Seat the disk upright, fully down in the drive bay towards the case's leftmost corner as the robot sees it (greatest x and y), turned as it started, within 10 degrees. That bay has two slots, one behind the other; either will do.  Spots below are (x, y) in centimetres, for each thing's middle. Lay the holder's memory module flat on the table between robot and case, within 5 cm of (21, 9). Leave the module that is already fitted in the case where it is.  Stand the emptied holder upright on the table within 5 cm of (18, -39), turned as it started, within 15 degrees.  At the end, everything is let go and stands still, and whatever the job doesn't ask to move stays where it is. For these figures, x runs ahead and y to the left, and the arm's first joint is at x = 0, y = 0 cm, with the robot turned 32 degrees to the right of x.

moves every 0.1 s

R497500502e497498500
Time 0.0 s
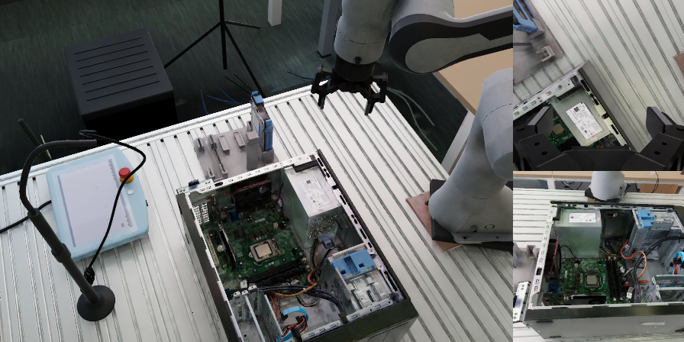C554 R548688431499600500599501484085e666607411

R490502507501497500500e487494499
R478505516501494499500e471487499
R465510527502490499500e451480499
R452518540503487497500e430475501
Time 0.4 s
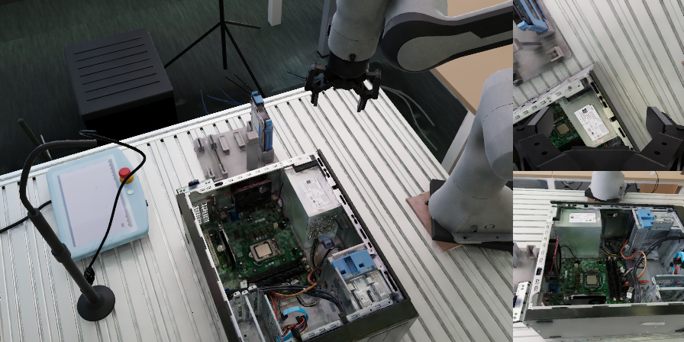C554 R543688434496600501599504489085e661605411

R442527550503484496500e411473506
R436538557503482494500e397476515
R433548562502480494500e389483525
R433557565501479494500e387492534
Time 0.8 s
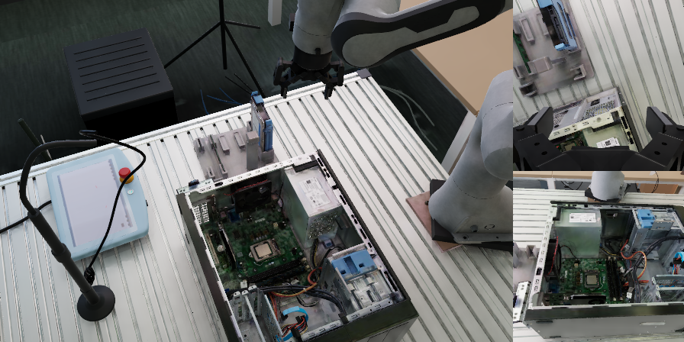C554 R529694446497600503600503503085e642599412

R436564566499478495500e390502541
R442567564498479495500e398511546
R449567559498481496500e410518548
R457562551498483497500e425522545
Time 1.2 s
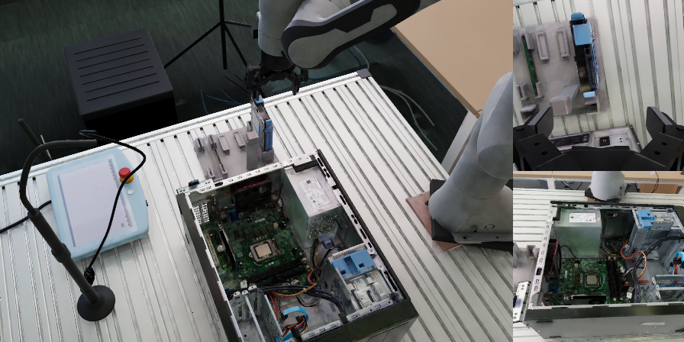C554 R513712464499600502597501522085e614599422

R467552542498486498500e442522539
R476537529498489499500e460518530
R484522517499493500500e476512519
R489510508500495500500
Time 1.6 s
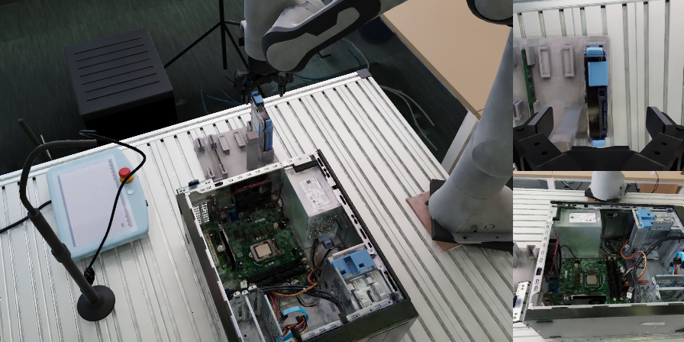C554 R505725474500600500595500532085e600604431

R493504503500497500500
R496502502
R498503502
R499503503
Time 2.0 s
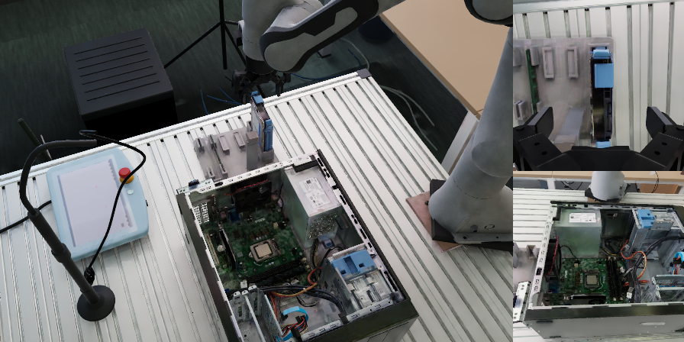C554 R504725474499600500594501533085e600605432

R500504503
R499504503
R499503502
R499502501
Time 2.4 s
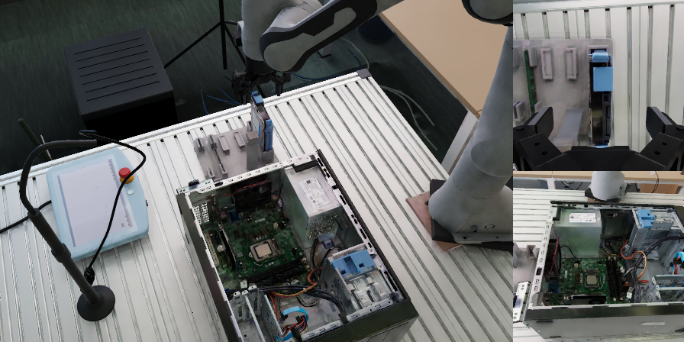C554 R504726475500600500594500534085e599605433

hold
hold
hold
hold
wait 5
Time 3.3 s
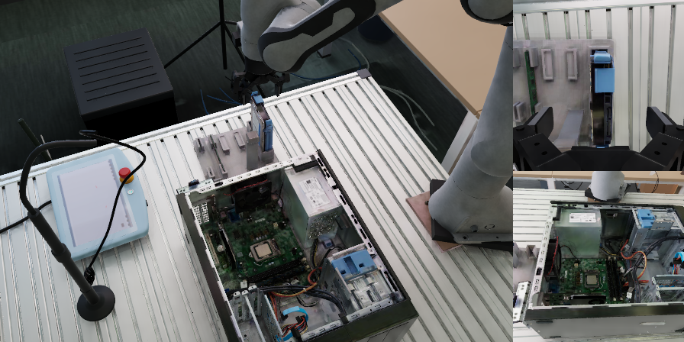C554 R504726475500600500594500534085e599605433

R502506499500500500468
R502512499500500500468
R503513499500500500471
R502516499500500500472
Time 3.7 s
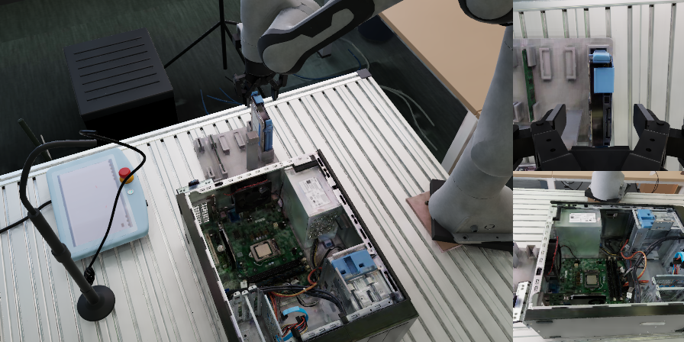C554 R504727475501600499594499535057e598606433

R502517499501500501482
R501516499501500501492
R502515499
R502514499
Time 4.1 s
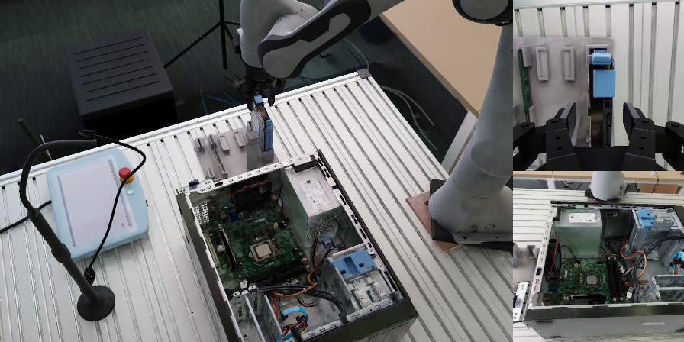C554 R504731475501600499594499535044e596607434

R502514499
R502514499
R502511499
R502508499
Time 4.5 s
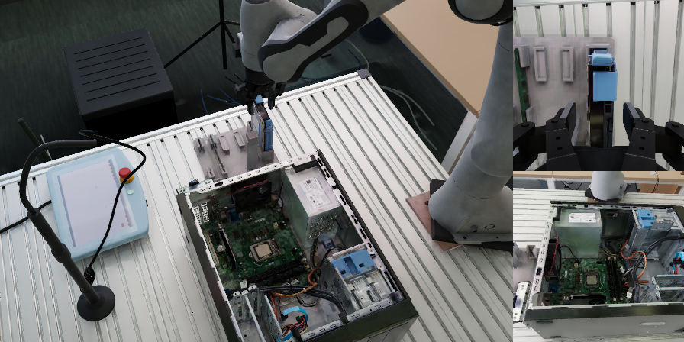C554 R504734475501600499594499535044e595607435

R502505499
R502504500
R502503499
R502502500
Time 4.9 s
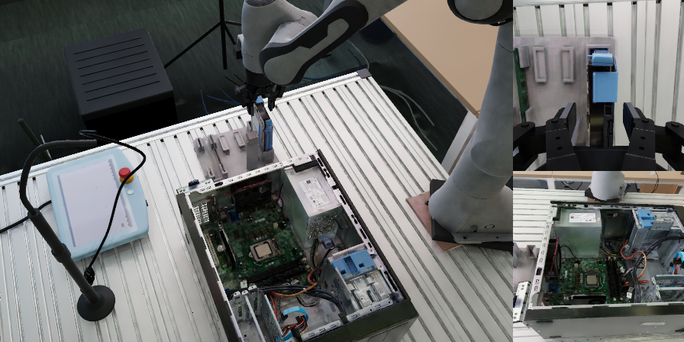C554 R504735475500600500593500536044e595608435

hold
hold
hold
hold
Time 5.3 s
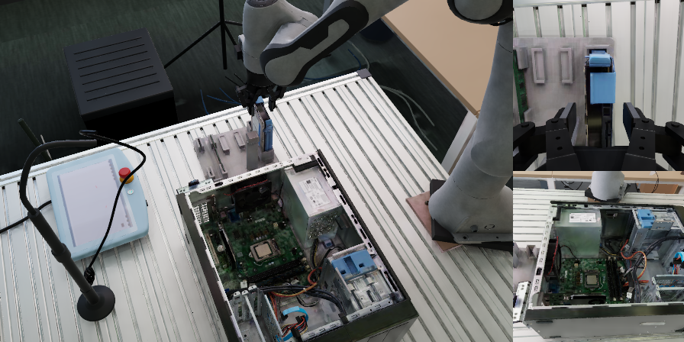C554 R505735475500600500594500535044e595608435

hold
R500498499
R500498499
R500498499
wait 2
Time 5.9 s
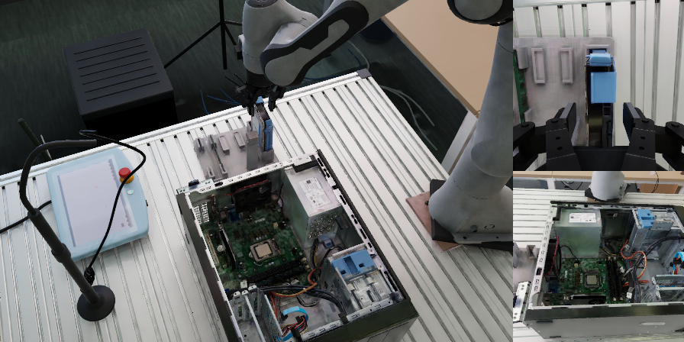C554 R505735475500600500594500535044e595608435

hold
hold
hold
hold
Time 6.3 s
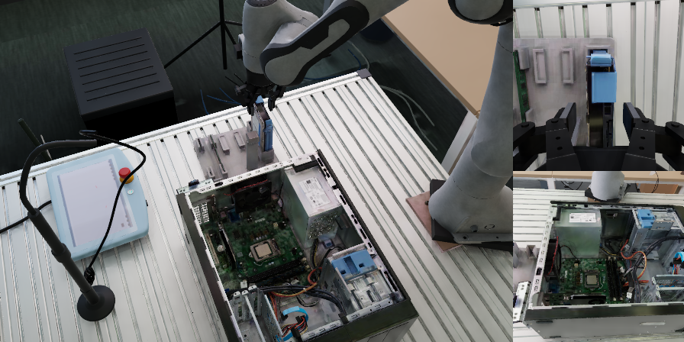C554 R504735475500600500594500535044e595607435

R501501499500500500460
R501501499500500500460
R501501499500500500460
R501500499500500500469
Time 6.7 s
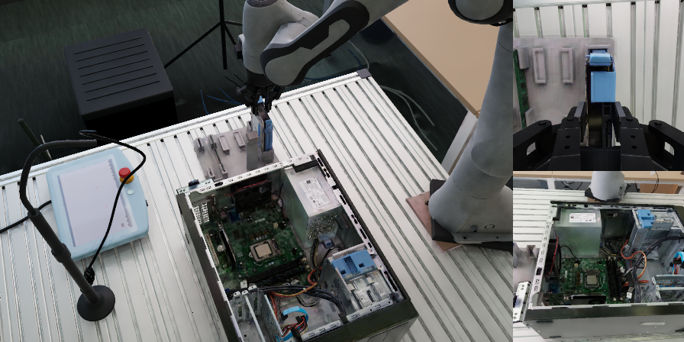C554 R504735475500600500594500535024e595607435

R501500500500500500476
R501500500500500500476
R501500500500500500476
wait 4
R501492500
R501484500
R500476500
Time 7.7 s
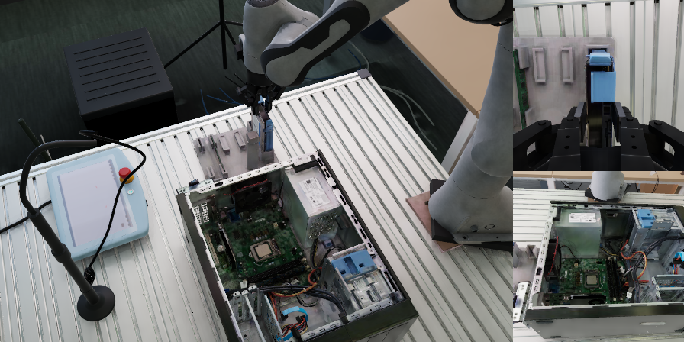C554 R505734475500600500594500535024e596607435

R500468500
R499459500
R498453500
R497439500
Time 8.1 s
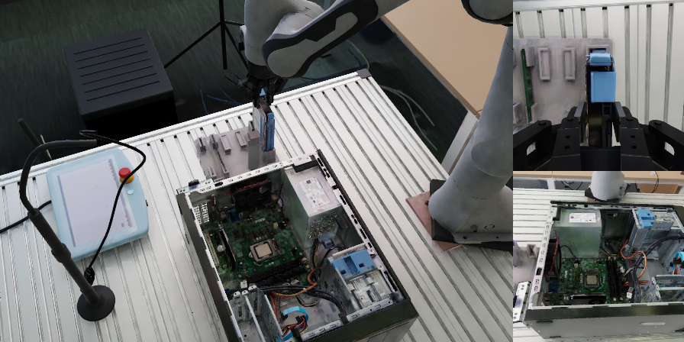C554 R506727475500600501594499534024e600605432

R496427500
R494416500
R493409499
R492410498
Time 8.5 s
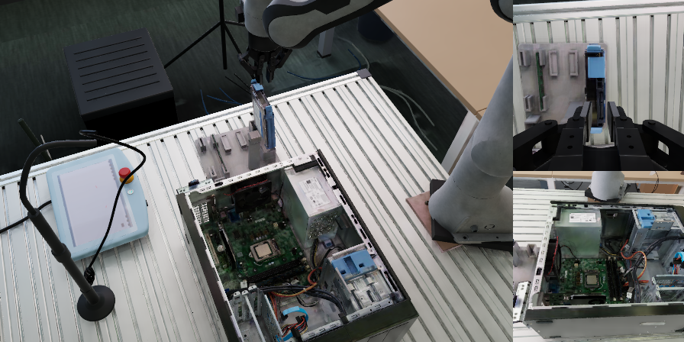C554 R506704476500600503594499534011e608601427

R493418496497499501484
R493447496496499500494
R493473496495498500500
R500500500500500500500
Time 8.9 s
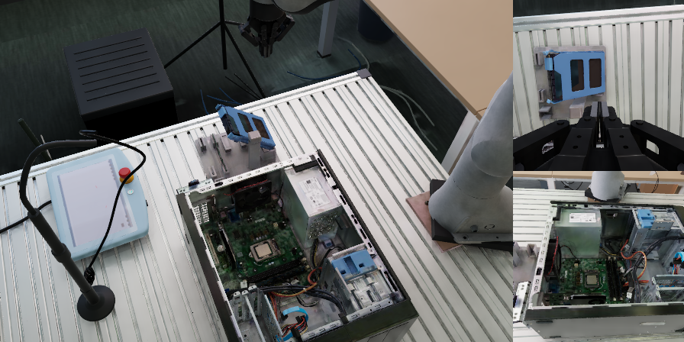C554 R507687475499600504595499533001e614599423

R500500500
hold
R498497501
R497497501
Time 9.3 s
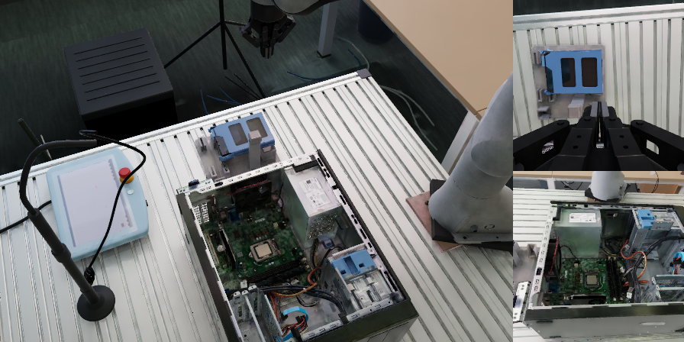C554 R507688475500600504595499533001e614599423

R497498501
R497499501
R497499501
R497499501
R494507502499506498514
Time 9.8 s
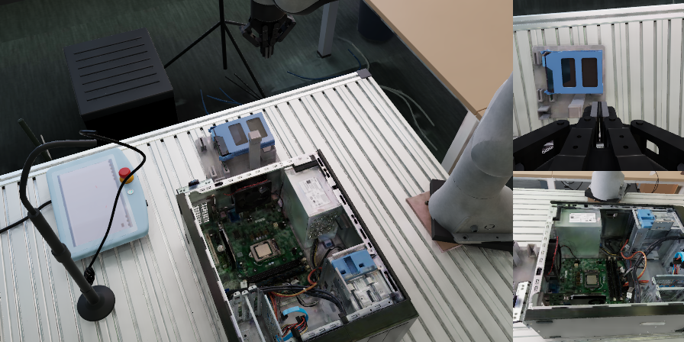C554 R507687475500600504595499532002e614599423

R490515503499512495506
R486524503498518492511
R482531504497521489500
R479534505497522488514
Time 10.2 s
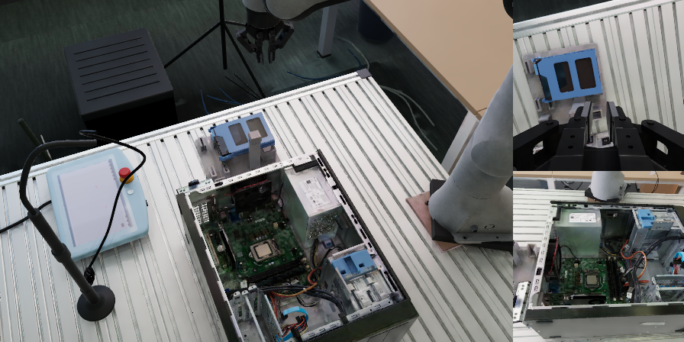C554 R506693475506600503599494515016e609601426

R477535507496522487508
R476534507496523487514
R475533506496523488507
R474533505497523488513
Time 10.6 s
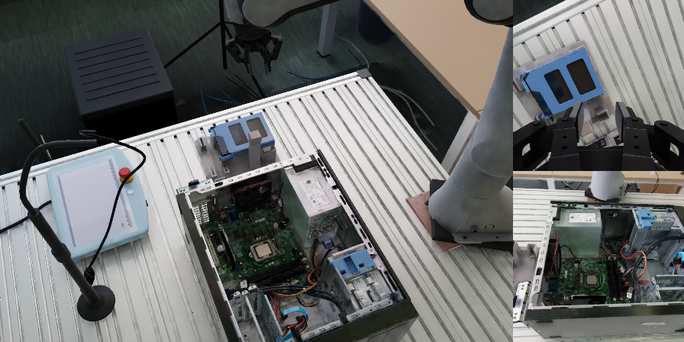C554 R503702476516599499599484495031e600605432

R475532505497523487508
R475532505497523487514
R475533506497523487508
R475534506497523488513
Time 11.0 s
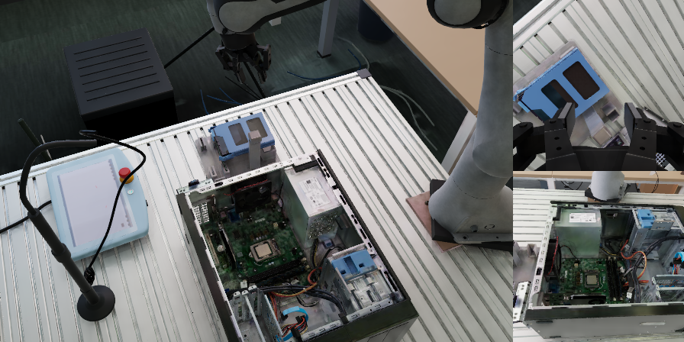C554 R499711477527596492591472470047e587613438

R475534504496524488507
R474534502495524488513
R474534501495524489508
R473534501495524489516
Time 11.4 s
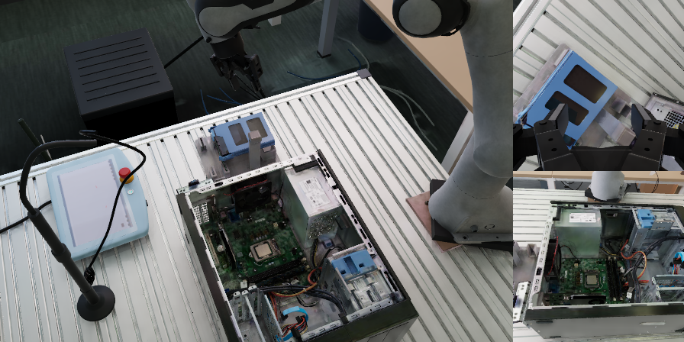C554 R495721479534592483578462450060e577623444

R473534501495524489511
R474534501495524489516
R474535500495524489509
R475536499495524489515
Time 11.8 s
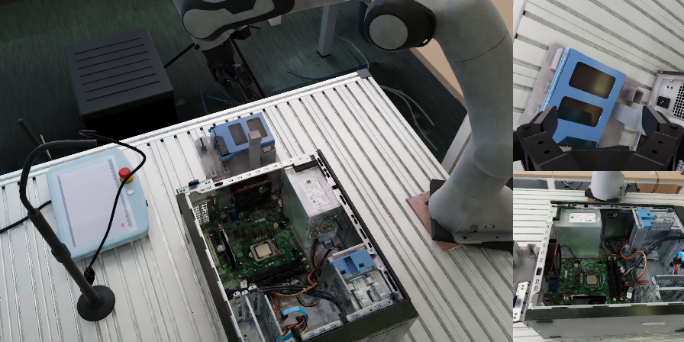C554 R491729479539588472559453434078e569635449

R476536498495524489507
R477539497495521491506
R479538497496517493500
R481536497496513494500
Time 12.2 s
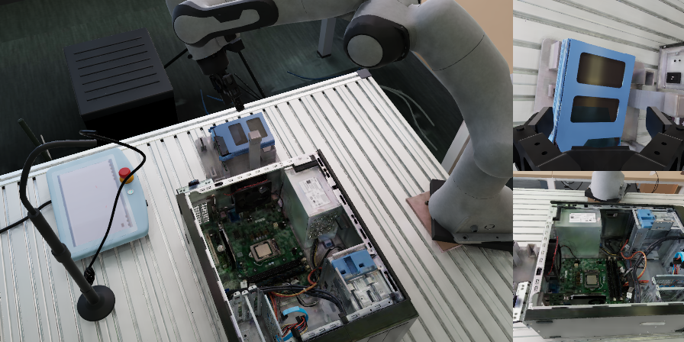C554 R487740479540584463539448424085e563648452

R485525497496509496500
R487520496497507497500
R488517496497506498500
R490515495497506498500
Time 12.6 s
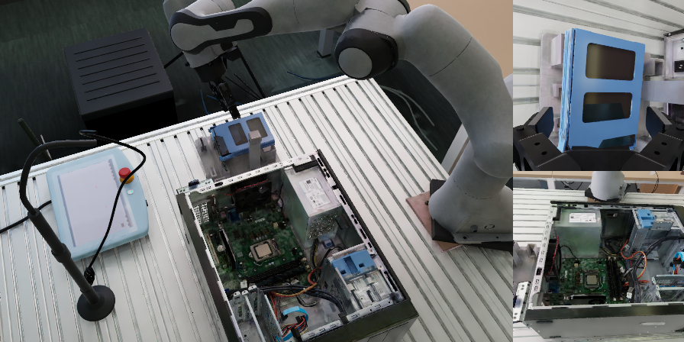C554 R485746479540582460532446422085e560656454

R491514495496506499500
R492514495496505499500
R493514496496505499500
R494514496496505499500
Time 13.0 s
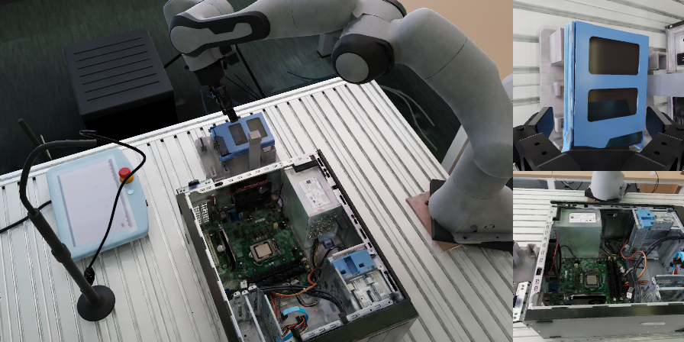C554 R485749478540581458528446421085e560660455

R494514495496504499500
R494511495497503499500
R494508496497502500500
R494505496497502500500
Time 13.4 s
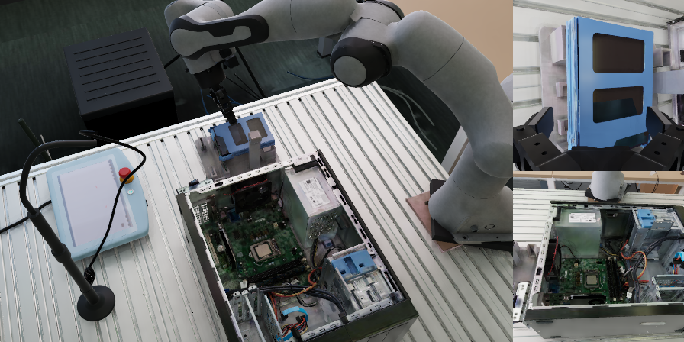C554 R484751478540581457525445420085e559662455

R494503495497501500500
R495503495497501500500
R495503495496501500500
R495504497
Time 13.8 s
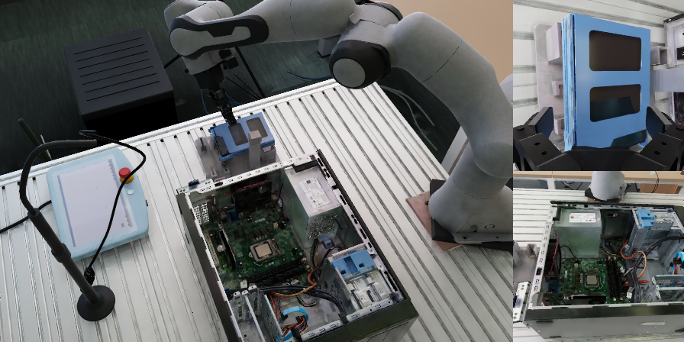C554 R484752477540580455524443421085e559664455

R495503499
R495501501
R497498501
R498496501
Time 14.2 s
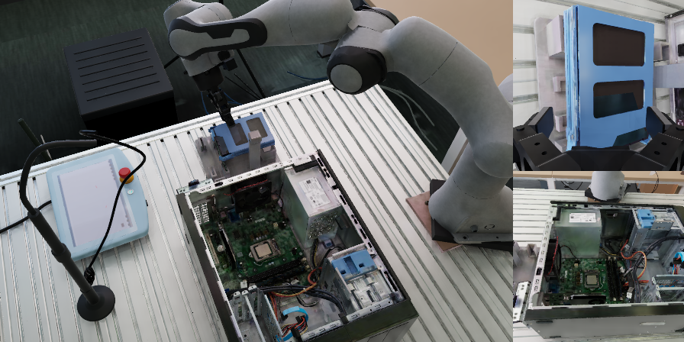C554 R483753477540579453524442422085e558668456

R499496500
R500498500
hold
R502501499e501493499
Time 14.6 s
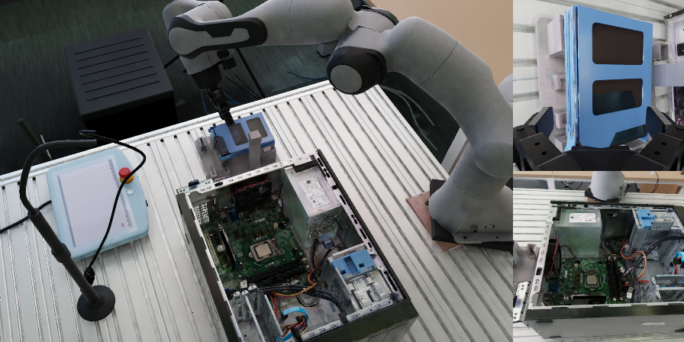C554 R483752477539580454524443422085e558668455

R502501499e501493499
R502501499
hold
hold
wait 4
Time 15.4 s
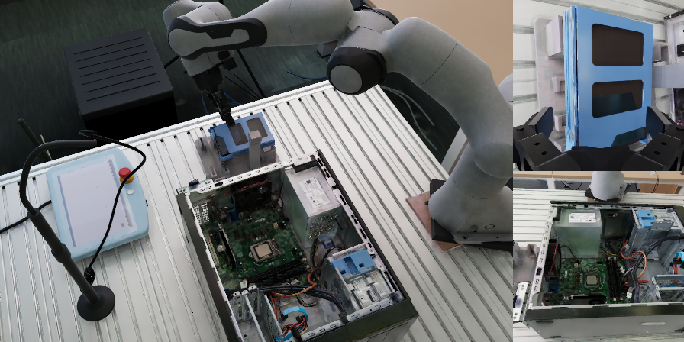C554 R483752477540579454524442422085e558668455

R500498501
R499498501
R499498501
R502504497498500500500
R505509494496501500500
R506510494496501500500e502497502
R506512493497500500500
R506510494497500500500
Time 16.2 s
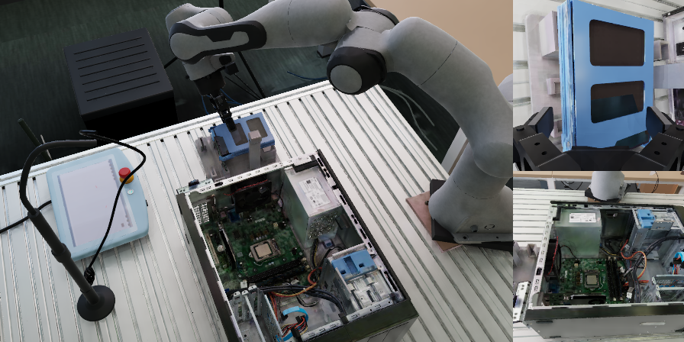C554 R485756475540577451522440423085e558668455

R505508493
R504505495
R503504495
R503504495
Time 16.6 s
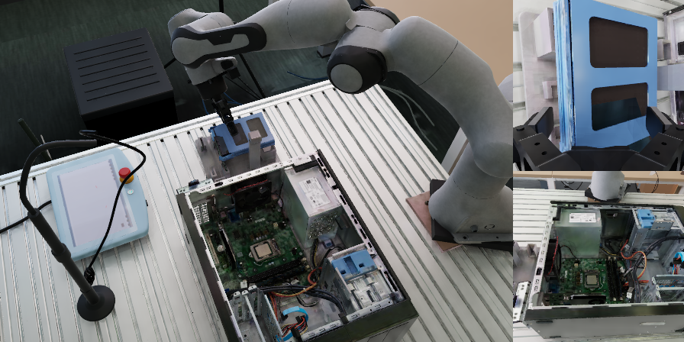C554 R486758474540577450521439424085e558667455

R503504494498498501500
R503505492498498501500
R502504493498498502500
R501503495498498502500
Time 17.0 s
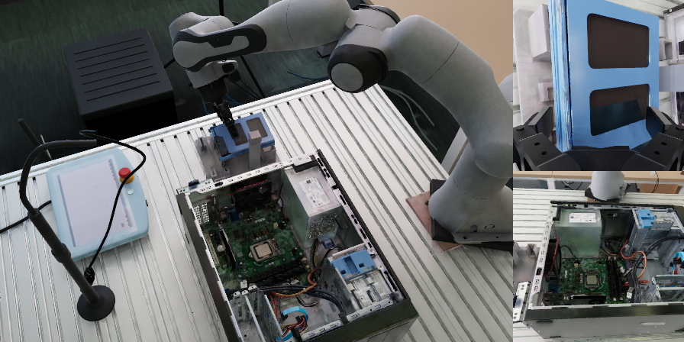C554 R486760472540576449521438424085e558666455

R501501497498498502500
R500499498
hold
hold
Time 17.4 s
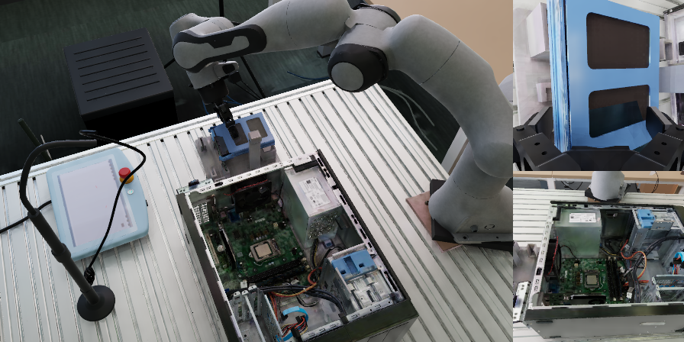C554 R487760472540576449521438424085e558666455

hold
hold
hold
hold
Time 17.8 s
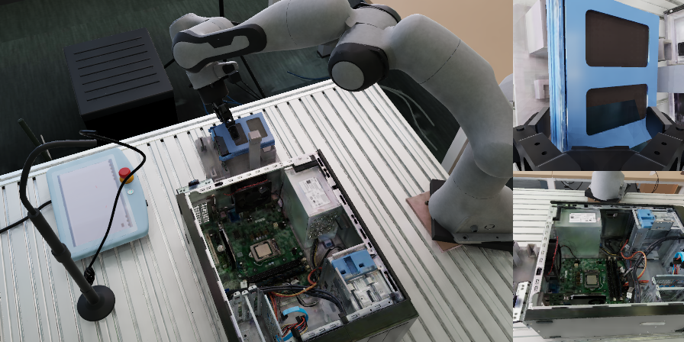C554 R486760471540576449523438425085e559665455

hold
hold
hold
hold
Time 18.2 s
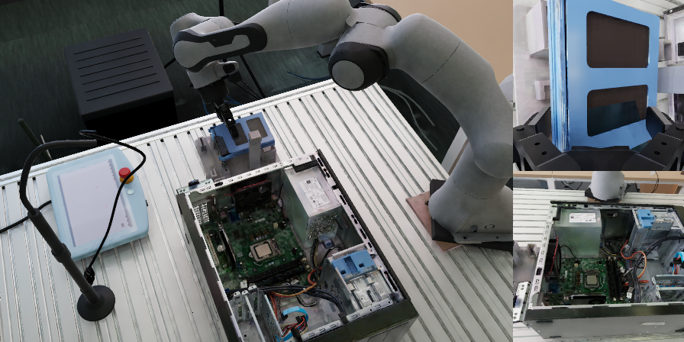C554 R487760471540576448523437426085e559665455

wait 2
R501499498
R502497495
R502491495
R502486495
R501482496
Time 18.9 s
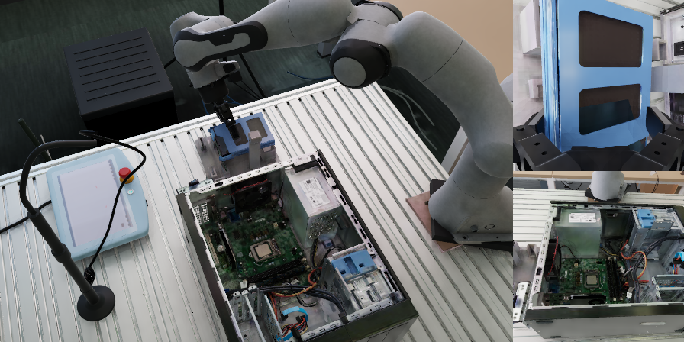C554 R487758470540576448523437426085e559663455

R501480496
R502478495
R502477494
R503476493
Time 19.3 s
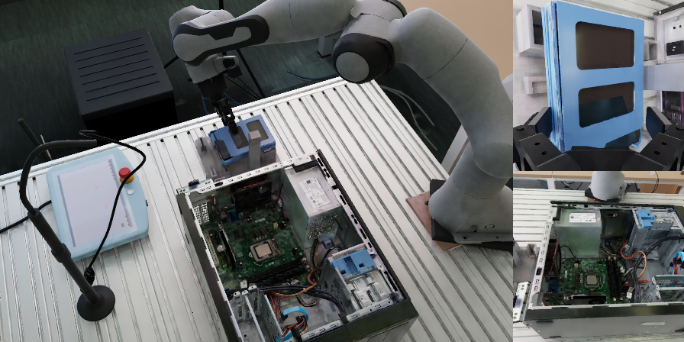C554 R486753470539577449524438425085e560659454

R504476492
R505477491
R505477491500501497500
R505476490500501497500
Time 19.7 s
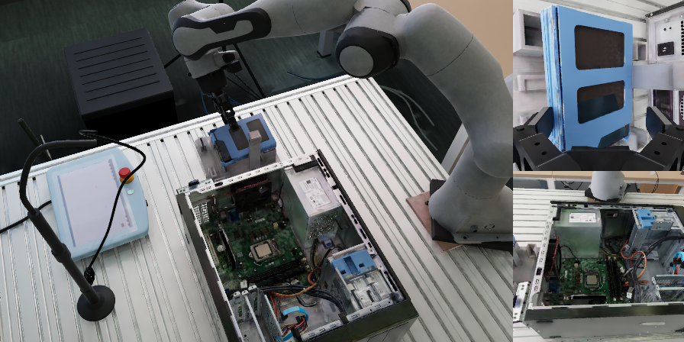C554 R486748469538577449525438425085e561655454

R505475489500501497500
R505480489500501496500
R505485490500501496500
R505489491500501496500
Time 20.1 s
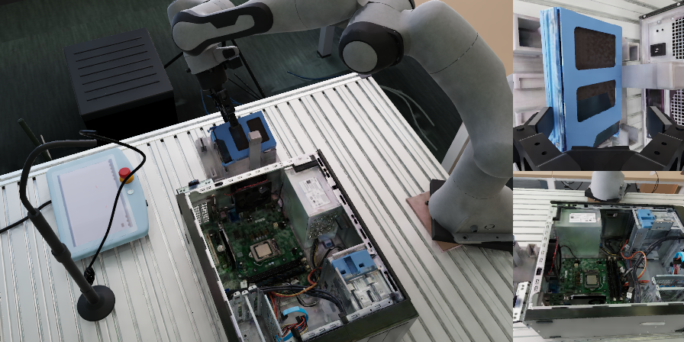C554 R486744468538578450526439425085e562652453

R505492492500501496500
R505494493500502496500
R504494493500502496500
R504494494500501496500
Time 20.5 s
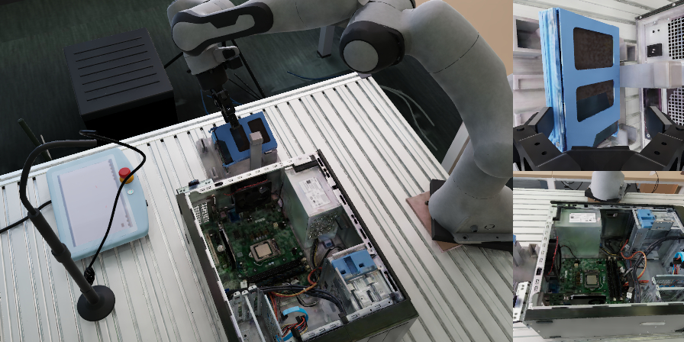C554 R487743467539577449524438425085e562651453

R502495496
R501497498
R498501502
R498503504
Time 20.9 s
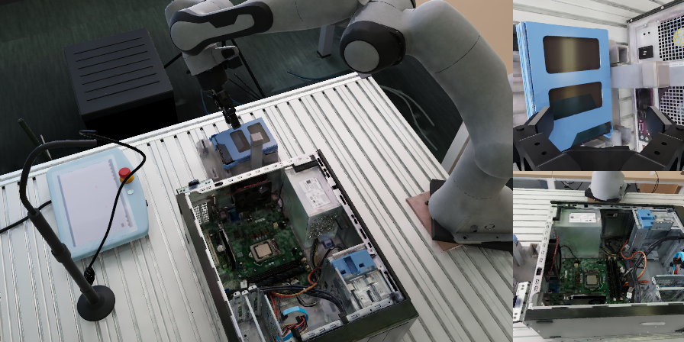C554 R488742466541576449523438425085e562650452

R498504504
R498504503
R498503502
R497503501
R497503501
R497503501
R497503501
R498495500504500505500
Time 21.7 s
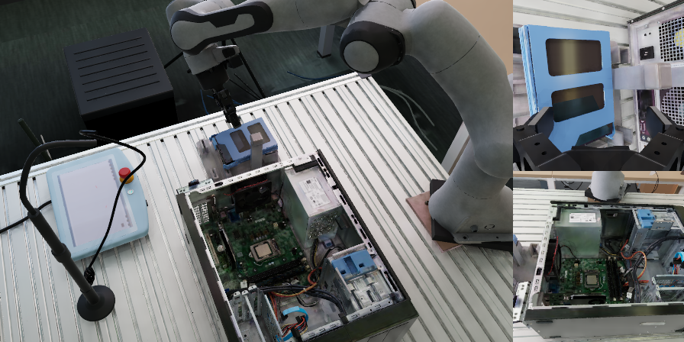C554 R488742466540576449522438425085e562649452

R499486500509500508500
R503475497514500511500
R511464494517500512500
R520460490519500512500
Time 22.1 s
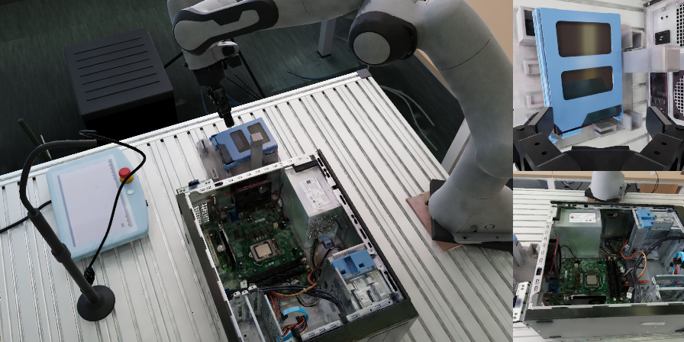C554 R483738467529586458528450418085e565640448

R529462487521500512500
R537470481521500512495
R542478475521500512495
R545486472520501511492
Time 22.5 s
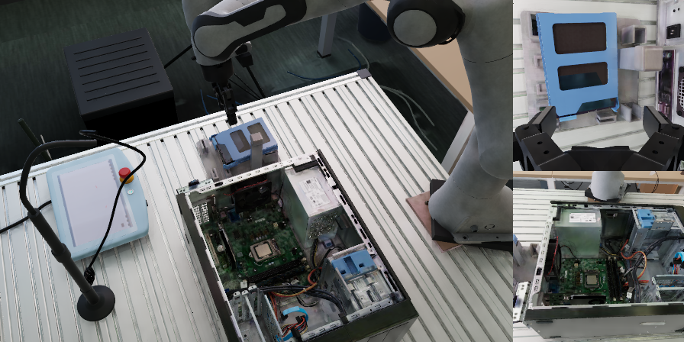C554 R485730463516595474533471410079e576621438

R545490472518501509495
R542493475516501508500
R535494483512500505500
R530495488510500504500
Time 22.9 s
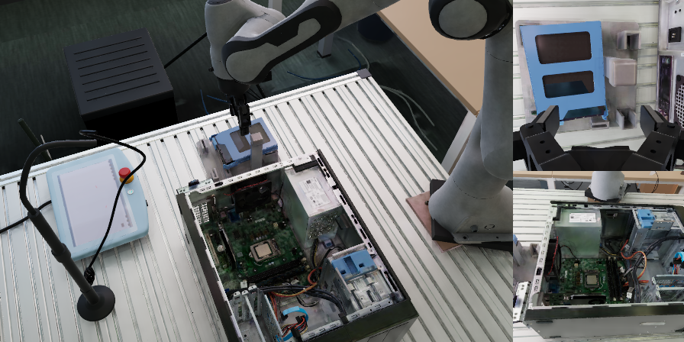C554 R492729456508599487533485407074e587611430

R526495491509500504500
R522496493509500504500
R521496492508500504500
R519495491508500504500
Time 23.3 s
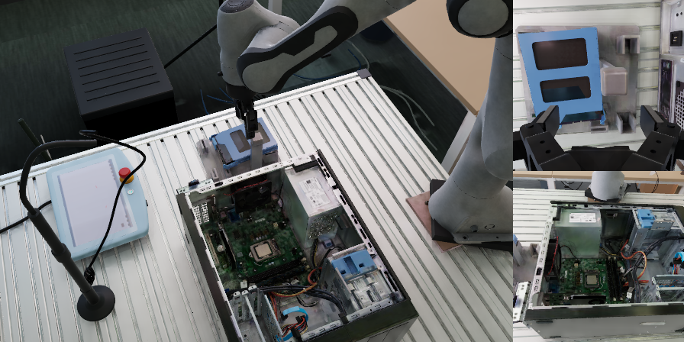C554 R495729454503600492533492406074e592608428

R519495491508499504500
R518494491508499503500
R517495493506499502500
R515495495505500501500
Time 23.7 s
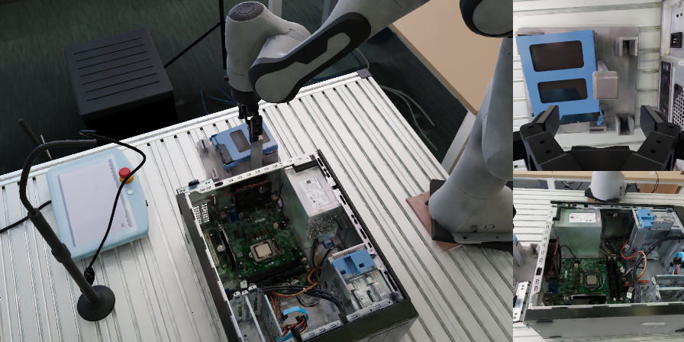C554 R497729452500600497533497406074e595606426

R512496498504500501500
R511496499503499501500
R510497499503499501500
R510497499503499500500
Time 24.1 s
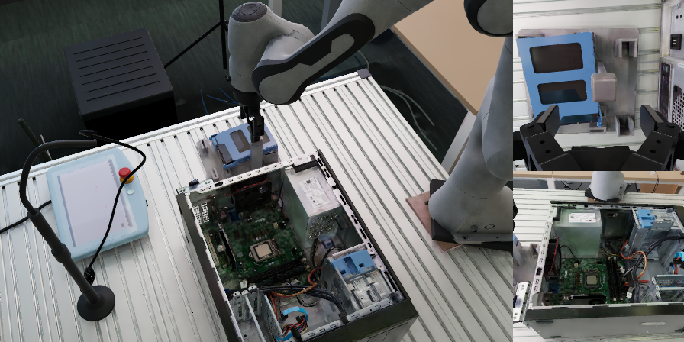C554 R498728452500600498533498406074e597605426

R509497499
R506497498
R503498499
hold
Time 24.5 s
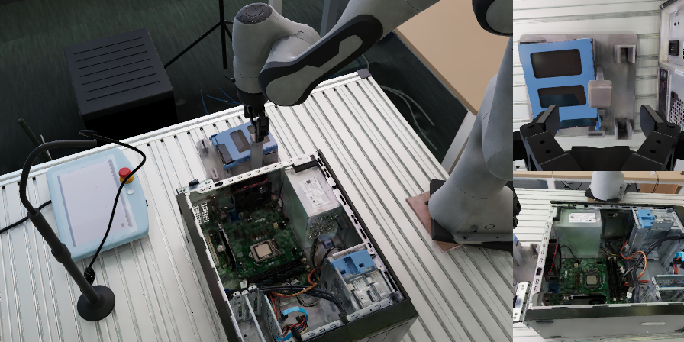C554 R500727452500600500534500406074e599604425

hold
R498501501
R498501501
R498501501
R498501501
R498501501
R498501501
R498501501
R498501501
R498511501500500500486
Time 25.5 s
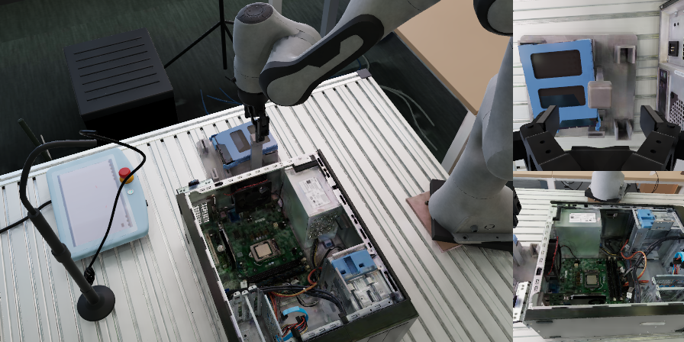C554 R500727452500600500534500406073e599604425

R499520501500500500486
R499521501500500500489
R501524501500500499482
R501522501500500499484
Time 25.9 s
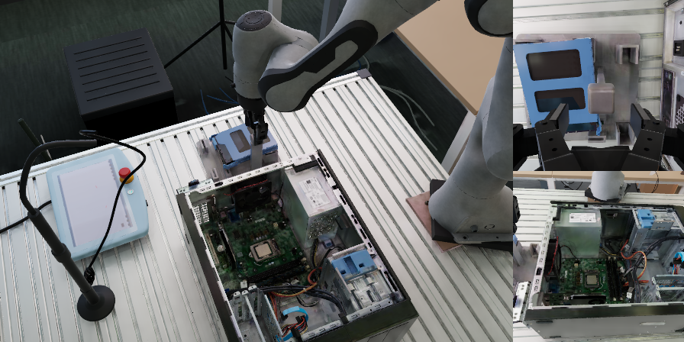C554 R500732452500600500534500406053e596605426

R501520501500500500487
R501517500
R501515500
R502513500
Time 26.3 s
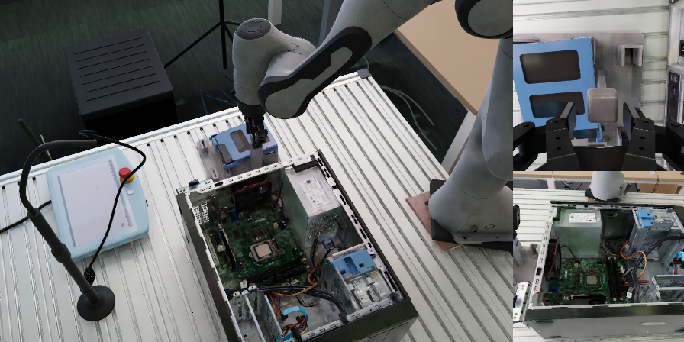C554 R500737452500600500534500406044e593607426

R502512500
R502512500
R502511500
R502509500
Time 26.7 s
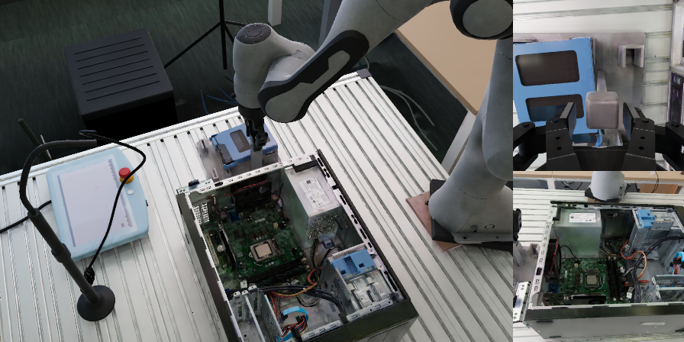C554 R500740452500600500534500406044e592607427

R502506500
R502504500
R502502500
R501502500
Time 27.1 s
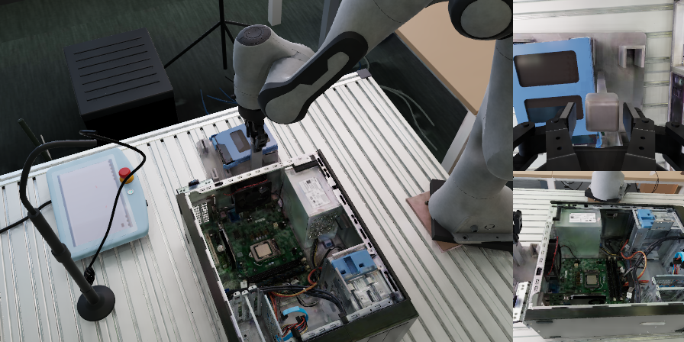C554 R500740452500600500534500406044e592608427

R502502500
R501502500
hold
hold
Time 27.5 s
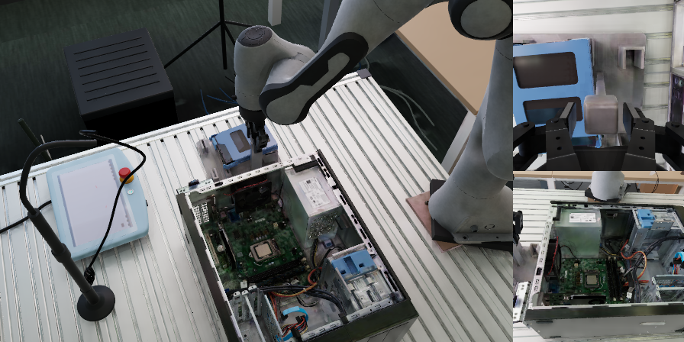C554 R501741452500600500534500406044e592608427

hold
hold
R500500501500499500460
R500500501500499500460
R500500501500499500460
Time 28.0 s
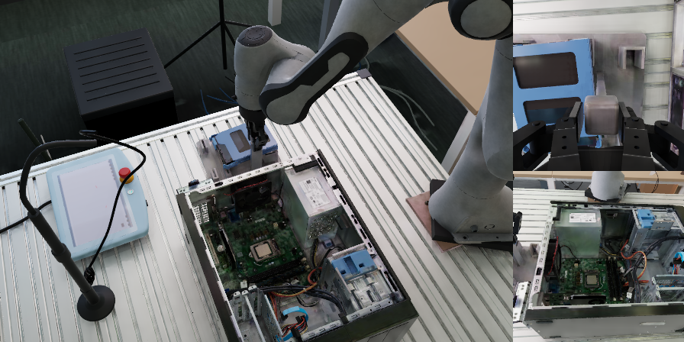C554 R501741452500600500534500406029e592608427

R500500500500499500469
R500500501499499500473
R500500501499499500473
R500500501499499500473
hold
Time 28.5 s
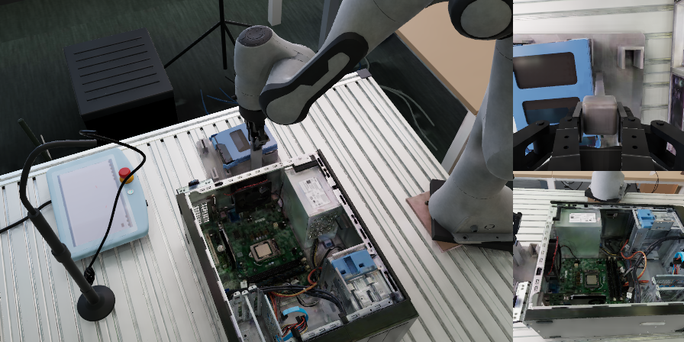C554 R501741452500600500534500406027e592608427

hold
hold
hold
R501495500
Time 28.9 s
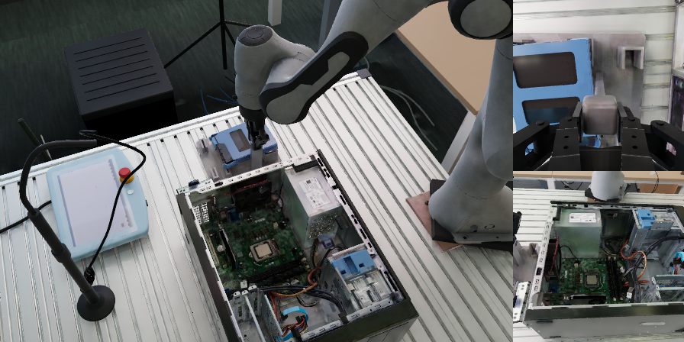C554 R501741452500600500535500406027e592608427

R501491500
R508491505
R514490509
R522490512
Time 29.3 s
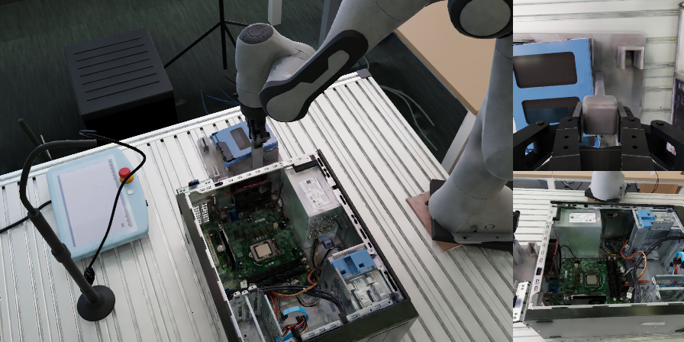C554 R502741454500600500536500407027e592607428

R530490513
R540490514
R548490514
R540490509
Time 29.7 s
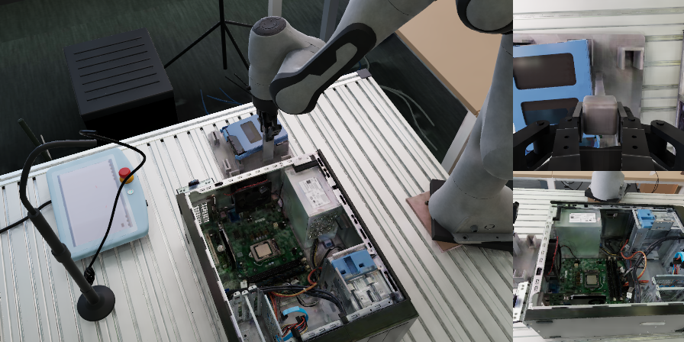C554 R510741460501600500536500407026e596606429

R543490508
R544490509
R536489505
R540489507
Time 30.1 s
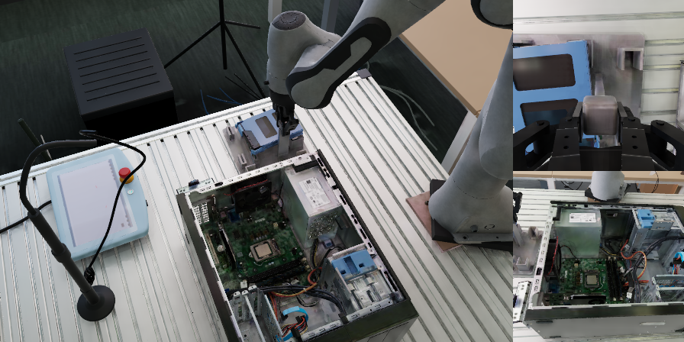C554 R520741465501600500536499407027e602603428

R543489509
R535489506
R539489508
R541489510
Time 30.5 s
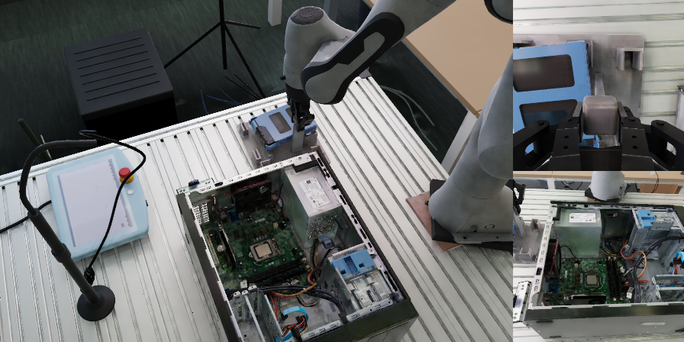C554 R530741469502600499536499407027e607602428

R533489507
R537489509
R540489510
R533489507
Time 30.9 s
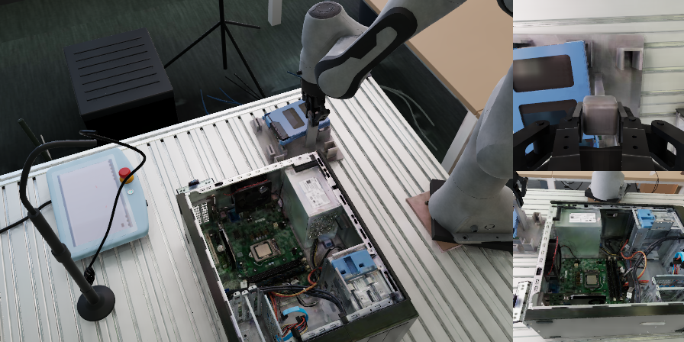C554 R540741473502600499535498406027e612600428

R536489508
R536489509
R533489508
R531489507
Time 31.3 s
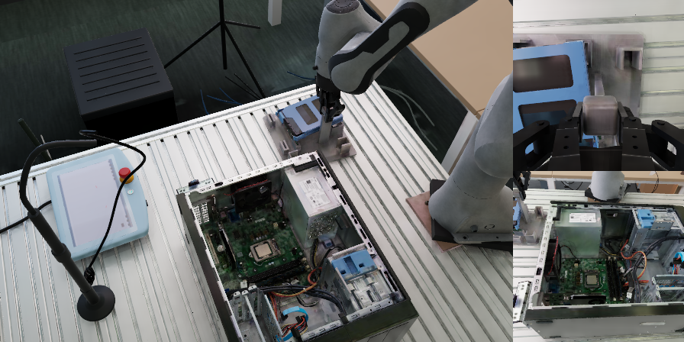C554 R549741477501600498535498406026e617599427

R527489506
R522490504
R515489502
R513490501
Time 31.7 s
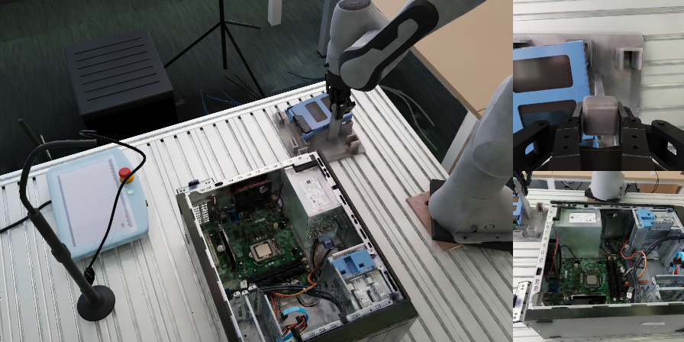C554 R555741479501600498535498406027e620599427

R511491501
R511492502
R512492502
R510493501
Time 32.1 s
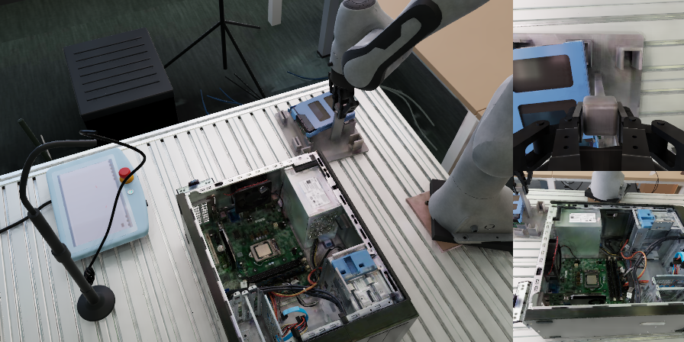C554 R557741480501600498535498406027e621599426

R508496500
R506498499
R506499499
R506499499
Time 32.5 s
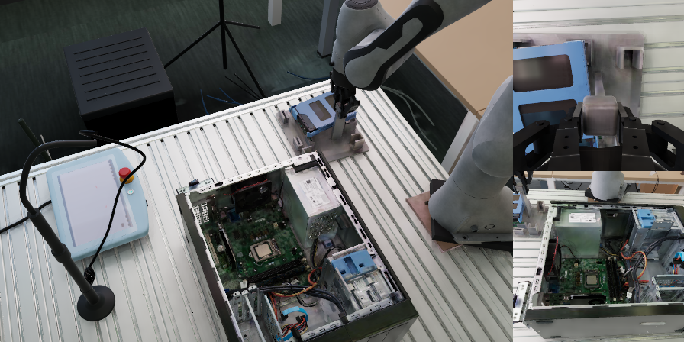C554 R558741480501600498535498406026e621599426

R506499499
R506499499
R506499499
R505499499
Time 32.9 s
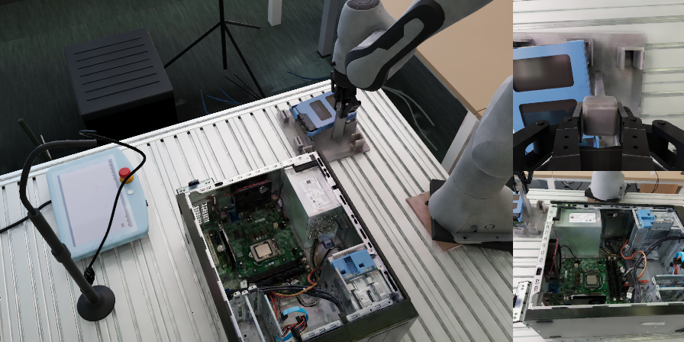C554 R558741481500600499535499406026e622599426

R504499498
R502499497
R500499496
R499499496
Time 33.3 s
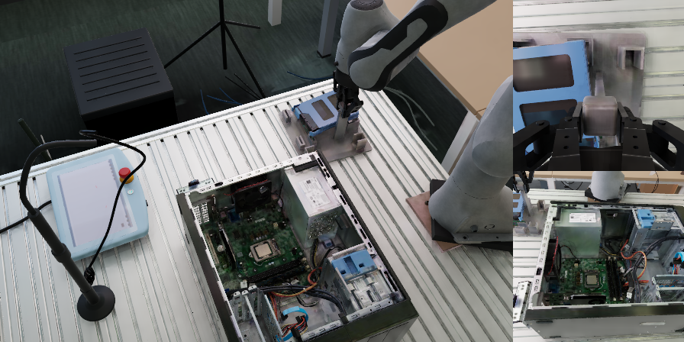C554 R560741481499600500535500406027e623599426

R498499497
R498499497
R498499497
R498499497
R498499497
R498499497
R498499498
R498499499
R498499499
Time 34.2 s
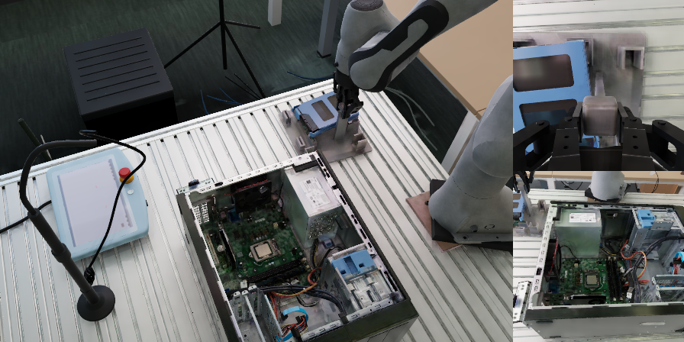C554 R560741480499600500535500406027e623598426

R498499500
R499499500
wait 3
R499499501
R499499501
R499499501
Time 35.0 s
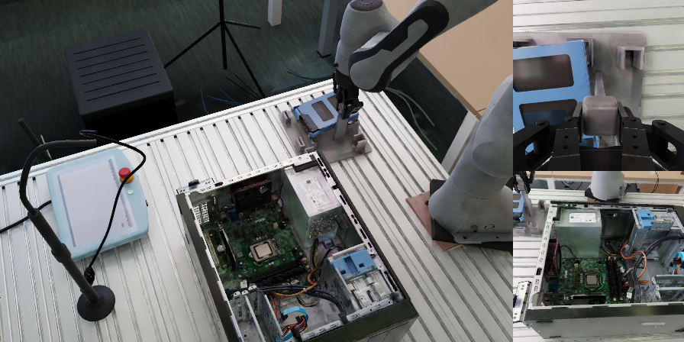C554 R559741480500600499535500406027e623598426

R499499501500500500518
R499499501500500500518
R499499501501500500518
R499499502501500500511
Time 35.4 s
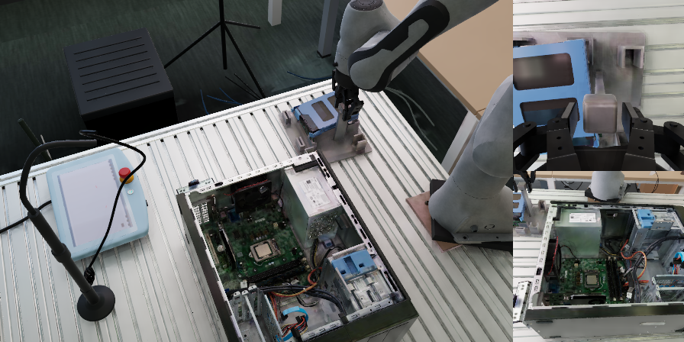C554 R559741480499600500535500406043e623598425

hold
R501502501
R501502501
R501502501
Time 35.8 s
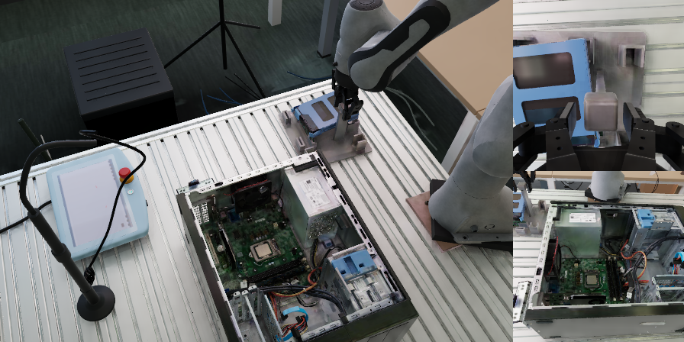C554 R559740480499600500535500406044e624598425

R501502501
R501502501
R501502501
R501502501
R510501504
R519500508
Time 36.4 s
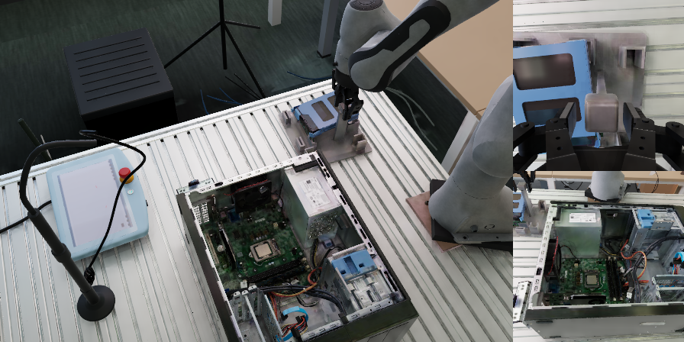C554 R560740481500600500534500406044e624598425

R528503518
R534505526499498500500
R529505523499497500500
R522510529499496501500
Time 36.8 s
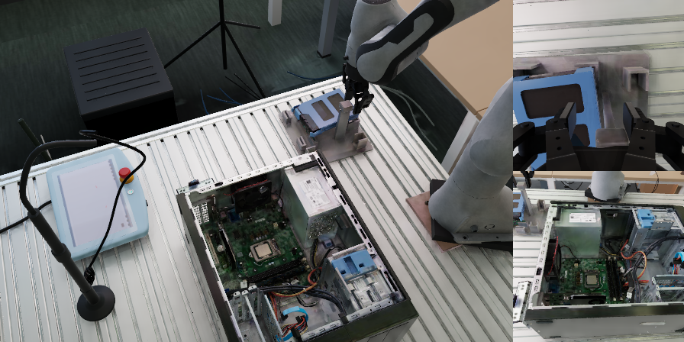C554 R568741487501600500533500406044e624599427

R516515535500494501500
R510518540500494501500
R506523541500495501500
R503525539500495500500
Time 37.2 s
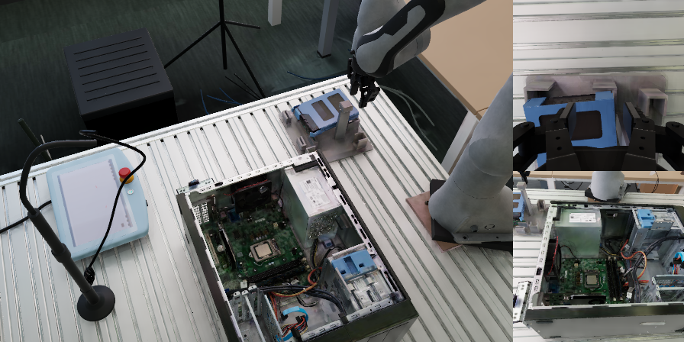C554 R572745496500600499537499407044e620600431

R502525535501495500500
R500521528501496500500
R499520521501497501500
R498518515
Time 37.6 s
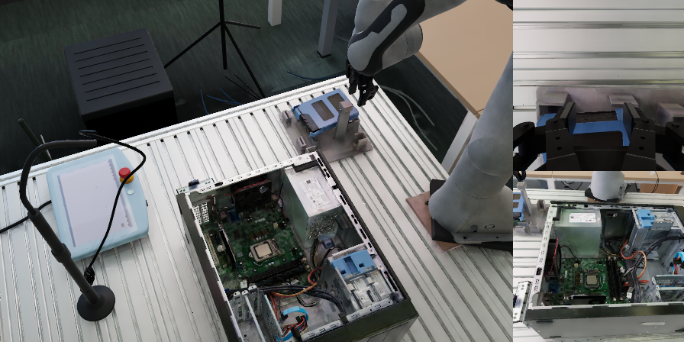C554 R573750502501600499539499408044e613602437

R498517511
R497515509
R497514508
R497513508
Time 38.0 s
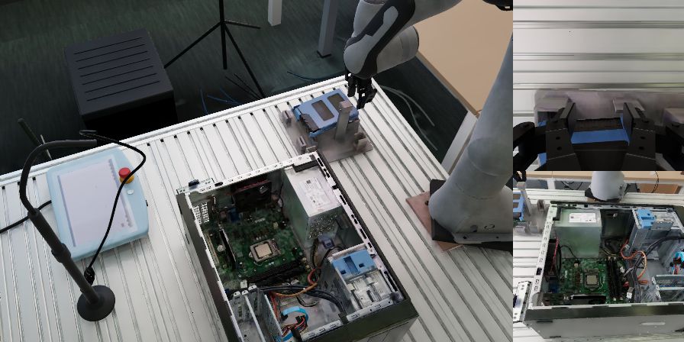C554 R572754503501600499539498408044e609604440

R497513508
R497511508
R498508508
R498506508
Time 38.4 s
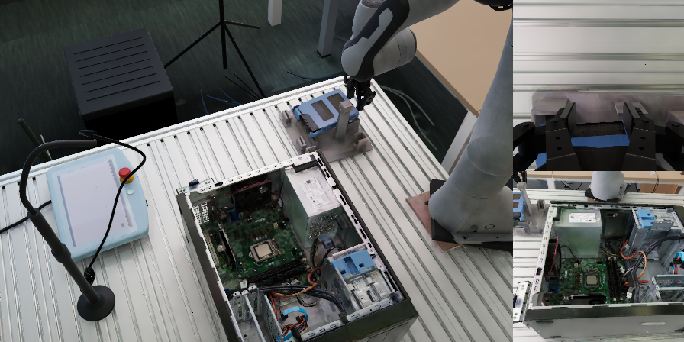C554 R572756503502600499539498408044e607605441

R498504508
R498503508
R498502507
R499502506
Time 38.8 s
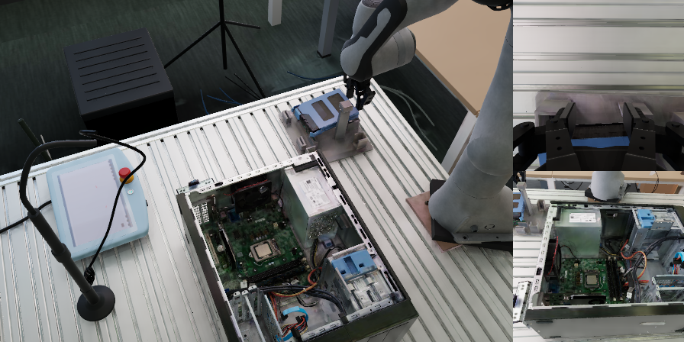C554 R572757504500600499540499408044e606605442

R499502504
R499501502
hold
hold
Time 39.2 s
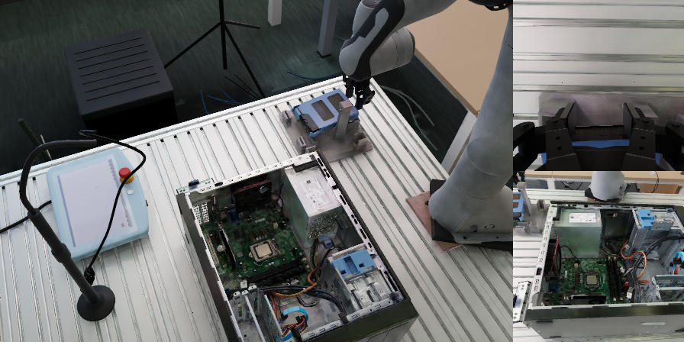C554 R572757505500600500541500409044e606606443

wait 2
R498499498
R495499497
R492499496
R490499495
R490499495
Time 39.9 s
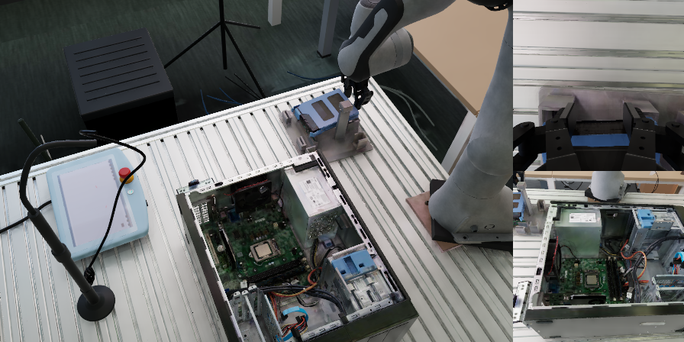C554 R570757504500600500542500409044e605606442

R489499494
R492499495
R493499496
R494499496
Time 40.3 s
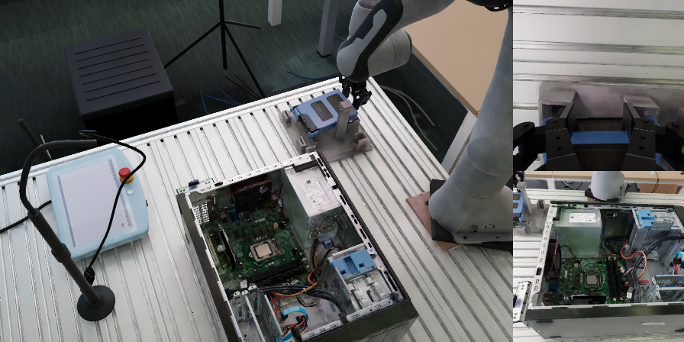C554 R569757504500600500543500410044e605606442

R495499496
R495499496
R495499496
R496499497
R498500498
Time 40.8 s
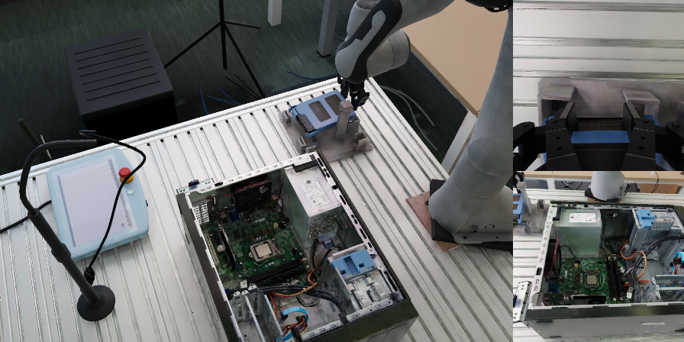C554 R567757503500600500541500409044e605606442

hold
R502500500
R503500501
R503500501
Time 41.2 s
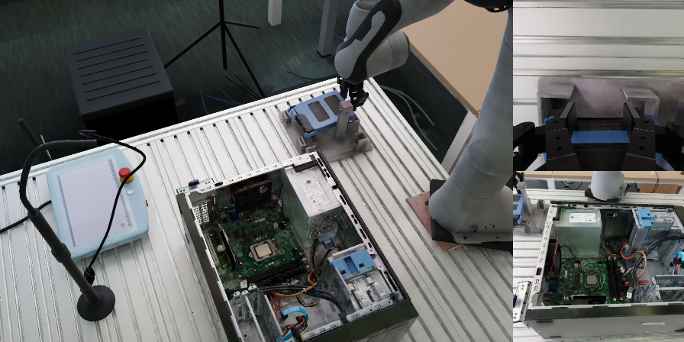C554 R567757503500600500540500408044e605606442

R502500501
hold
hold
hold
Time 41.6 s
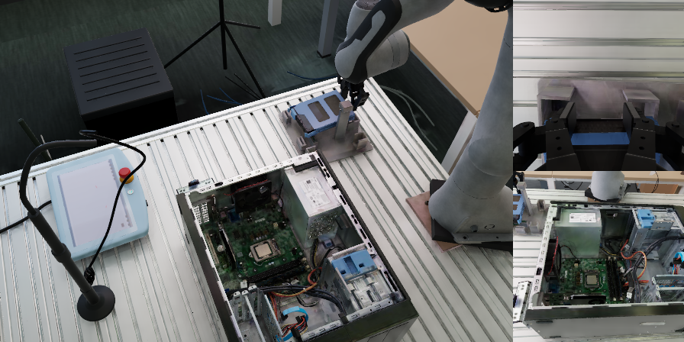C554 R568757503500600500540500408044e605606442

hold
R502488502
R504477503
R501465504498496497500
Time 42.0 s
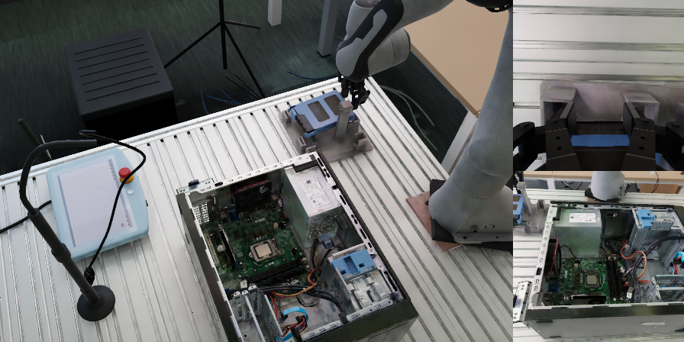C554 R569755504502600500542499409044e606605441

R497456503496492495500
R490455501494488491500
R485459500493485489500
R480469496493483487500
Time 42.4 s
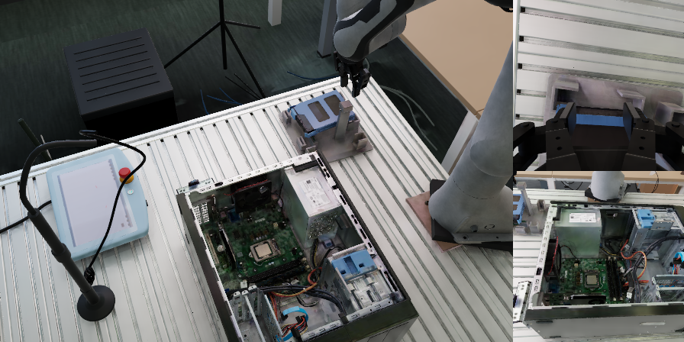C554 R567744505512599494552488416044e610603438

R476478494493482486500
R472488490492480485500
R470496489491479484500
R467503488491479484500
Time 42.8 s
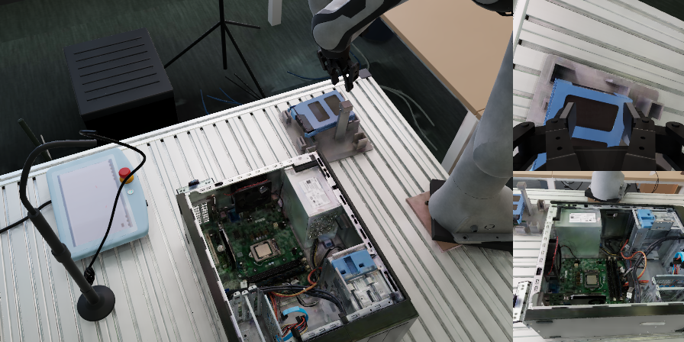C554 R560738501529595491564474428044e605604437

R465507488490478483500
R464508488490478483500
R463508489490478484500
R462508489490478484500
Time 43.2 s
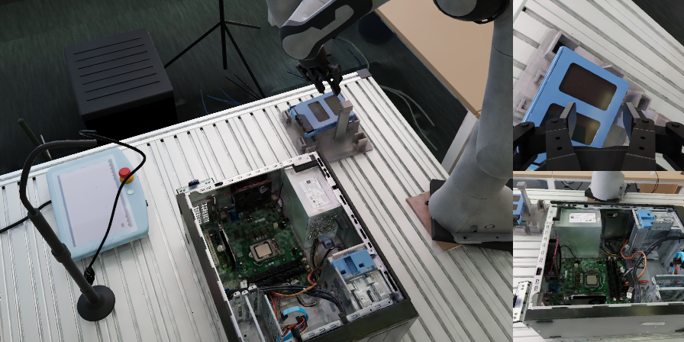C554 R550738496547588491571456444044e593610439

R462507489489478484500
R462507489489478484500
R461507489489479484500
R462509490489479484500
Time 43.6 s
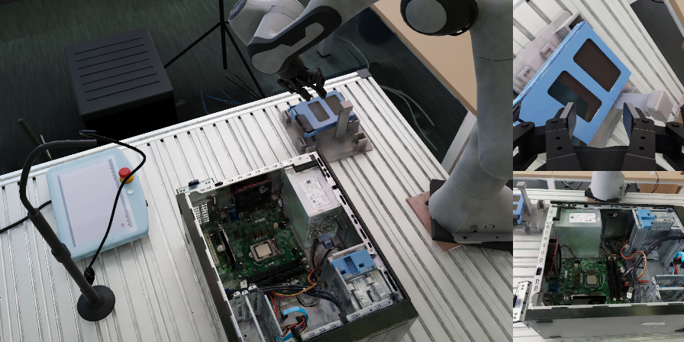C554 R542739492561579495571442461044e583617440

R463512490488479484500
R467516492488479484500
R471519493488479484500
R476521495488479484500
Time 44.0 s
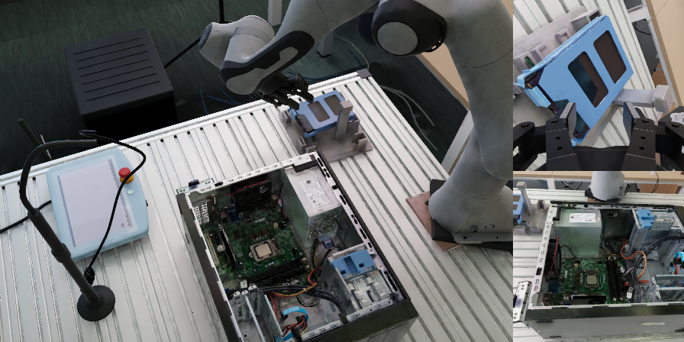C554 R533742487576565504565426483044e570629440

R479522496488479484500
R482522496488480484500
R484521497488482486500
R486519498489485488500
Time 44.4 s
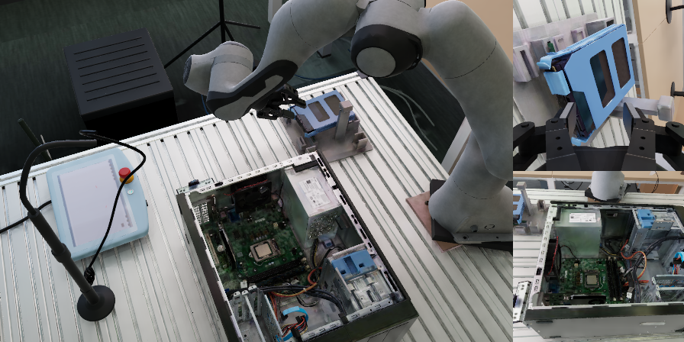C554 R530747486584553514553415501044e562639439

R488516499491488491500
R490514499492490493500
R491512499492491494500
R492511498492492494500
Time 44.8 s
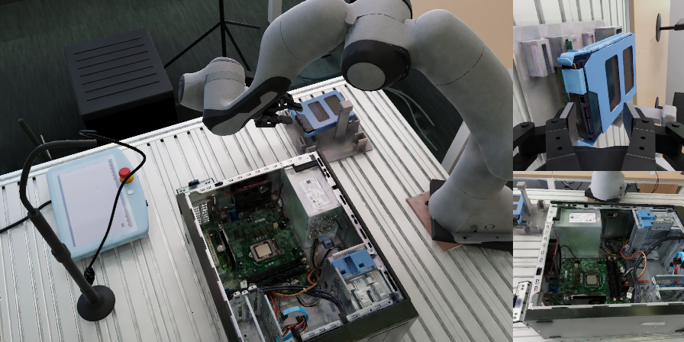C554 R528751486586546521546411509044e558646437

R492511497492492494500
R493510497493493495500
R494508497494495497500
R495505498494497498500
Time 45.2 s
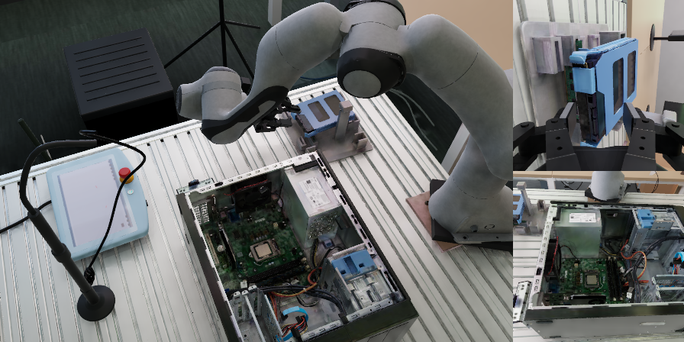C554 R528753486587543524541410513044e556649437

R495503498495499499500
R495502498495499500500
R496503498495499500500
R497503498496499500500
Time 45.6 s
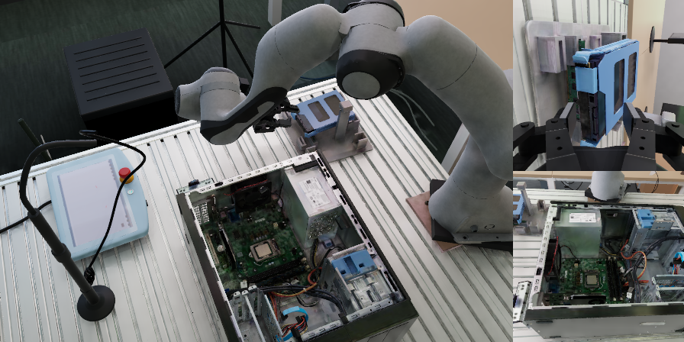C554 R527753485587543525540410516044e556650437

R499503498
R500503499
hold
hold
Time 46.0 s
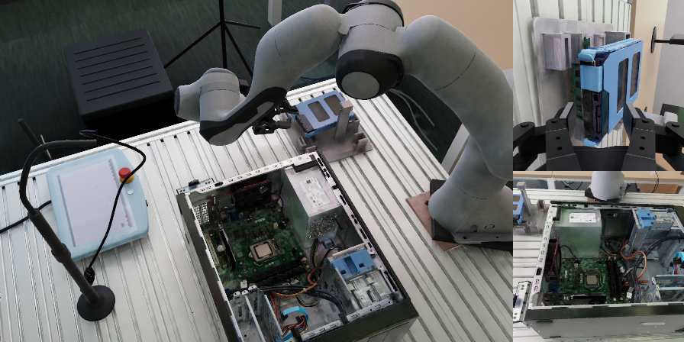C554 R527754485587543524540410518044e556650437

hold
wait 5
R505503502501500498500
R511506504502500496500
R515510506503500495500
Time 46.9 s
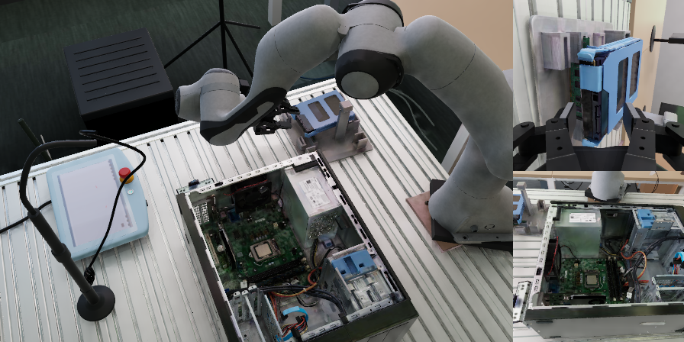C554 R528754485588542524538409518044e556651437

R517512507503500494500
R515511506503500495500
R514508506503500496500
R512505505503500497500
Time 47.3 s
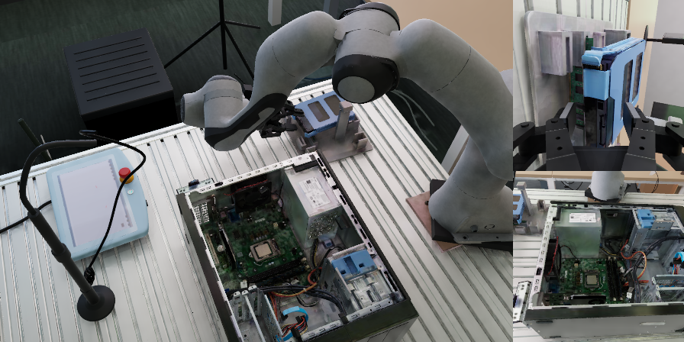C554 R531757486590537524534407517044e555654438

R512502505503500498500
R512501504504500499500
R513501504504500499500
R514502504504500498500
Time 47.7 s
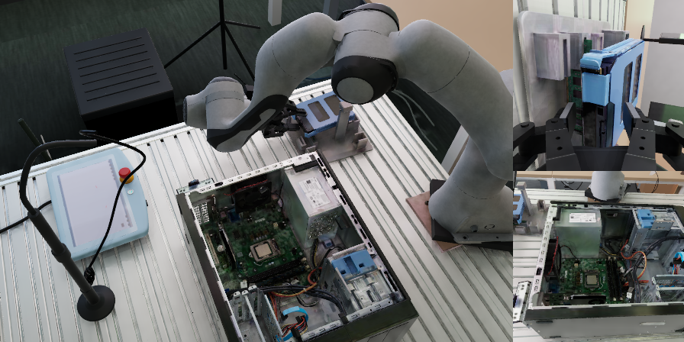C554 R533758487590535524532407517044e555655438

R513502503503500499500
R511502503503500499500
R509501502
R507501502503500500500
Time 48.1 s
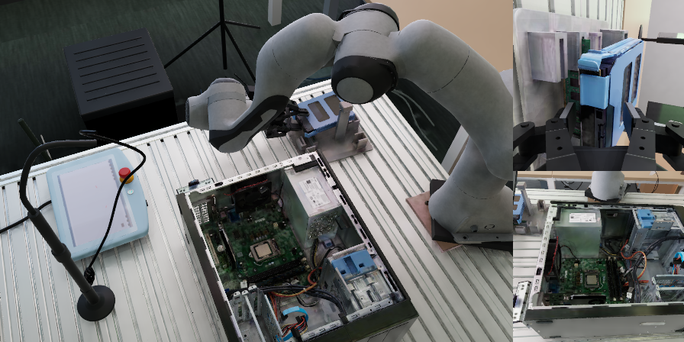C554 R535758488591534524531406516044e555655438

R506501502503500501500
R506501502503500501500
R505501501
R503501501
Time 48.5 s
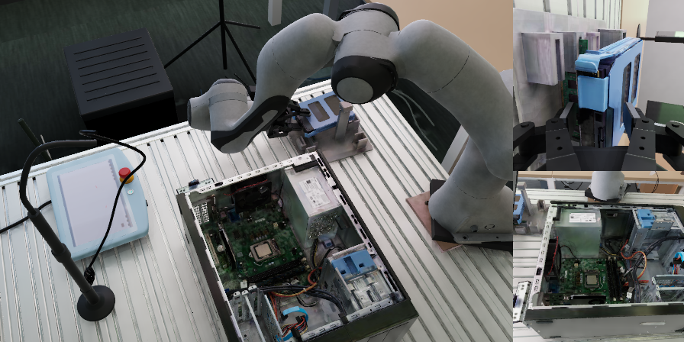C554 R536759488591533525530406514044e555655438

hold
hold
R499497499
R499496499
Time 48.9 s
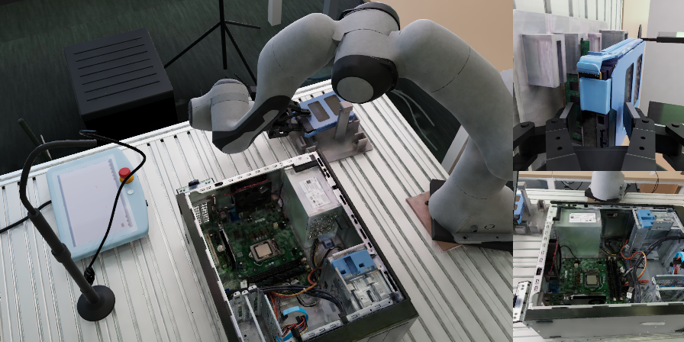C554 R536759488591534525531406514044e555654439

R500497499
R500498499
hold
hold
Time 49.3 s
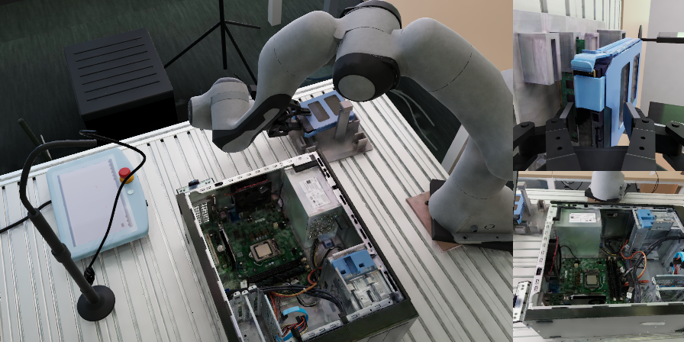C554 R536758488591534525532406514044e555653438

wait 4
R499497501501500496500
R499493501503500492500
R498488501504500490500
R497485501505500488500
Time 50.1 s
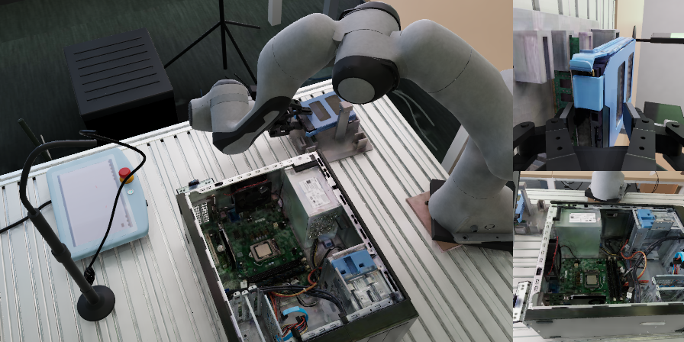C554 R537757488592530526528405512044e555654437

R496483501505501488500
R495481502505501488500
R495486502503501491500
R495490503502501493500
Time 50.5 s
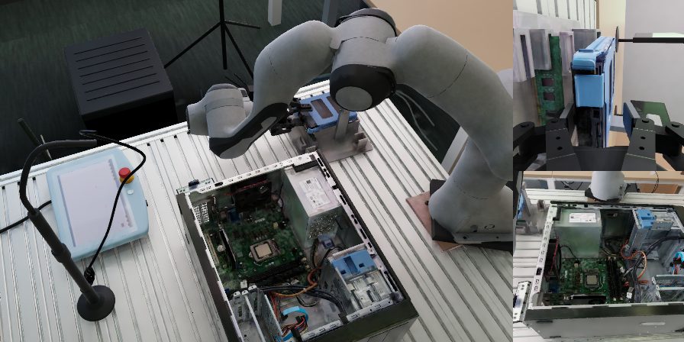C554 R537753488594522528521402508044e553656436

R495494502501501495500
R495495502500501495500
R496496502500501496500
R496496502500501496500
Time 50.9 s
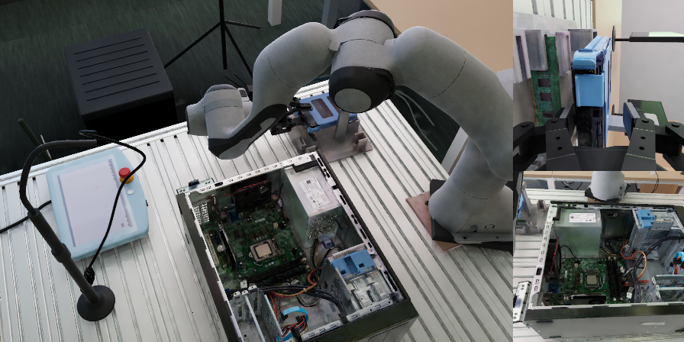C554 R537752488594520527519402507044e553658435

R495497502499501497500
R495498502
R495499502
R496499501
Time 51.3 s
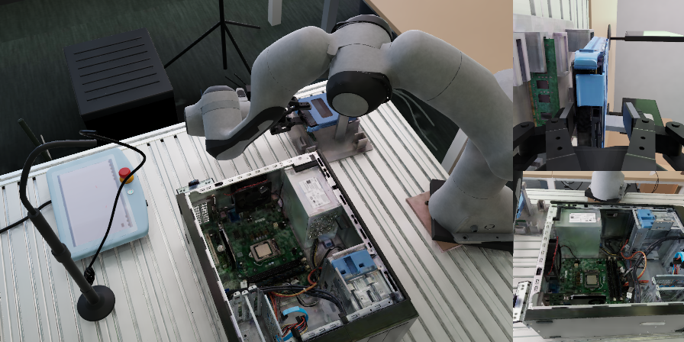C554 R536752488595517527516402507044e552660436

R498499500
hold
hold
hold
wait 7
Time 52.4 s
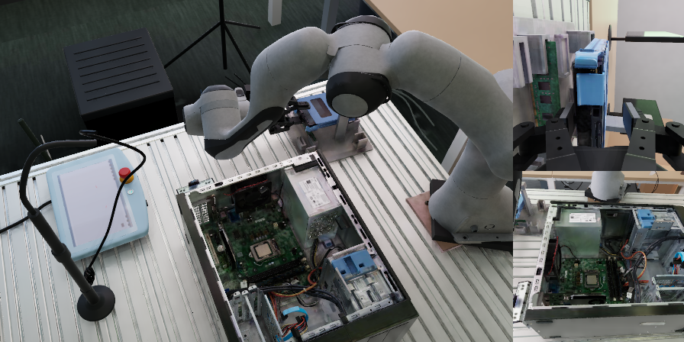C554 R536751489595518527516402507044e552661436

R501499499500500500460
R501499499500500500460
R501499499500500500460
R501499500500500500469
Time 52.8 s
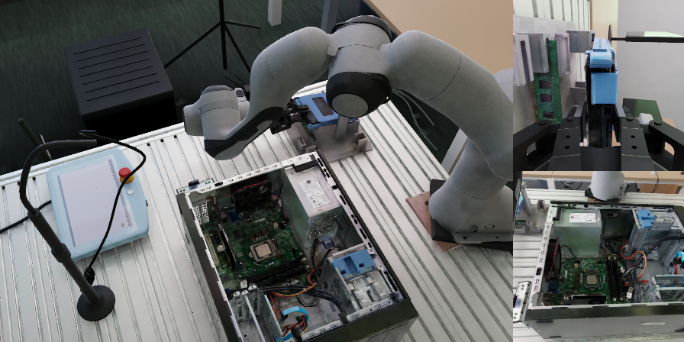C554 R536752488595518527516402508024e552661436

R502499500500500500476
R502499500500500500476
R502499500500500500476
hold
hold
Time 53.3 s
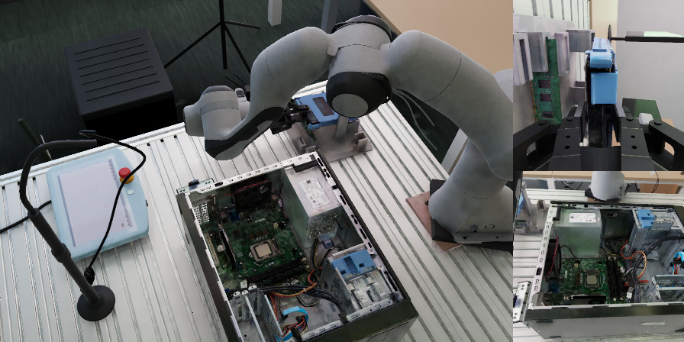C554 R536752488595518527516402508024e552660436

hold
hold
R501494502499500504490
R502490502498500507490
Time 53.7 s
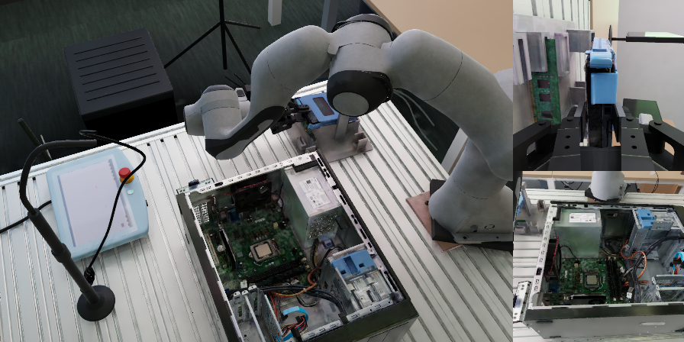C554 R536751488594519527517402508024e553658436

R503486503497500509490
R505483502496500511490
R508480502495501513490
R510478502494501514490
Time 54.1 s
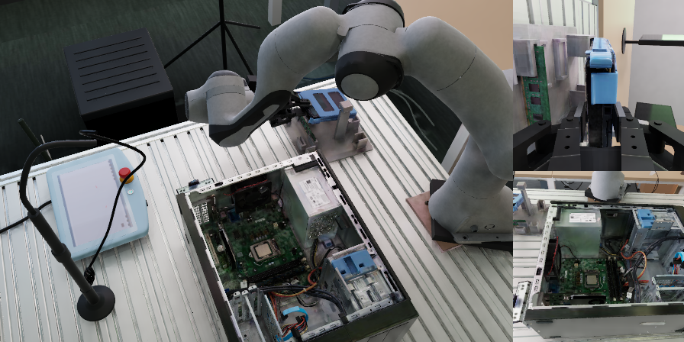C554 R536747490592530527528405512024e557648437

R513477501493501516490
R514477501492501516490
R515477501491501517490
R515477501491501517490
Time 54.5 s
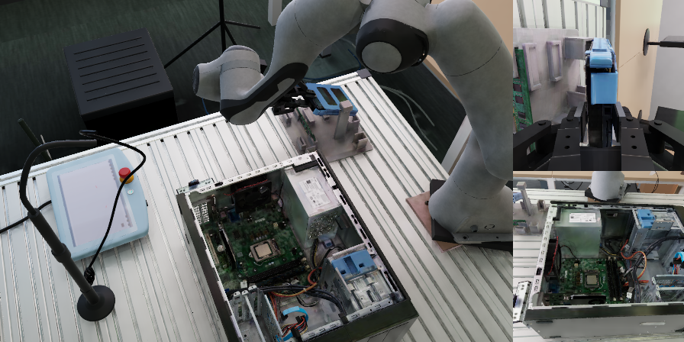C554 R539741492586545524542411518024e565634438

R512484499493501512490
R508490497496501508490
R504497495497501504490
R500502495
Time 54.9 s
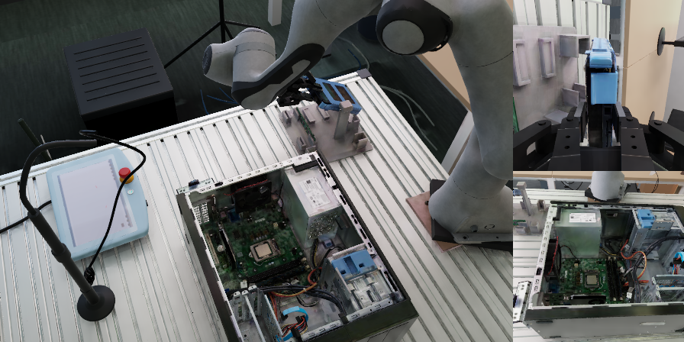C554 R542737492582553522549415521024e572626439

R498504496
R497503498
R496502500
R497500501
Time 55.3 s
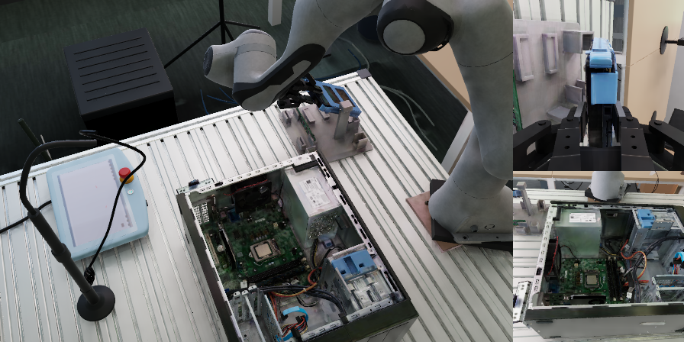C554 R542738491582554521550416522024e572626438

R497500502
R497500502
R497499502
R497499502
R498500502
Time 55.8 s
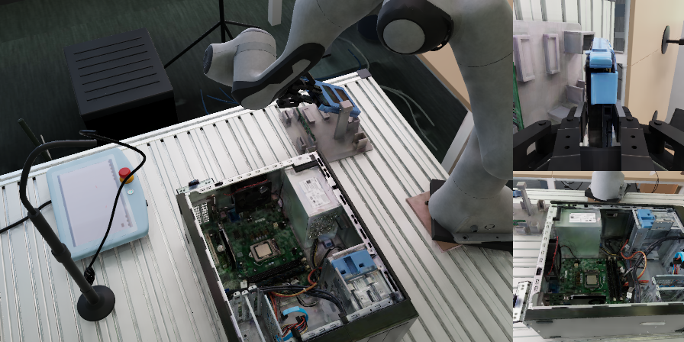C554 R542737492581554521550416522024e572626439

hold
hold
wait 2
R504493503498500505490
R509486506496500510490
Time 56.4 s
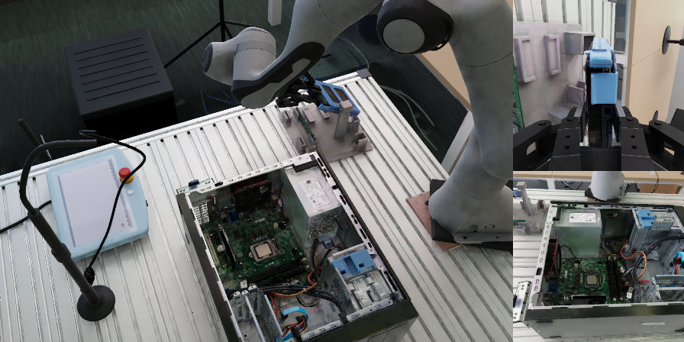C554 R541737492581556520551417523024e573625439

R514476509493500517490
R520467510491500522490
R525460508491500524490
R528457505491499526490
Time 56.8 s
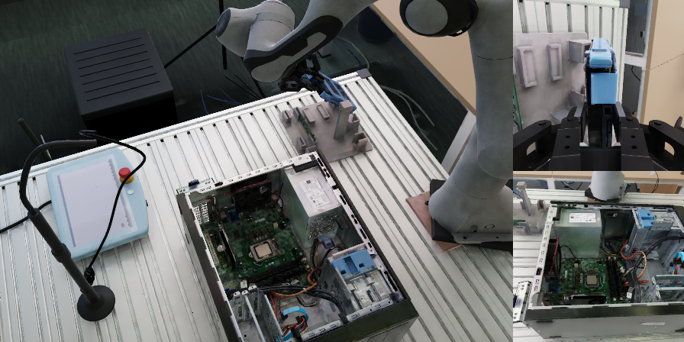C554 R543730498569571514566430529024e584616440

R528457501491499526490
R526459497491499526490
R524460496491498526490
R521461496491498526490
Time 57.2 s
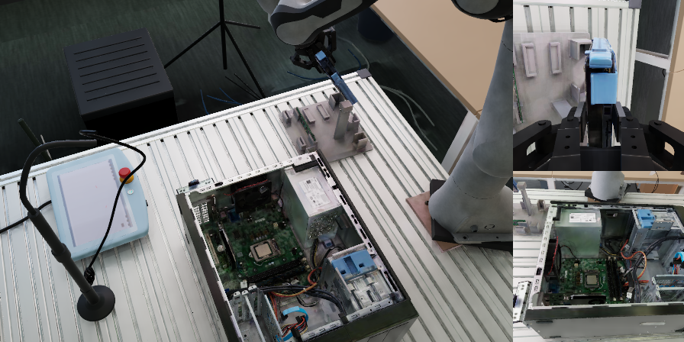C554 R548718501551586504580451535024e601605436

R516460495492498526490
R512459494492499526490
R508458492492499527490
R504458492493499527490
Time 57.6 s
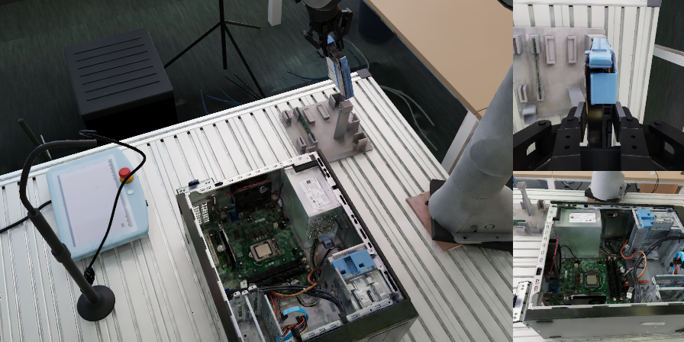C554 R551706501529596494589476539024e615600430

R500458491493499525490
R497458491494499524490
R491458488497500517490
R486458485499500510490
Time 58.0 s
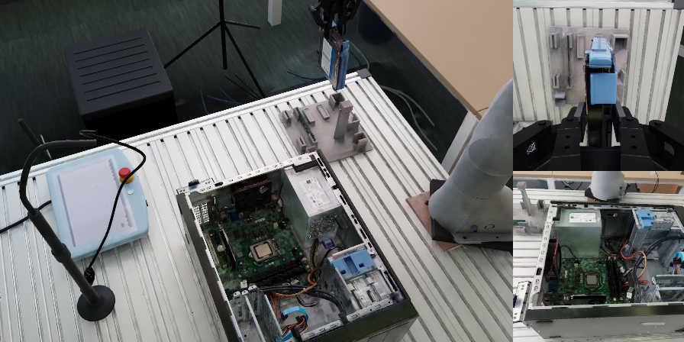C554 R549693500509599488591497540024e624598425

R488470486500500505490
R490481489500500503490
R494491493
R497496496
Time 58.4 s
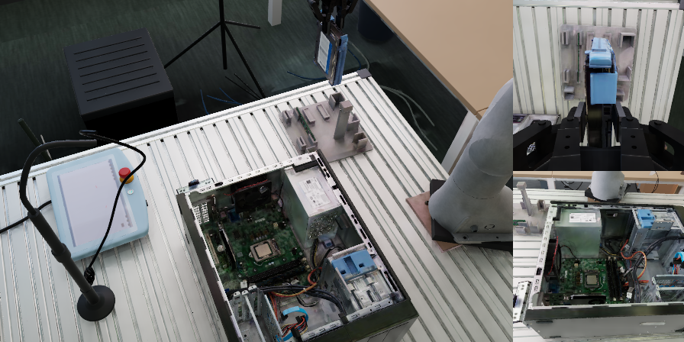C554 R547688498507599487591499541024e626598423

R498497497
R498497497
R498497497
R498497498
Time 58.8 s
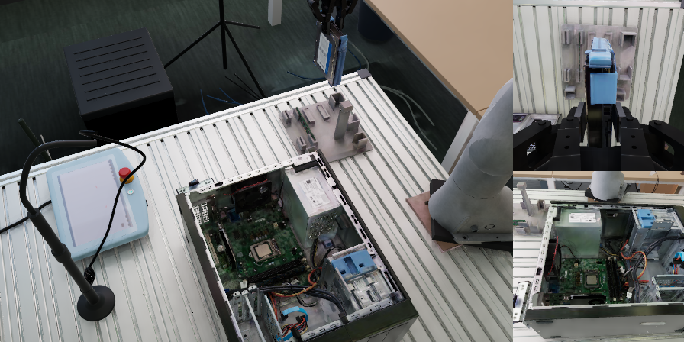C554 R547688498506599487591500541024e626598423

R499497498
R499497498
hold
hold
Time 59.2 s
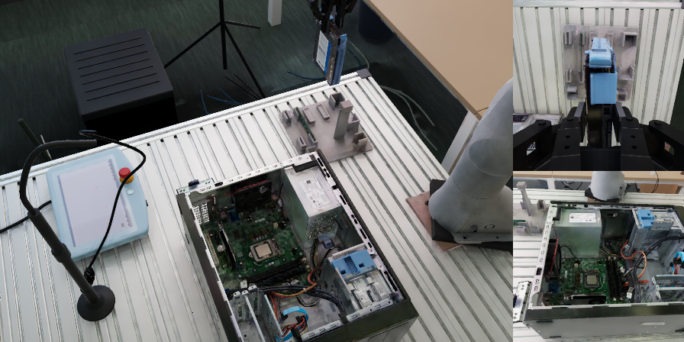C554 R547687497505599487591500540024e627598423

hold
R501502500
R501502500
R501502500
R501502500
R501502500
R501502500
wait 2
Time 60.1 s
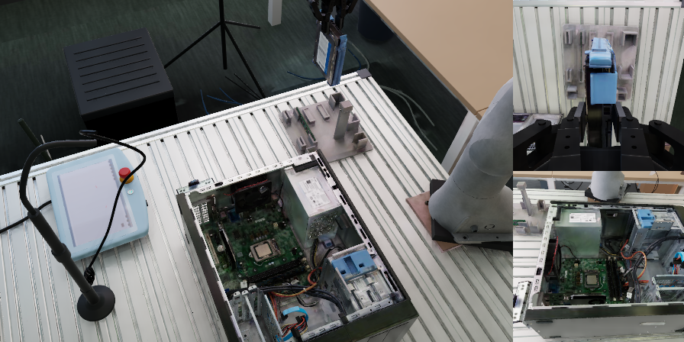C554 R547687497506599487592500540024e627598423

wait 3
R496500498e499500500
R483500490e497500501
R465500475501500500490e492500502
R443500457502500500490e487501502
R424499437e481501502
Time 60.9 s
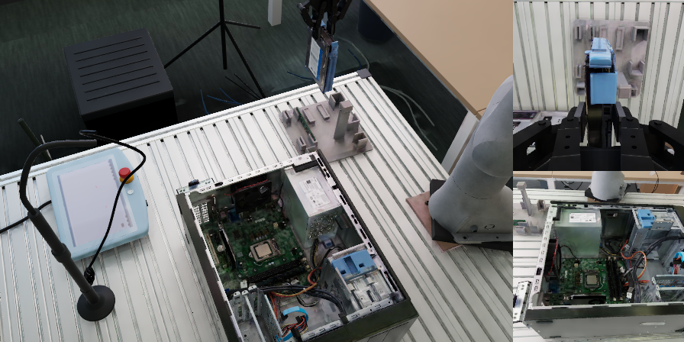C554 R539687489506599488592499540024e626598422

R410500418503500500490e475502502
R403500399503501500490e469503501
R428501426e473503501
R430501414e470503498
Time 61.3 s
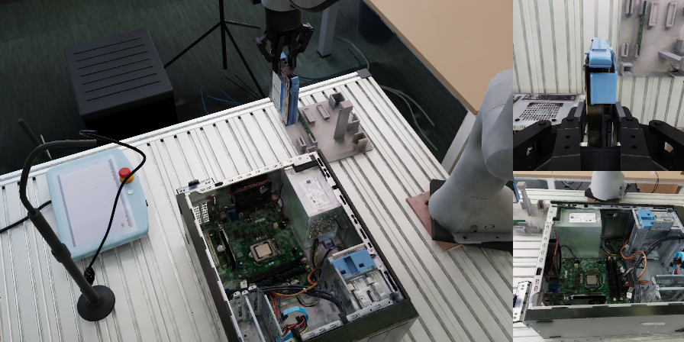C554 R515687458506599491591498541024e621598421

R433501397501502501490e468504494
R432501367e466505489
R448501395e472504491
R457502379e472505488
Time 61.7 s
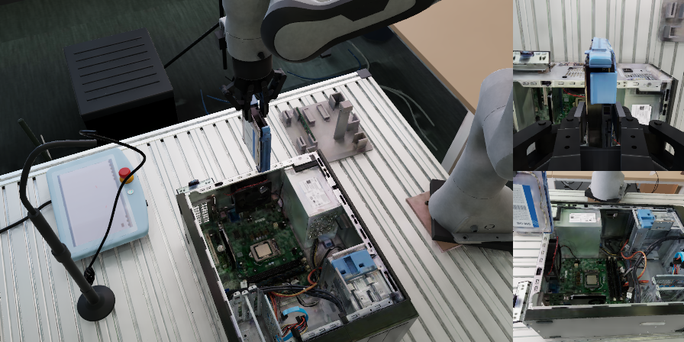C554 R501687422505600492592498540024e615599417

R468502369e473506484
R478502350498502501490e473507479
R484502386e478506484
R495502383e479506481
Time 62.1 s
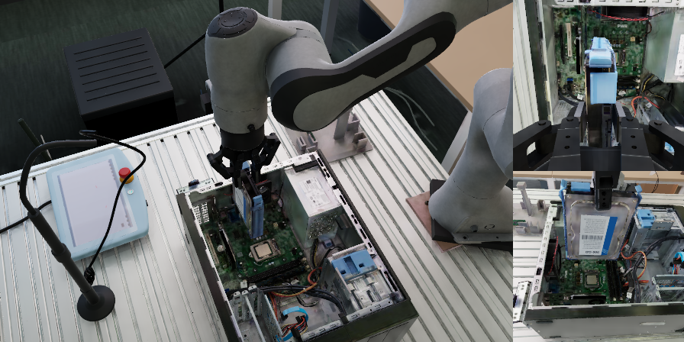C554 R499687381505600492592499540024e611600412

R504502388498502500490e481507479
R511502384497503500490e482507476
R517503388497502499490e484507475
R517503407497501499490e486507477
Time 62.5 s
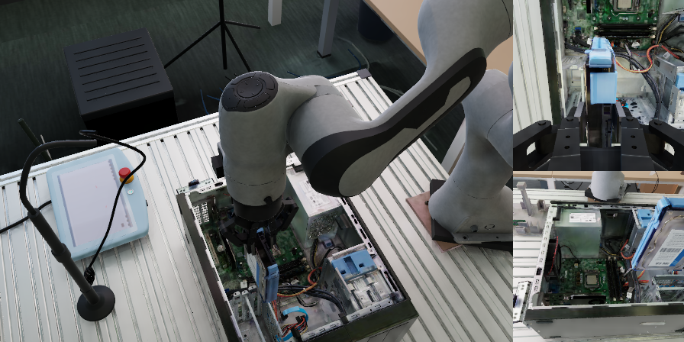C554 R507688347505599490592499539024e609601407

R508503439e488506482
R497502470e489505489
R488501491
R485500499
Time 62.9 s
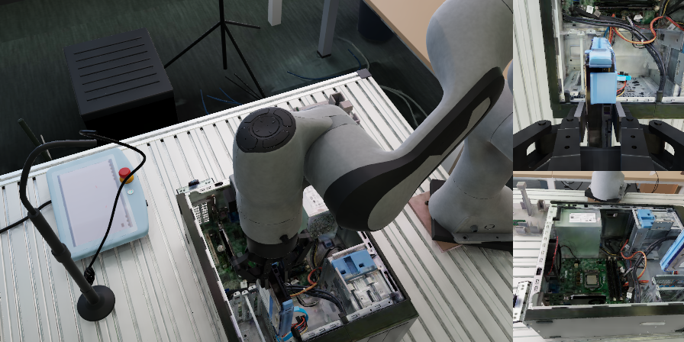C554 R510688337506599489592499539024e608602404

R486500499
R489500496
R490501494
R492501494
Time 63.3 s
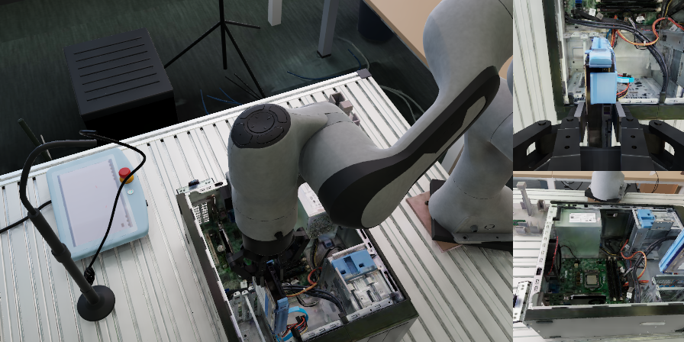C554 R509688337506599489592499538024e608602404

R493501496
R496501498
hold
hold
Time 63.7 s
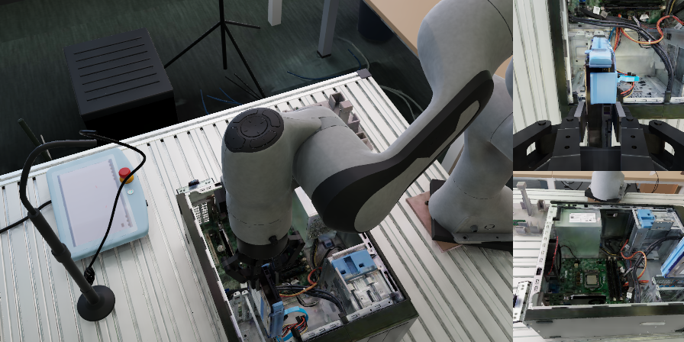C554 R507689336506599488593499538024e606603403

hold
R501499501
R502499501
R502499500
R502499500
R502499501
R502499501
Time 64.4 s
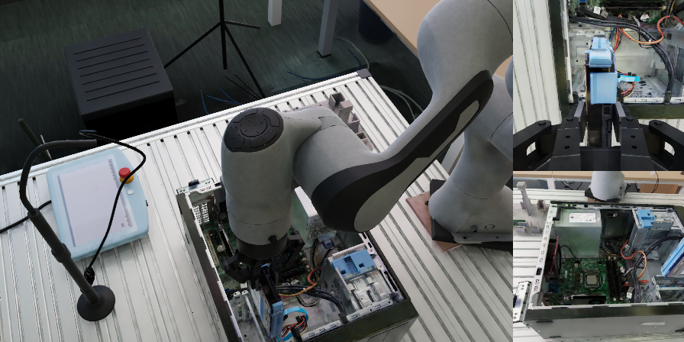C554 R507688336506599488592499538024e606603403

R502499501
R502499501
R502508501
R503515501
R503519501
R503522501
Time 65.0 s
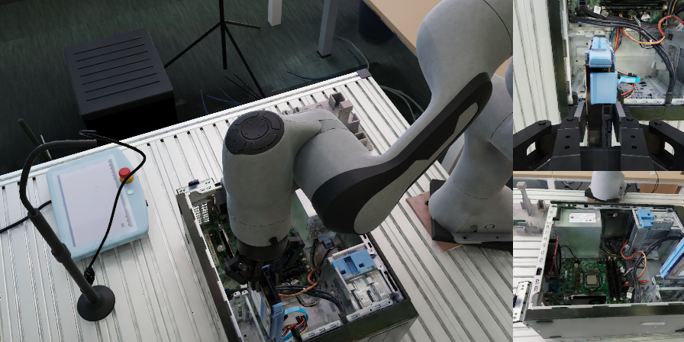C554 R507690336505599488592500538024e606603403

R503522501
R502520500
R501516500
R501515500
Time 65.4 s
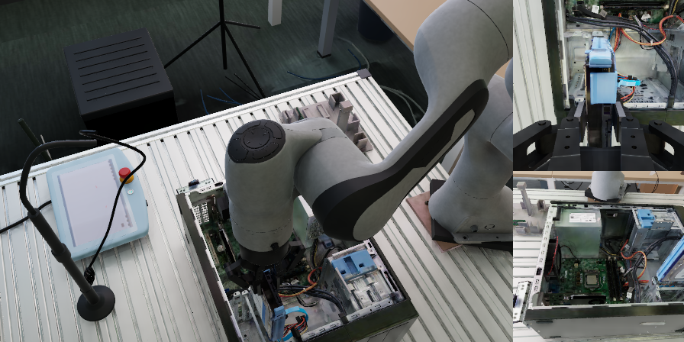C554 R508694336506599488592499538024e605603402

R500515500
R500516500
R500516499
R500514499
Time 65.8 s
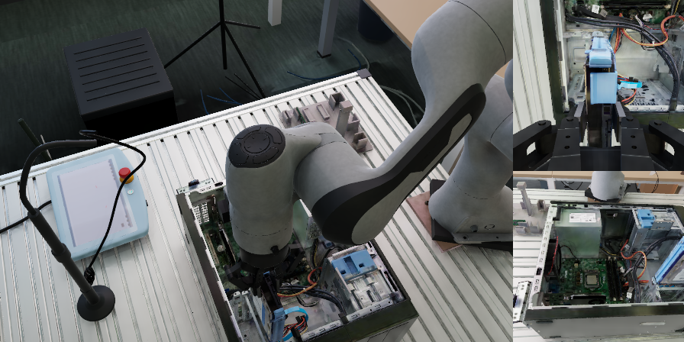C554 R508697336505599488592500538024e605603402

R500511499
R500508500
R500507500
R501506500
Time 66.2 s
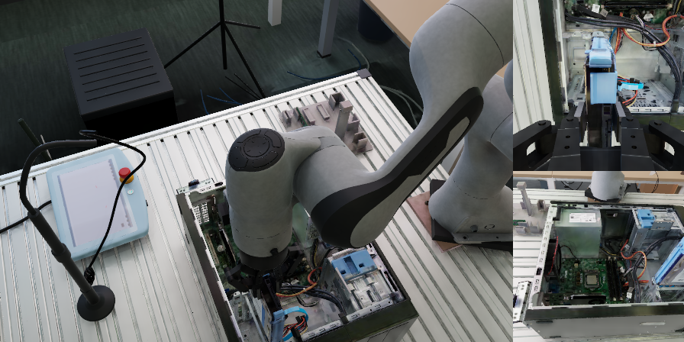C554 R508698336505599488592500538024e604603402

R501504500
R501502500
hold
hold
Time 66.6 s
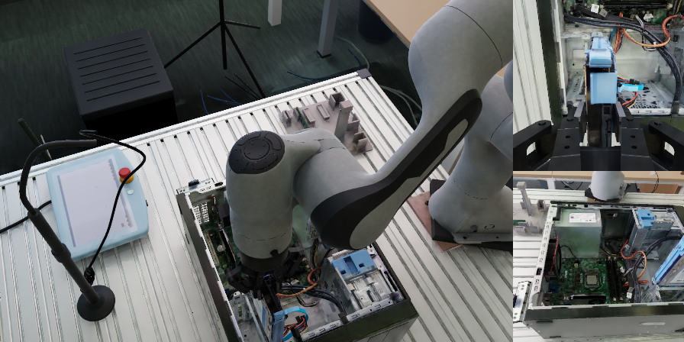C554 R508699336505599488592499538024e604603401

hold
R498500499
R495501498
R495505498
R496508498
R496510498
R497511499
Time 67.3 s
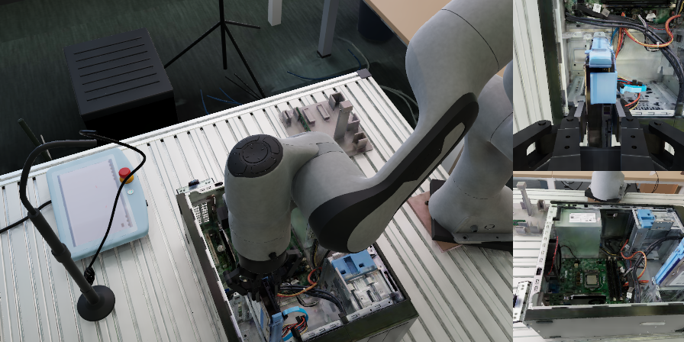C554 R507701335505599488592500538024e603604401

R498515499
R500518500
R501523500
R501525501
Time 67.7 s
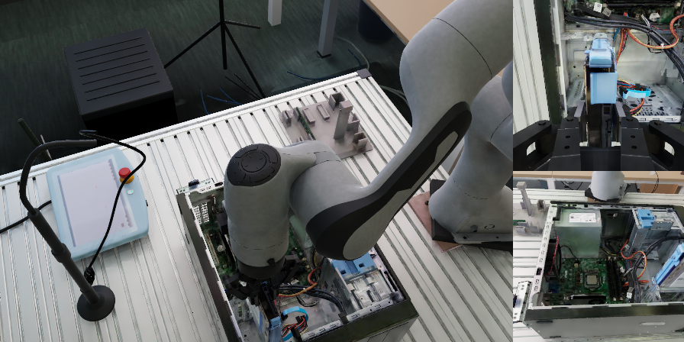C554 R507707335505599488592500538024e601605400

R501530500
R501533500
R501536500
R501535500
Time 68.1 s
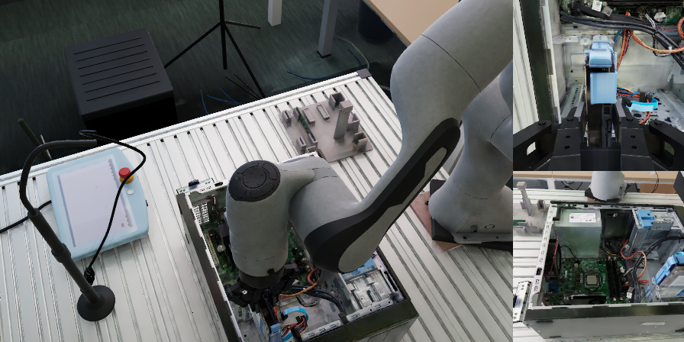C554 R507716336505599488592500538024e599606398

R501526500
R501522500
R501518499
R501516499
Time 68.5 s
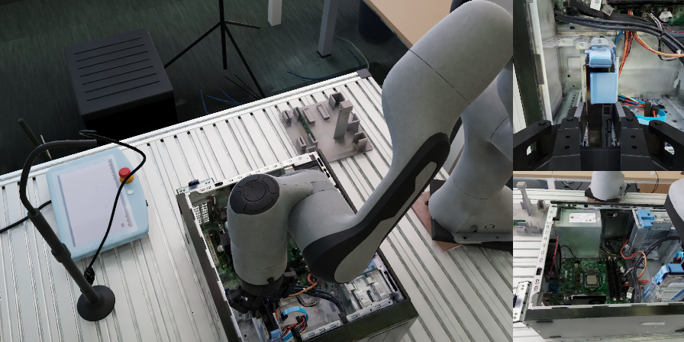C554 R507723336505599488592500538024e596608397

R501514500
R501513500
R501512500
R501511500
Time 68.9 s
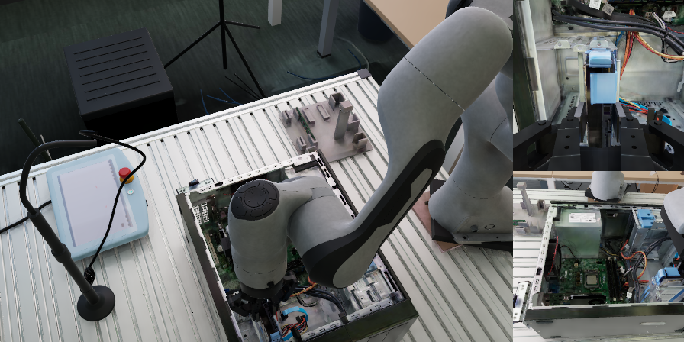C554 R507727336505599488592500538024e595608396

R501511499
R501510500
R501508500
R501505500
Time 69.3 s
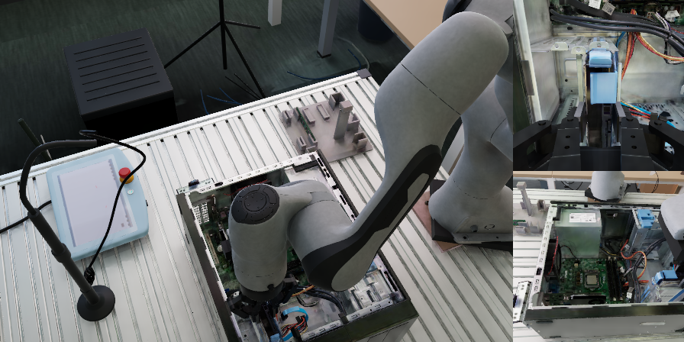C554 R507730336505599488592500538024e594609395

R501502500
hold
R501501500500500499514
R501501500500500499512
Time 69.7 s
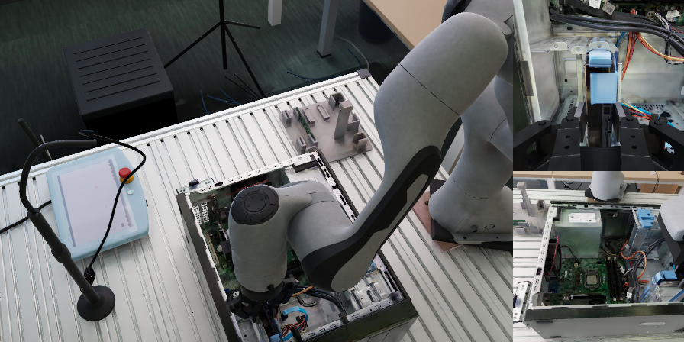C554 R507730336505599488592500538028e594609395

R501501500500500500512
R501501500500500500505
hold
R502501500
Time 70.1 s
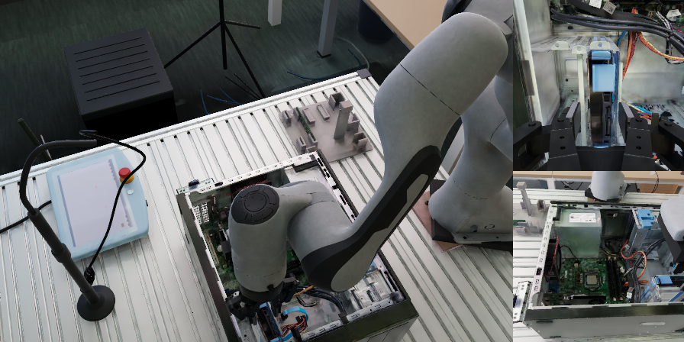C554 R507730336505599488592500538036e594609395

R502501500
R502501500
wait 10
R500488501
R500476501
R504466518
R508460536502500500500
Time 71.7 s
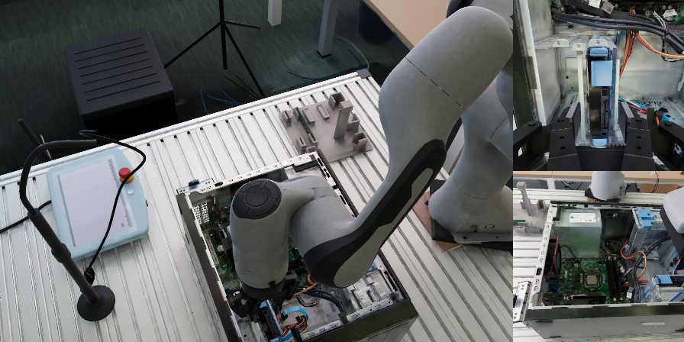C554 R508725336505599487592500538036e596608397

R510469550
R513480558
R514491561503500500500
R513498547503499500500
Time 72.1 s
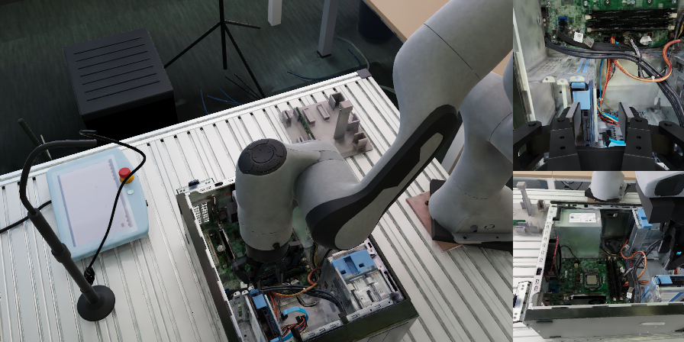C554 R510719350505599487593500537036e603603403

R513499545503499500500
R512499546503498501500
R511498551503499501500
R508497543503499502500
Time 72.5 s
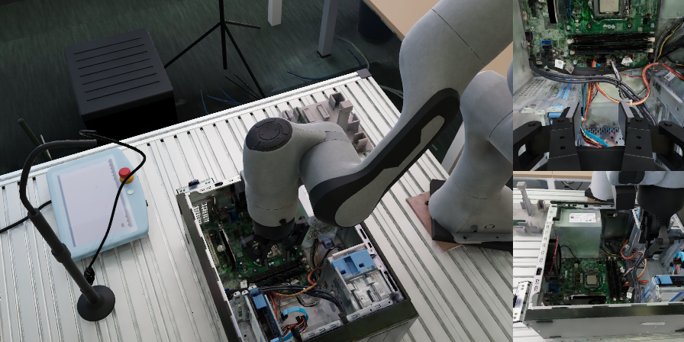C554 R513720362506599489593499537036e607601407

R508497545503499502500
R509497546503499502500
R509497550503499502500
R507497542503499502500
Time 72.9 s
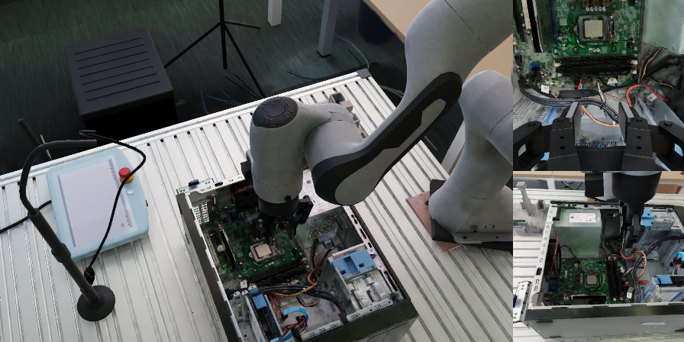C554 R515720374506599490593498536036e611600411

R507497544503499503500
R508497546503498503500
R509497550503498503500
R507497542502499502500
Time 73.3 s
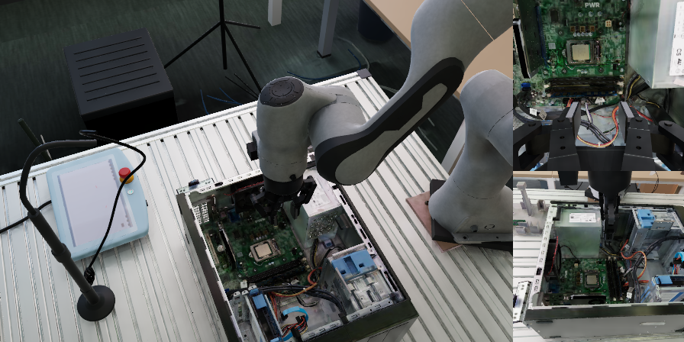C554 R518720386506599491593498536036e615599415

R507497544502499502500
R508497545503499503500
R509497550503499503500
R507497542503499503500
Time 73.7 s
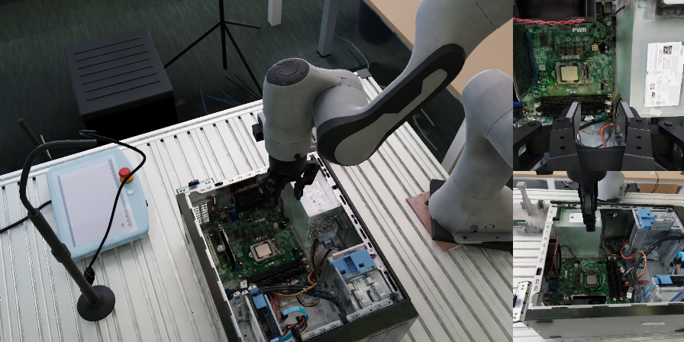C554 R520720398505600492593498536036e619598418

R507497543502499502500
R508497545503498502500
R508497550503498502500
R507497542503499502500
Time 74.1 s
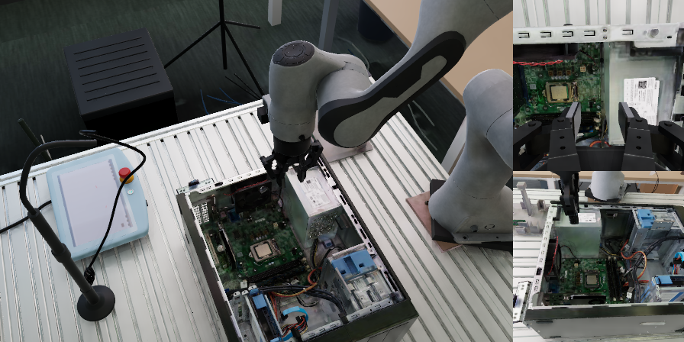C554 R522720410504600492593499536036e622598420

R508497544503499502500
R508497545503499502500
R509497550503499502500
R508497542503499502500
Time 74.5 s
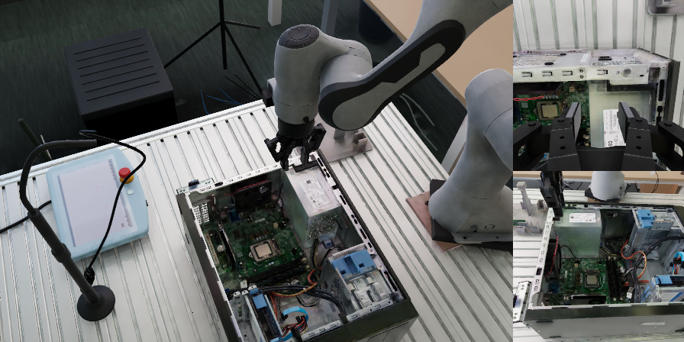C554 R524720421504600493593499536036e625598422

R508497544503499502500
R509497545503499502500
R509497550503499502500
R507497542503499502500
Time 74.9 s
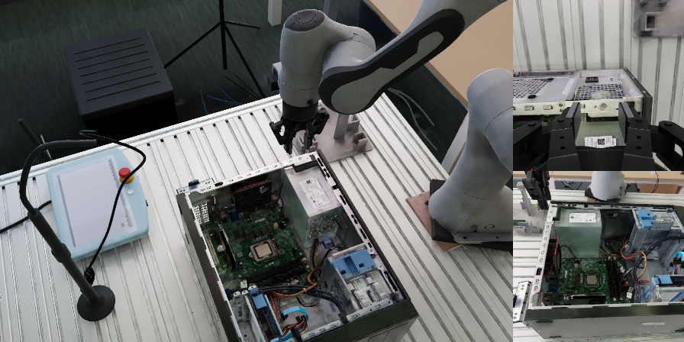C554 R526719433503600494594499535036e627598424

R508497544503499502500
R508498545503498502500
R509498551503498501500
R508498543503499501500
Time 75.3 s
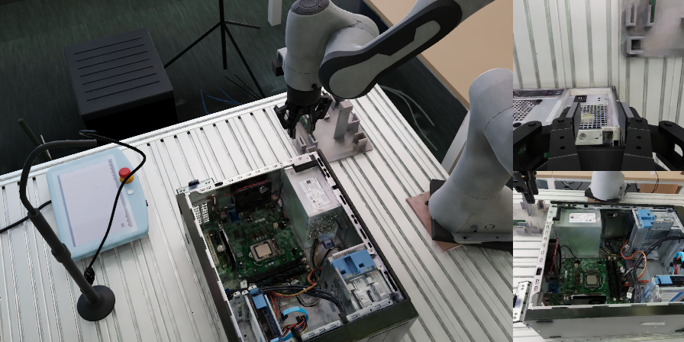C554 R529720445503600494593500536036e629598425

R507497545503499501500
R506497547504499501500
R506496552504499501500
R504496545504499501500
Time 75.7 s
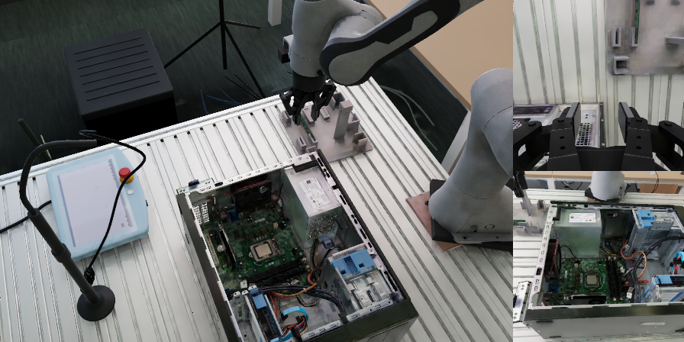C554 R532720455502600495594500535036e629598427

R504496548504499501500
R504496551505499501500
R505497557505499500500
R503498549505499500500
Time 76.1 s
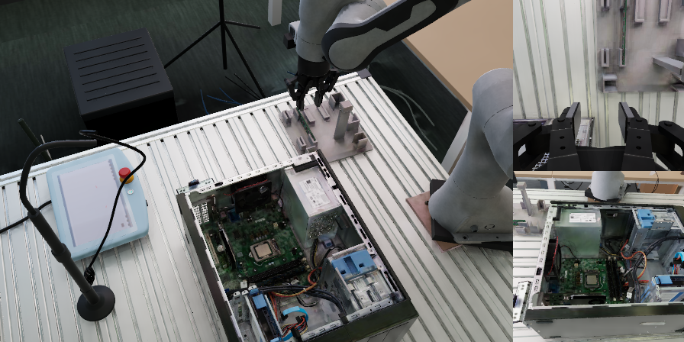C554 R534719466499600495594502535036e630598428

R503504551505499499500
R502510552505499499500
R503514553505499498500
R502513548505499498500
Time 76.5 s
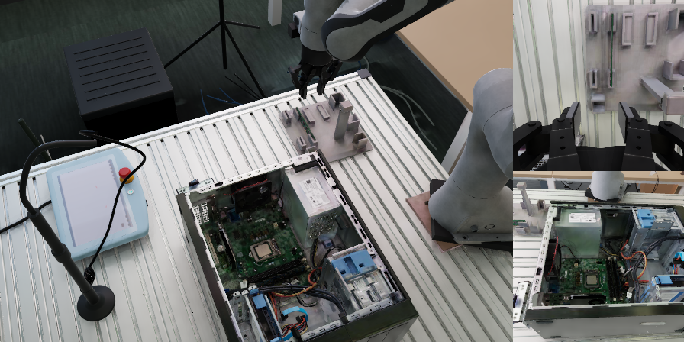C554 R537721478499600497593502535036e627599429

R500517538504500498500
R497519529503500498500
R496520523
R495518521
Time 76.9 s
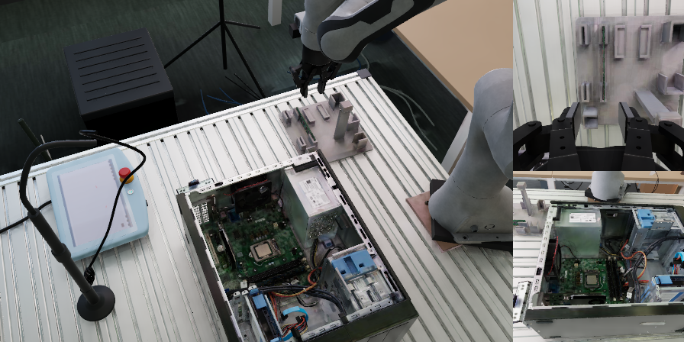C554 R538726483499600498594502535036e621599429

R495516520
R495513519
R496511518
R496510518
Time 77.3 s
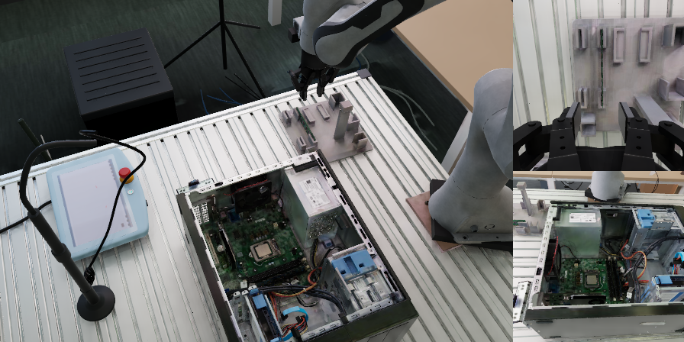C554 R538730484500600498594501535036e617600429

R496509518
R496508517
R496505516
R496503515
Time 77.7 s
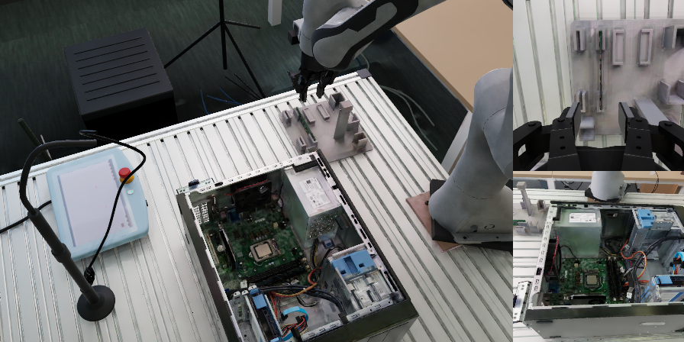C554 R538732485500600498594501535036e614600429

R496501515
R496500514
R496500514
R496501512
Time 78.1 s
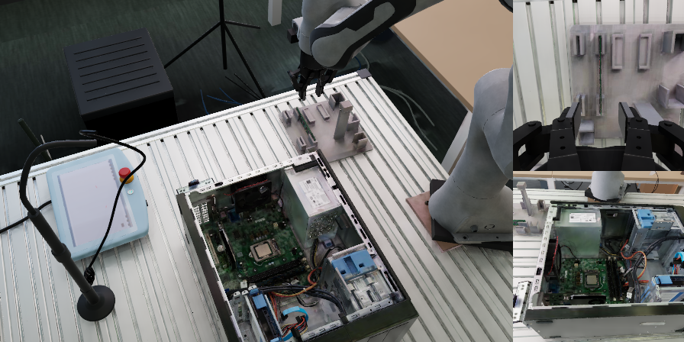C554 R537732487500600499594500535036e613600429

R497502509
R498502505
hold
hold
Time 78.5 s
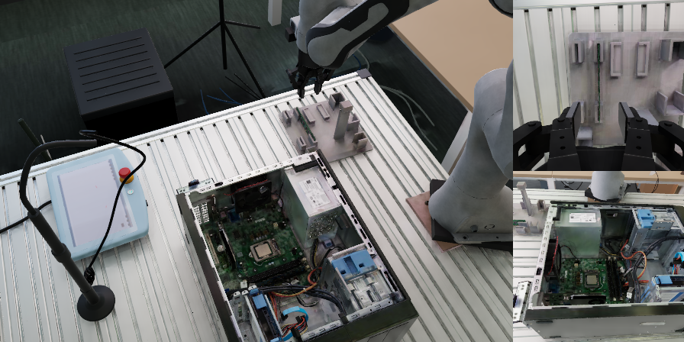C554 R536733489501600500593499536036e610601429

R500499498
R500498498
R500498498
R500498498
R500498498
R500498498
R500498498
R500498498
R500507498
R501516498
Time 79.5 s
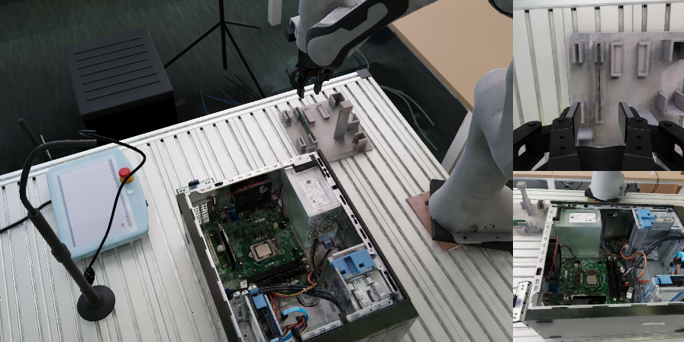C554 R536733489501600500594499535036e610601429

R501531498500499501487
R503545499500499499487
R505543501501499498490
R505548503502500497500
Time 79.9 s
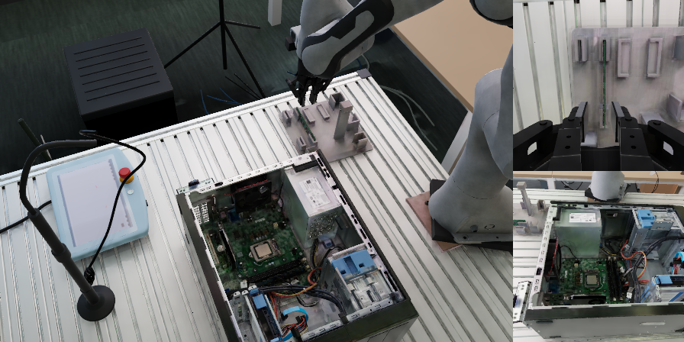C554 R536741488498600499593502536023e603603429

R504547504502500497500
R503545503
R504537504
R503532504
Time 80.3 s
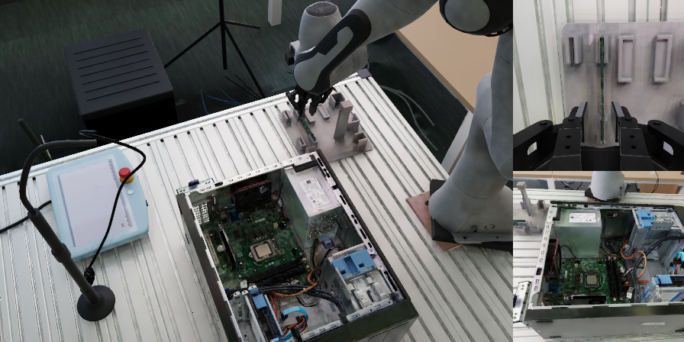C554 R537752487499600499594501535023e594607429

R501527505
R499523505
R499521506
R499519506
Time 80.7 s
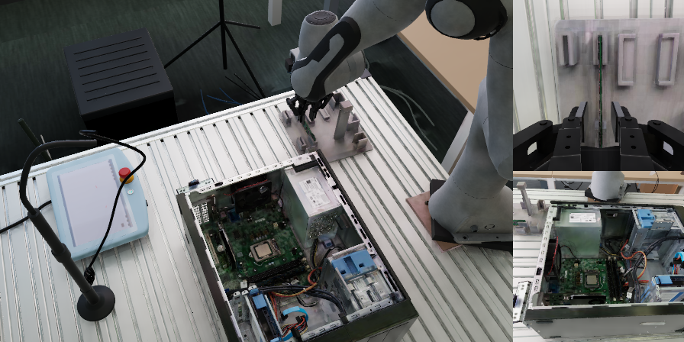C554 R537757487499600499594501535023e589609430

R499518505
R499517505
R498517504
R498516504
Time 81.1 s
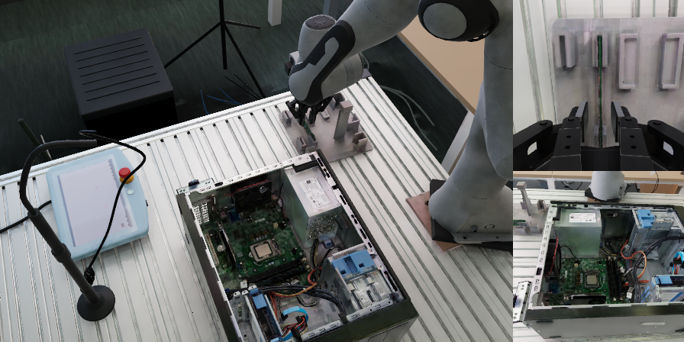C554 R537760488499600500594501535023e587611431

R499513505
R499510505
R499508505
R499507504
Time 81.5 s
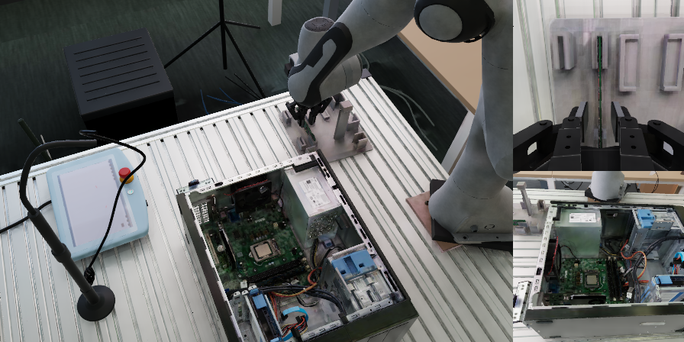C554 R537761488500600500594500535023e586612431

R499507504
R499506503
R500505503
R500503502
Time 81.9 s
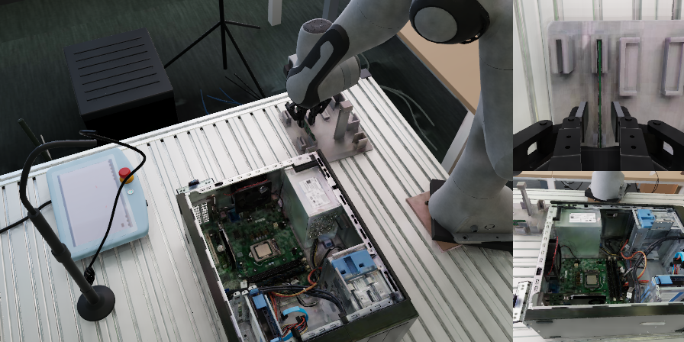C554 R537763489500600500593499536023e584613432

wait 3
R500498499
R500498499
R500498499
R500498499
R500498499
R500498499
R500498499
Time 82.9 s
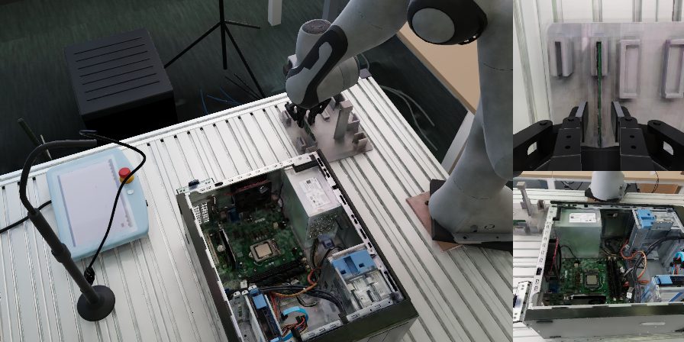C554 R537763489501600500593499536023e584613432

R500498499500500501477
R500498499500500501477
R500499498499500501480
R501499498499500500490
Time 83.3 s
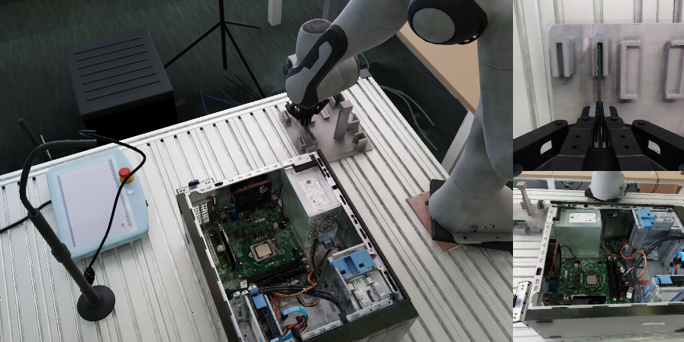C554 R536763489500600500593500536004e584613432

R501499498
R501499498
R501499498
R502500498
R502500498
R502500498
R502500498
R501491499
R501481499
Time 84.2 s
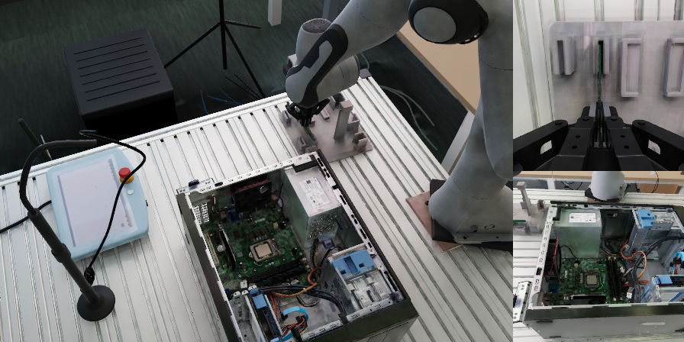C554 R536763489500600500593500536004e584613432

R501469500
R502460500
R502447498
R502437495
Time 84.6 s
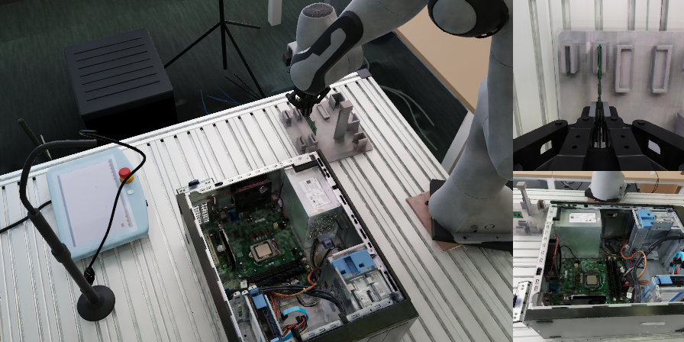C554 R536751490501600500593499537004e593608431

R502432494
R501430493
R502450493
R502471493
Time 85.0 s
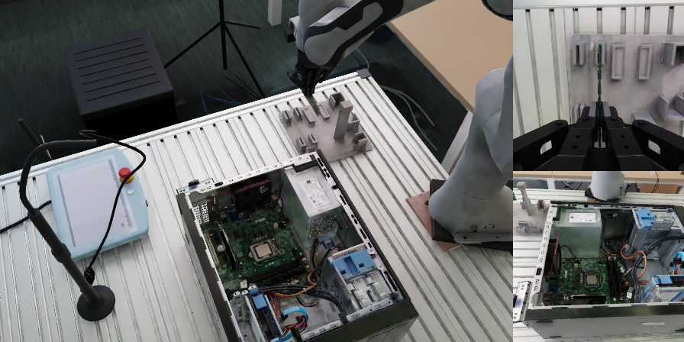C554 R536733490500600499593501537004e609601429

R502490494
R503502496
R502506497502502498497
R501505499502501498497
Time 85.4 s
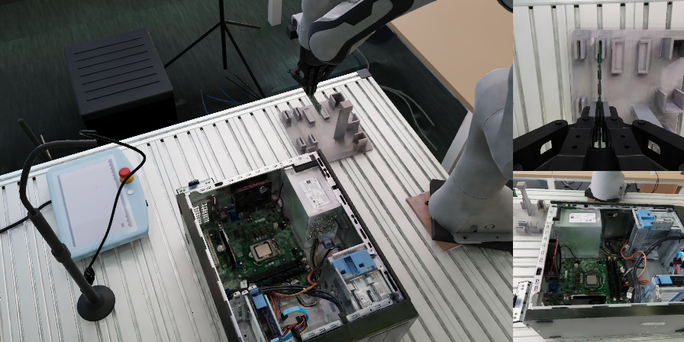C554 R537731489499600498593501537004e613600429

R499503501
R498502503
R498501504
R498501504
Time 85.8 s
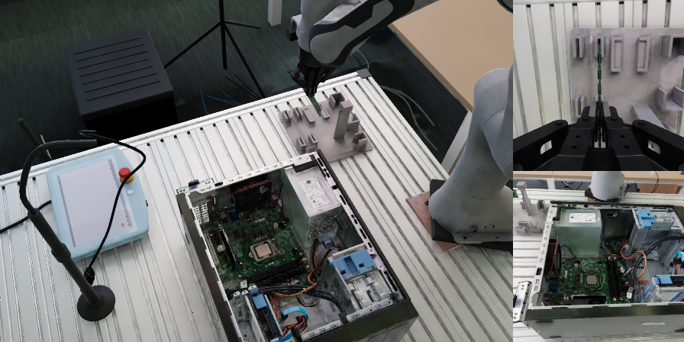C554 R537731488500600499593500536004e613600429

R498501504
R498501503
R498501502
R499500502
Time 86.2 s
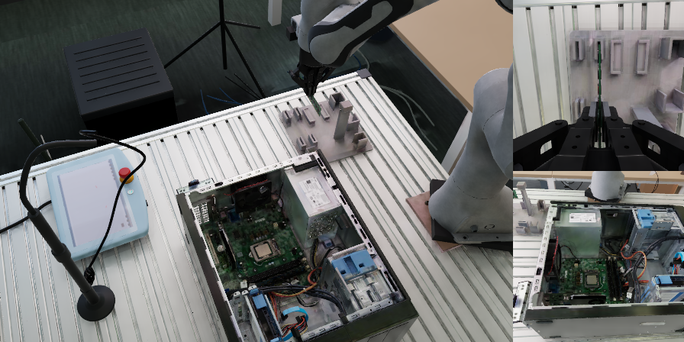C554 R537732488500600500593500536004e612601429

R499500501
hold
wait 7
R500490494
R500479489
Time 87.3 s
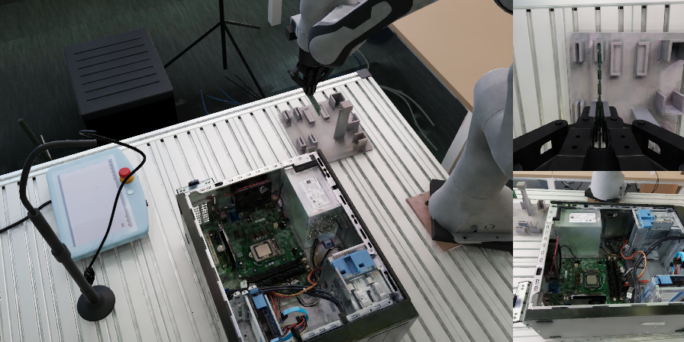C554 R537731489501600501593499537004e613600429

R501466475
R503454460499499500497
R507455451502493498497
R510461448505487496497
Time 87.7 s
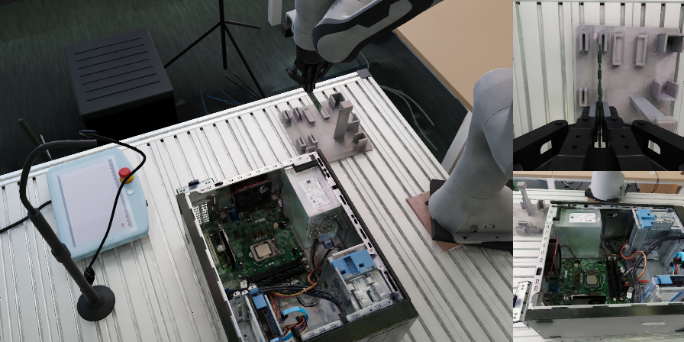C554 R535722482504600505591494541004e621599428

R515474444507483494497
R518486442508481492497
R517494456505487494497
R517497458505487494497
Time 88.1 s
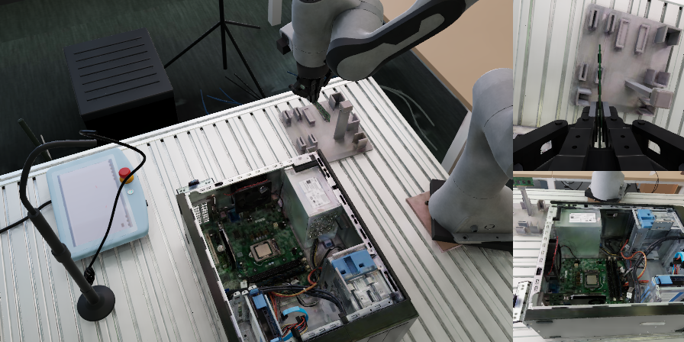C554 R537717468510598515582483555004e630598426

R518497459506485493497
R517497466505488494497
R516497461506487494497
R517496458507485493497
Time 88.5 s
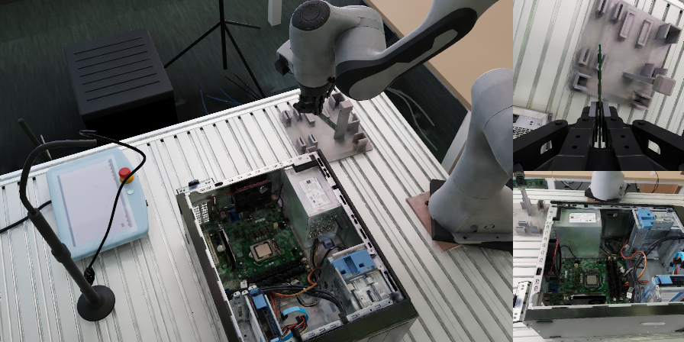C554 R539717458515596523571474565004e632598425

R517496466506488494497
R517496462507486494497
R519496461508485493497
R518496469506488494497
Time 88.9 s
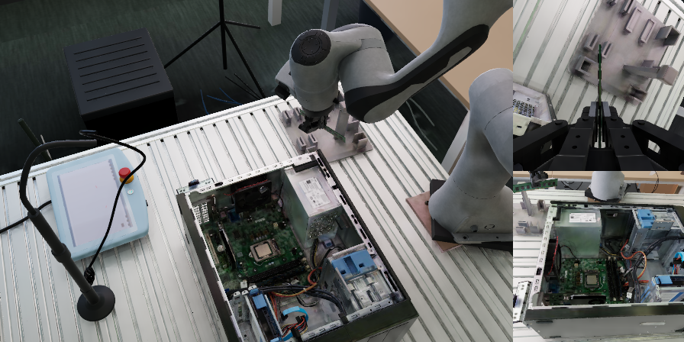C554 R541717446518593533558463573004e633598423

R519497465507486494497
R521496464508484493497
R519496472507488494497
R522496469508486494497
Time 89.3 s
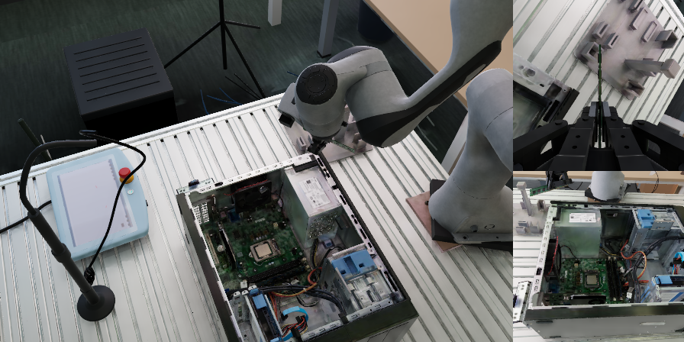C554 R543717436518589542544454577004e633598422

R523496467509485493497
R521497476507488494497
R524497472507487495497
R526497471507485495497
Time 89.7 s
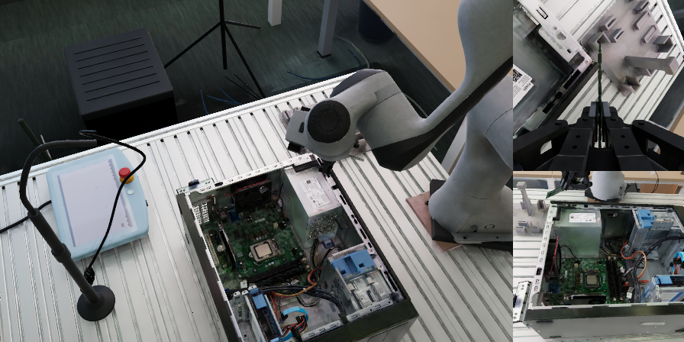C554 R547717426517584551530446579004e634598420

R525496475506487496497
R528496472506486498497
R530495471505485500497
R533495469504484501497
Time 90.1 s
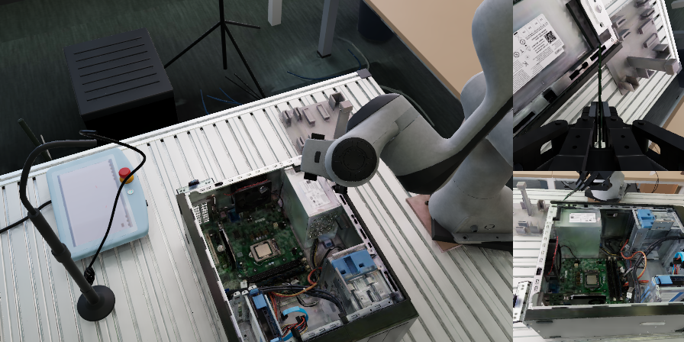C554 R552717416511581558515441579004e636598420

R537495468504484501497
R540496468503484502497
R542496468503484501497
R544497469503485501497
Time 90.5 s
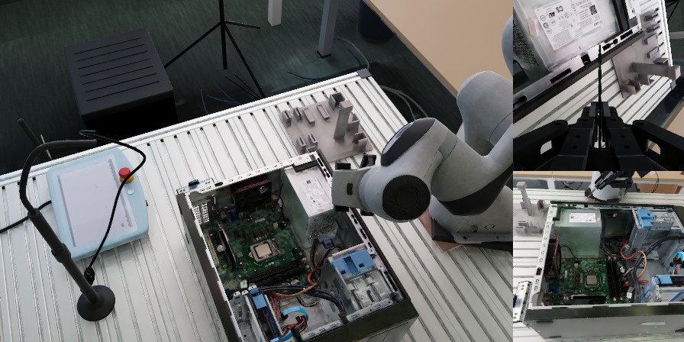C554 R560716404499578563501437578004e642599421

R545497471503485501497
R544497472503485501497
R534498484501490501497
R533498484501490501497
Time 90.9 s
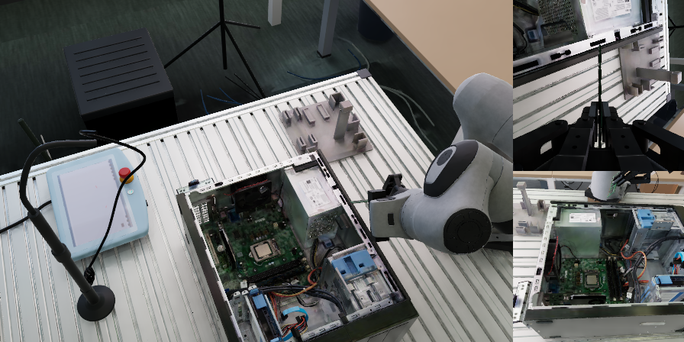C554 R570716393488576564488435575004e646600424

R534498483502489500497
R538498478503487500497
R531498485502491500497
R531499484502490501497
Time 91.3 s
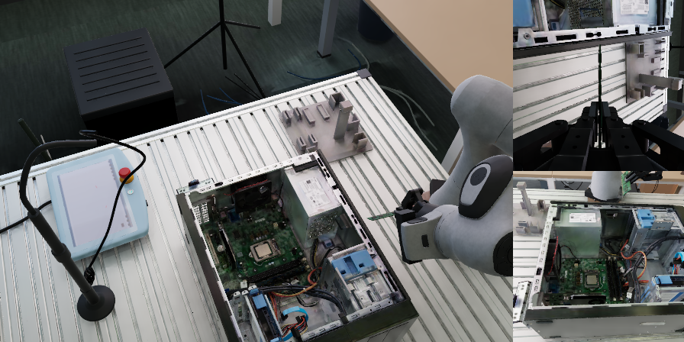C554 R578716385479574564479433571004e648600426

R532500483502489500497
R535500479503487500497
R536507477504485501497
R535514476504484501497
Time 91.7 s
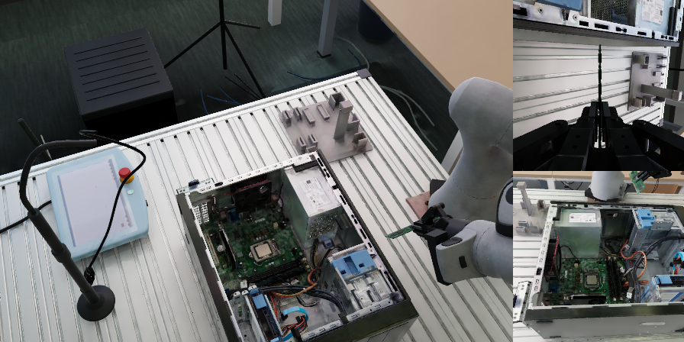C554 R585716378469573561470432566004e648601427

R528516483504488500497
R521528488503494499497
R515539492
R512548494
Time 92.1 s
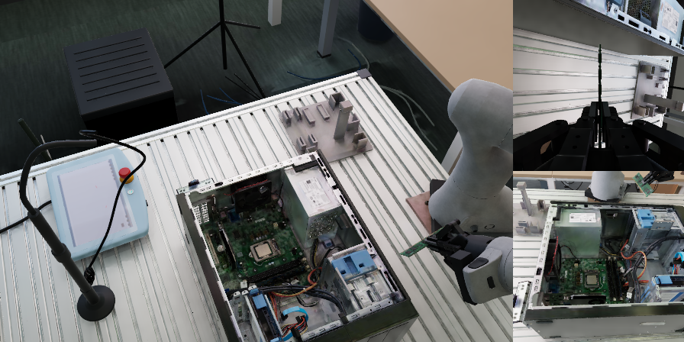C554 R593723372461571559463429560004e645600421

R508539497501502498497
R503541500501502499497
R499543501
R498548501
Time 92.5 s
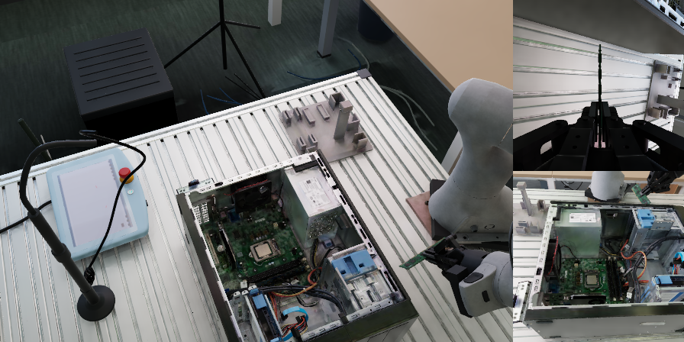C554 R594735371461571559462430560004e637599410

R499539503
R501542503501503499497
R500544502501503499497
R500546500
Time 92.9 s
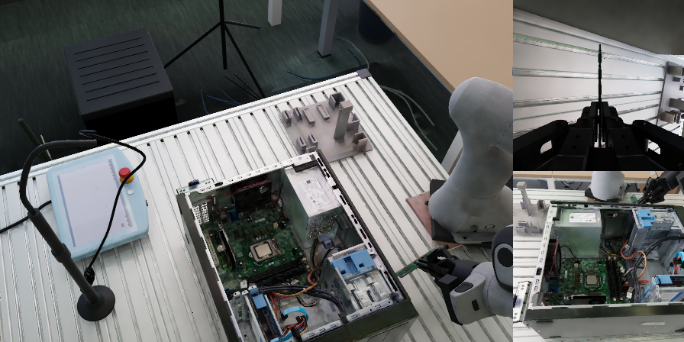C554 R594746371461571559463429560004e627600398

R501537501501503499497
R501535501501503498497
R500531501501503499497
R498528500
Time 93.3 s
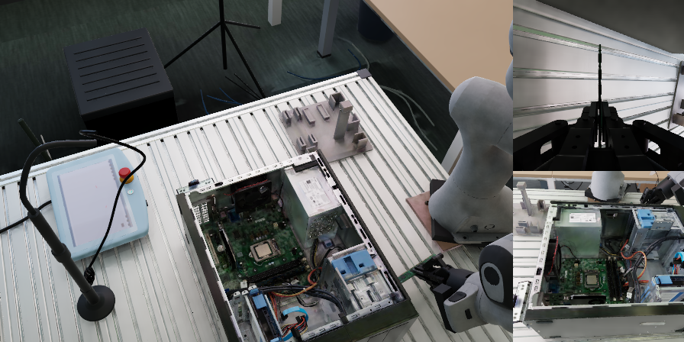C554 R595756371461570560462429559004e617604388

R498523501
R499520501
R499517502
R498515502
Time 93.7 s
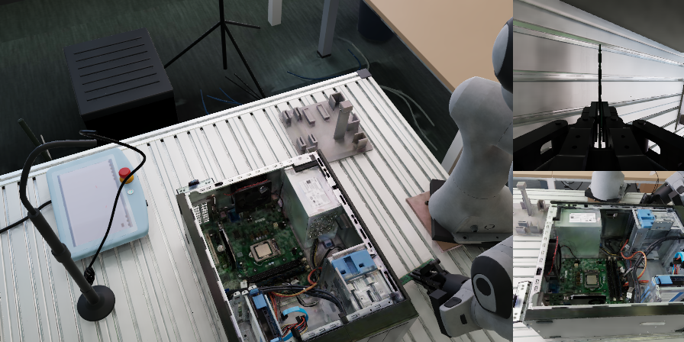C554 R595761371462570560463429559004e612608382

R498511502
R498510502
R498510501
R498511501
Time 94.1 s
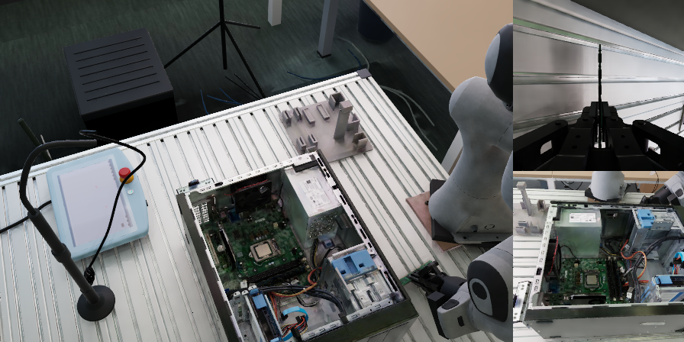C554 R595763371462570560463429559004e609609380

R499511502
R499509502499501500514
R499506502499501500511
R499504502499501500510
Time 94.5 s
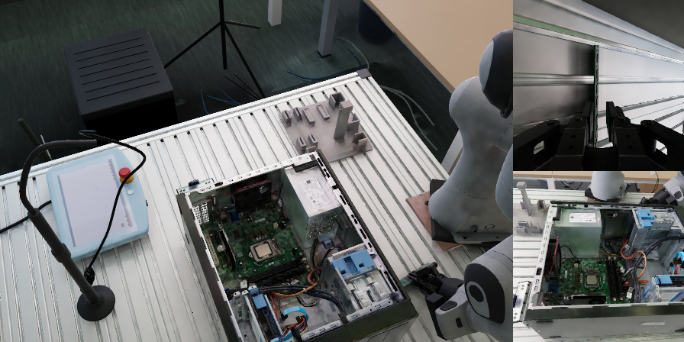C554 R595765371463570560463429560015e608611378

R498502502
R498501502
R498501502
R499501502
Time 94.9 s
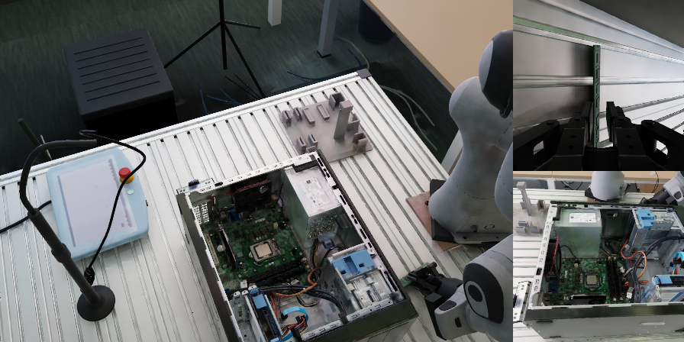C554 R594766371463571560463429560014e607611378

R499501502
hold
hold
hold
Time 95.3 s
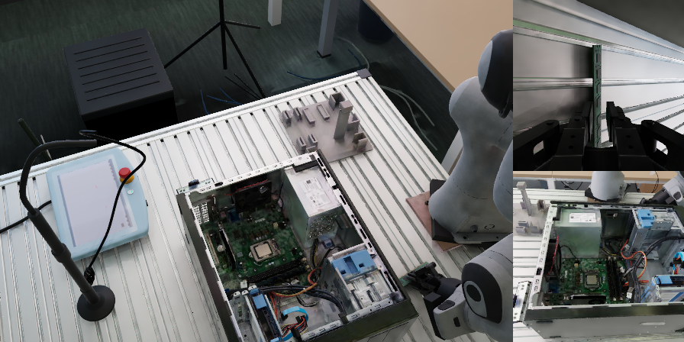C554 R594766371463571560463429561014e607611378

hold
hold
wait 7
R503493494
R507486488
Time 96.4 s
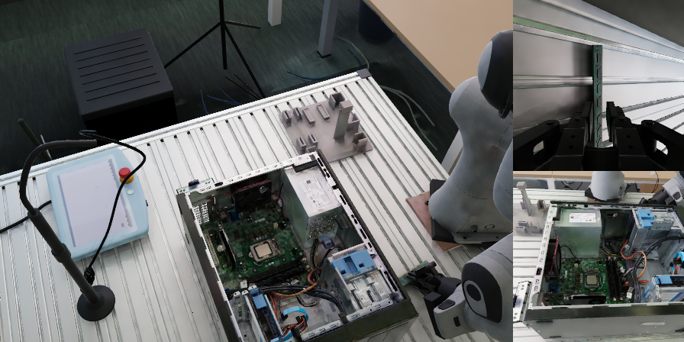C554 R594766372463571560463429560014e607611378

R510476482500500500511
R512467478501500500511
R512451474501499500539
R513438472502499500531
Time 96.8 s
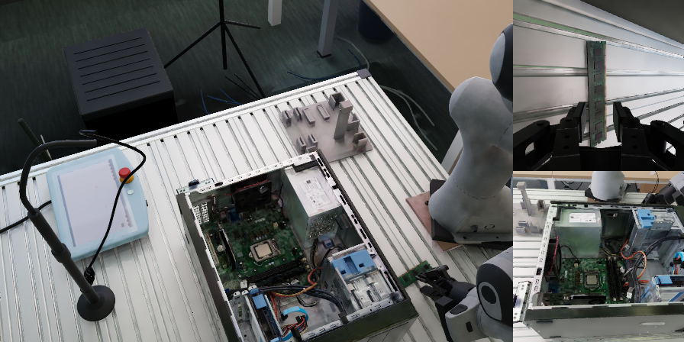C554 R599760366464572560464430562031e613608382

R514430470502498500540
R515426470502498500540
R511444480501498500540
R508463490501498500531
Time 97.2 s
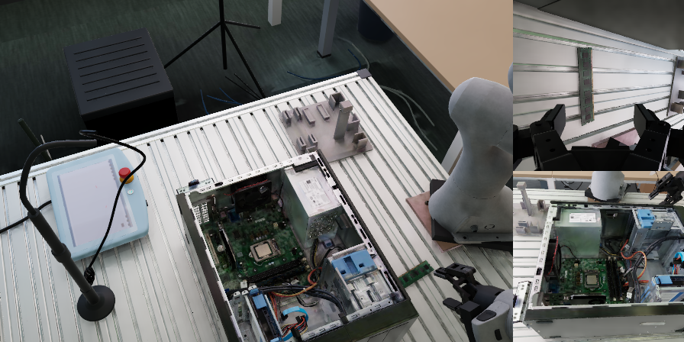C554 R602743358462571559465430562068e624602391

R505480499502499499522
R505489503503500498512
R505493505504500497500
R506494505504500497500
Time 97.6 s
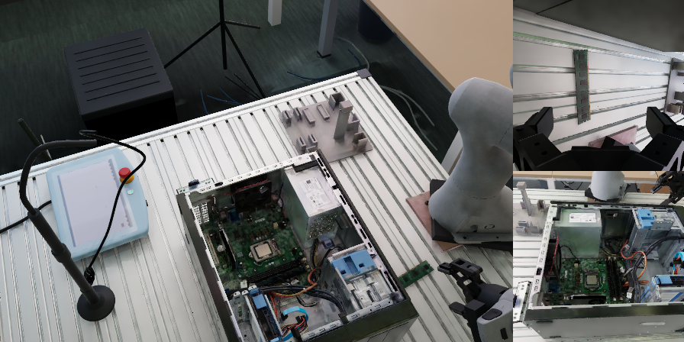C554 R602741358462571559465430562085e626601394

R505494503503500497500
R503495500
R501495498
R500496497
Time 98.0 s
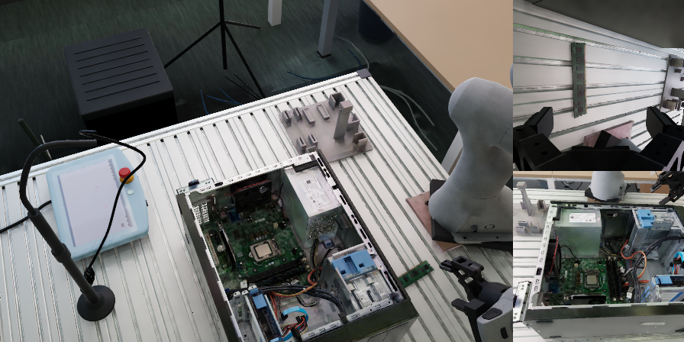C554 R603740358464570561463429560085e627601394

R500498497
R500499498
hold
hold
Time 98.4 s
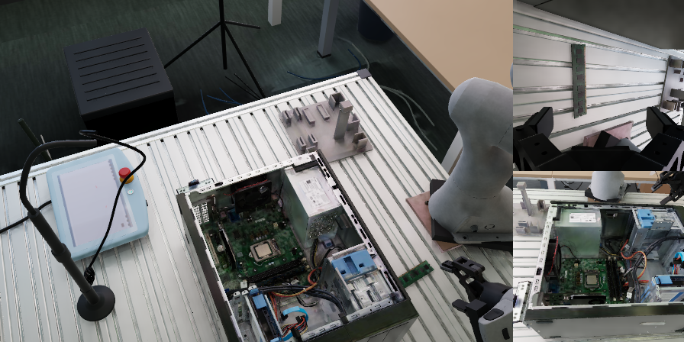C554 R603739358463571561463429560085e627601395

hold
hold
hold
hold
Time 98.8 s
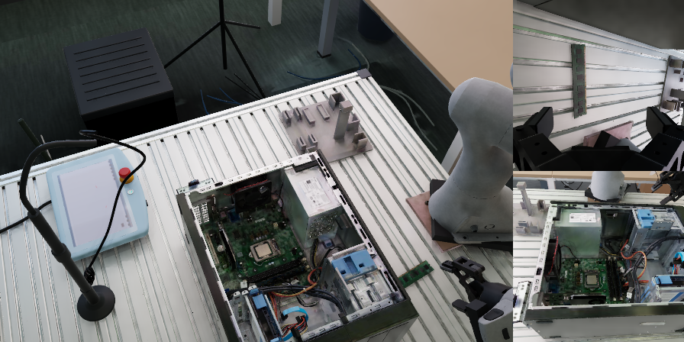C554 R603739358463571561463429560085e627601395

hold
hold
hold
hold
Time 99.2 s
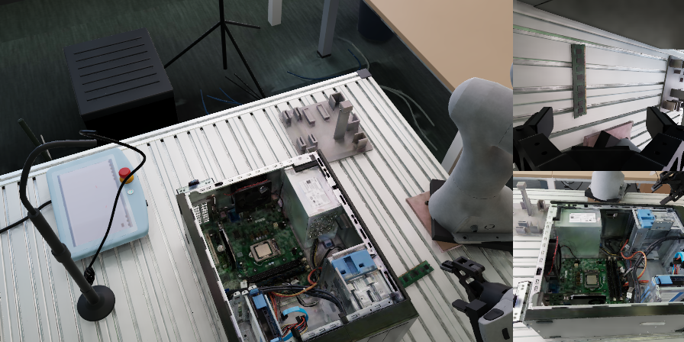C554 R603739358463571561463429560085e627601395

hold
hold
hold
hold
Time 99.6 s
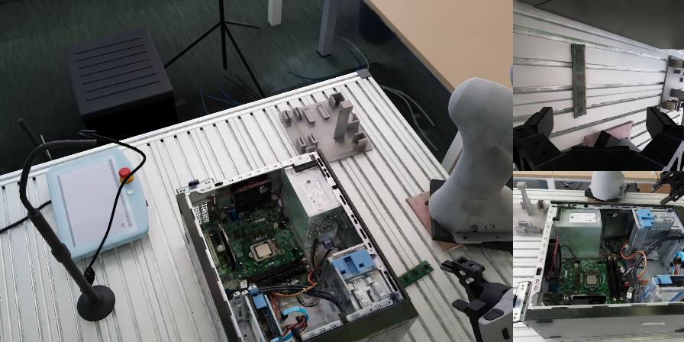C554 R603739358463571561463429560085e627601395

done
